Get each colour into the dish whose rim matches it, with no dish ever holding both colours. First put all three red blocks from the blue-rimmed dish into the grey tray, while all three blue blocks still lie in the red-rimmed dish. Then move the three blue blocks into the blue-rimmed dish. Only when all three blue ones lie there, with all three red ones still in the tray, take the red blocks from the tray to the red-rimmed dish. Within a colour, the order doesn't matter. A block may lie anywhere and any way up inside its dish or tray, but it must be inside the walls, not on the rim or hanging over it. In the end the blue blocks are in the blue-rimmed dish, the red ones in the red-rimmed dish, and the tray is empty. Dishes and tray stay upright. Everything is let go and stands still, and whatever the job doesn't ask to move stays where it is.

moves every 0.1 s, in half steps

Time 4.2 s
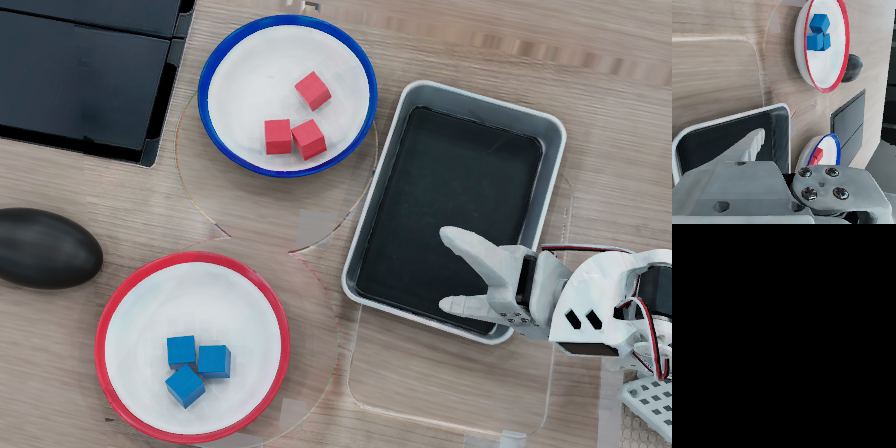C571 R515672296423562514559578480114

R485498526514502489478
R481500528514502489478
R474508550522504477484
R464512571536488456474
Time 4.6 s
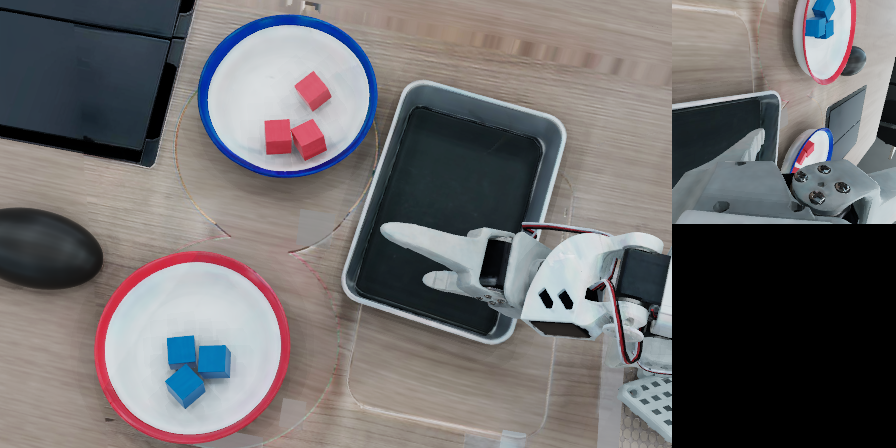C571 R512671300426565519564576487093

R453514589548472437477
R444518603551452422462
R436522615552436414474
R430532627546422407473
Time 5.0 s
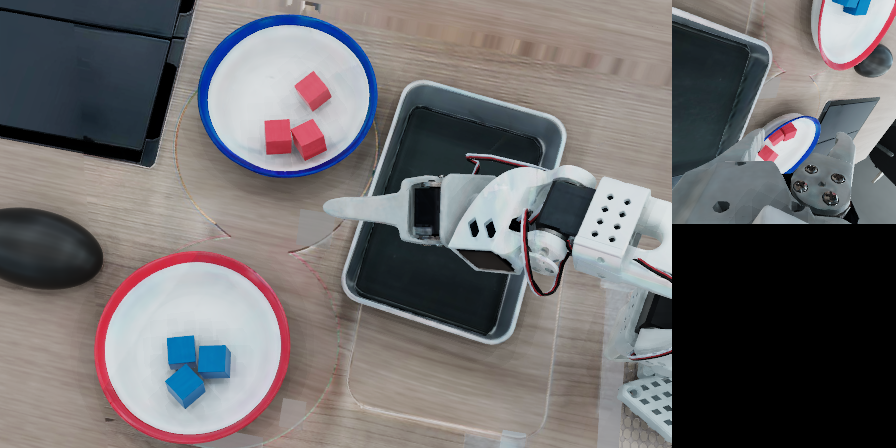C571 R504669312442577527581554521048

R428540635538414406485
R432546628528420417491
R441554618520428427500
R460554592511444443500
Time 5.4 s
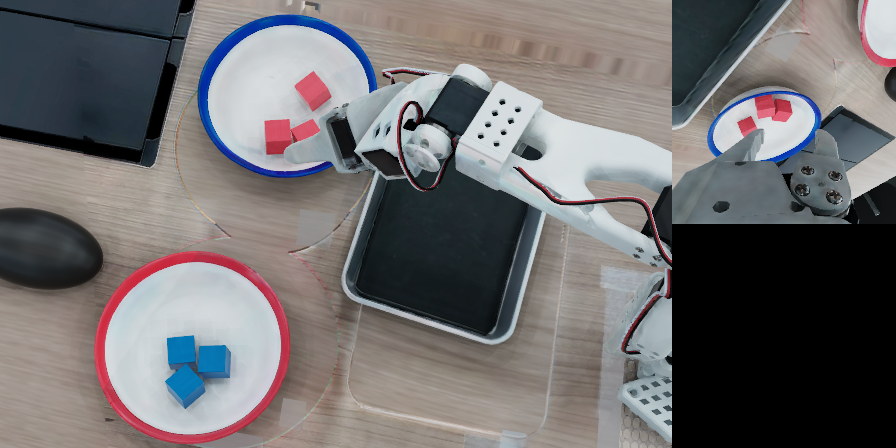C571 R496668323457586526584528546037

R477552566505458456500
R490546543502474471500
R501536522499490484500
R504520507496500493500
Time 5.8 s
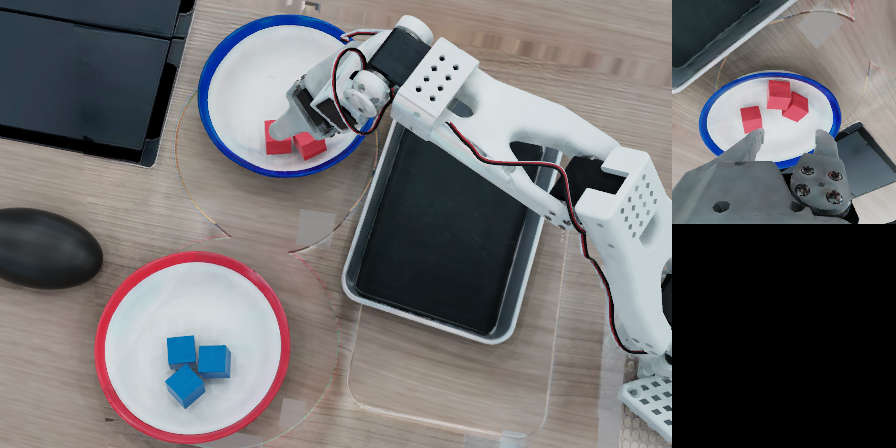C571 R492674331469592523578511562037

R505508503
R504508501
R504508501
R504508501
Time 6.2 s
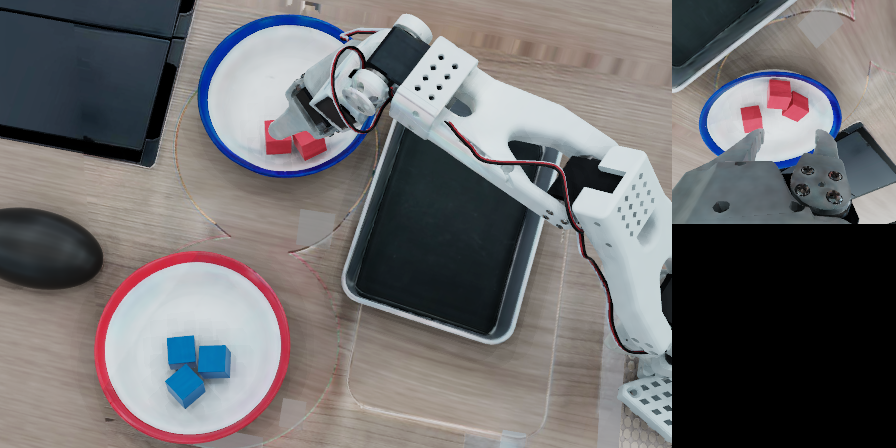C571 R492674332469592523578511562037

R502506502
hold
hold
hold
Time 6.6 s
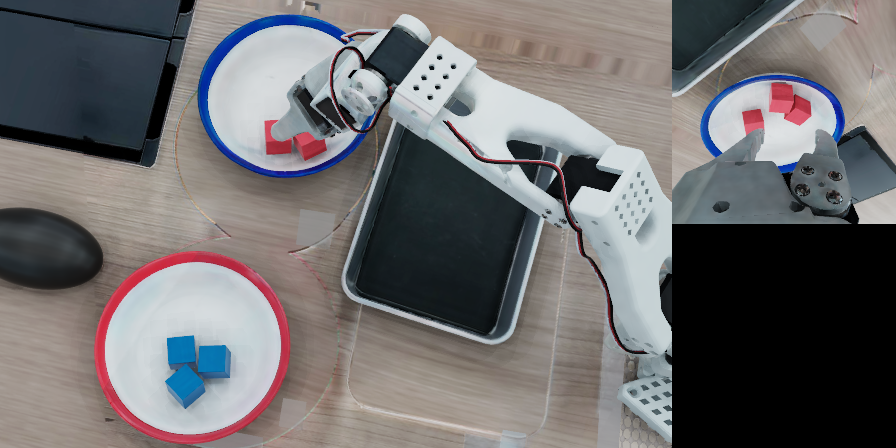C571 R493675332470593522578510562037

hold
R499520494
R498540490500496500500
R498542490
R496532491
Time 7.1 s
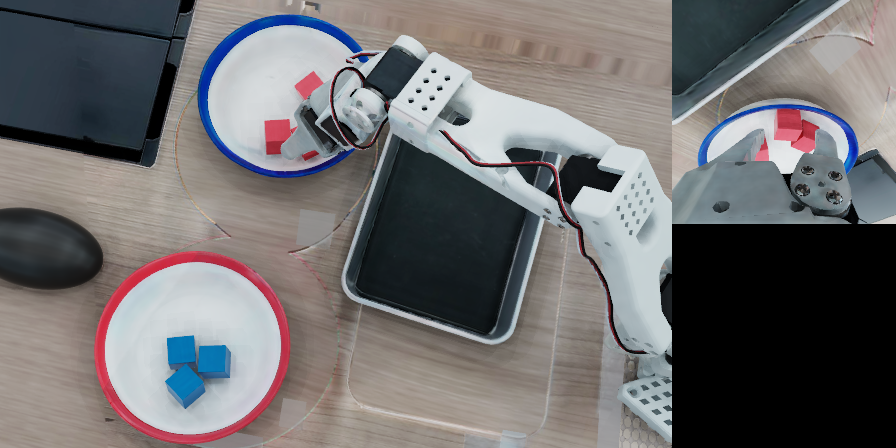C571 R494683331473594520578509561037

R497522495
R497516495
R495506497500498502470
R493498497500498502470
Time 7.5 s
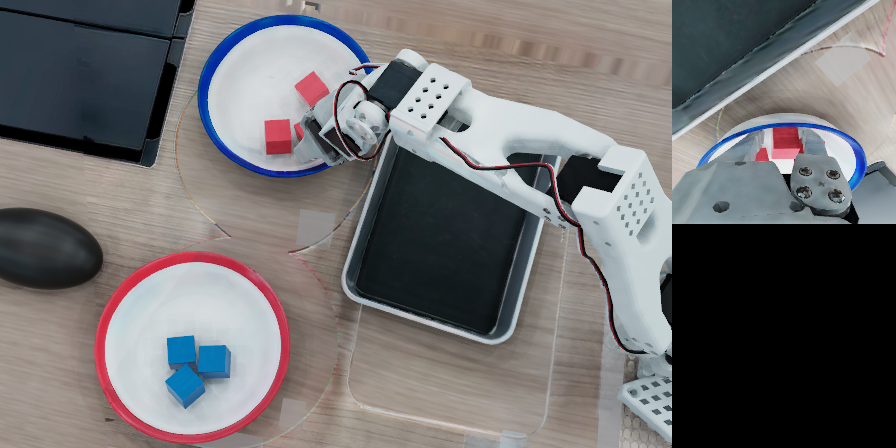C571 R495686330473594520578509561023

R495498497500498502481
R494496499503498504489
R496498499502498502489
R495498497500498502489
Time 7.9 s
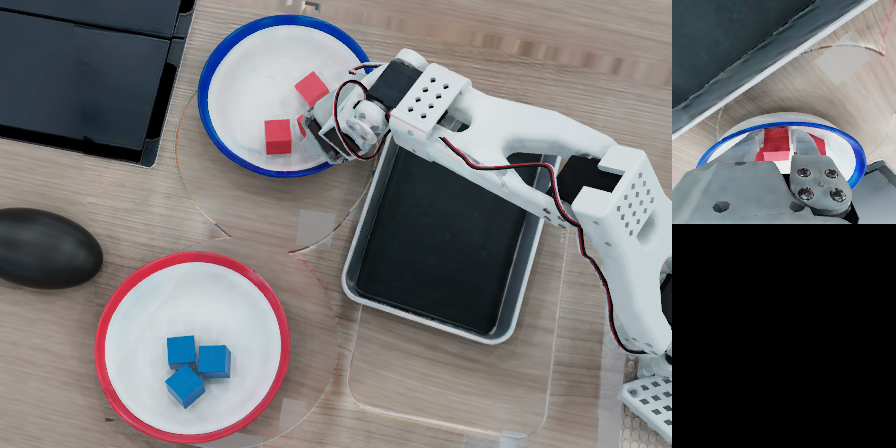C571 R495686330473594520578509561019

R496480503500500502490
R495460507503502504490
R513446503500504502490
R530438498498506500490
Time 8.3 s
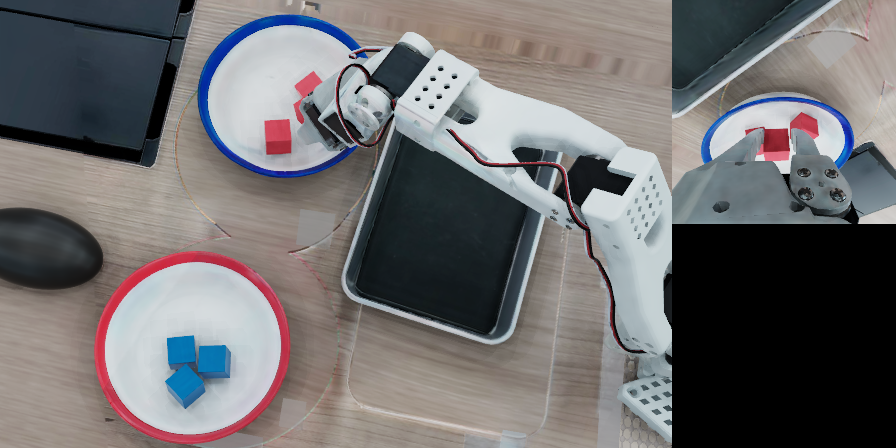C571 R495678330471593521578510561019

R520458498
R508488500
R504502501
R505500503
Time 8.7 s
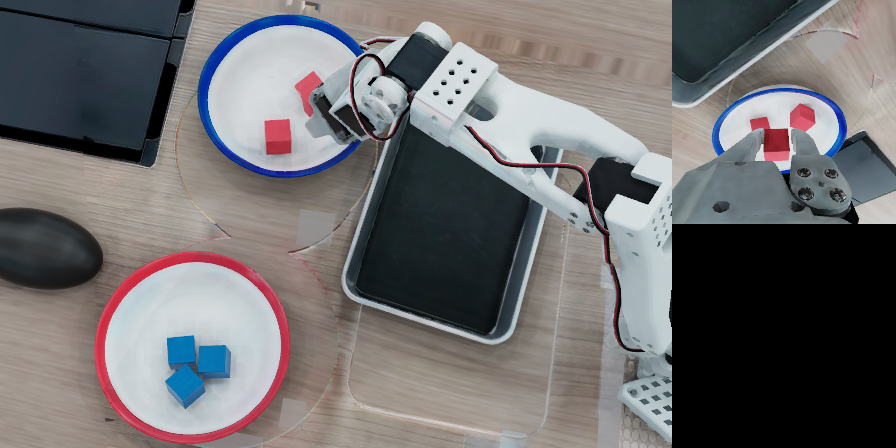C571 R496674330471593522579510561019

R505500503
R505500503
hold
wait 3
R530492496503502505490
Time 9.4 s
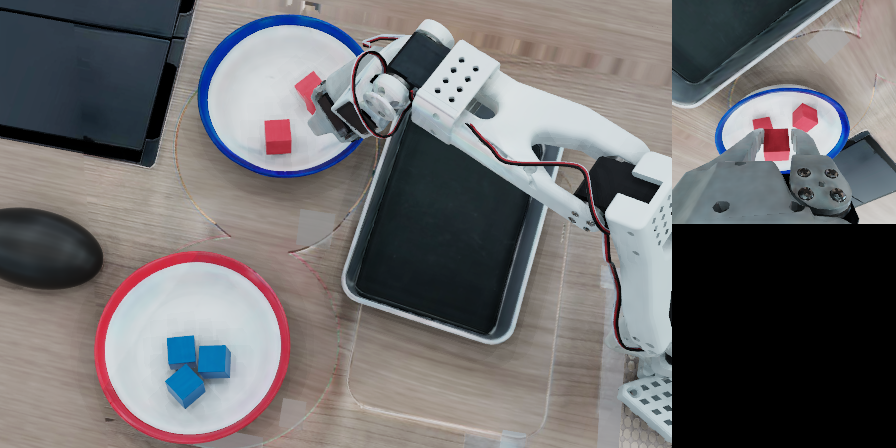C571 R498675329472594521579510560019

R558484492508504509490
R588484490520508518490
R562490495517506515490
R584498491522510516490
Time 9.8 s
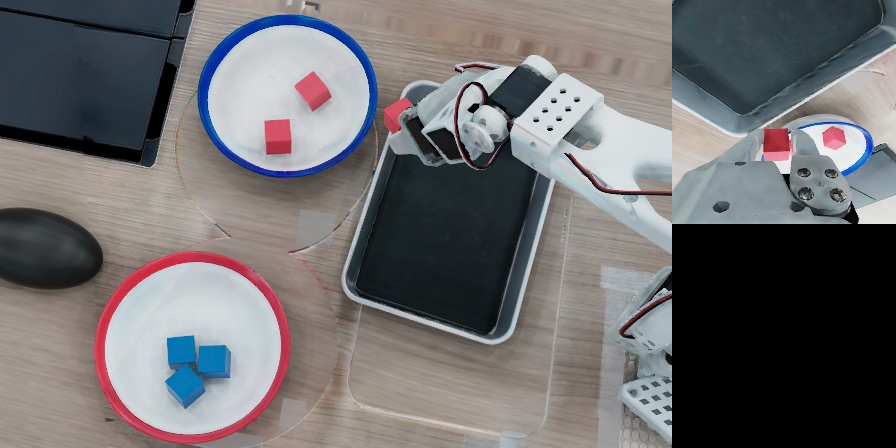C571 R513674327469591528581510557019

R580522492524510516490
R570542494523512512490
R538544498511508506490
R515540501504504501490
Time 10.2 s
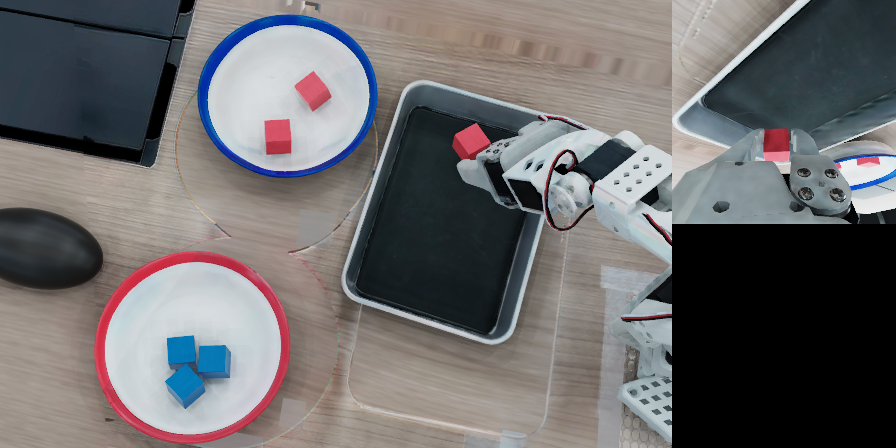C571 R524682325465585541584509553019

R504530501
R504526497
R498510500502498500514
R498504500500498500509
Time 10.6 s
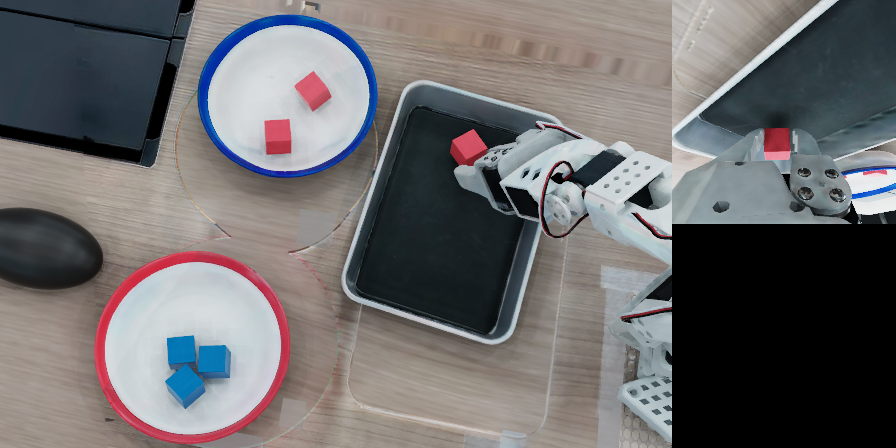C571 R525685325466585541584509553023

R498500502502500502507
hold
hold
hold
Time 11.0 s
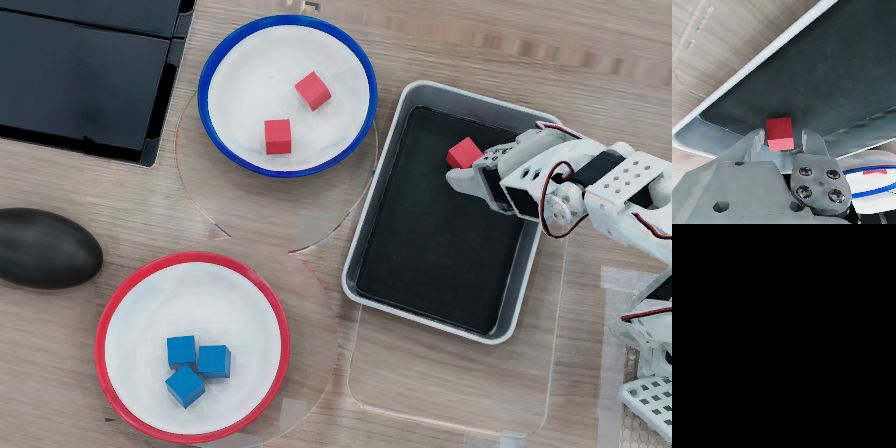C571 R525685326466584541584509553027

hold
hold
hold
hold
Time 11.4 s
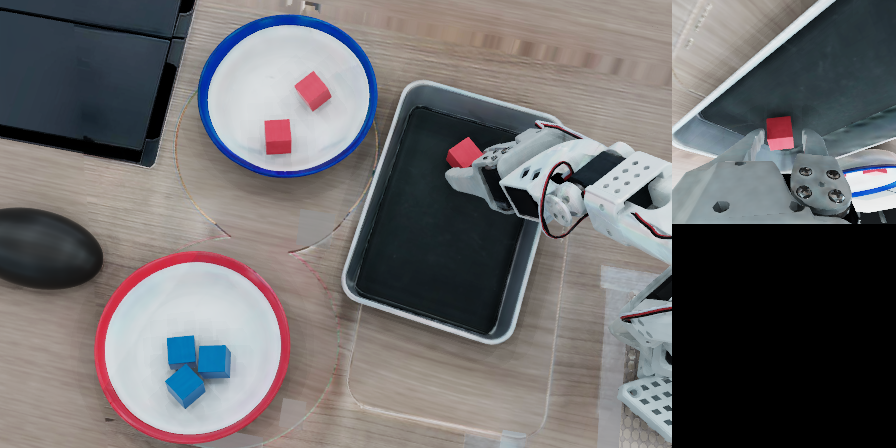C571 R525685326465584541584509553027

R494480501
R489460504501498504500
R455448509493500507500
R427448511486502509500
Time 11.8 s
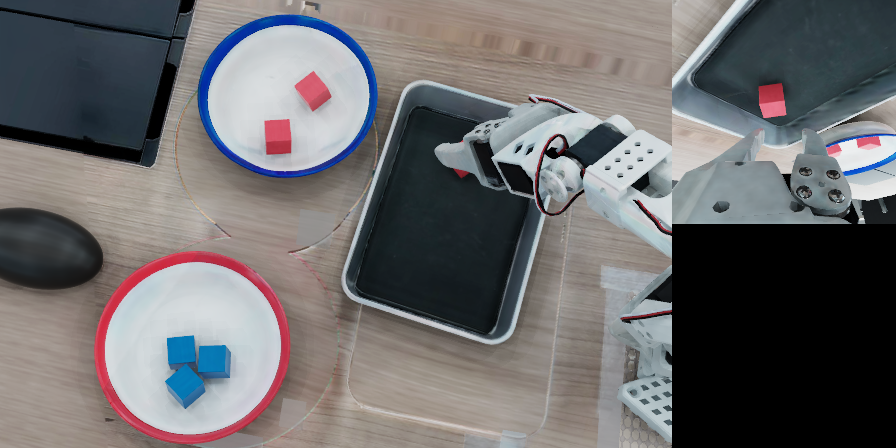C571 R520677329463583541585513551027

R396470509475510509511
R379490509469520508511
R381508508468520504508
R389518507474520501500
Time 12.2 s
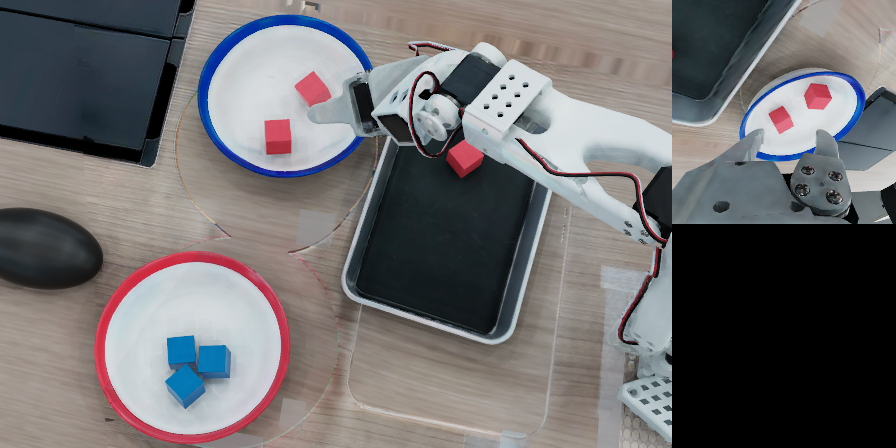C571 R498674333461586532590528534037

R416524501482512500500
R436526497487506499500
R470518492493502495500
R492510489
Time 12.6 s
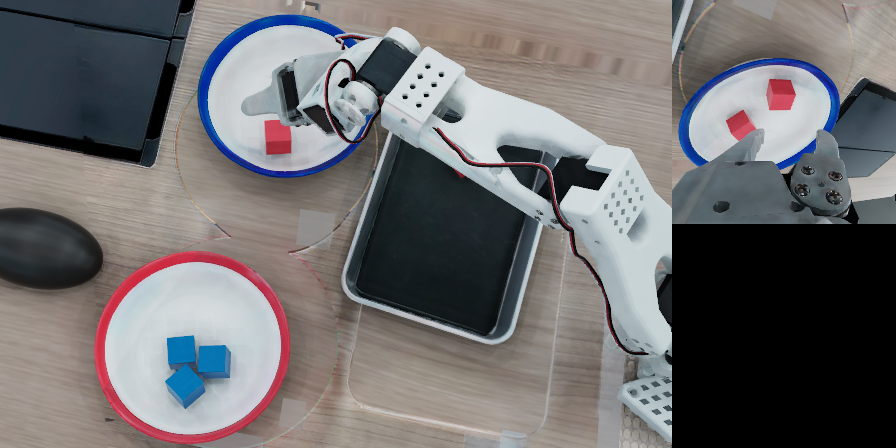C571 R488677335462588528591531528038

R498502490
R496498491
R496498491
R498498490
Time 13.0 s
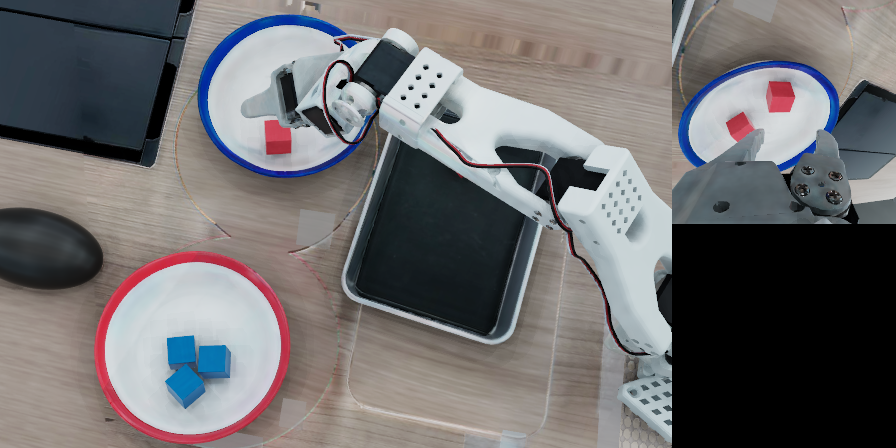C571 R488677334462589527591530528038

R499500494
R499500496
hold
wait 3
R500512498
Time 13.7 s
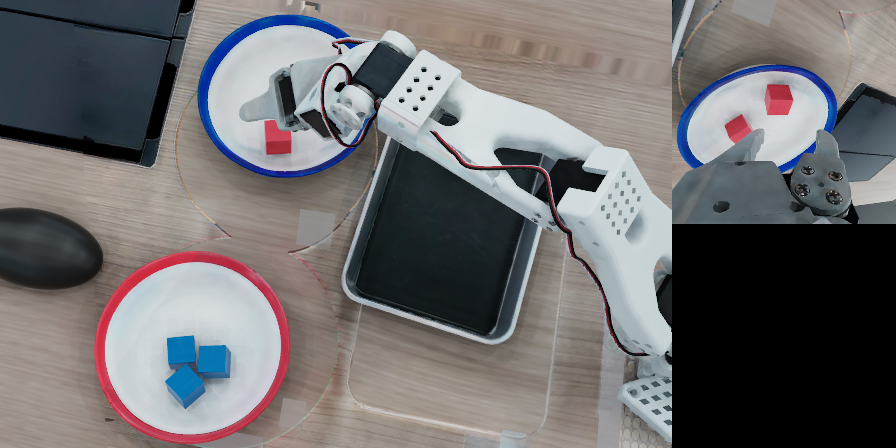C571 R488677333463589526591530528038

R497524496500500500500
R499538494
R497542496
R499536496500498500500
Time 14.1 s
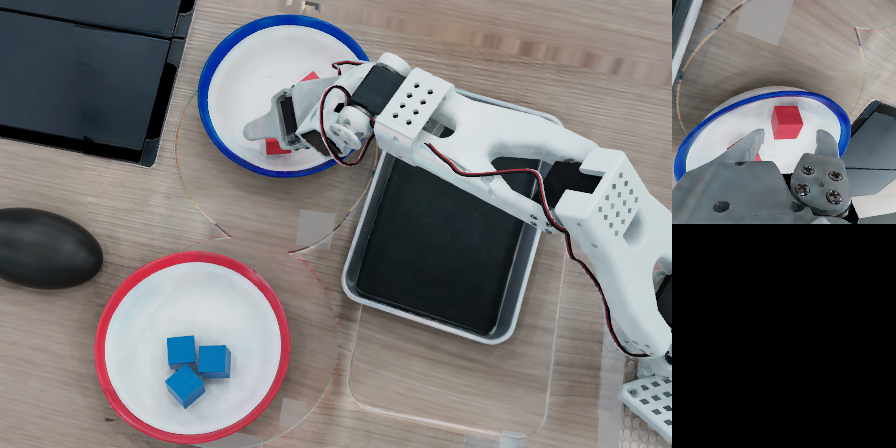C571 R488684332464590525591529528038

R500520498
R498508500502498502469
R498504500502498502469
R498502500502500502479
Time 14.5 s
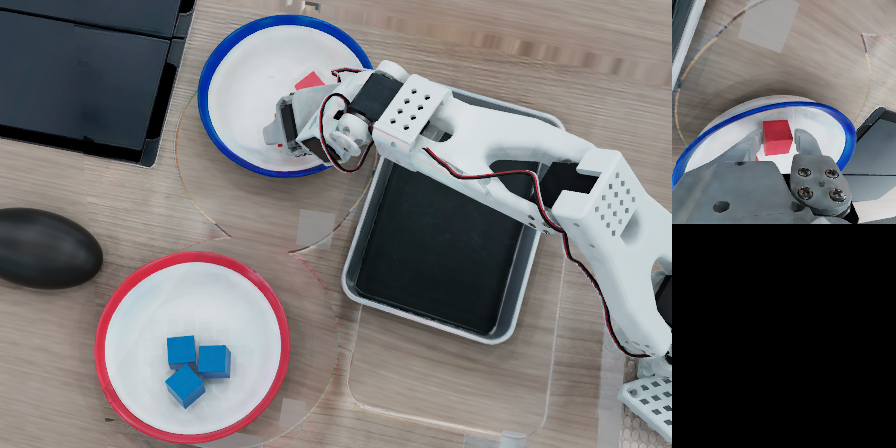C571 R488686332463590525591529528021

R498502500500500500487
R498502500500498500487
R498502500500500502487
R501482506500502502490
R500458512503502504490
R513440503500504502490
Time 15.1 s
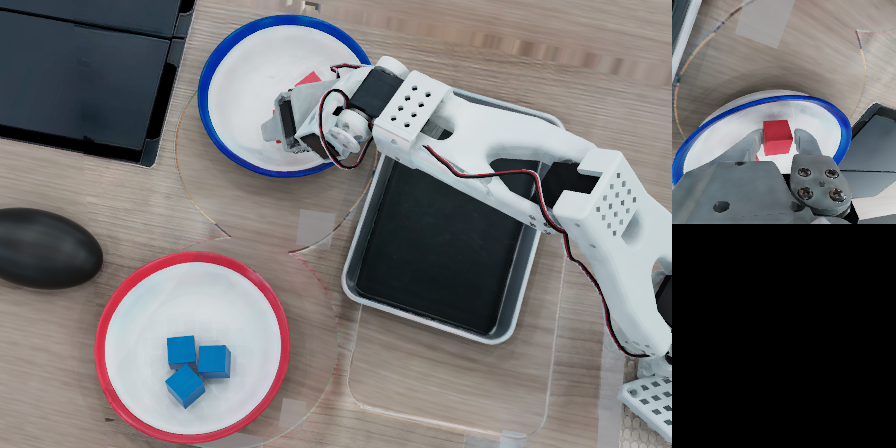C571 R487682332463589525591530528021

R527432494
R518452498
R509480502
R505496503
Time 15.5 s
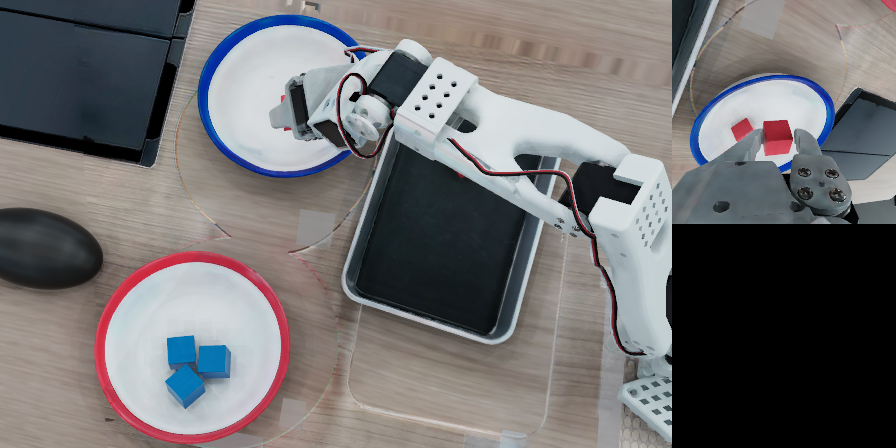C571 R489675331462589526591531528021

R505496503
R505496503
R505496503
R503496504
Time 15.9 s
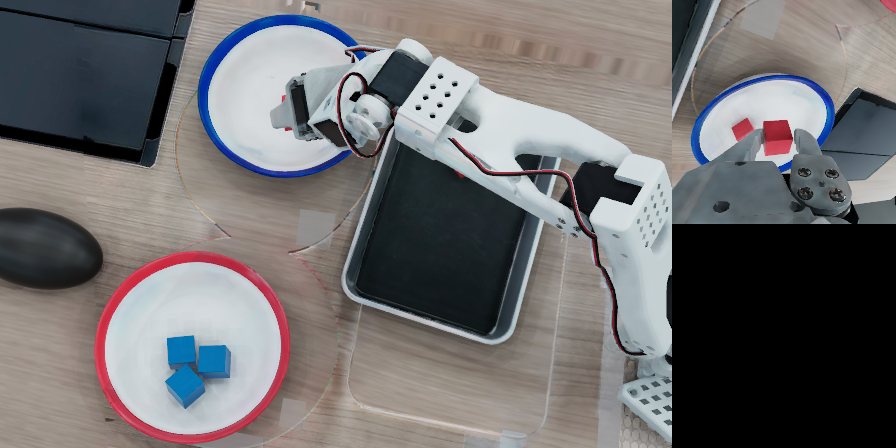C571 R490675331462589526591531528021

hold
hold
hold
R523492491504494499490
R543484483508488500490
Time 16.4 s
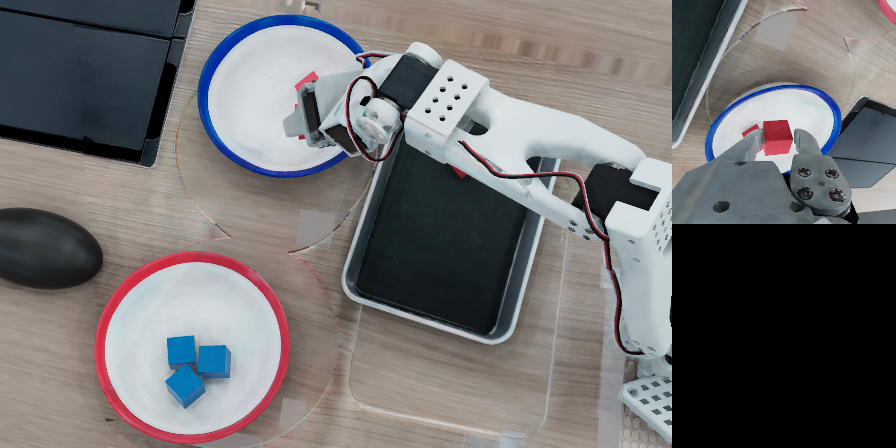C571 R494675328465590524591528530021

R575482466516476499490
R595482458524466499490
R603498456526464499490
R599512457526466499490
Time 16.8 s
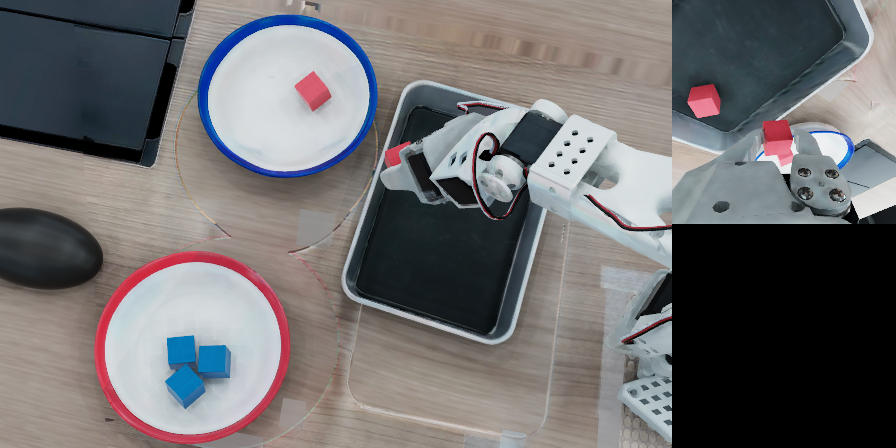C571 R513676319463589526582518555021

R566528474518480500490
R536538488515490503490
R518538496508496500490
R510536498502500498490
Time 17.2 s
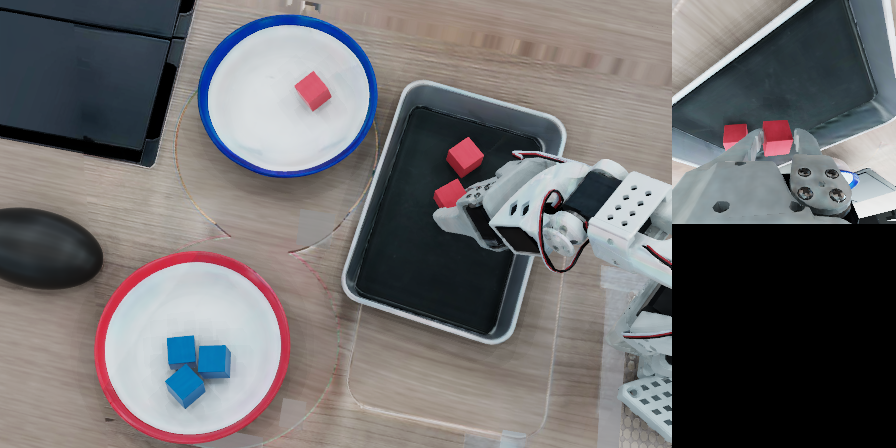C571 R520683315460587531577513562021

R504526501
R504522501
R501508504502500500514
R502504502500500500507
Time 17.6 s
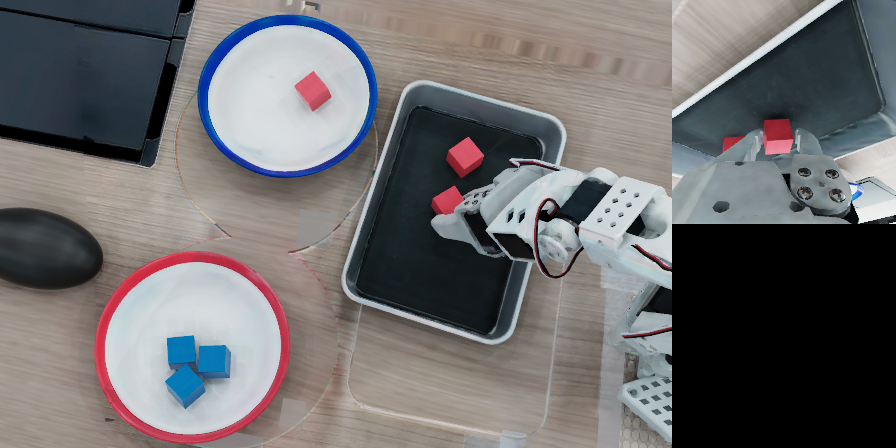C571 R520686315461587530577513563022

R501502504502502502505
hold
hold
hold
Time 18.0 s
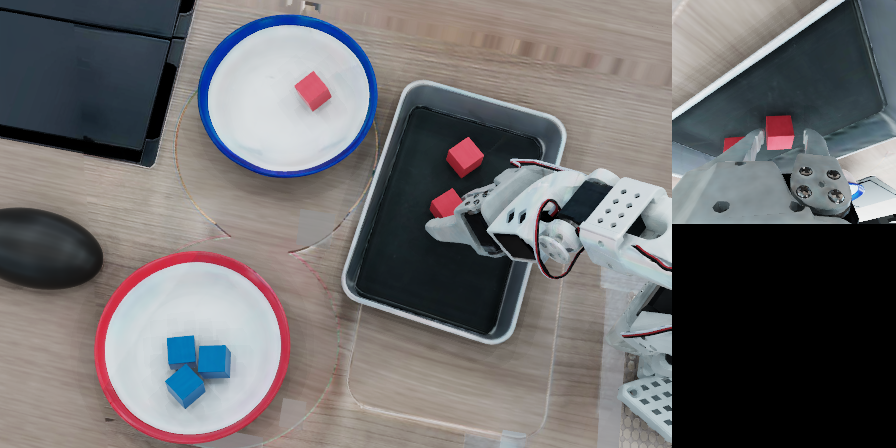C571 R520686316461587531577513562028

hold
hold
hold
hold
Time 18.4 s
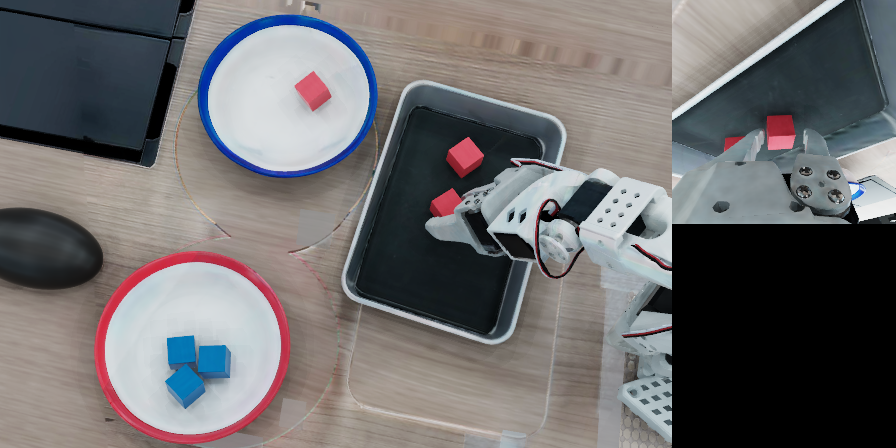C571 R520686316461586531577513562028

R495478505
R492456510501502504500
R468446531504498501508
R449450549503494495508
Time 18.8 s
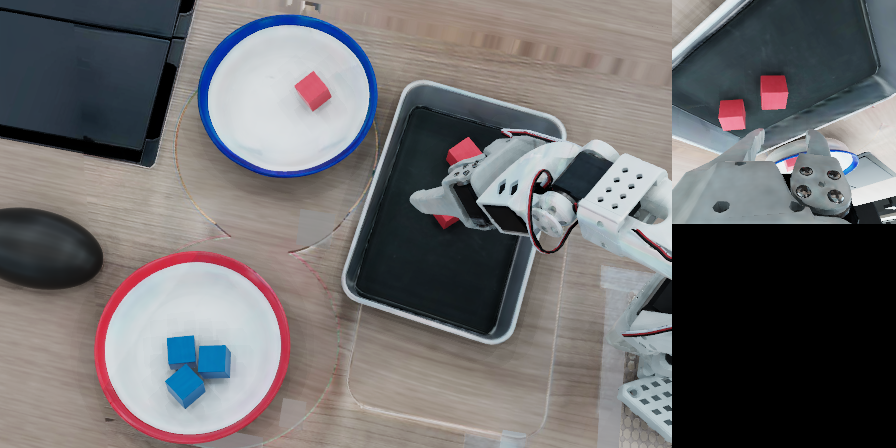C571 R516677320459585533577512563032

R430474567501490487506
R418494578503486485500
R418514578503486485500
R420524578503486487500
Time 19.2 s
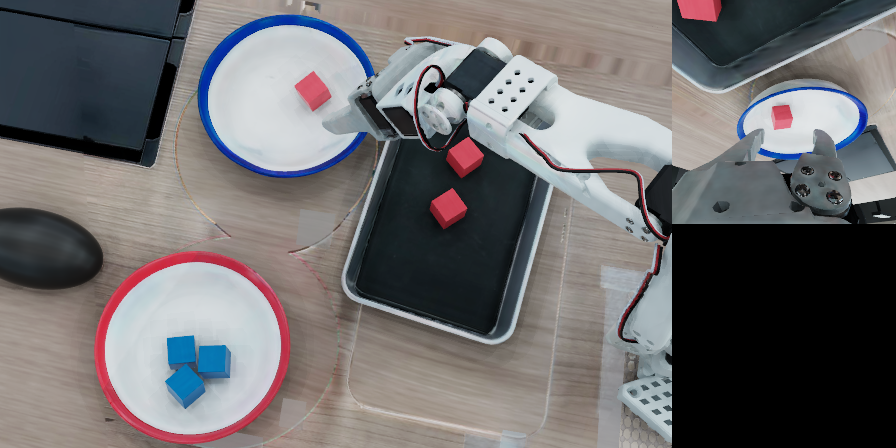C571 R500674335461585534571505570035

R444532556500492488500
R459532541498494490500
R481526518496498493500
R498514502
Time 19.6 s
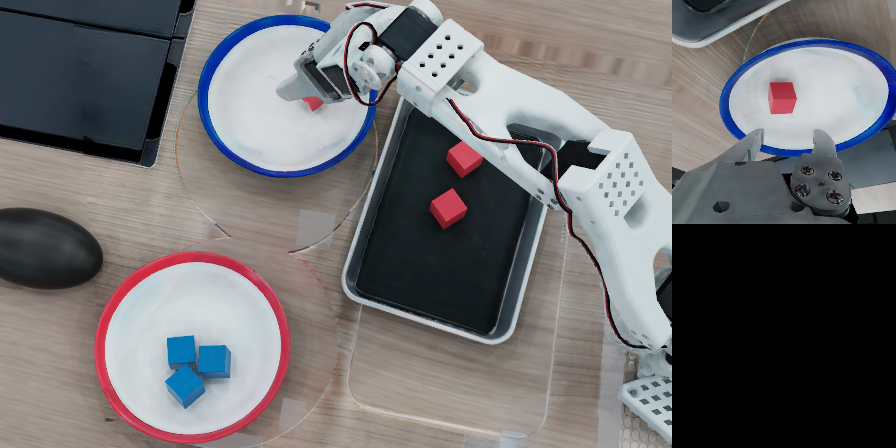C571 R492678343463587533569501573035

R504502497
hold
hold
R502510500500500500500
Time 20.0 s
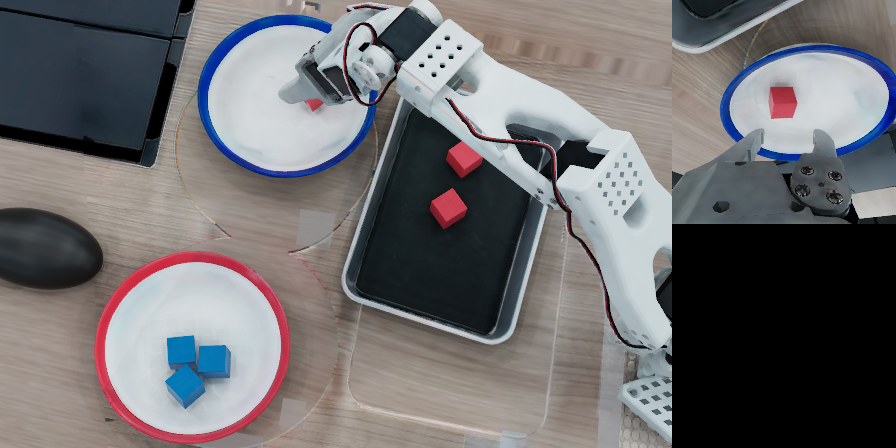C571 R492678342464587533569501572035

R502518502
R504530499
R502534500500500500500
R502526500
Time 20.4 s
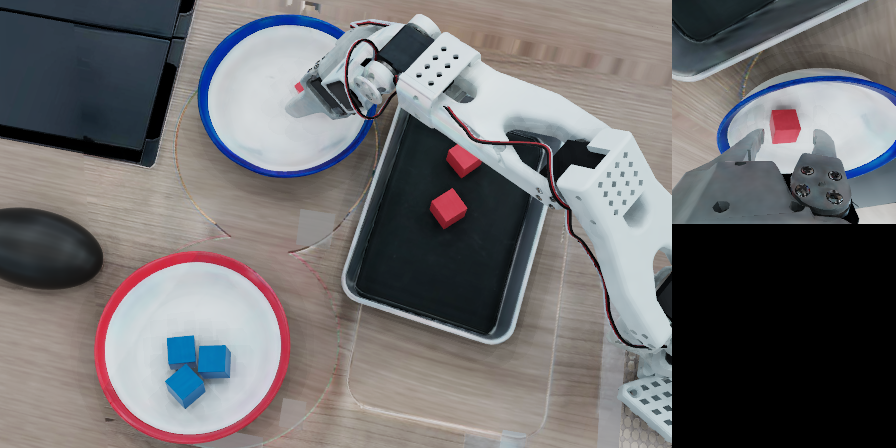C571 R494685342466588532569501572035

R500514502
R500508502500500502472
R500504500500500502472
R498502500500500502481
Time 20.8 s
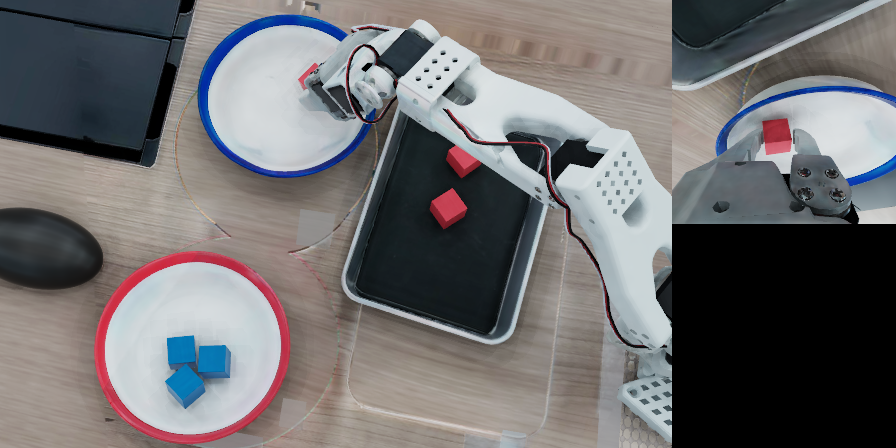C571 R494686342465588532569501572020

R498500500500500500488
R498500500500500500488
R502504498500500500488
R496480499
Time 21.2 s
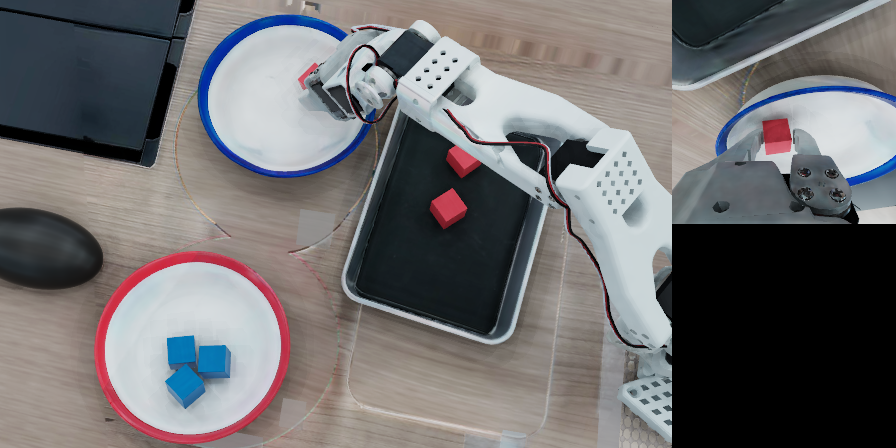C571 R494686342465588532569501572020

R489454498503498504490
R499436484503496504490
R510432469498496500490
R506452478
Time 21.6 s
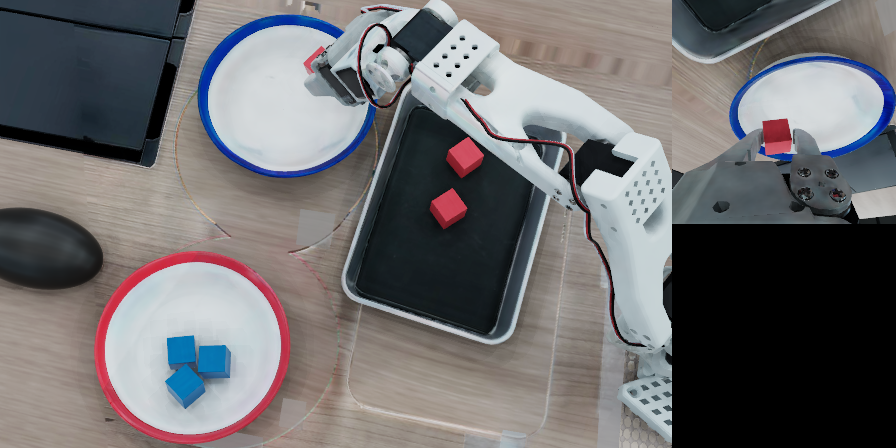C571 R495677341465588532570501572020

R500480492
R498496492
R498498492
R496496493
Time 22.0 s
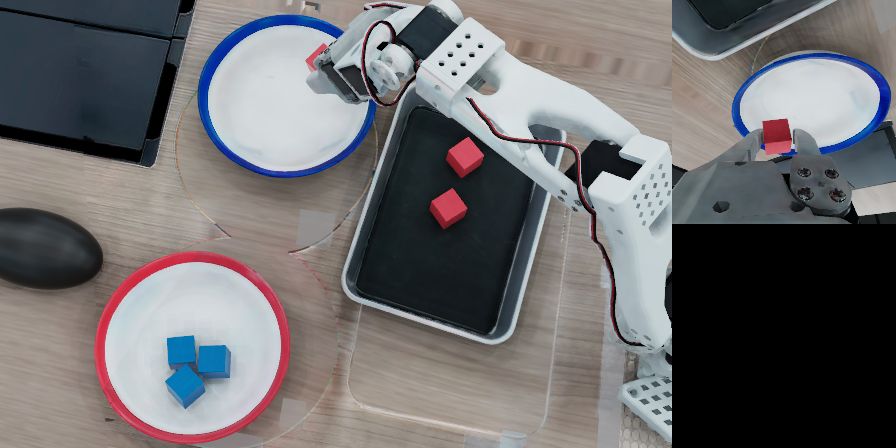C571 R496675341464588533570502572020

R496496493
R497496495
R497496496
R497498496
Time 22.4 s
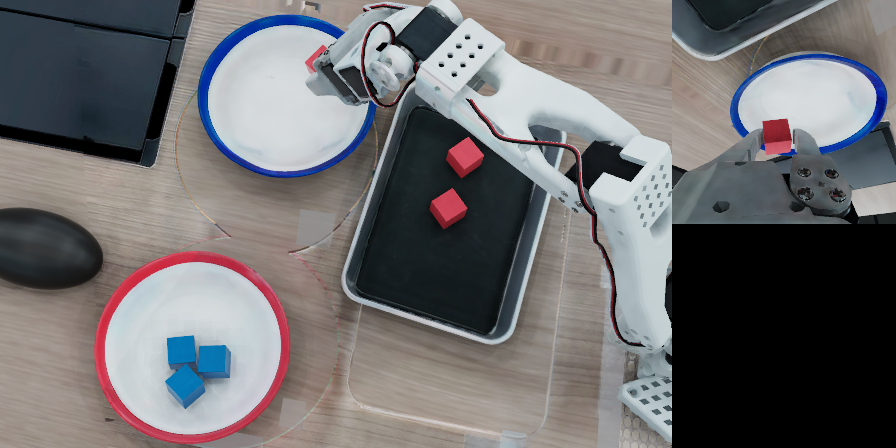C571 R495675340464588532569502572020

hold
hold
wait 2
R516492476500496502490
R529484453503494504490
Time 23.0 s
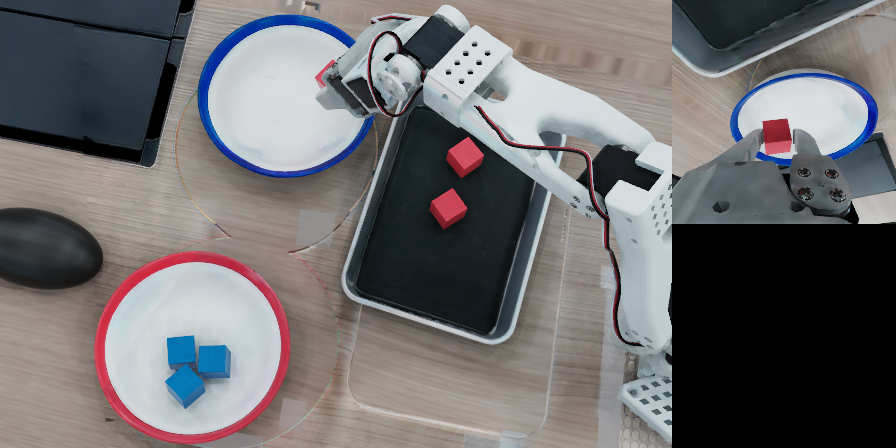C571 R498675336466590529568502573020

R545480421504488509490
R559482398504482509490
R568496386504476509490
R568506384502472512490
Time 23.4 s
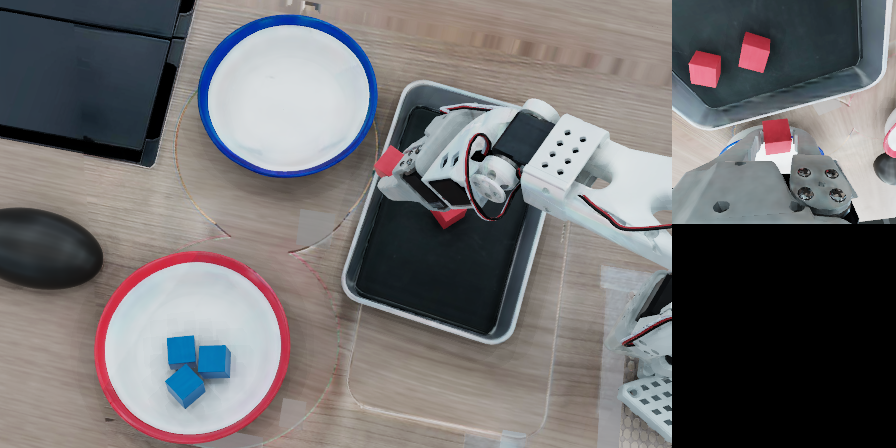C571 R511675316461589524559504581020

R553526409502476510490
R532540438504478511490
R516542468503488505490
R507538486500494500490
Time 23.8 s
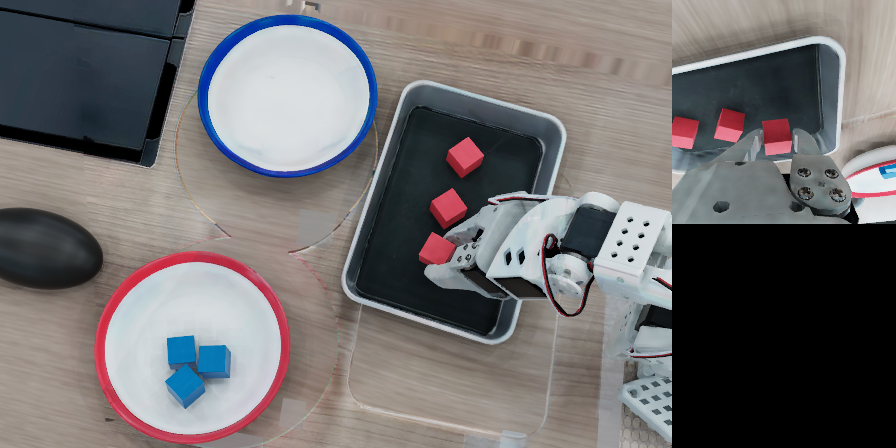C571 R517682305455587521549505587020

R503528495
R504524497
R498512500500500502514
R500506500500500500508
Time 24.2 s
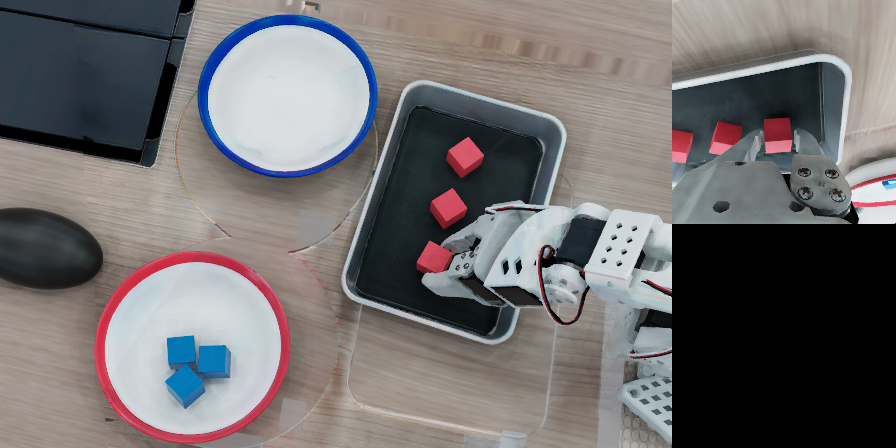C571 R517686304455587521549505587024

R500502500500500500506
hold
hold
hold
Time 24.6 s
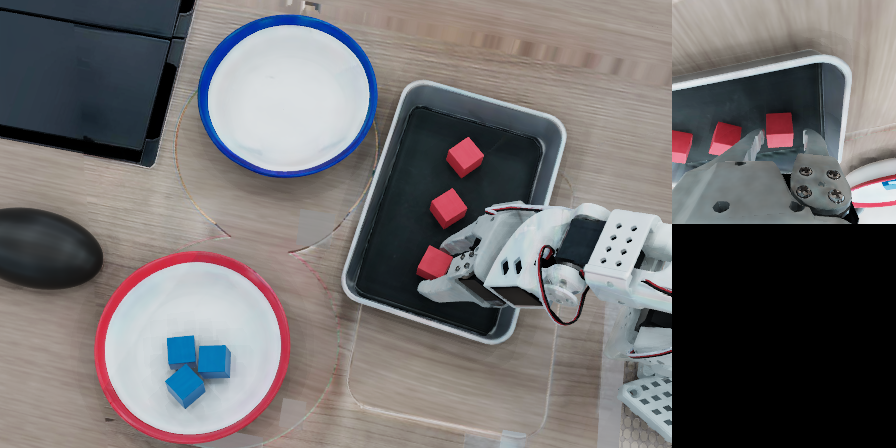C571 R517686304455587520548505587028

hold
hold
hold
hold
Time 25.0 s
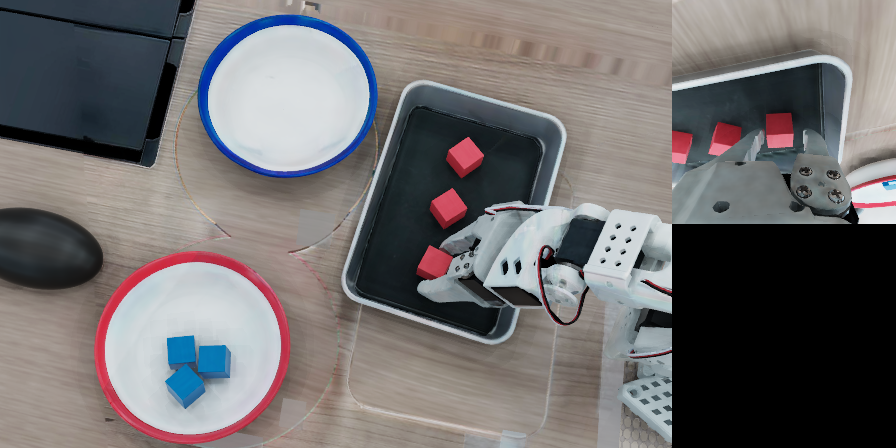C571 R517686304455587521548505587028

R492476500501498504500
R486454501501496504500
R452446485502478500508
R422450467503462495508
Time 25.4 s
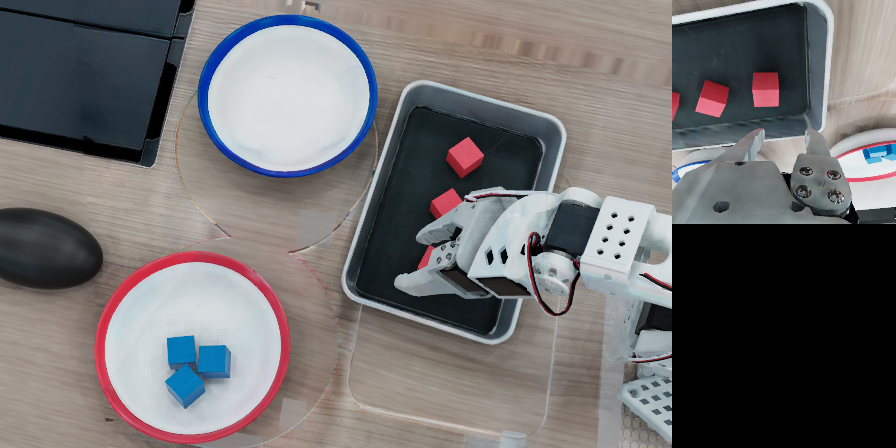C571 R510677303450585518540505591032

R401476447503452487506
R388496441505450485500
R390514443505456483500
R393524445505462485500
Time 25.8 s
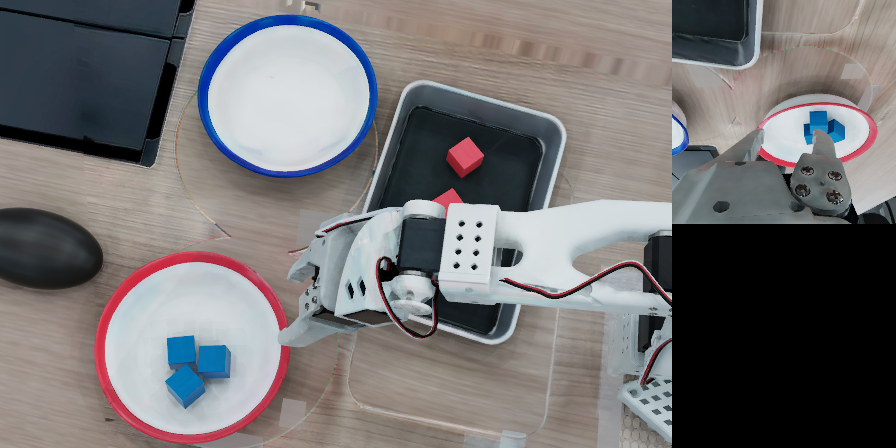C571 R487674293452588506512500599035

R420530457504474489500
R445534469504482491500
R479524486502492491500
R499510496501498494500
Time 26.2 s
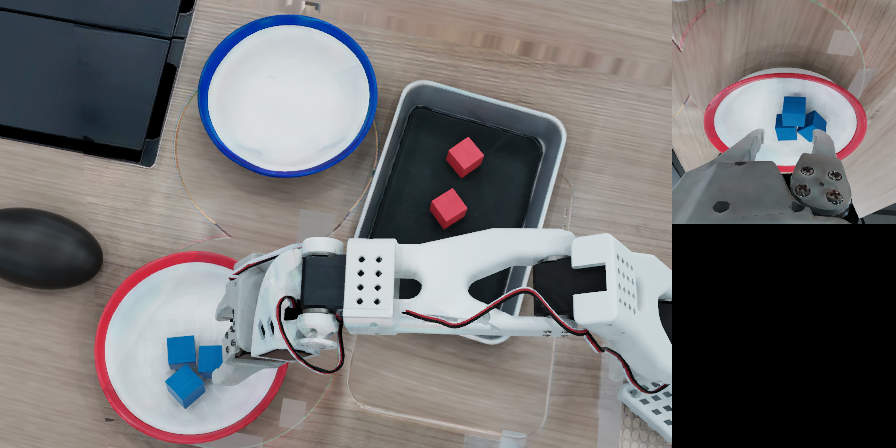C571 R477679288455589503502498600035

hold
hold
hold
R498502498
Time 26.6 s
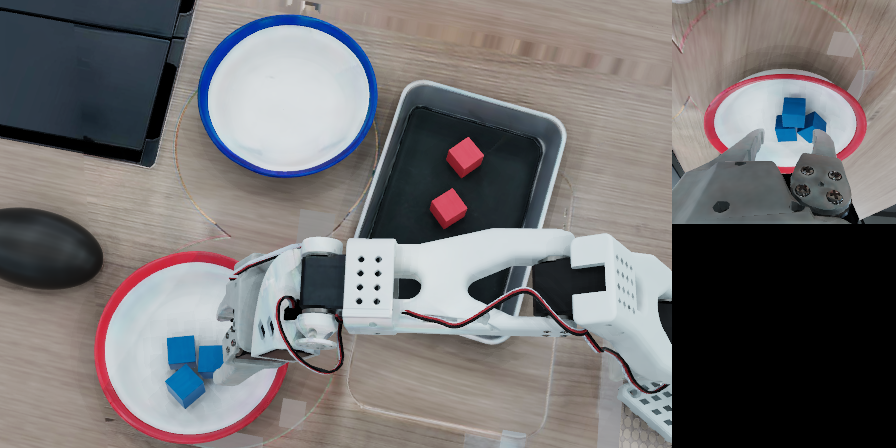C571 R477679288455589503502498600035

R491506498500498498500
R491510494
R491512494502496498500
R497520496
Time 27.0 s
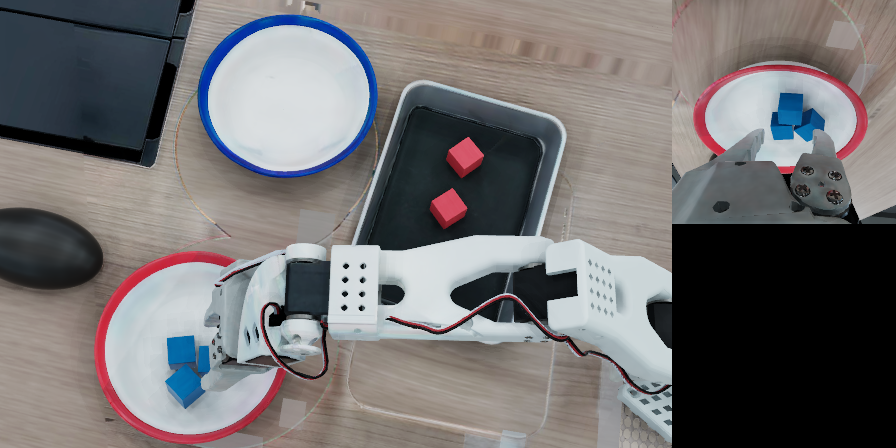C571 R475680287456590502500498600035

R502530498
R504530499
R502524500
R502518498
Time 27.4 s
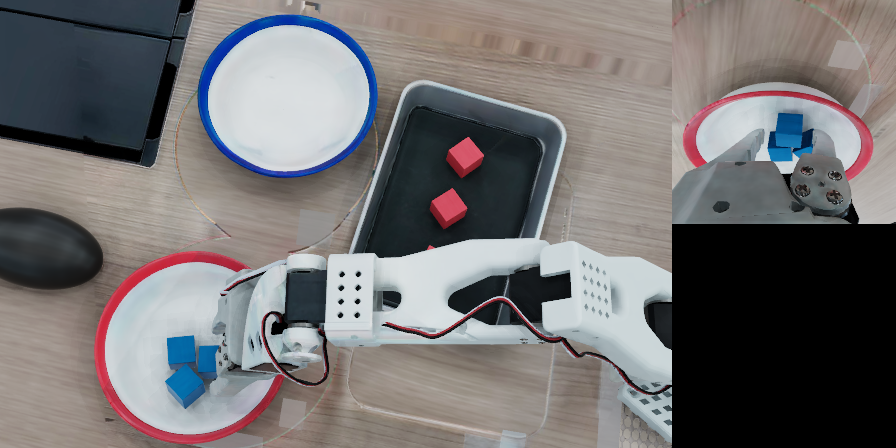C571 R476685287458591502500497600035

R500514500
R498508500500500500472
R498504500500500500472
R500502500500500500481
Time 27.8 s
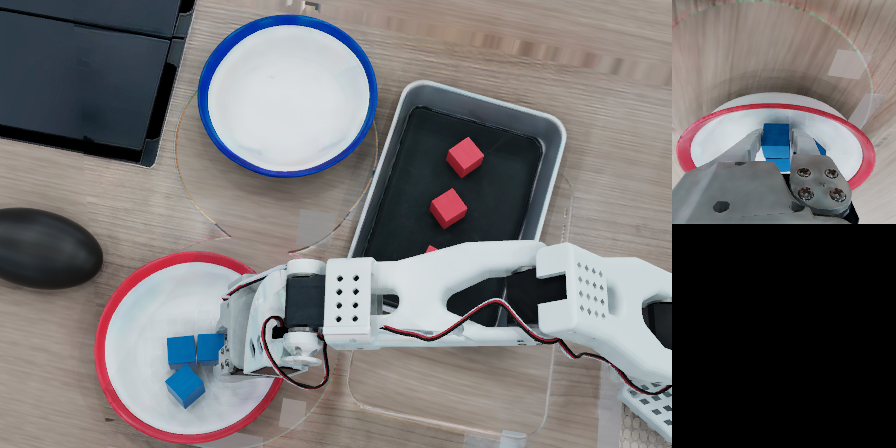C571 R476687287459591502500497600019

R500500500500500500489
R500500500500500502489
R500500500500500502489
R495474503
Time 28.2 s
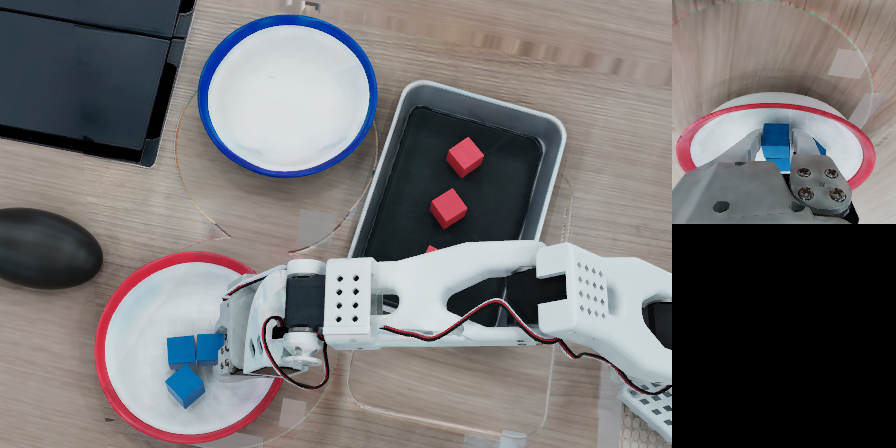C571 R476687287458591502500497600019

R493456506501502504490
R498436519499508504490
R505424536501512504490
R504450528501510504490
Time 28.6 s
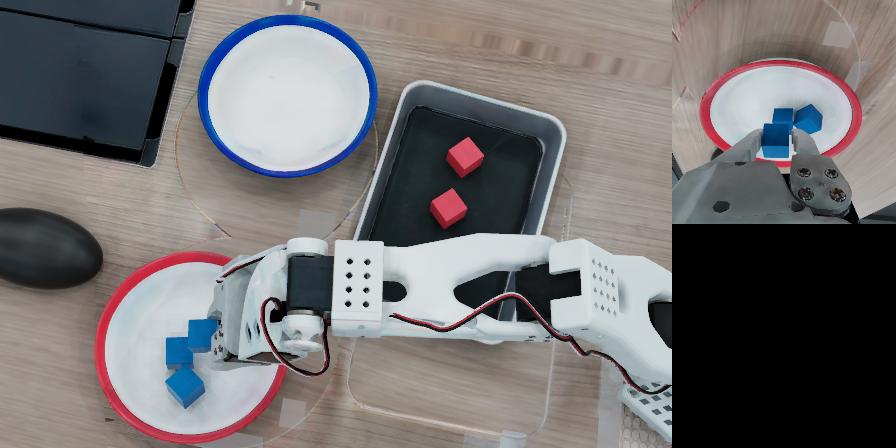C571 R476676288456590503501498600019

R502482518500506502490
R502498510
R502498510
R504498509
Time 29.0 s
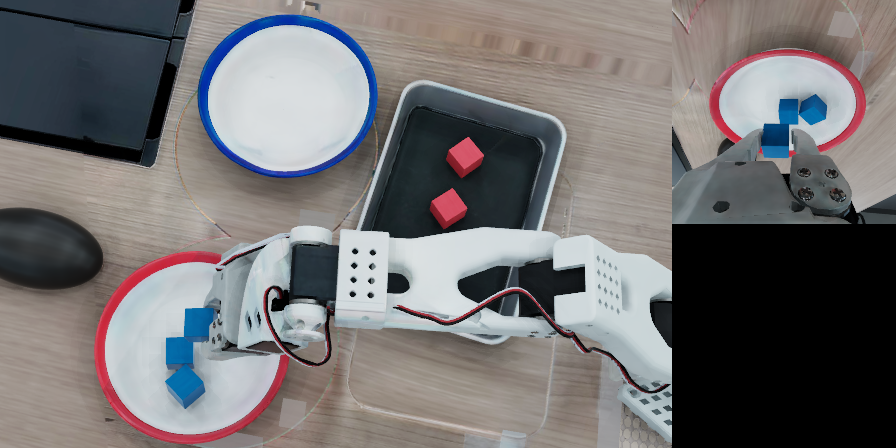C571 R476674289455589503502497600019

R504498509
R502500508
R501498504
hold
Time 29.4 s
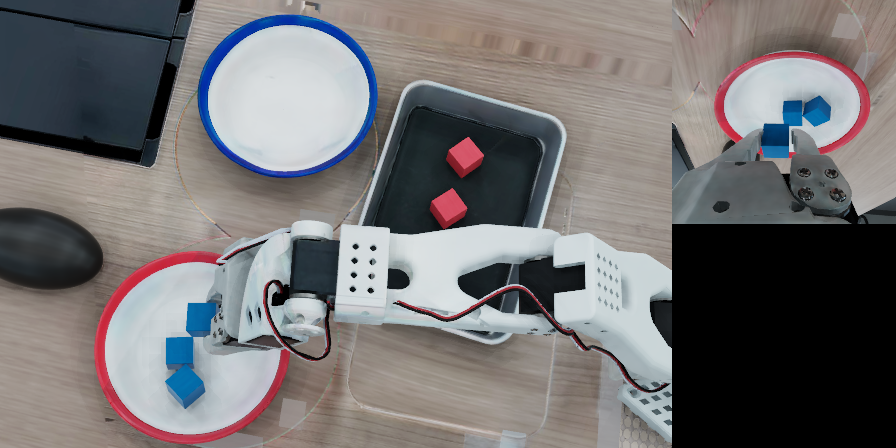C571 R476675290456590504503498600019

hold
hold
R506498531500510502490
R514494558501518504490
R523490599504530507490
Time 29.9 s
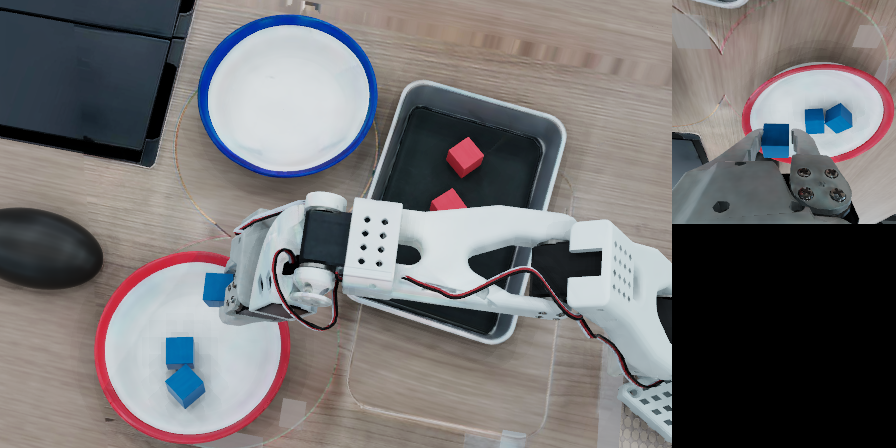C571 R479675297458590508512497599019

R523484624509534514490
R528496637511536514490
R530506637513536512490
R528512635513534512490
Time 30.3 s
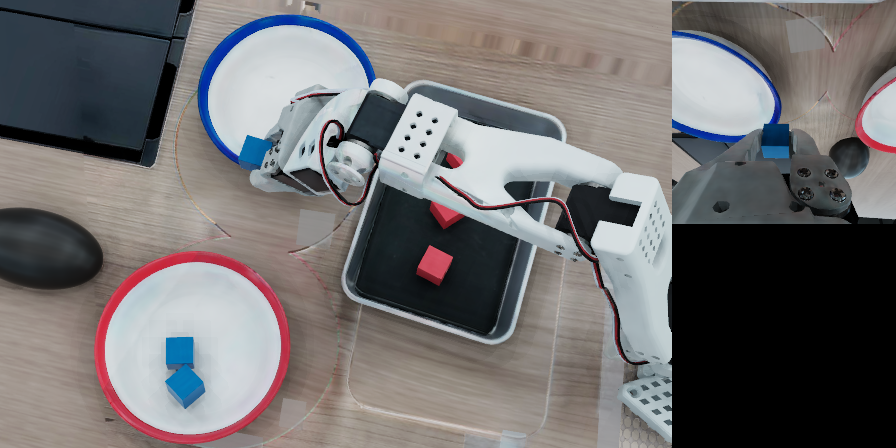C571 R485674324455586525535491593019

R526514636515534513490
R520532606512526510490
R518546576509518504490
R512552536502508500490
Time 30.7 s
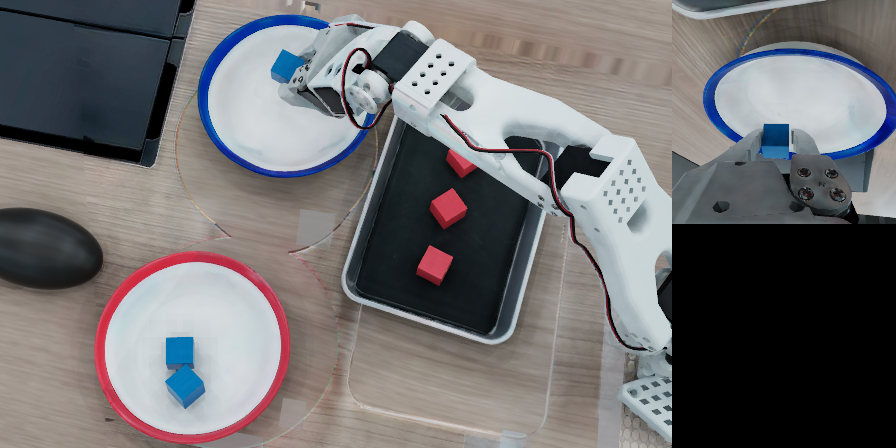C571 R489681342456582537549487586019

R507546515500504498490
R501532504
R501522504
R498512502502500502514
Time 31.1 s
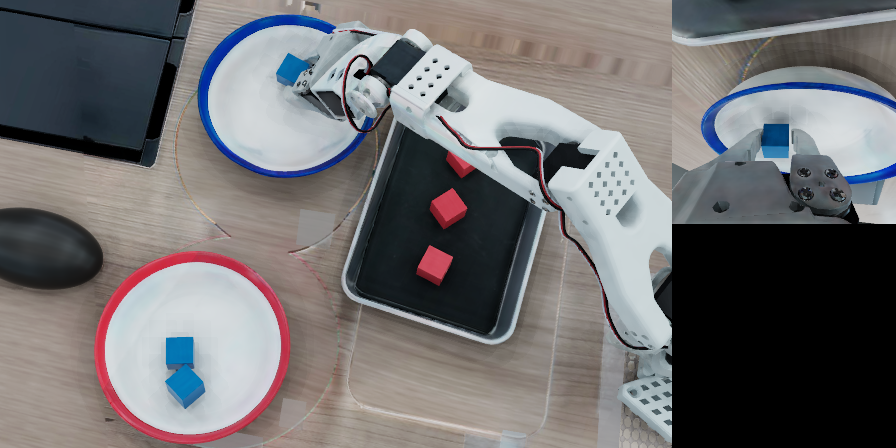C571 R490686344457582538550487585020

R498506502500500502509
R498502502500500502506
hold
hold
hold
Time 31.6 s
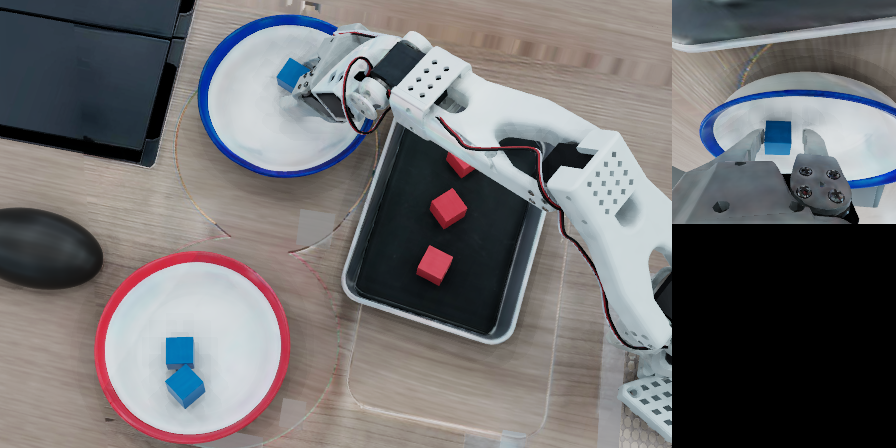C571 R490687344457582538550487585027

hold
hold
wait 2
R493476493500498502500
R487452486501496506500
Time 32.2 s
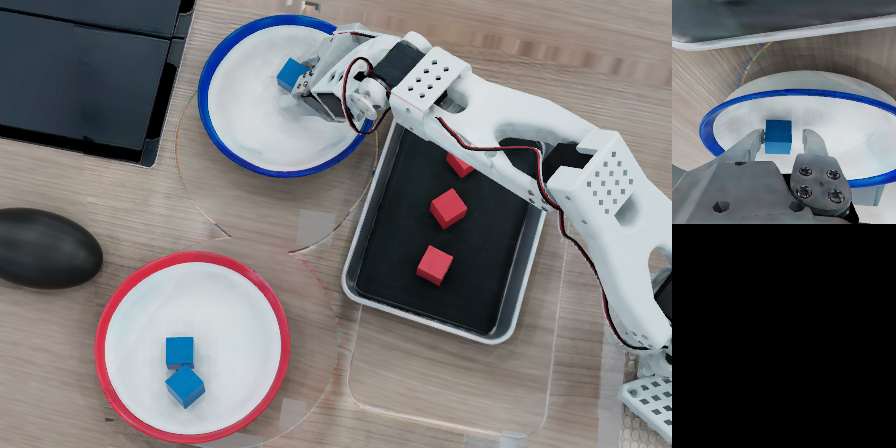C571 R489685344456581539550487585027

R482450451493498506500
R480452420483500508500
R469466388474502512509
R460470375471506518509
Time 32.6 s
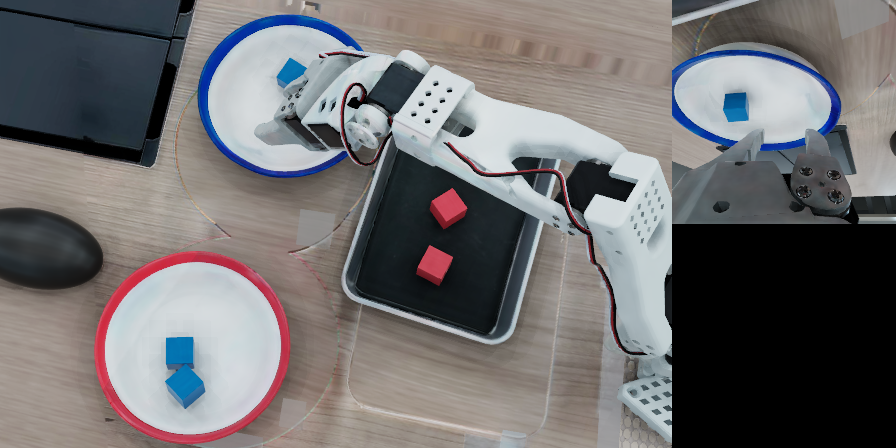C571 R485677330451582531556501583032

R458482366466506515507
R463490361461508510500
R464498363462508506500
R464502363464506503500
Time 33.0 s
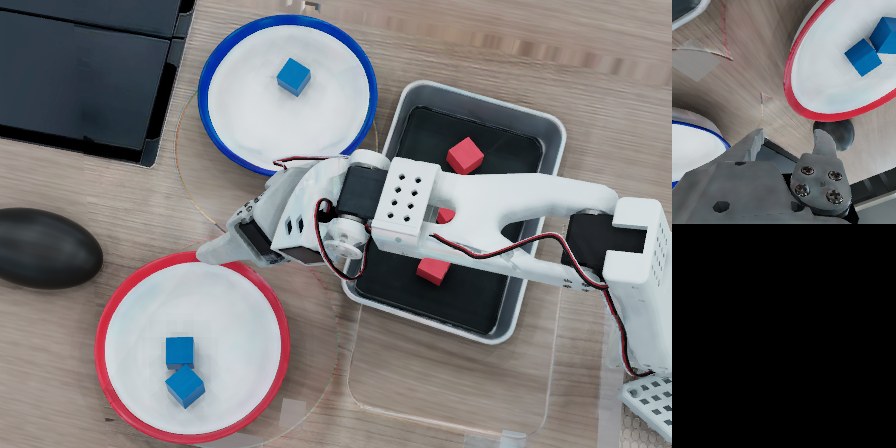C571 R477675305445582514562528573036

R469508370469500500500
R473512379475496497500
R483514409485494495500
R490514433491492496500
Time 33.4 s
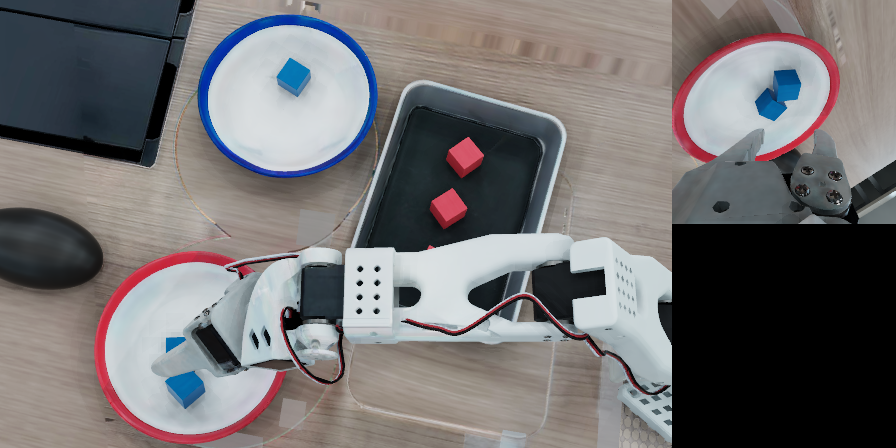C571 R471676286443582501560540569036

R498510462495496495500
R504506479499496494500
R504502491
R504502491
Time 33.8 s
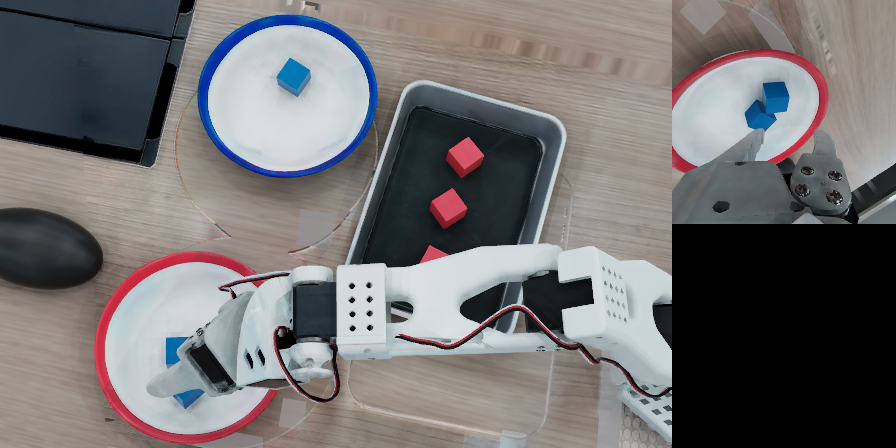C571 R471677284444583500560541569036

R504502491
R504500491
R503500493
R501500496
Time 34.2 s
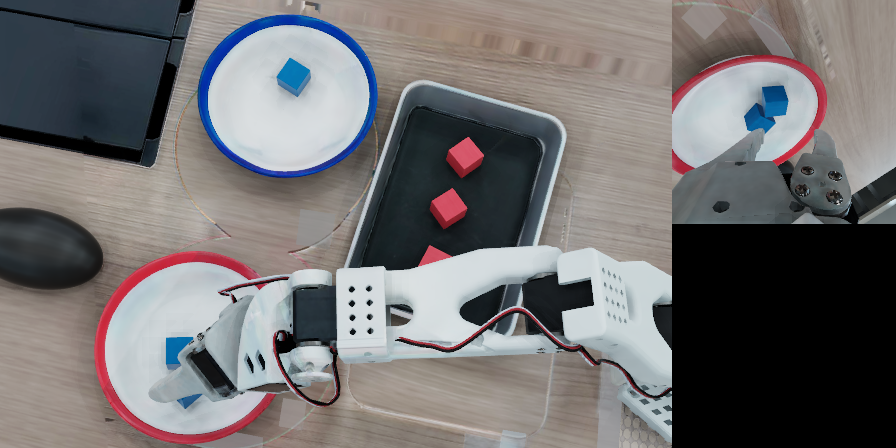C571 R471677283445583499560540569036

hold
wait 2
R501512496
R503526493
R501540494500498500500
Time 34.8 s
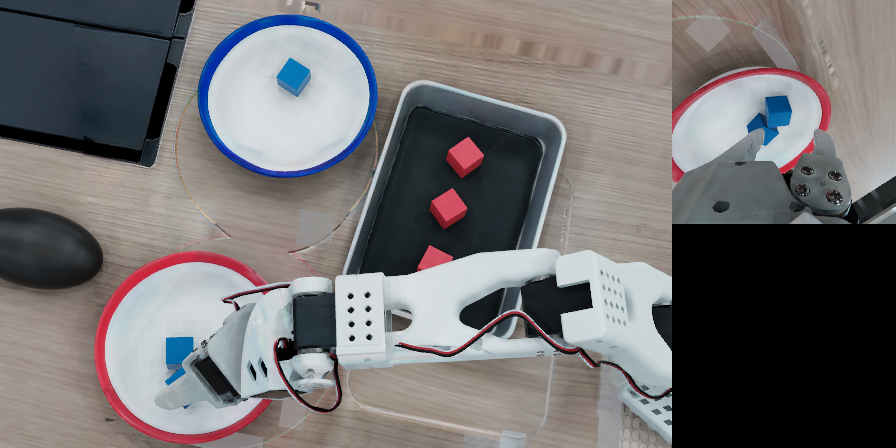C571 R472680282447585499560539569036

R499548496
R499534496
R502520498
R498506498500498502471
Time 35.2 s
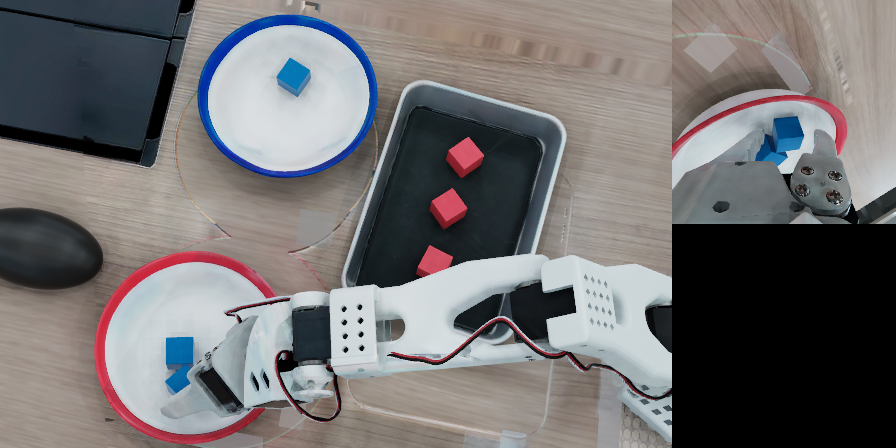C571 R472686281447585499560539570032

R498502500500498502471
R498500500500500502480
R498500500500500502488
R498498498500500502488
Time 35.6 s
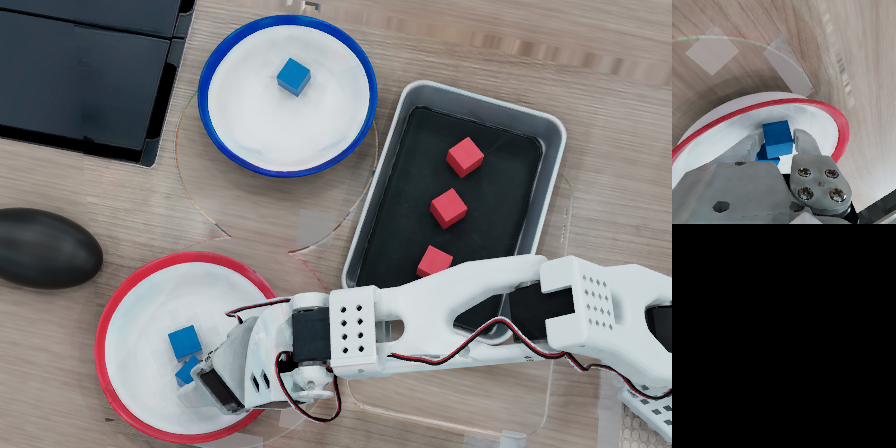C571 R472686281447585499560538570020

R498500500500500502488
R495478505501502504490
R494456509499502506490
R497438513501504504490
R499422516500506502490
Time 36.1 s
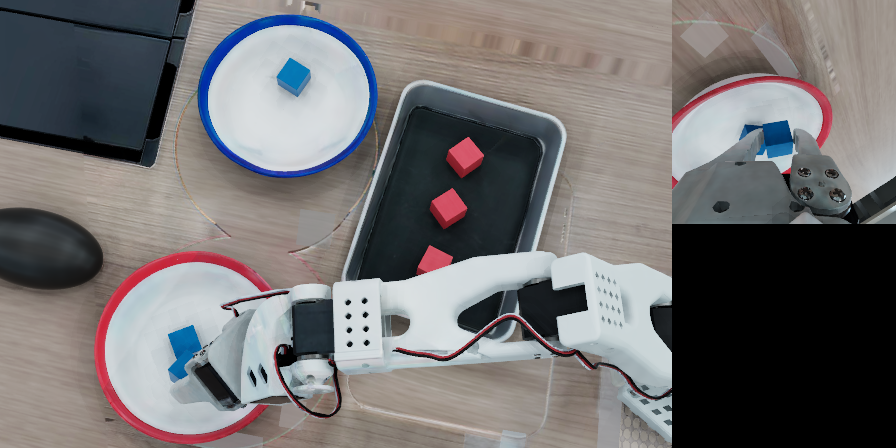C571 R471679281446584498560539570020

R500450512
R498480509
R502496508
R502498508
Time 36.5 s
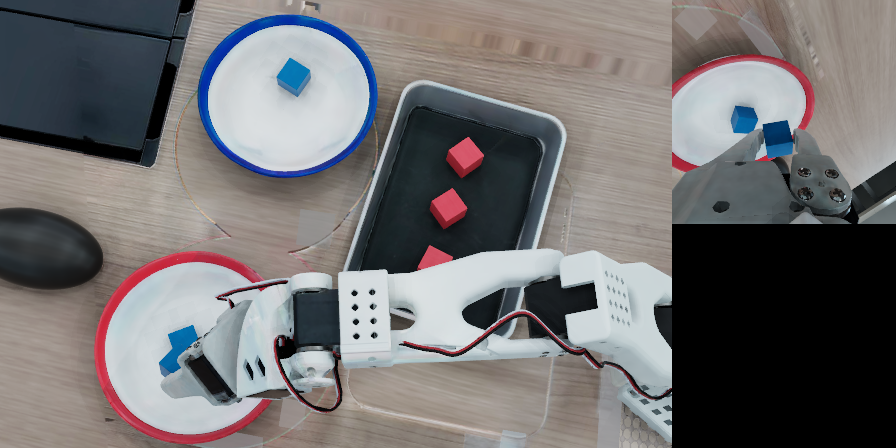C571 R471674281444583498559541570020

R502500510
R502500510
R501500506
R501498504
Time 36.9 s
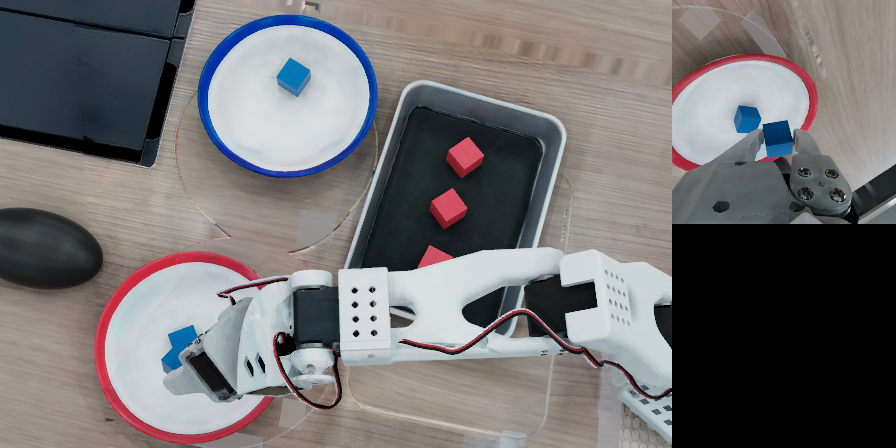C571 R471674282445584499560540569020

hold
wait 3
R508494529502506500490
R516490558505512497490
R524484597507520496490
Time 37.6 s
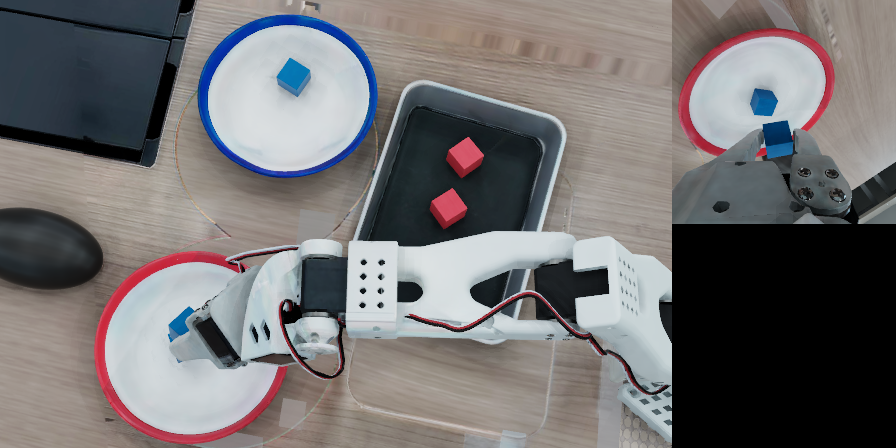C571 R473672290446584504564539566020

R527484621512522498490
R528490635514524499490
R528500637514524497490
R530516635513522493490
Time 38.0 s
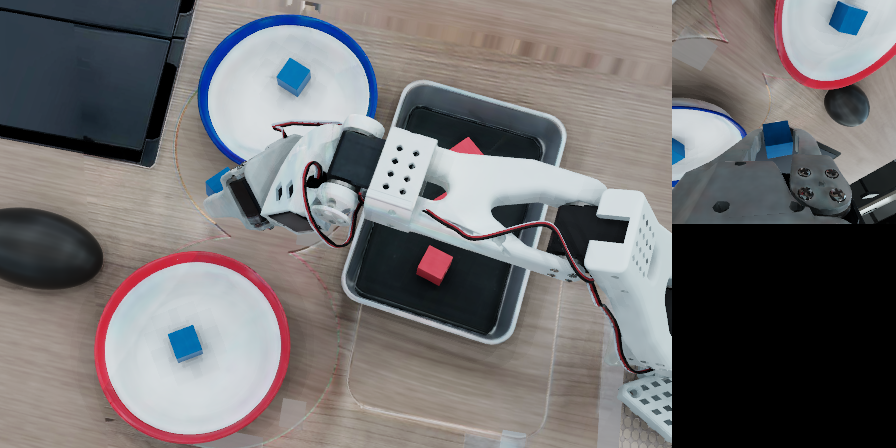C571 R478670316449583521575531559020

R529530631513522493490
R522548598509516494490
R514558569505510497490
R509556533503504495490
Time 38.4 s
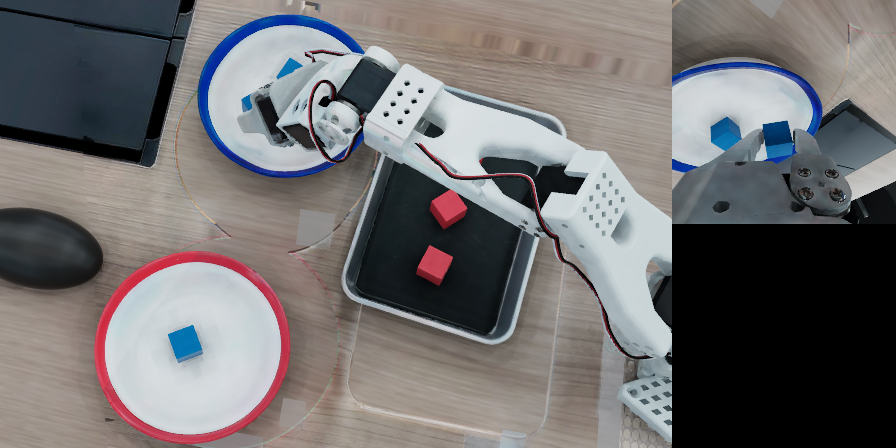C571 R483679334456585529582525552020

R507548513
R502534502500500500490
R502526502
R498512502500500500514
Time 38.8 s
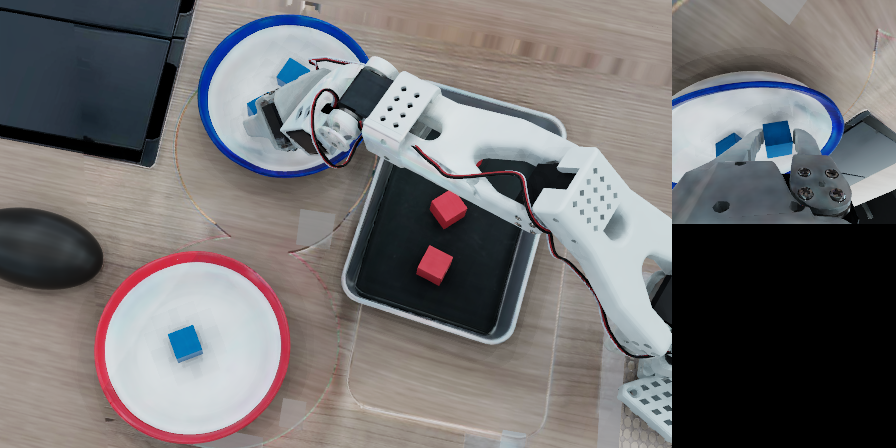C571 R483685335456585530582524552021

R498506500500500500508
R498502500502498500505
hold
hold
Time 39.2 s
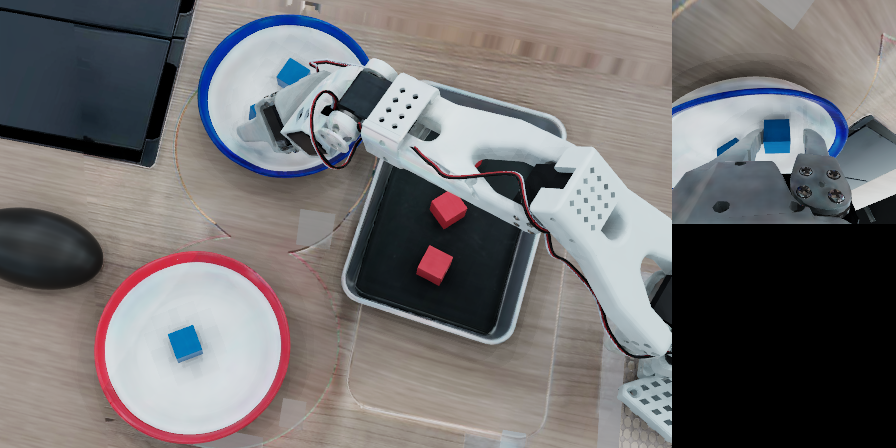C571 R483686335457585529582524552028

hold
hold
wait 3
R495478495501498504500
R492456489
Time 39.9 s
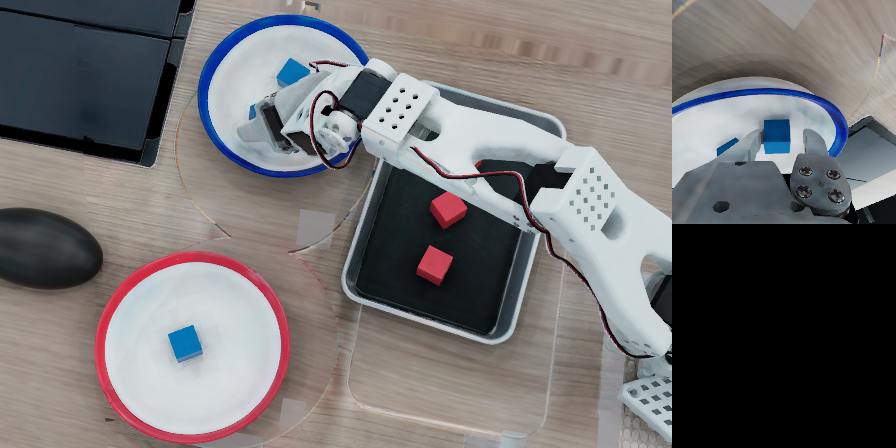C571 R483685335456585530582524552028

R488450462506480499507
R485454438509462492507
R478466402516438487506
R470478382522420487500
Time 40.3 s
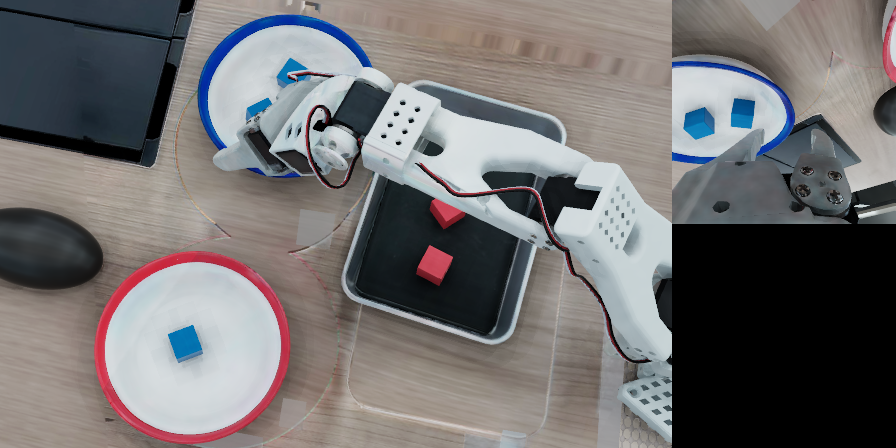C571 R480676324451584525563514577034

R466490374526412488500
R464500377529410490500
R470508386525420491500
R476514395519432494500
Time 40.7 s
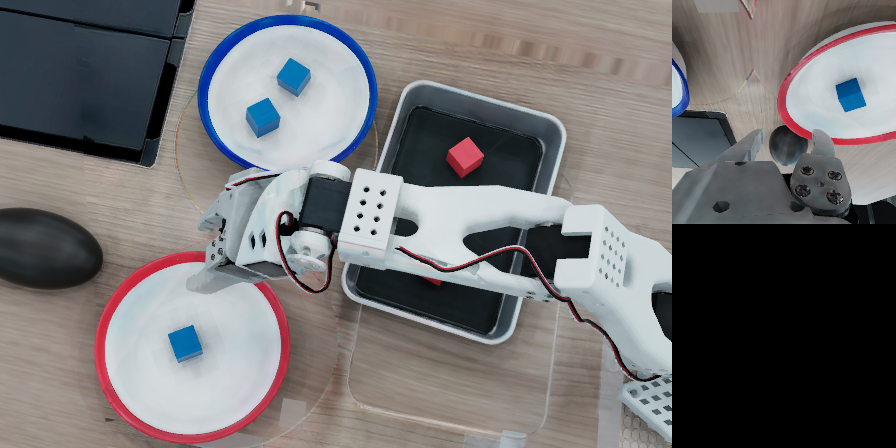C571 R473675302445583512510492599035

R484518422513454495500
R486516442508470498500
R494510469502486500500
R499506484500494498500
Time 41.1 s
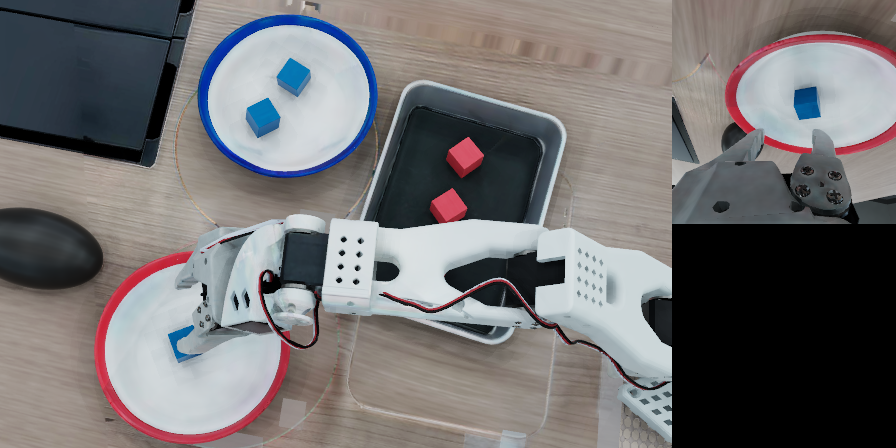C571 R470678294444583507493487599035

R502502489
R500502490
R502502491
R502502491
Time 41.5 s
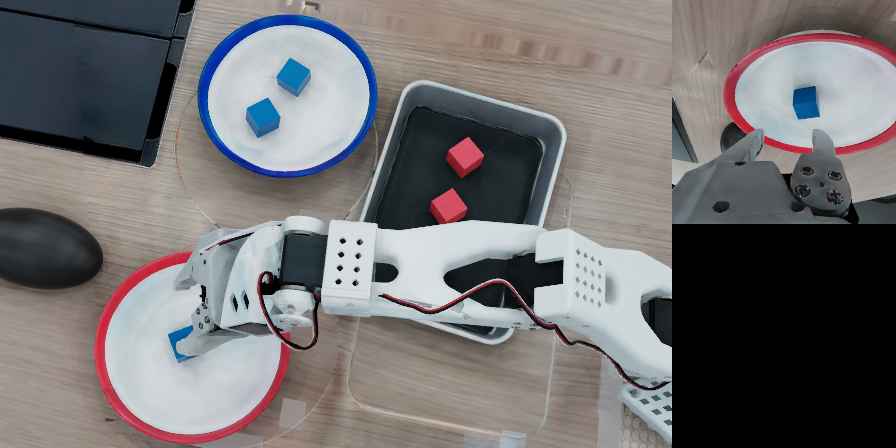C571 R470678294444583507493487599035

R501500494
hold
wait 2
R498504492500498500500
R498506488500496500500
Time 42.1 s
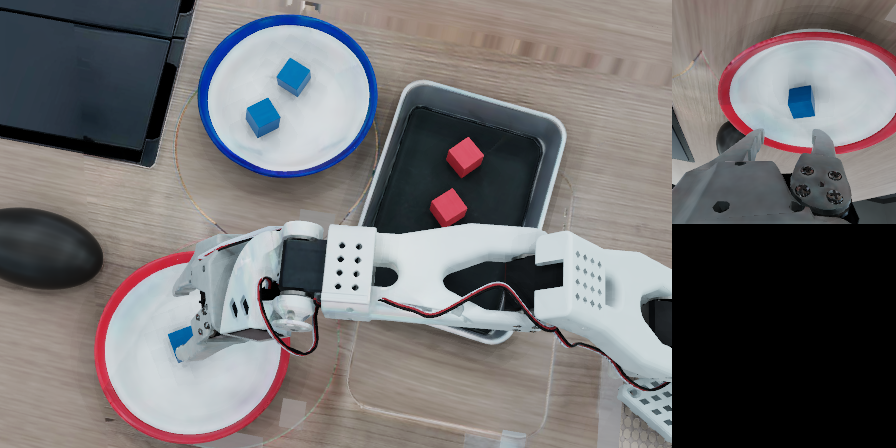C571 R470678292444583506491487599035

R497506484
R497510484500496498500
R500522492
R504532499501498496500
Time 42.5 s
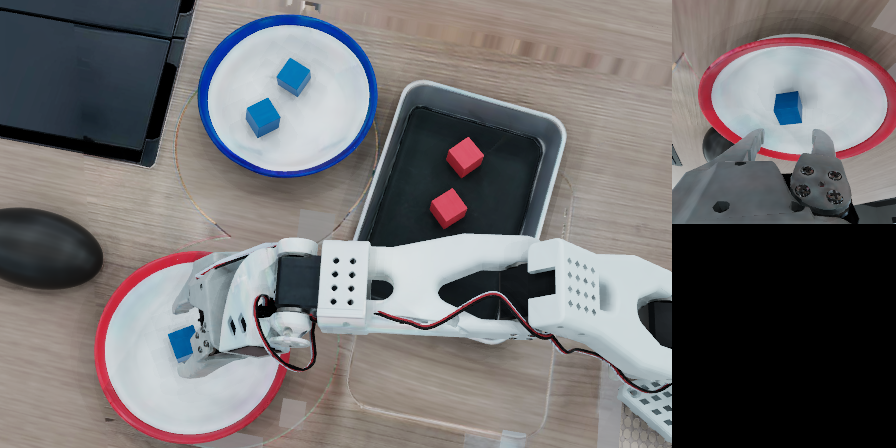C571 R470681290446584504488488599035

R502532502
R498528502
R500524502
R500516502
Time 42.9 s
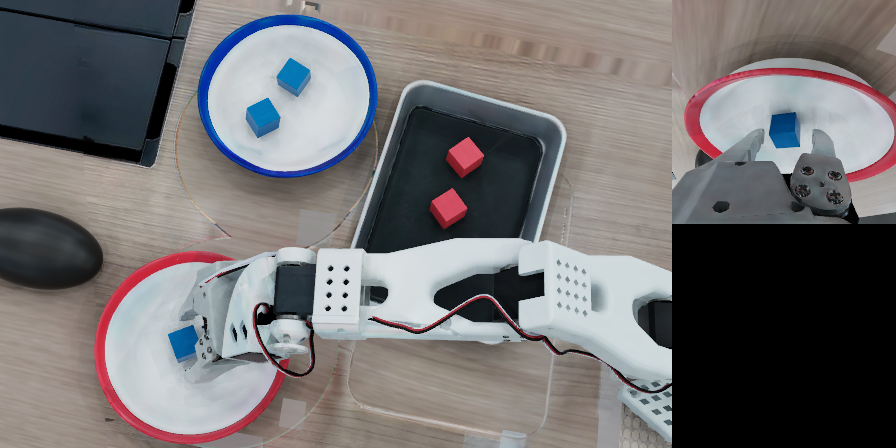C571 R470686290447585504488488599035

R499510504500502500472
R500506502500502500472
R498502502500500502482
R499500504500500502487
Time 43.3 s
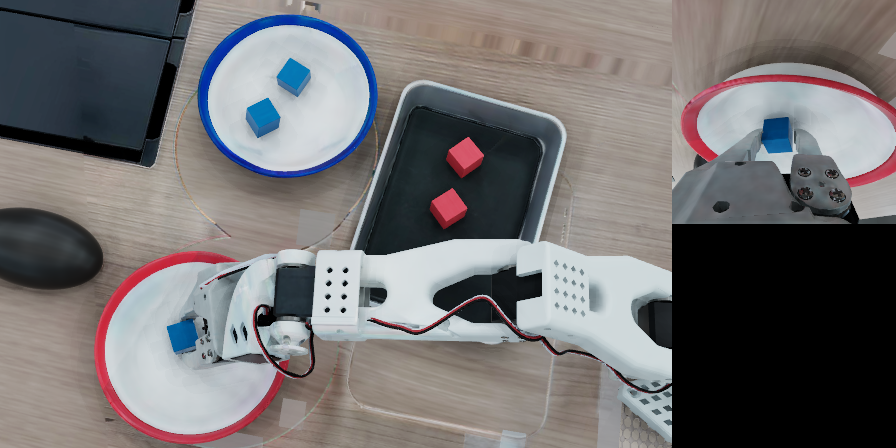C571 R470687290447585504488488599021

R500502502500500500487
R498500502500500500487
R498478500500500502490
R498458500501500504490
R503438516501506504490
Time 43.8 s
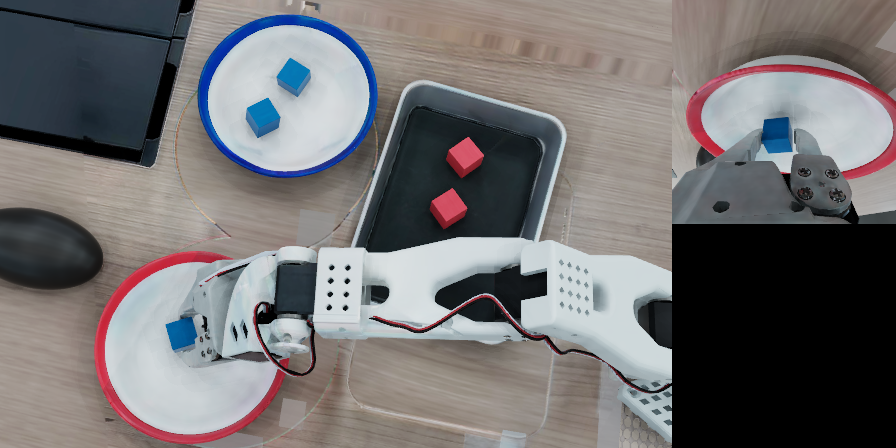C571 R470683290447585504488488599021

R509420533499512504490
R505444525501508504490
R501476516
R502496508
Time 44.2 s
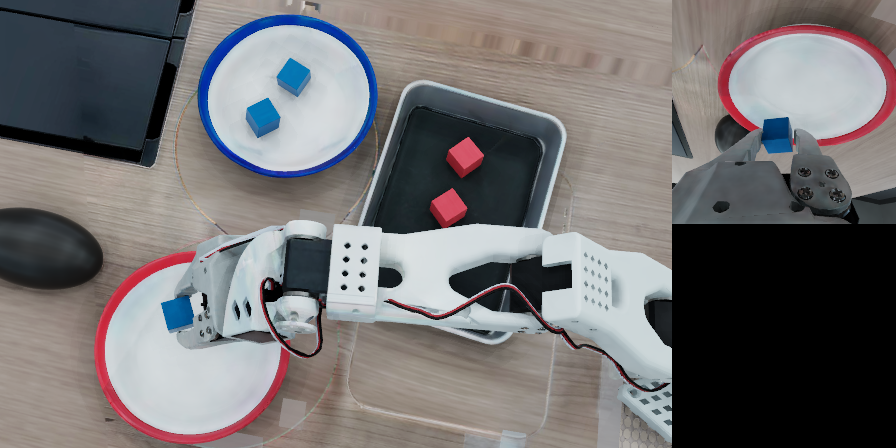C571 R471675291445583505491488599021

R502498508
R502498508
R503500505
hold
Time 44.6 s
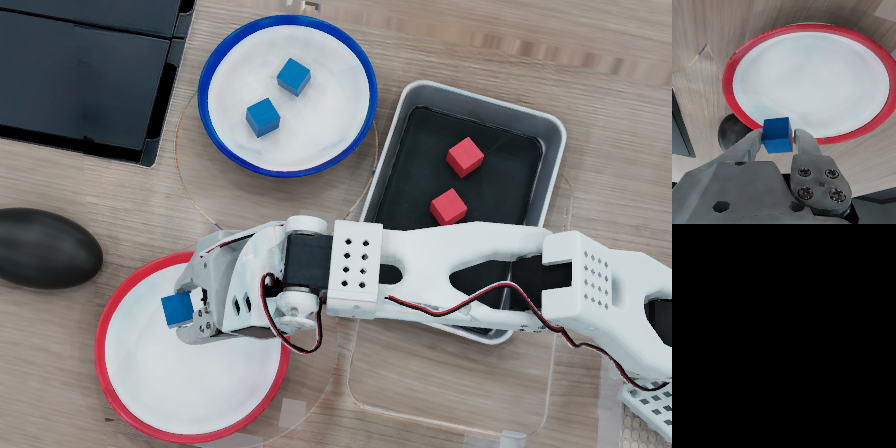C571 R471674292445583506491488599021

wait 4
R514494530499512496490
R529490559499522494490
R547486601496538493490
R561490620495546487490
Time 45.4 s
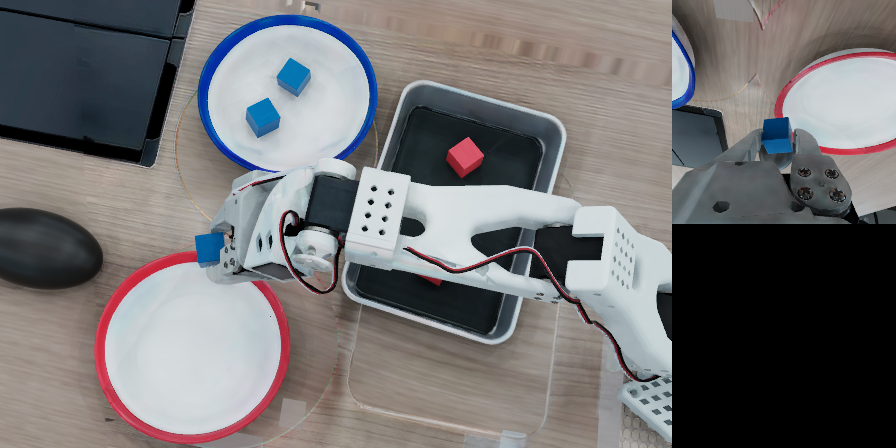C571 R478673306452587514508489599021

R566500631495552487490
R562510632494552489490
R549530610496542493490
R537548588497534496490
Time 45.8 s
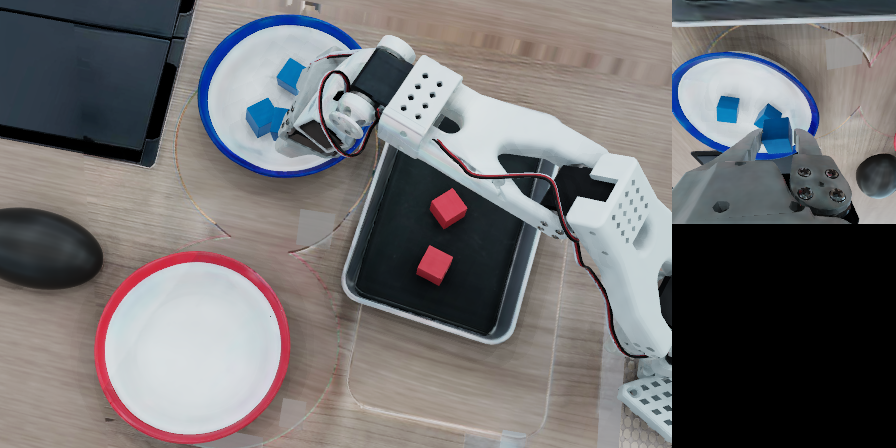C571 R490677329466591523538491592021

R522552547497518496490
R513550522498508498490
R501534506
R500526502
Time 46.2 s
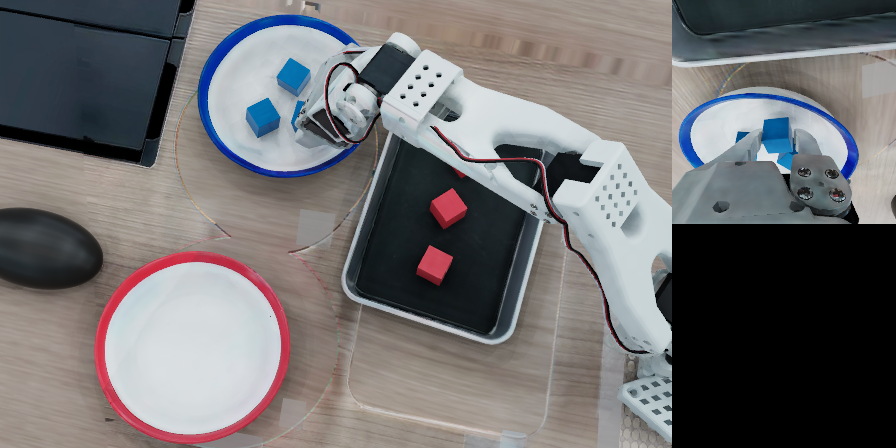C571 R492685334470592524543491590021

R496510503500502502514
R498506502500500502508
R496502503502500502505
R496500503
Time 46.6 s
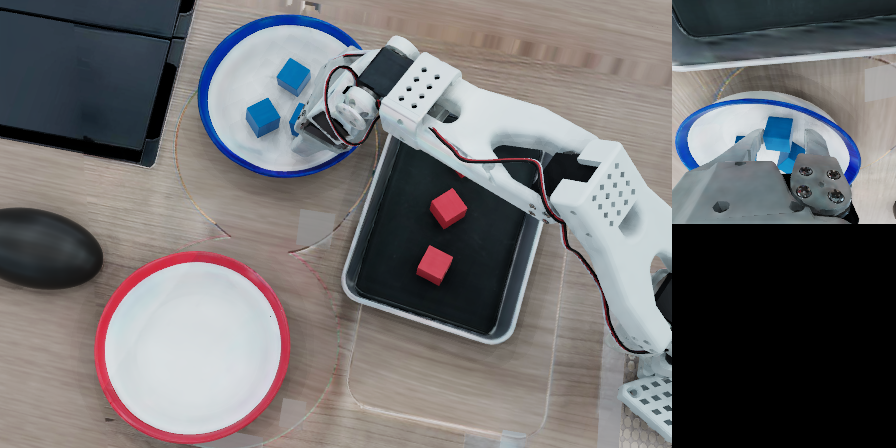C571 R493686334470592523543491590028

hold
hold
hold
hold
hold
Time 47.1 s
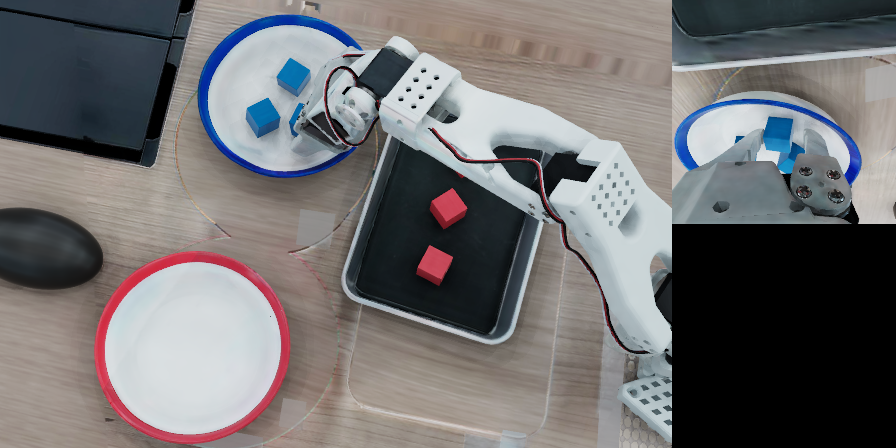C571 R492686334470592524543491590028

hold
R504480497
R507460494500502500500
R524446467499502506507
R540442439500502512507
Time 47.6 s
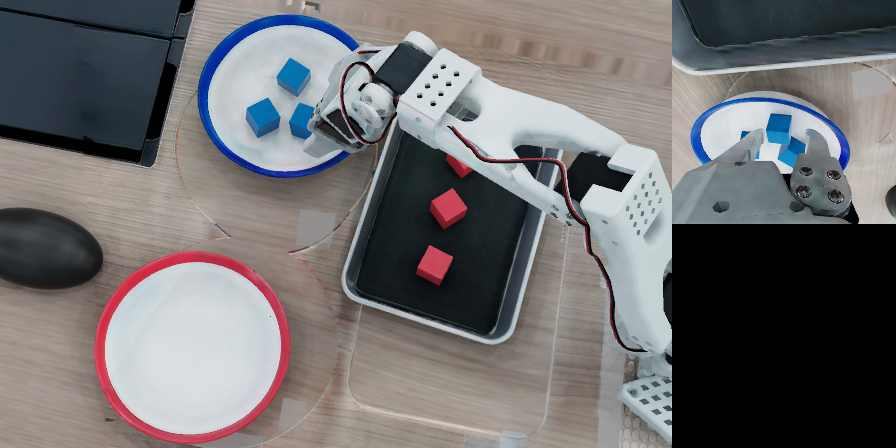C571 R497680331470592523545492589031

R561454412500502518505
R573468397501502522500
R580492392498498519500
R582504391496494519500
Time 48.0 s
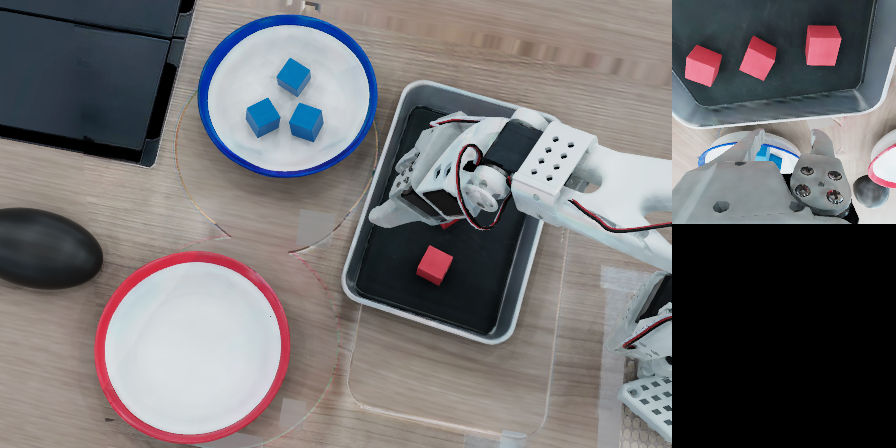C571 R510677315462590523547497588034

R560512416497492517500
R539518441499492515500
R515508472500494508500
R500498490
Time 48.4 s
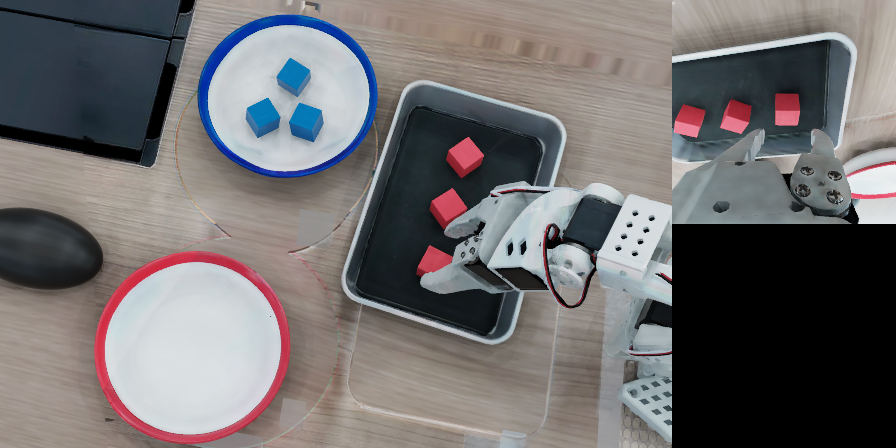C571 R518680306456587521545501589034

R497496495
R497498495
R497498495
R499500494
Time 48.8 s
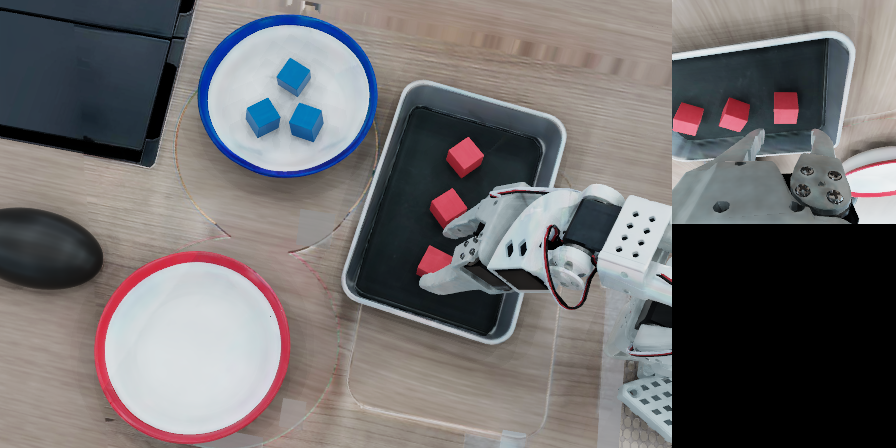C571 R517680305456587521544501590034

hold
hold
hold
hold
R502514500500500498500
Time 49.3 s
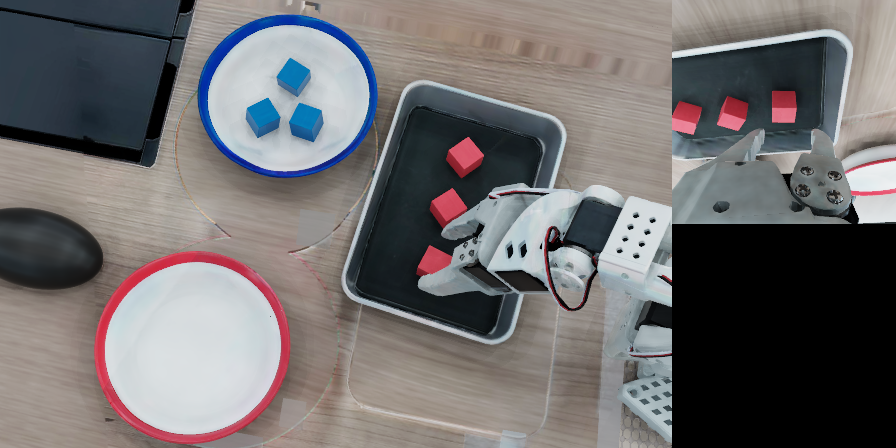C571 R517680305455587521544501590034

R506530499499502496500
R504534497
R504532497
R502524500
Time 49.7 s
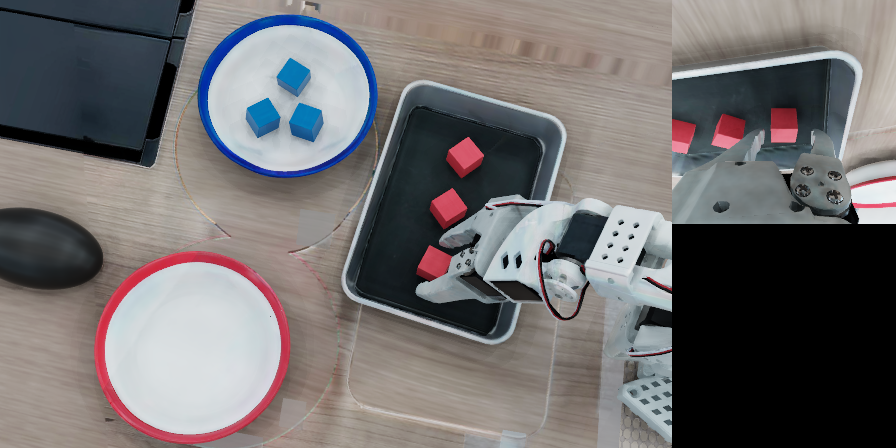C571 R517685305455587521545501590034

R502520500
R502512500500498498473
R502506500500498498473
R500502500500500500482
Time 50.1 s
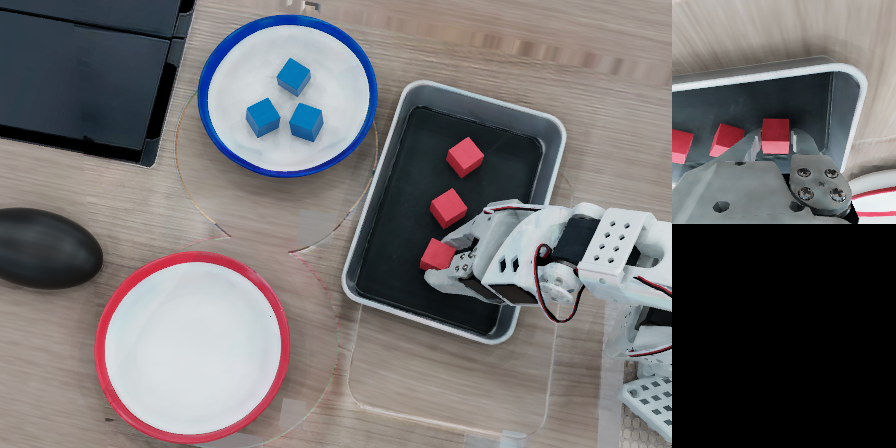C571 R517687305456587521545501590019

R500502500500500500489
R500502500500498500489
R500502500500498498489
R498480500500500500490
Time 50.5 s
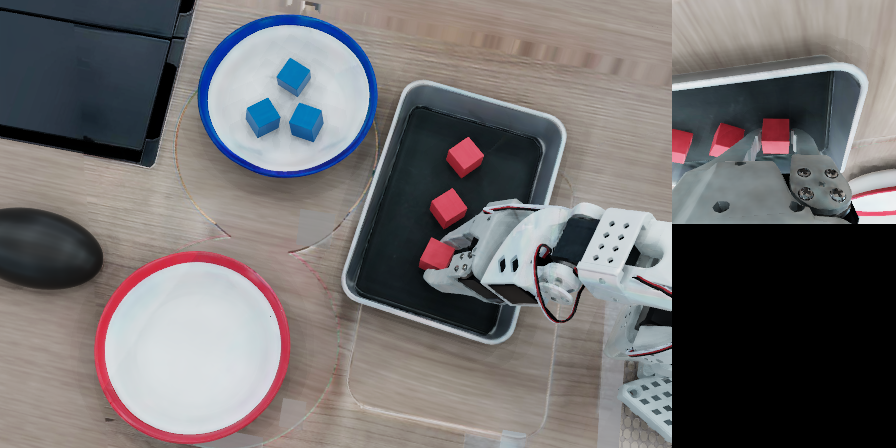C571 R517687305456587521545501590019

R496460501500500502490
R484438499501494506490
R473426495501490506490
R481450496501492504490
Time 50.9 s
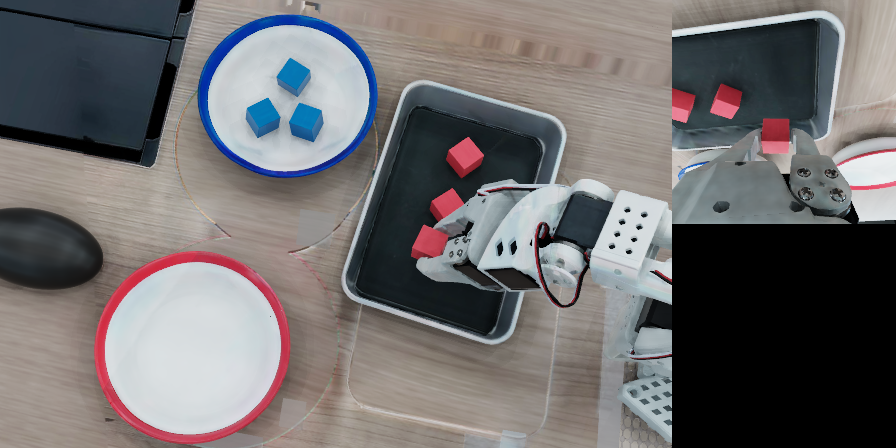C571 R515678305455587519542501591019

R493482497
hold
hold
hold
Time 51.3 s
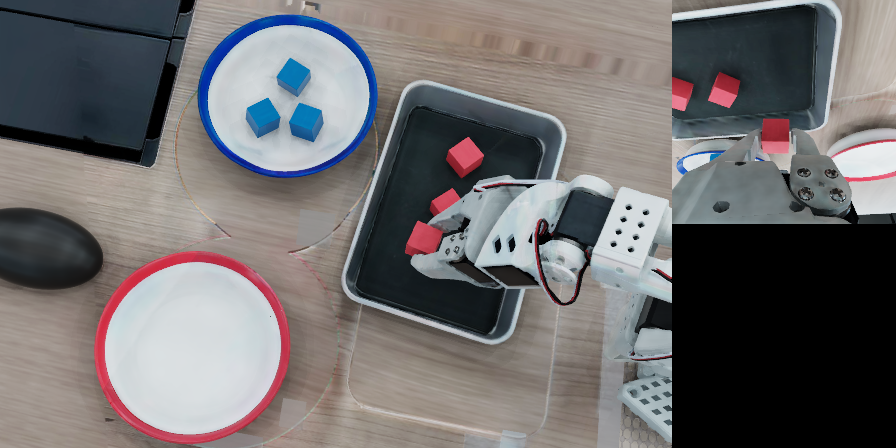C571 R514675305453586520541501591019

R469492490502484500490
R435486481506470499490
R395490468508458498490
R373496461512450500490
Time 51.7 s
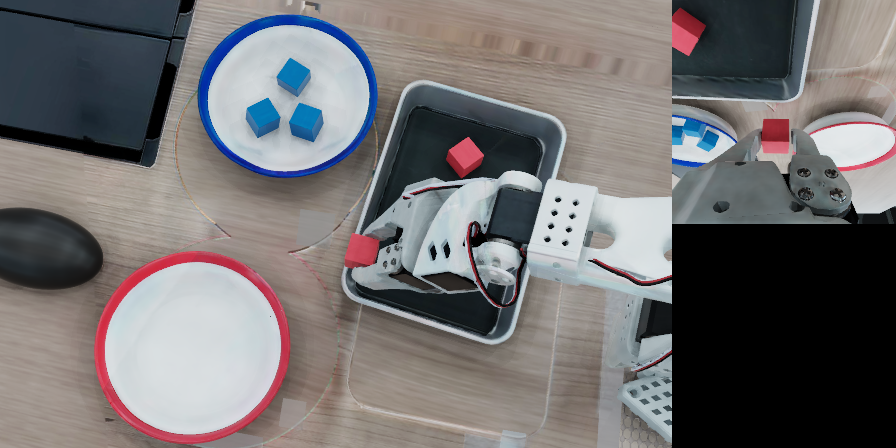C571 R499672301450586513522498598019

R364514456514452497490
R360526453514454497490
R381550459511464496490
R399570464509470496490
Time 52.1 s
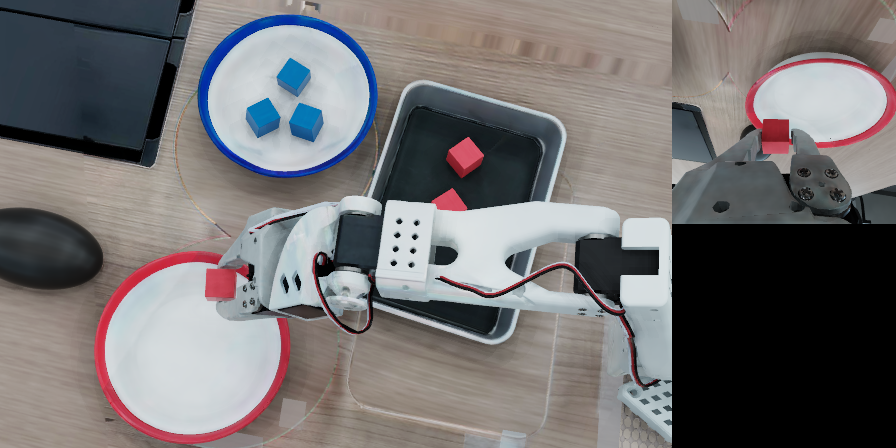C571 R476674295444583508499490600019

R434574477507480496490
R462570485504488497490
R493554493501496494490
R502532498
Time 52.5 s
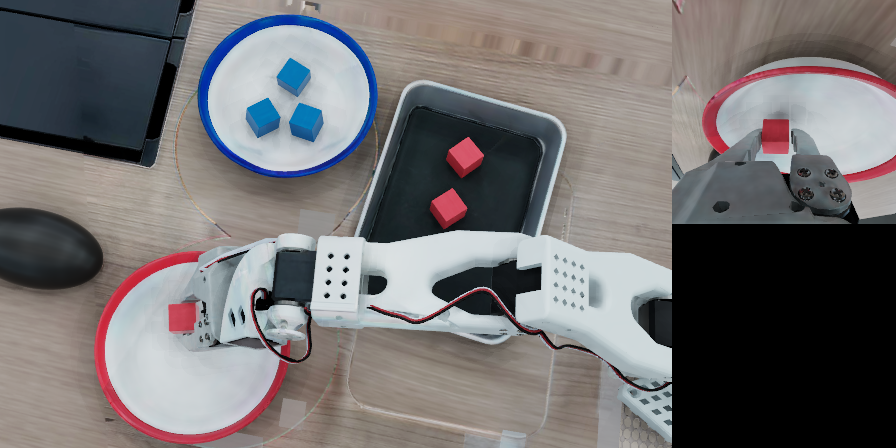C571 R470685292447585506492488599019

R500514500502498500514
R500508502502498498509
R498502500500500500507
R498500500
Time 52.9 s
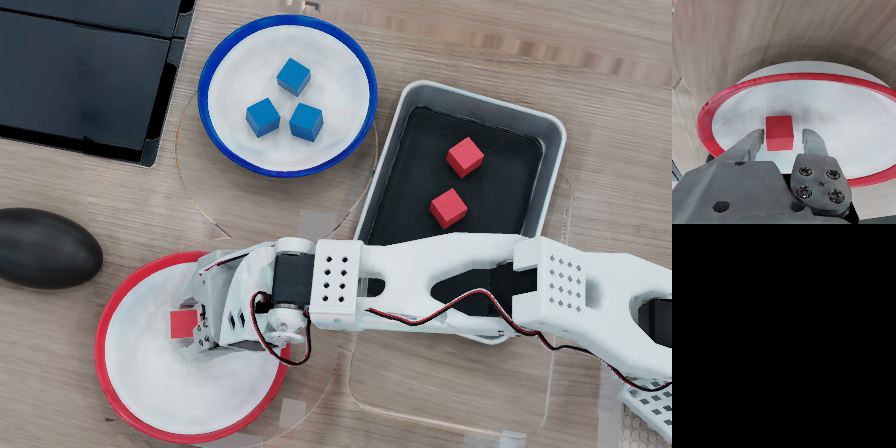C571 R470686292447585506492488599027

hold
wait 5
R504480507
R507460513500504500500
R531442532496516501507
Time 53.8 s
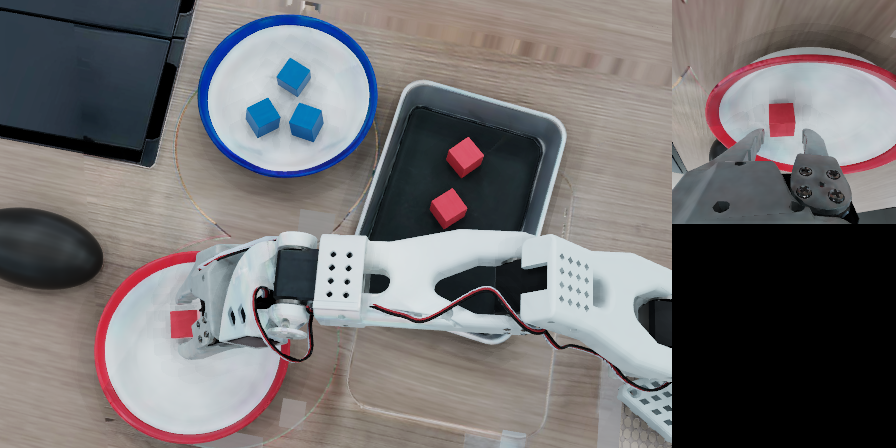C571 R471682292447585506492488599028

R557438548494526499507
R581444567492540500505
R598460578490552500500
R606478580487558499500
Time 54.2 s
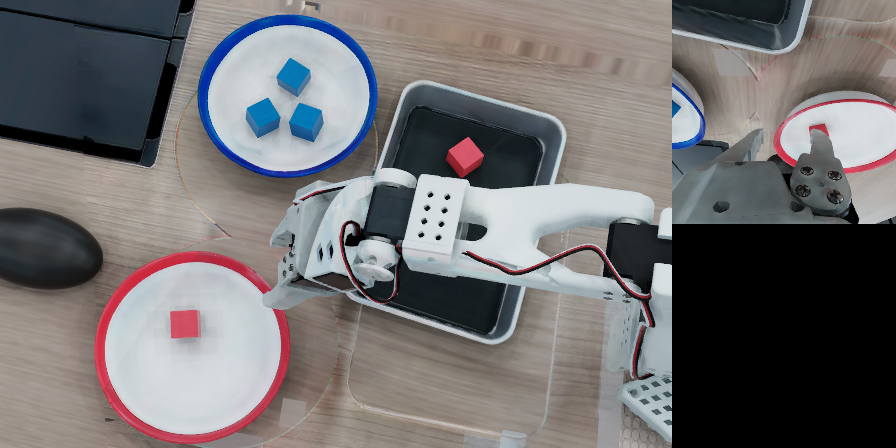C571 R489675303455589512516495599033

R609484582487564499500
R611496581487570499500
R610504579487574499500
R604512577490574500500
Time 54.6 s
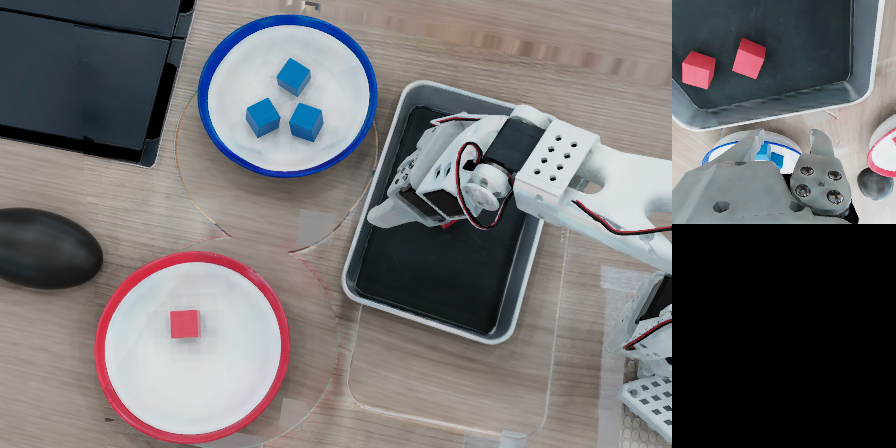C571 R511675318466591523558501581033

R593516573495570503500
R570522551496554501500
R550524537496538501500
R526516519498520500500
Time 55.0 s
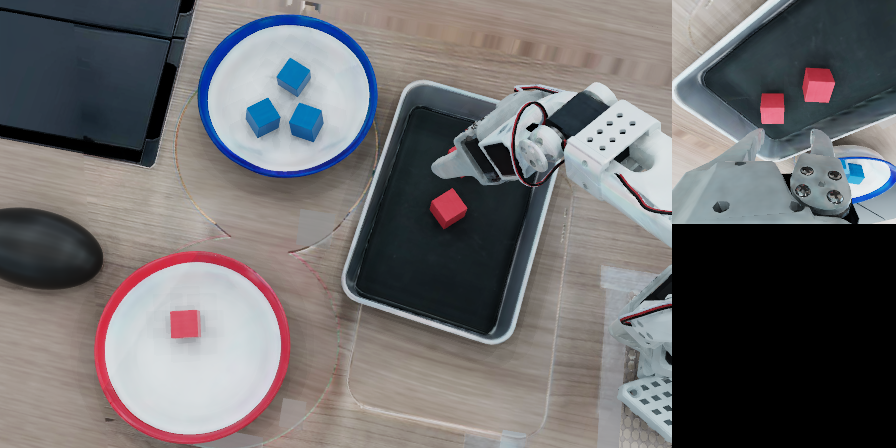C571 R523679326474592530580503560033

R512506510498510500500
R505500505
R505500505
R505502503
R505502503
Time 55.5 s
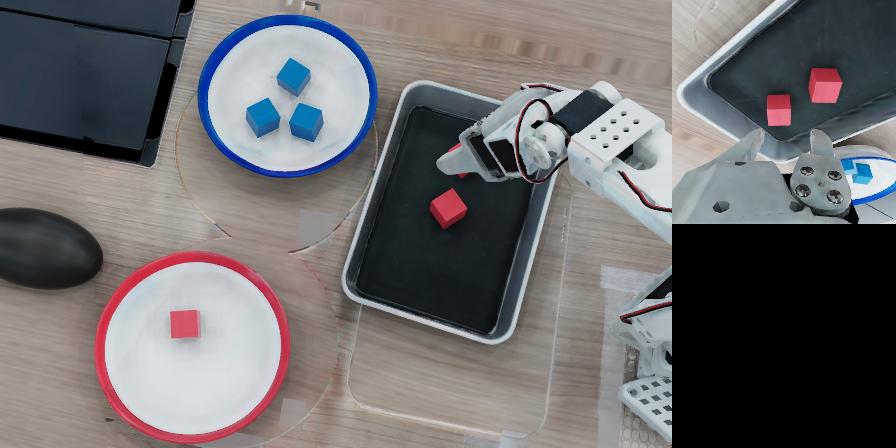C571 R524679327474592530581503559033

hold
hold
hold
hold
R500512500
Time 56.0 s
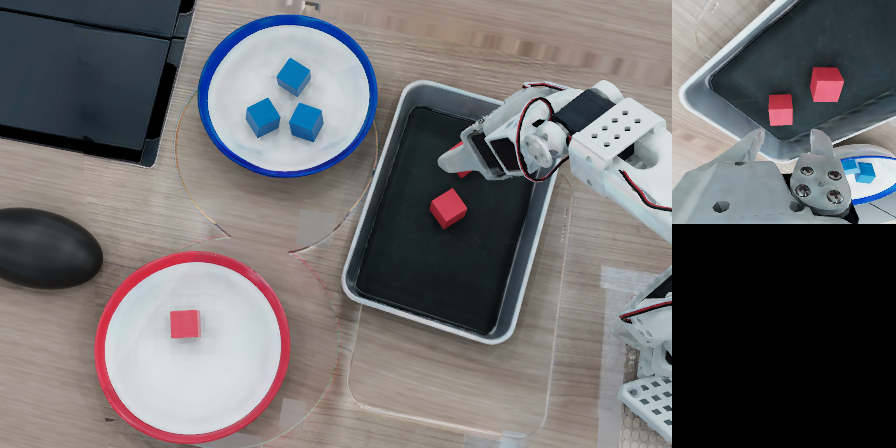C571 R524680327474592530582504558033

R502526500
R502532500
R502530498
R502524498
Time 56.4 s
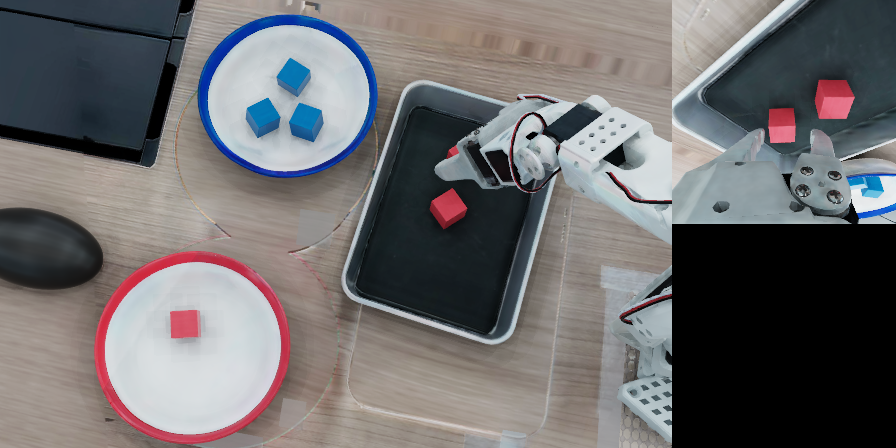C571 R524685328475592531582503557033

R502518498500498498500
R500510498500498500473
R502504498500500500474
R500500500500500500483
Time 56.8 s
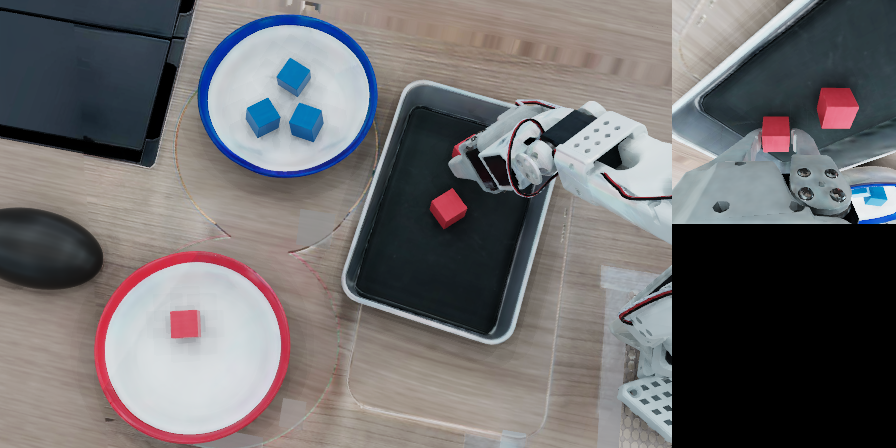C571 R524687327475592531582503557019

R500500500500500500489
R500500500500500500489
R500500500500500500489
R498480502
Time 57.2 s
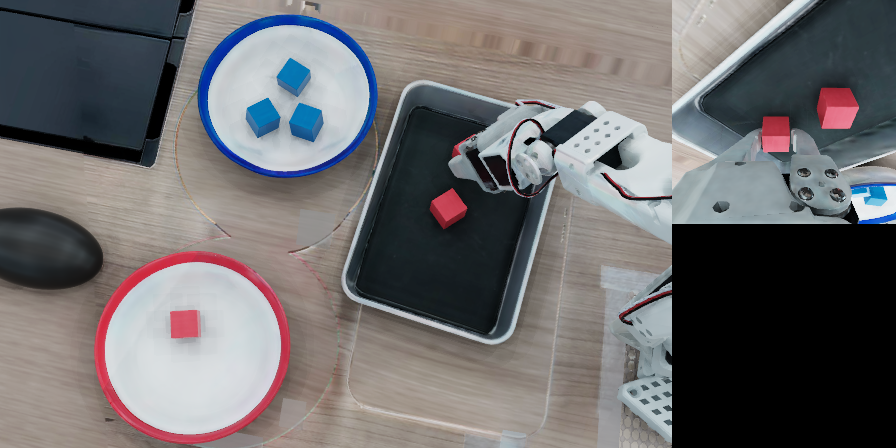C571 R524687327475592530582503557019

R496460503502500502490
R486438493503492504490
R476426482503484504490
R479450486503486504490
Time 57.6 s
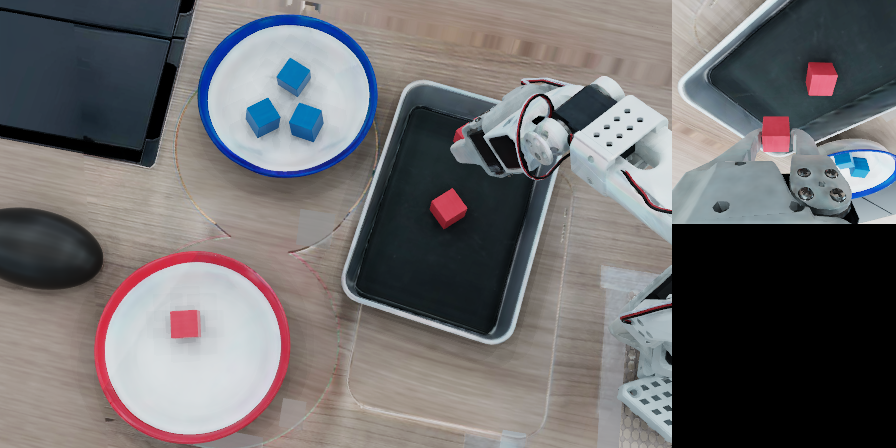C571 R523676327473591530581504559019

R488480492502492502490
R496498493
R495498495
R495496495
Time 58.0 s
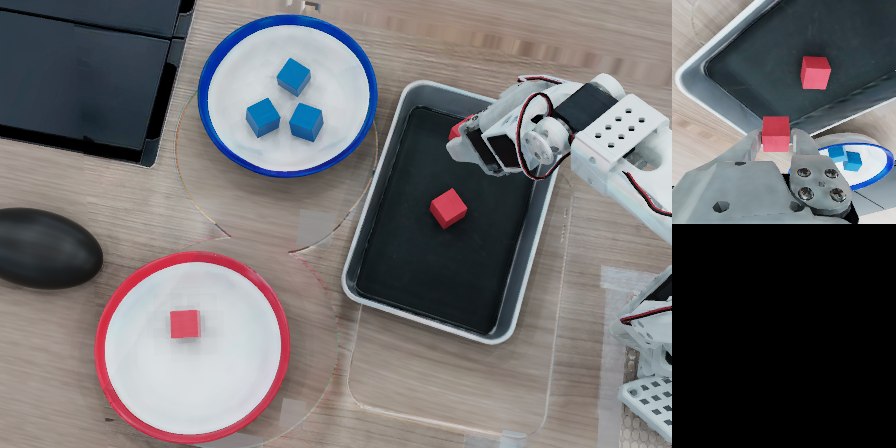C571 R522675326472591530580504560019

R497496495
R499500494
R498500498
hold
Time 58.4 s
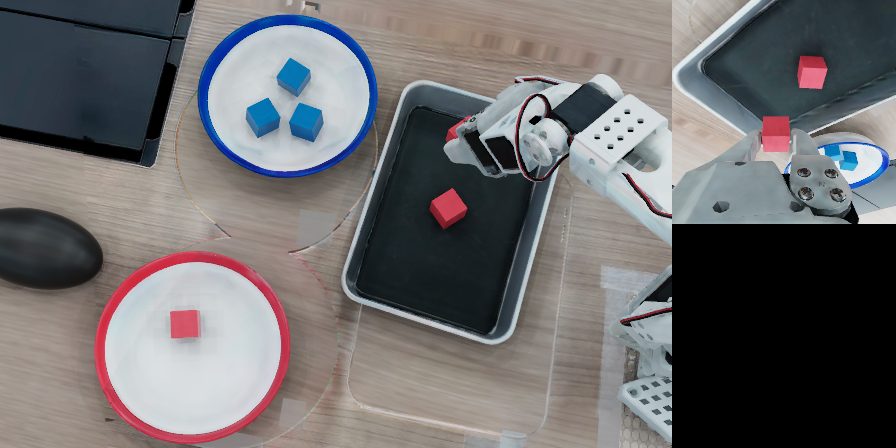C571 R522675326472591530579504561019

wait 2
R479496480500486500490
R457494460500472500490
R424490436501456506490
R402488420504448509490
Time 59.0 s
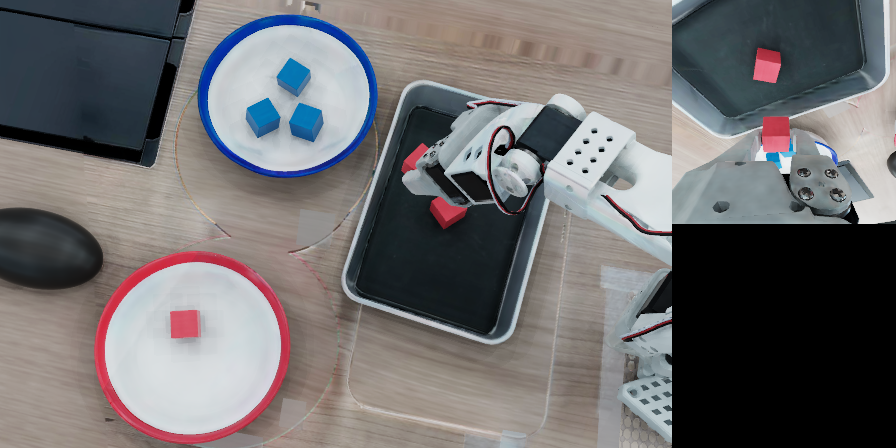C571 R511673317463590524563505577019

R394496410502446510490
R396500409502452510490
R396506409500458510490
R396510409499464513490
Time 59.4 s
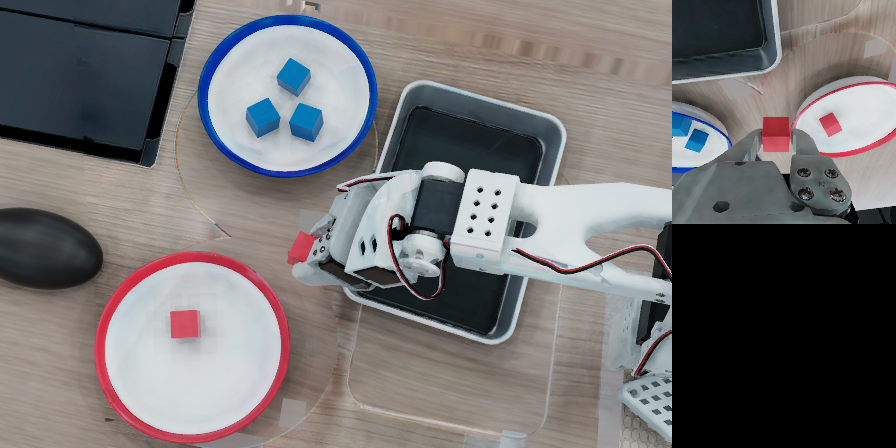C571 R490672299452587510535508593019

R402524410498468509490
R406532411497472505490
R429546431498480500490
R451554451498486500490
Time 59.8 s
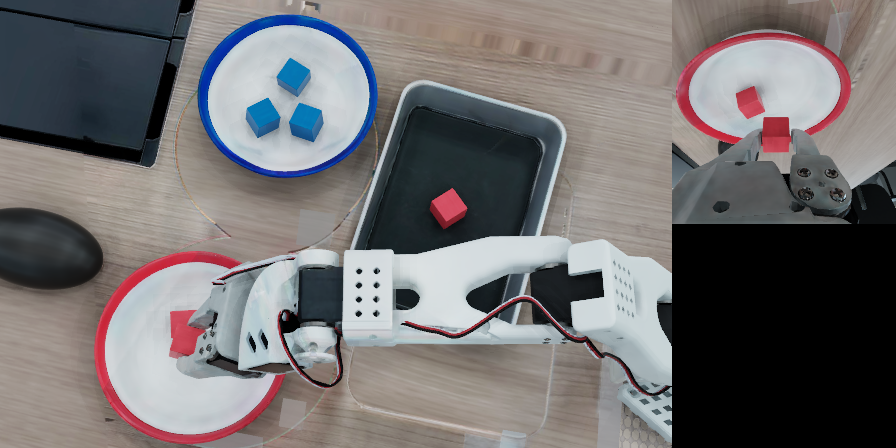C571 R471676285444583501518511598019

R472552475500494498490
R485542487500496500490
R497534495500500498490
R504530497499500496490
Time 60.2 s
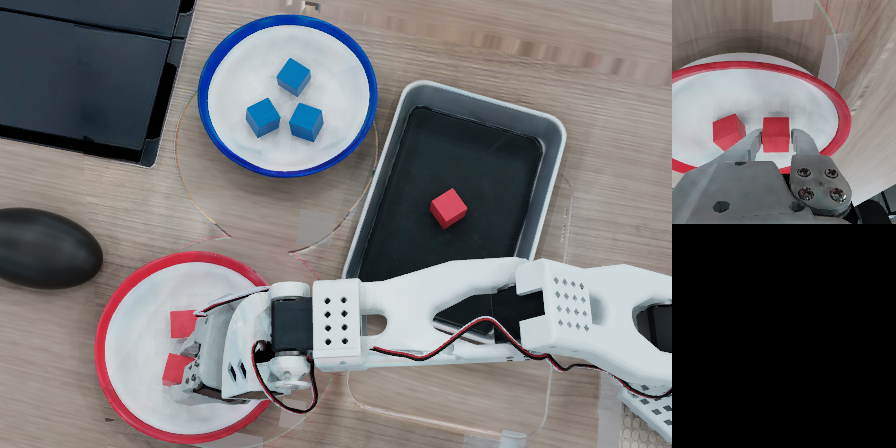C571 R469684282447585500516510598019

R500516498500500500514
R498508500500500500509
R498504500500500500507
hold
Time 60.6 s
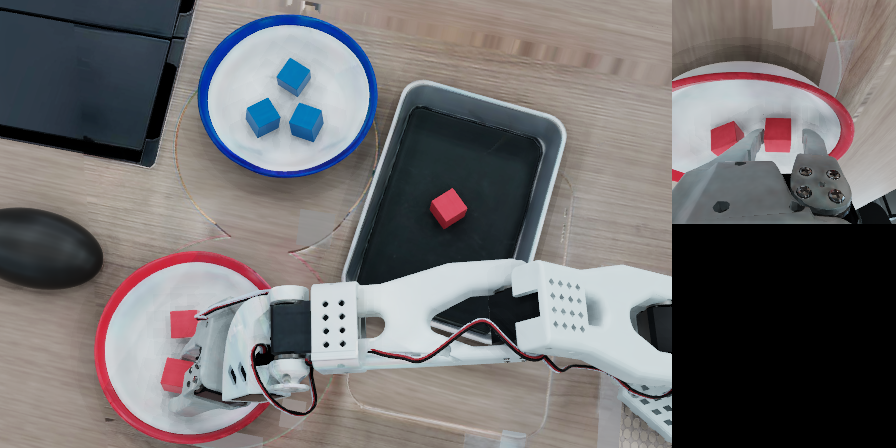C571 R469686282448585499516510598027

hold
hold
hold
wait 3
R504480507500504502500
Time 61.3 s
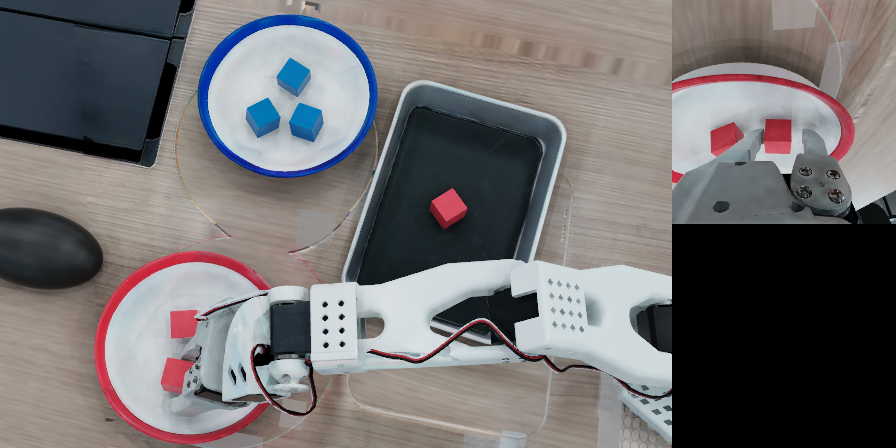C571 R469686282448585500516510598027

R509462513
R531450530498512502500
R554450546498518500500
R578458563498524498509
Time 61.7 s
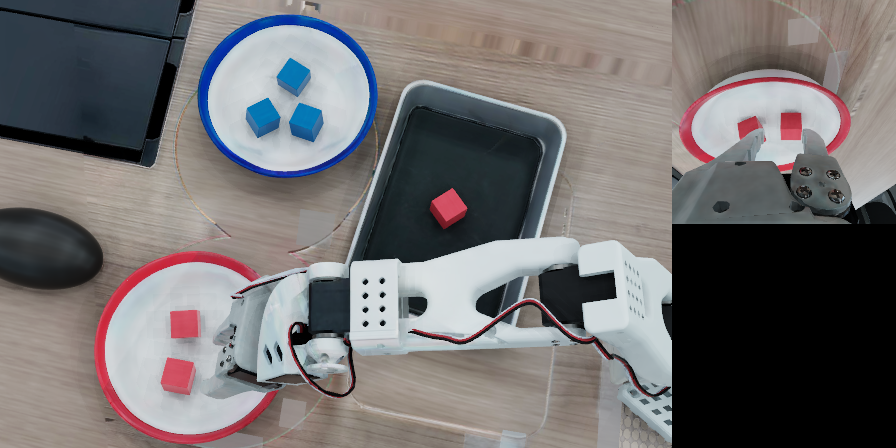C571 R478679286450586502522511597028

R591466577498532498509
R600480579497538495506
R602486579497540495500
R604496579494548493500
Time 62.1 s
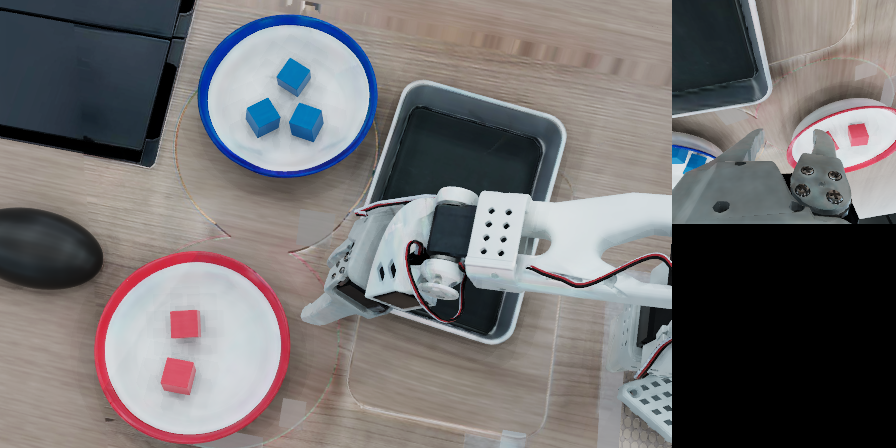C571 R498676300456589511545511589035

R604502577494552493500
R597508572495554495500
R591512567497556496500
R567514549498544498500
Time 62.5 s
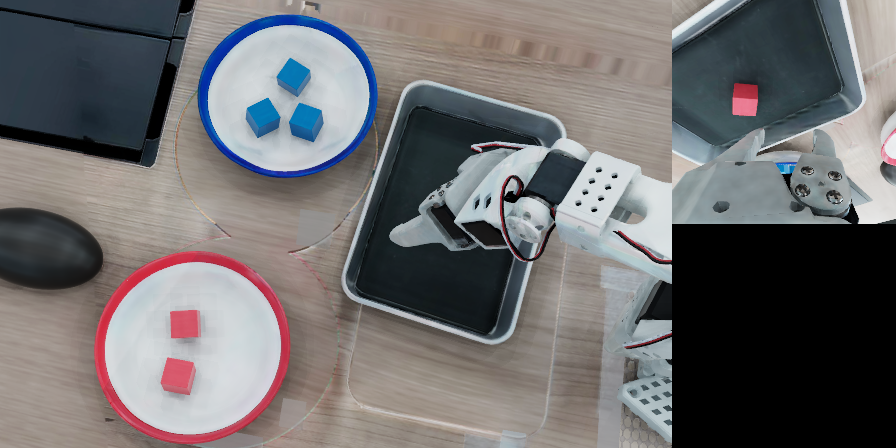C571 R515678313464590523572512568035

R546512535500532500500
R524508519500516498500
R512502510500508500500
R505500505
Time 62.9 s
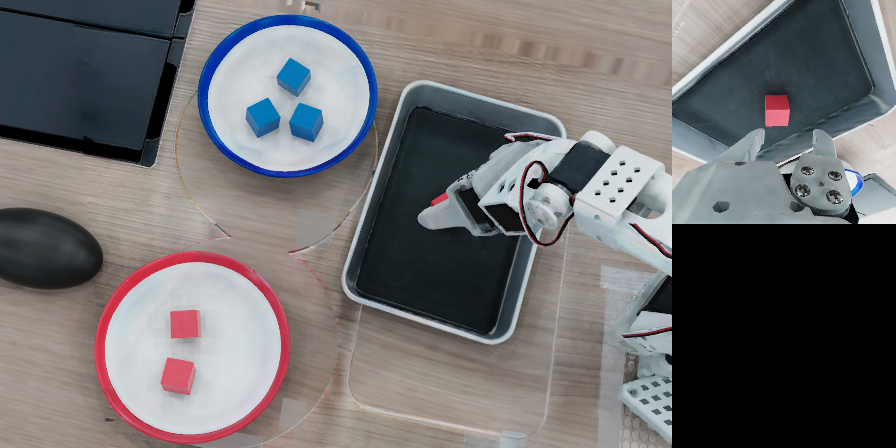C571 R520680316468591525579512560035

R503500504
R503500504
R505500503
hold
hold
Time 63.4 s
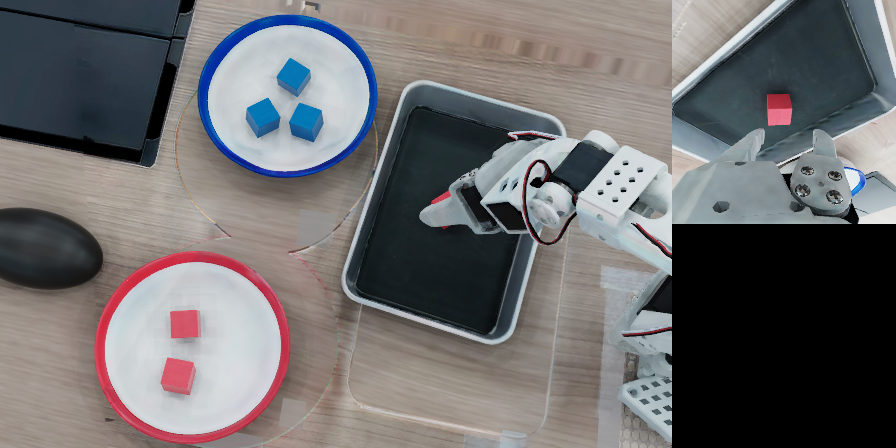C571 R520679316467591526579512560035

hold
hold
R502514498
R504526499500500498500
R505534497
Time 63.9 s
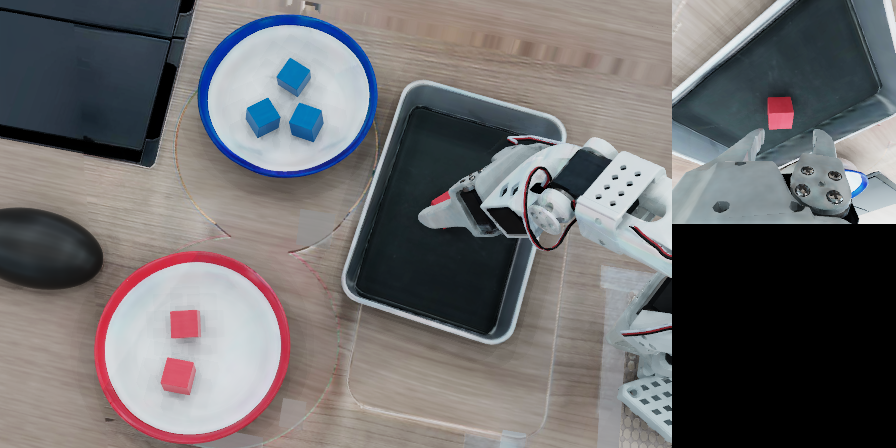C571 R520681317466590527579512560035

R504536497
R504530497
R503522495
R502512498497498496472
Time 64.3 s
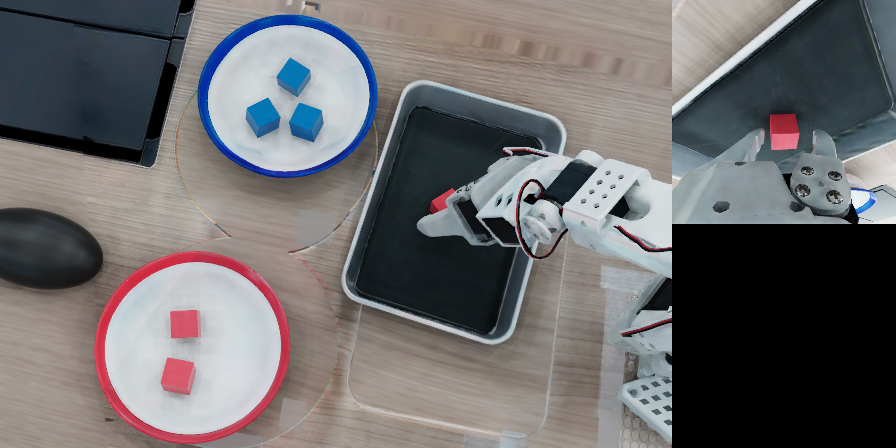C571 R520687317467591527580511559031

R502506498497498496472
R500502498498500498481
R500502498500500498488
R502502498500498498488
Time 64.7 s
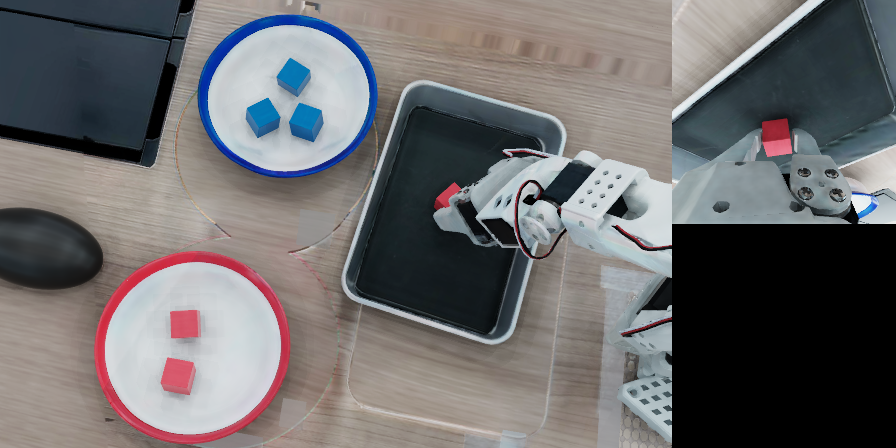C571 R521687317468591526580511559020

R502502498500498498488
R498482500500500500490
R496462503500502502490
R484438493501492504490
R476426482501482504490
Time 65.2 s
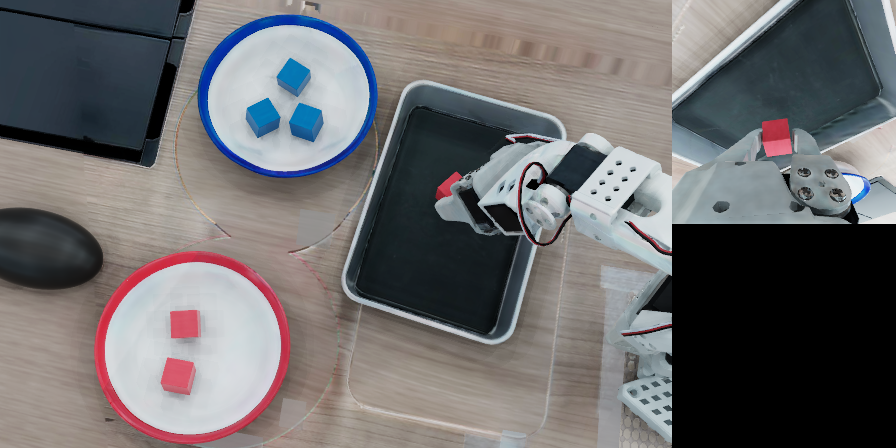C571 R520679316468591525579511560020

R481450488503486504490
R490484492503494504490
R499498494
R499498494
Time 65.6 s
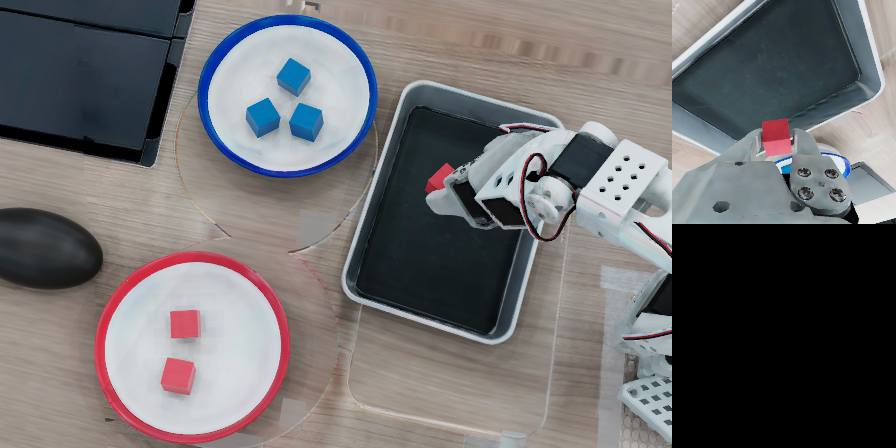C571 R518675316465590525577512563020

R497498495
R499498496
hold
hold
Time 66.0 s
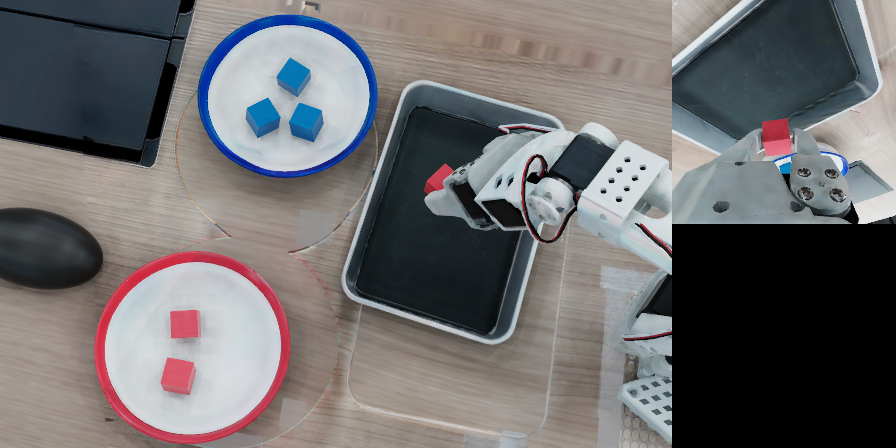C571 R518675316464590525576512563020

hold
hold
R478496484500486498490
R456492466497472495490
R426492446499454494490
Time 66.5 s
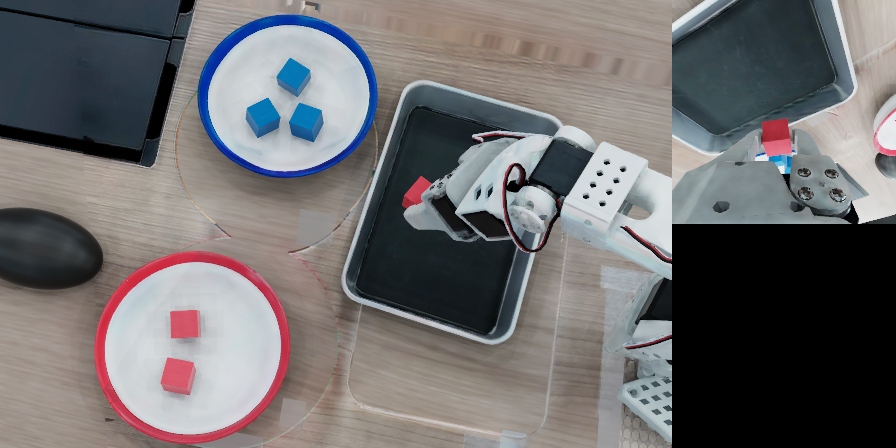C571 R511673311462590520567512573020

R408494431498446492490
R400502421498448490490
R398510421500452492490
R403524424500458490490
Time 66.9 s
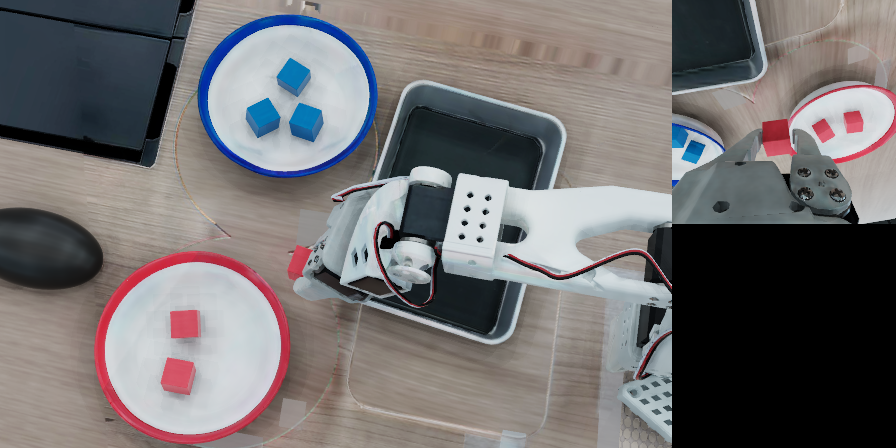C571 R493671299460591509542510590020

R407536427502464489490
R433550444500476492490
R455560458501484494490
R477556478501492494490
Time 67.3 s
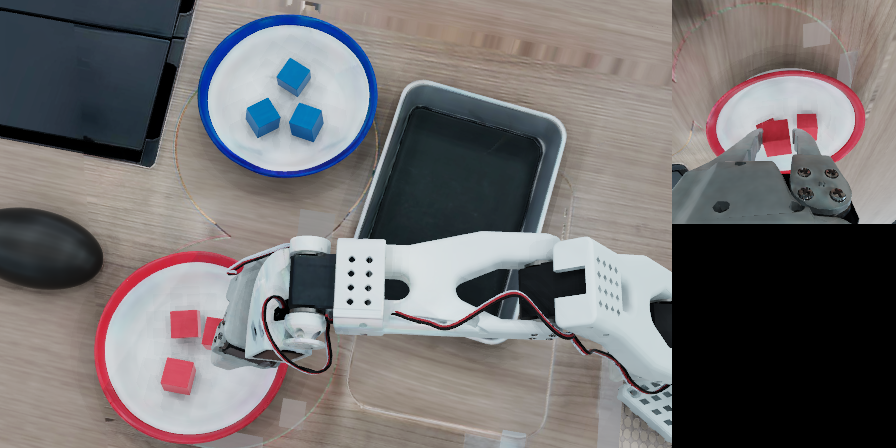C571 R478680287462593502525508597020

R493546493501496494490
R498532498
R498522498
R496510499501500504514
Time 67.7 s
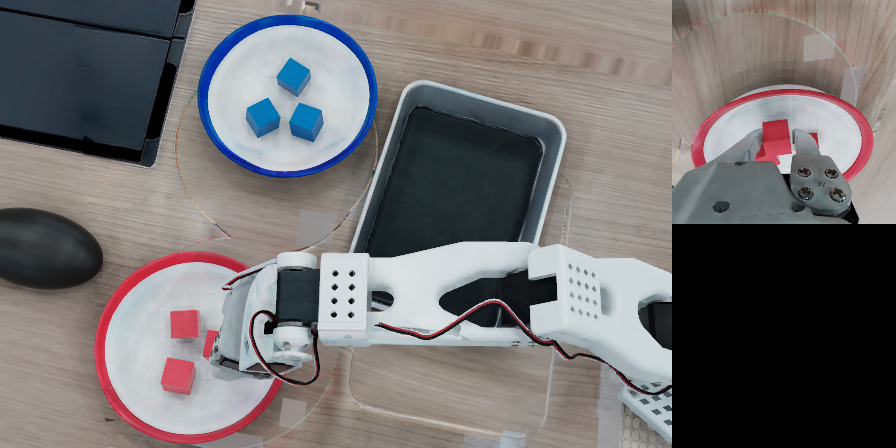C571 R478685287466594502524507597020

R498508500500500502508
R498504500500500502506
R496502499
R496500499
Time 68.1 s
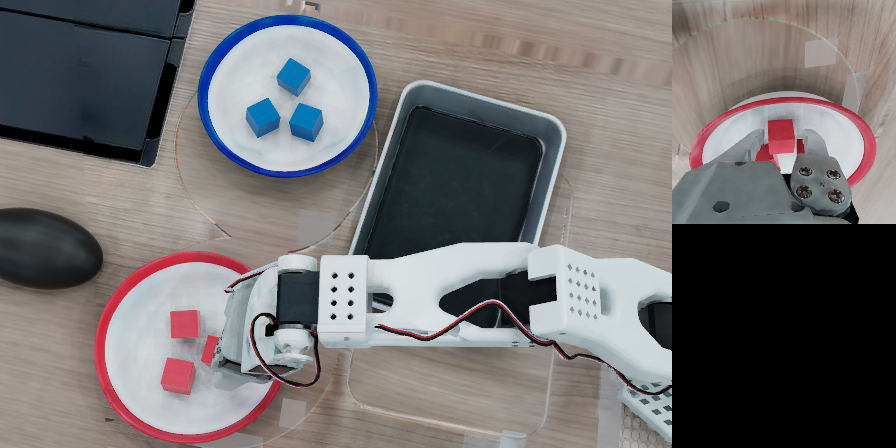C571 R478686287466594502524507597028

R496500501
hold
hold
hold
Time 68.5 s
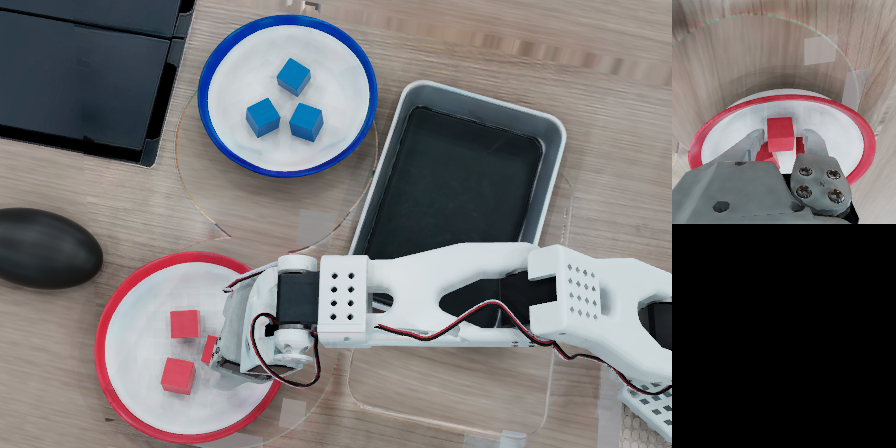C571 R477685287465594502524507597028

hold
R506480507500504500500
R514462518500506500500
R546450535499514506507
R576448552498524511507
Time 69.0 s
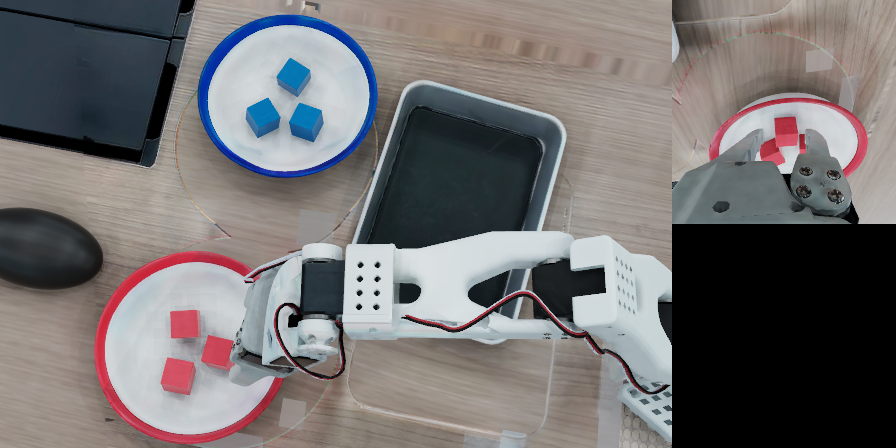C571 R483680288465594502527507596031

R600450569498534519516
R615452581501542522512
R623466581500550520508
R619474580502556520500
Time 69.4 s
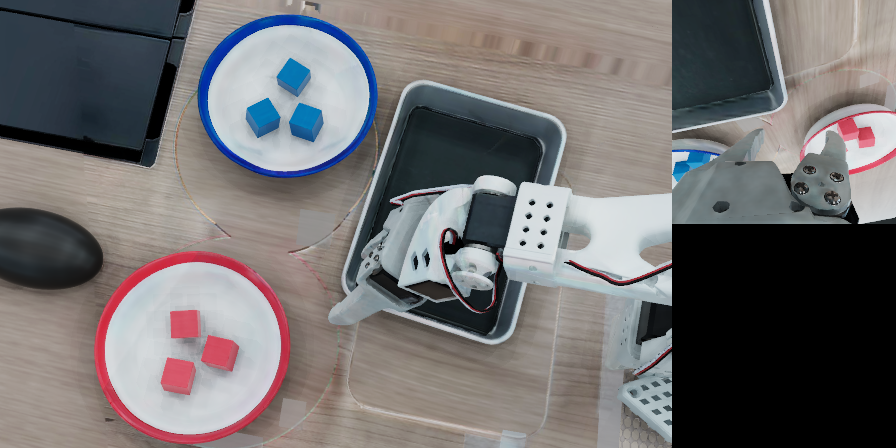C571 R505674301457590512550512586044

R588488561503548514500
R558498543502536510500
R531502522500518502500
R513500512500508500500
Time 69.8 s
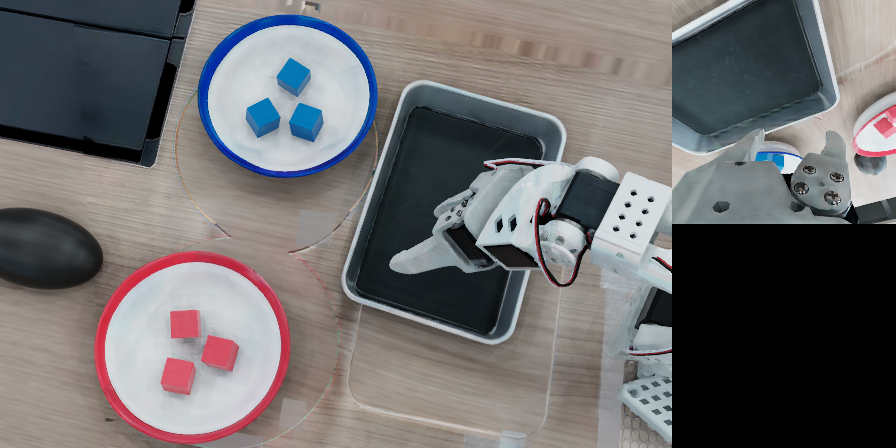C571 R514673308455587522564514575045

R505500505
R505500503
R505502503
R503500505
hold
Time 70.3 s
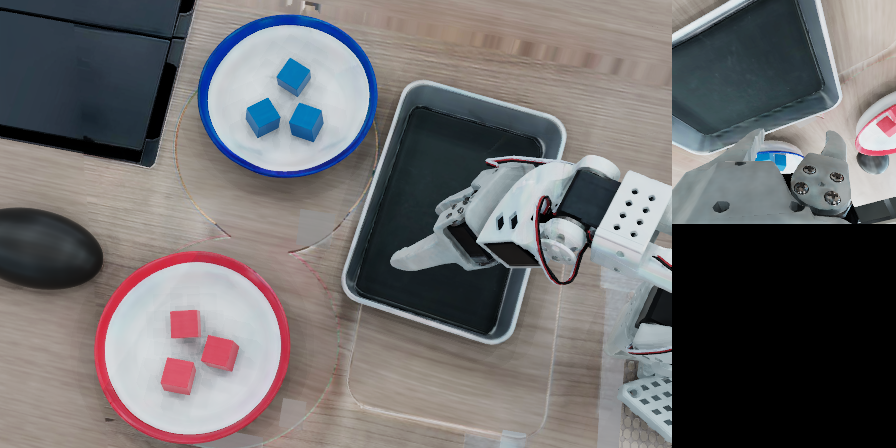C571 R514673308455587522565514575045

hold
hold
hold
hold
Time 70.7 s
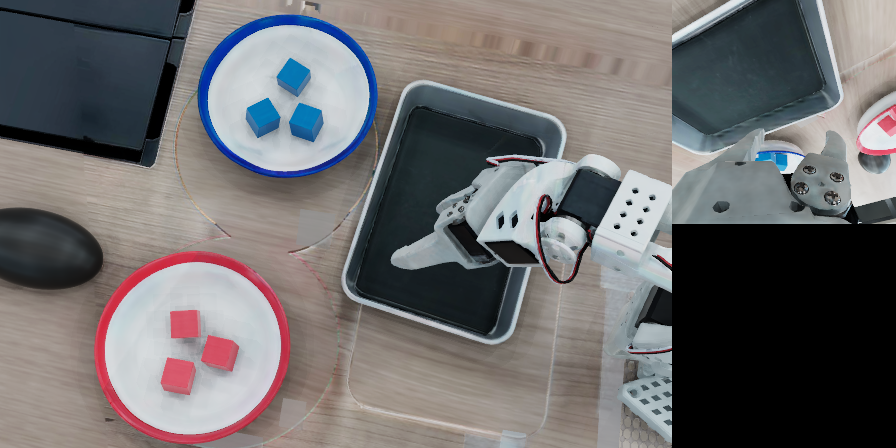C571 R515673309455587523565514574045

hold
hold
hold
hold
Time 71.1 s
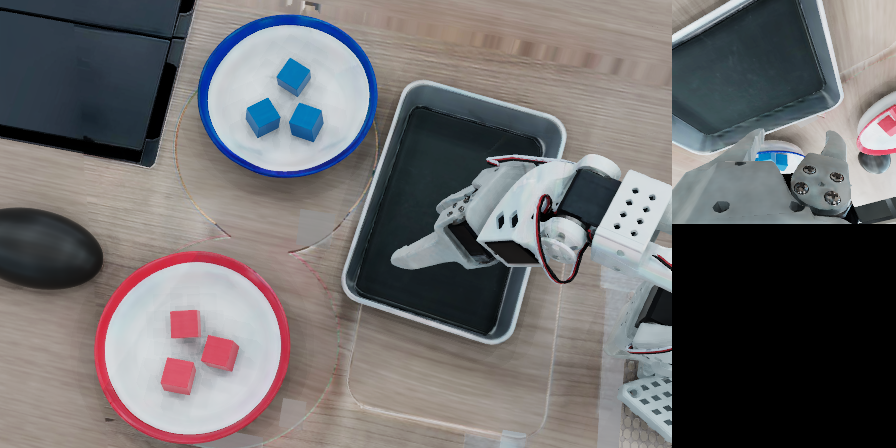C571 R515673309455587523565514574045

hold
hold
hold
hold
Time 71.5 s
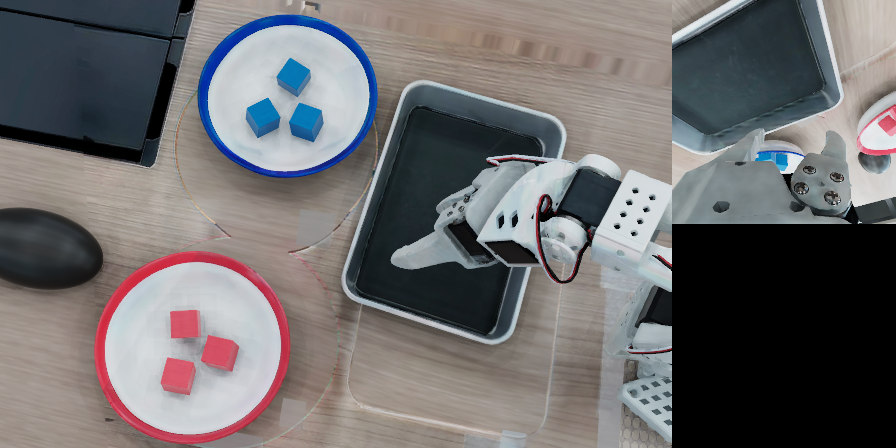C571 R515673309455587523565514574045

done
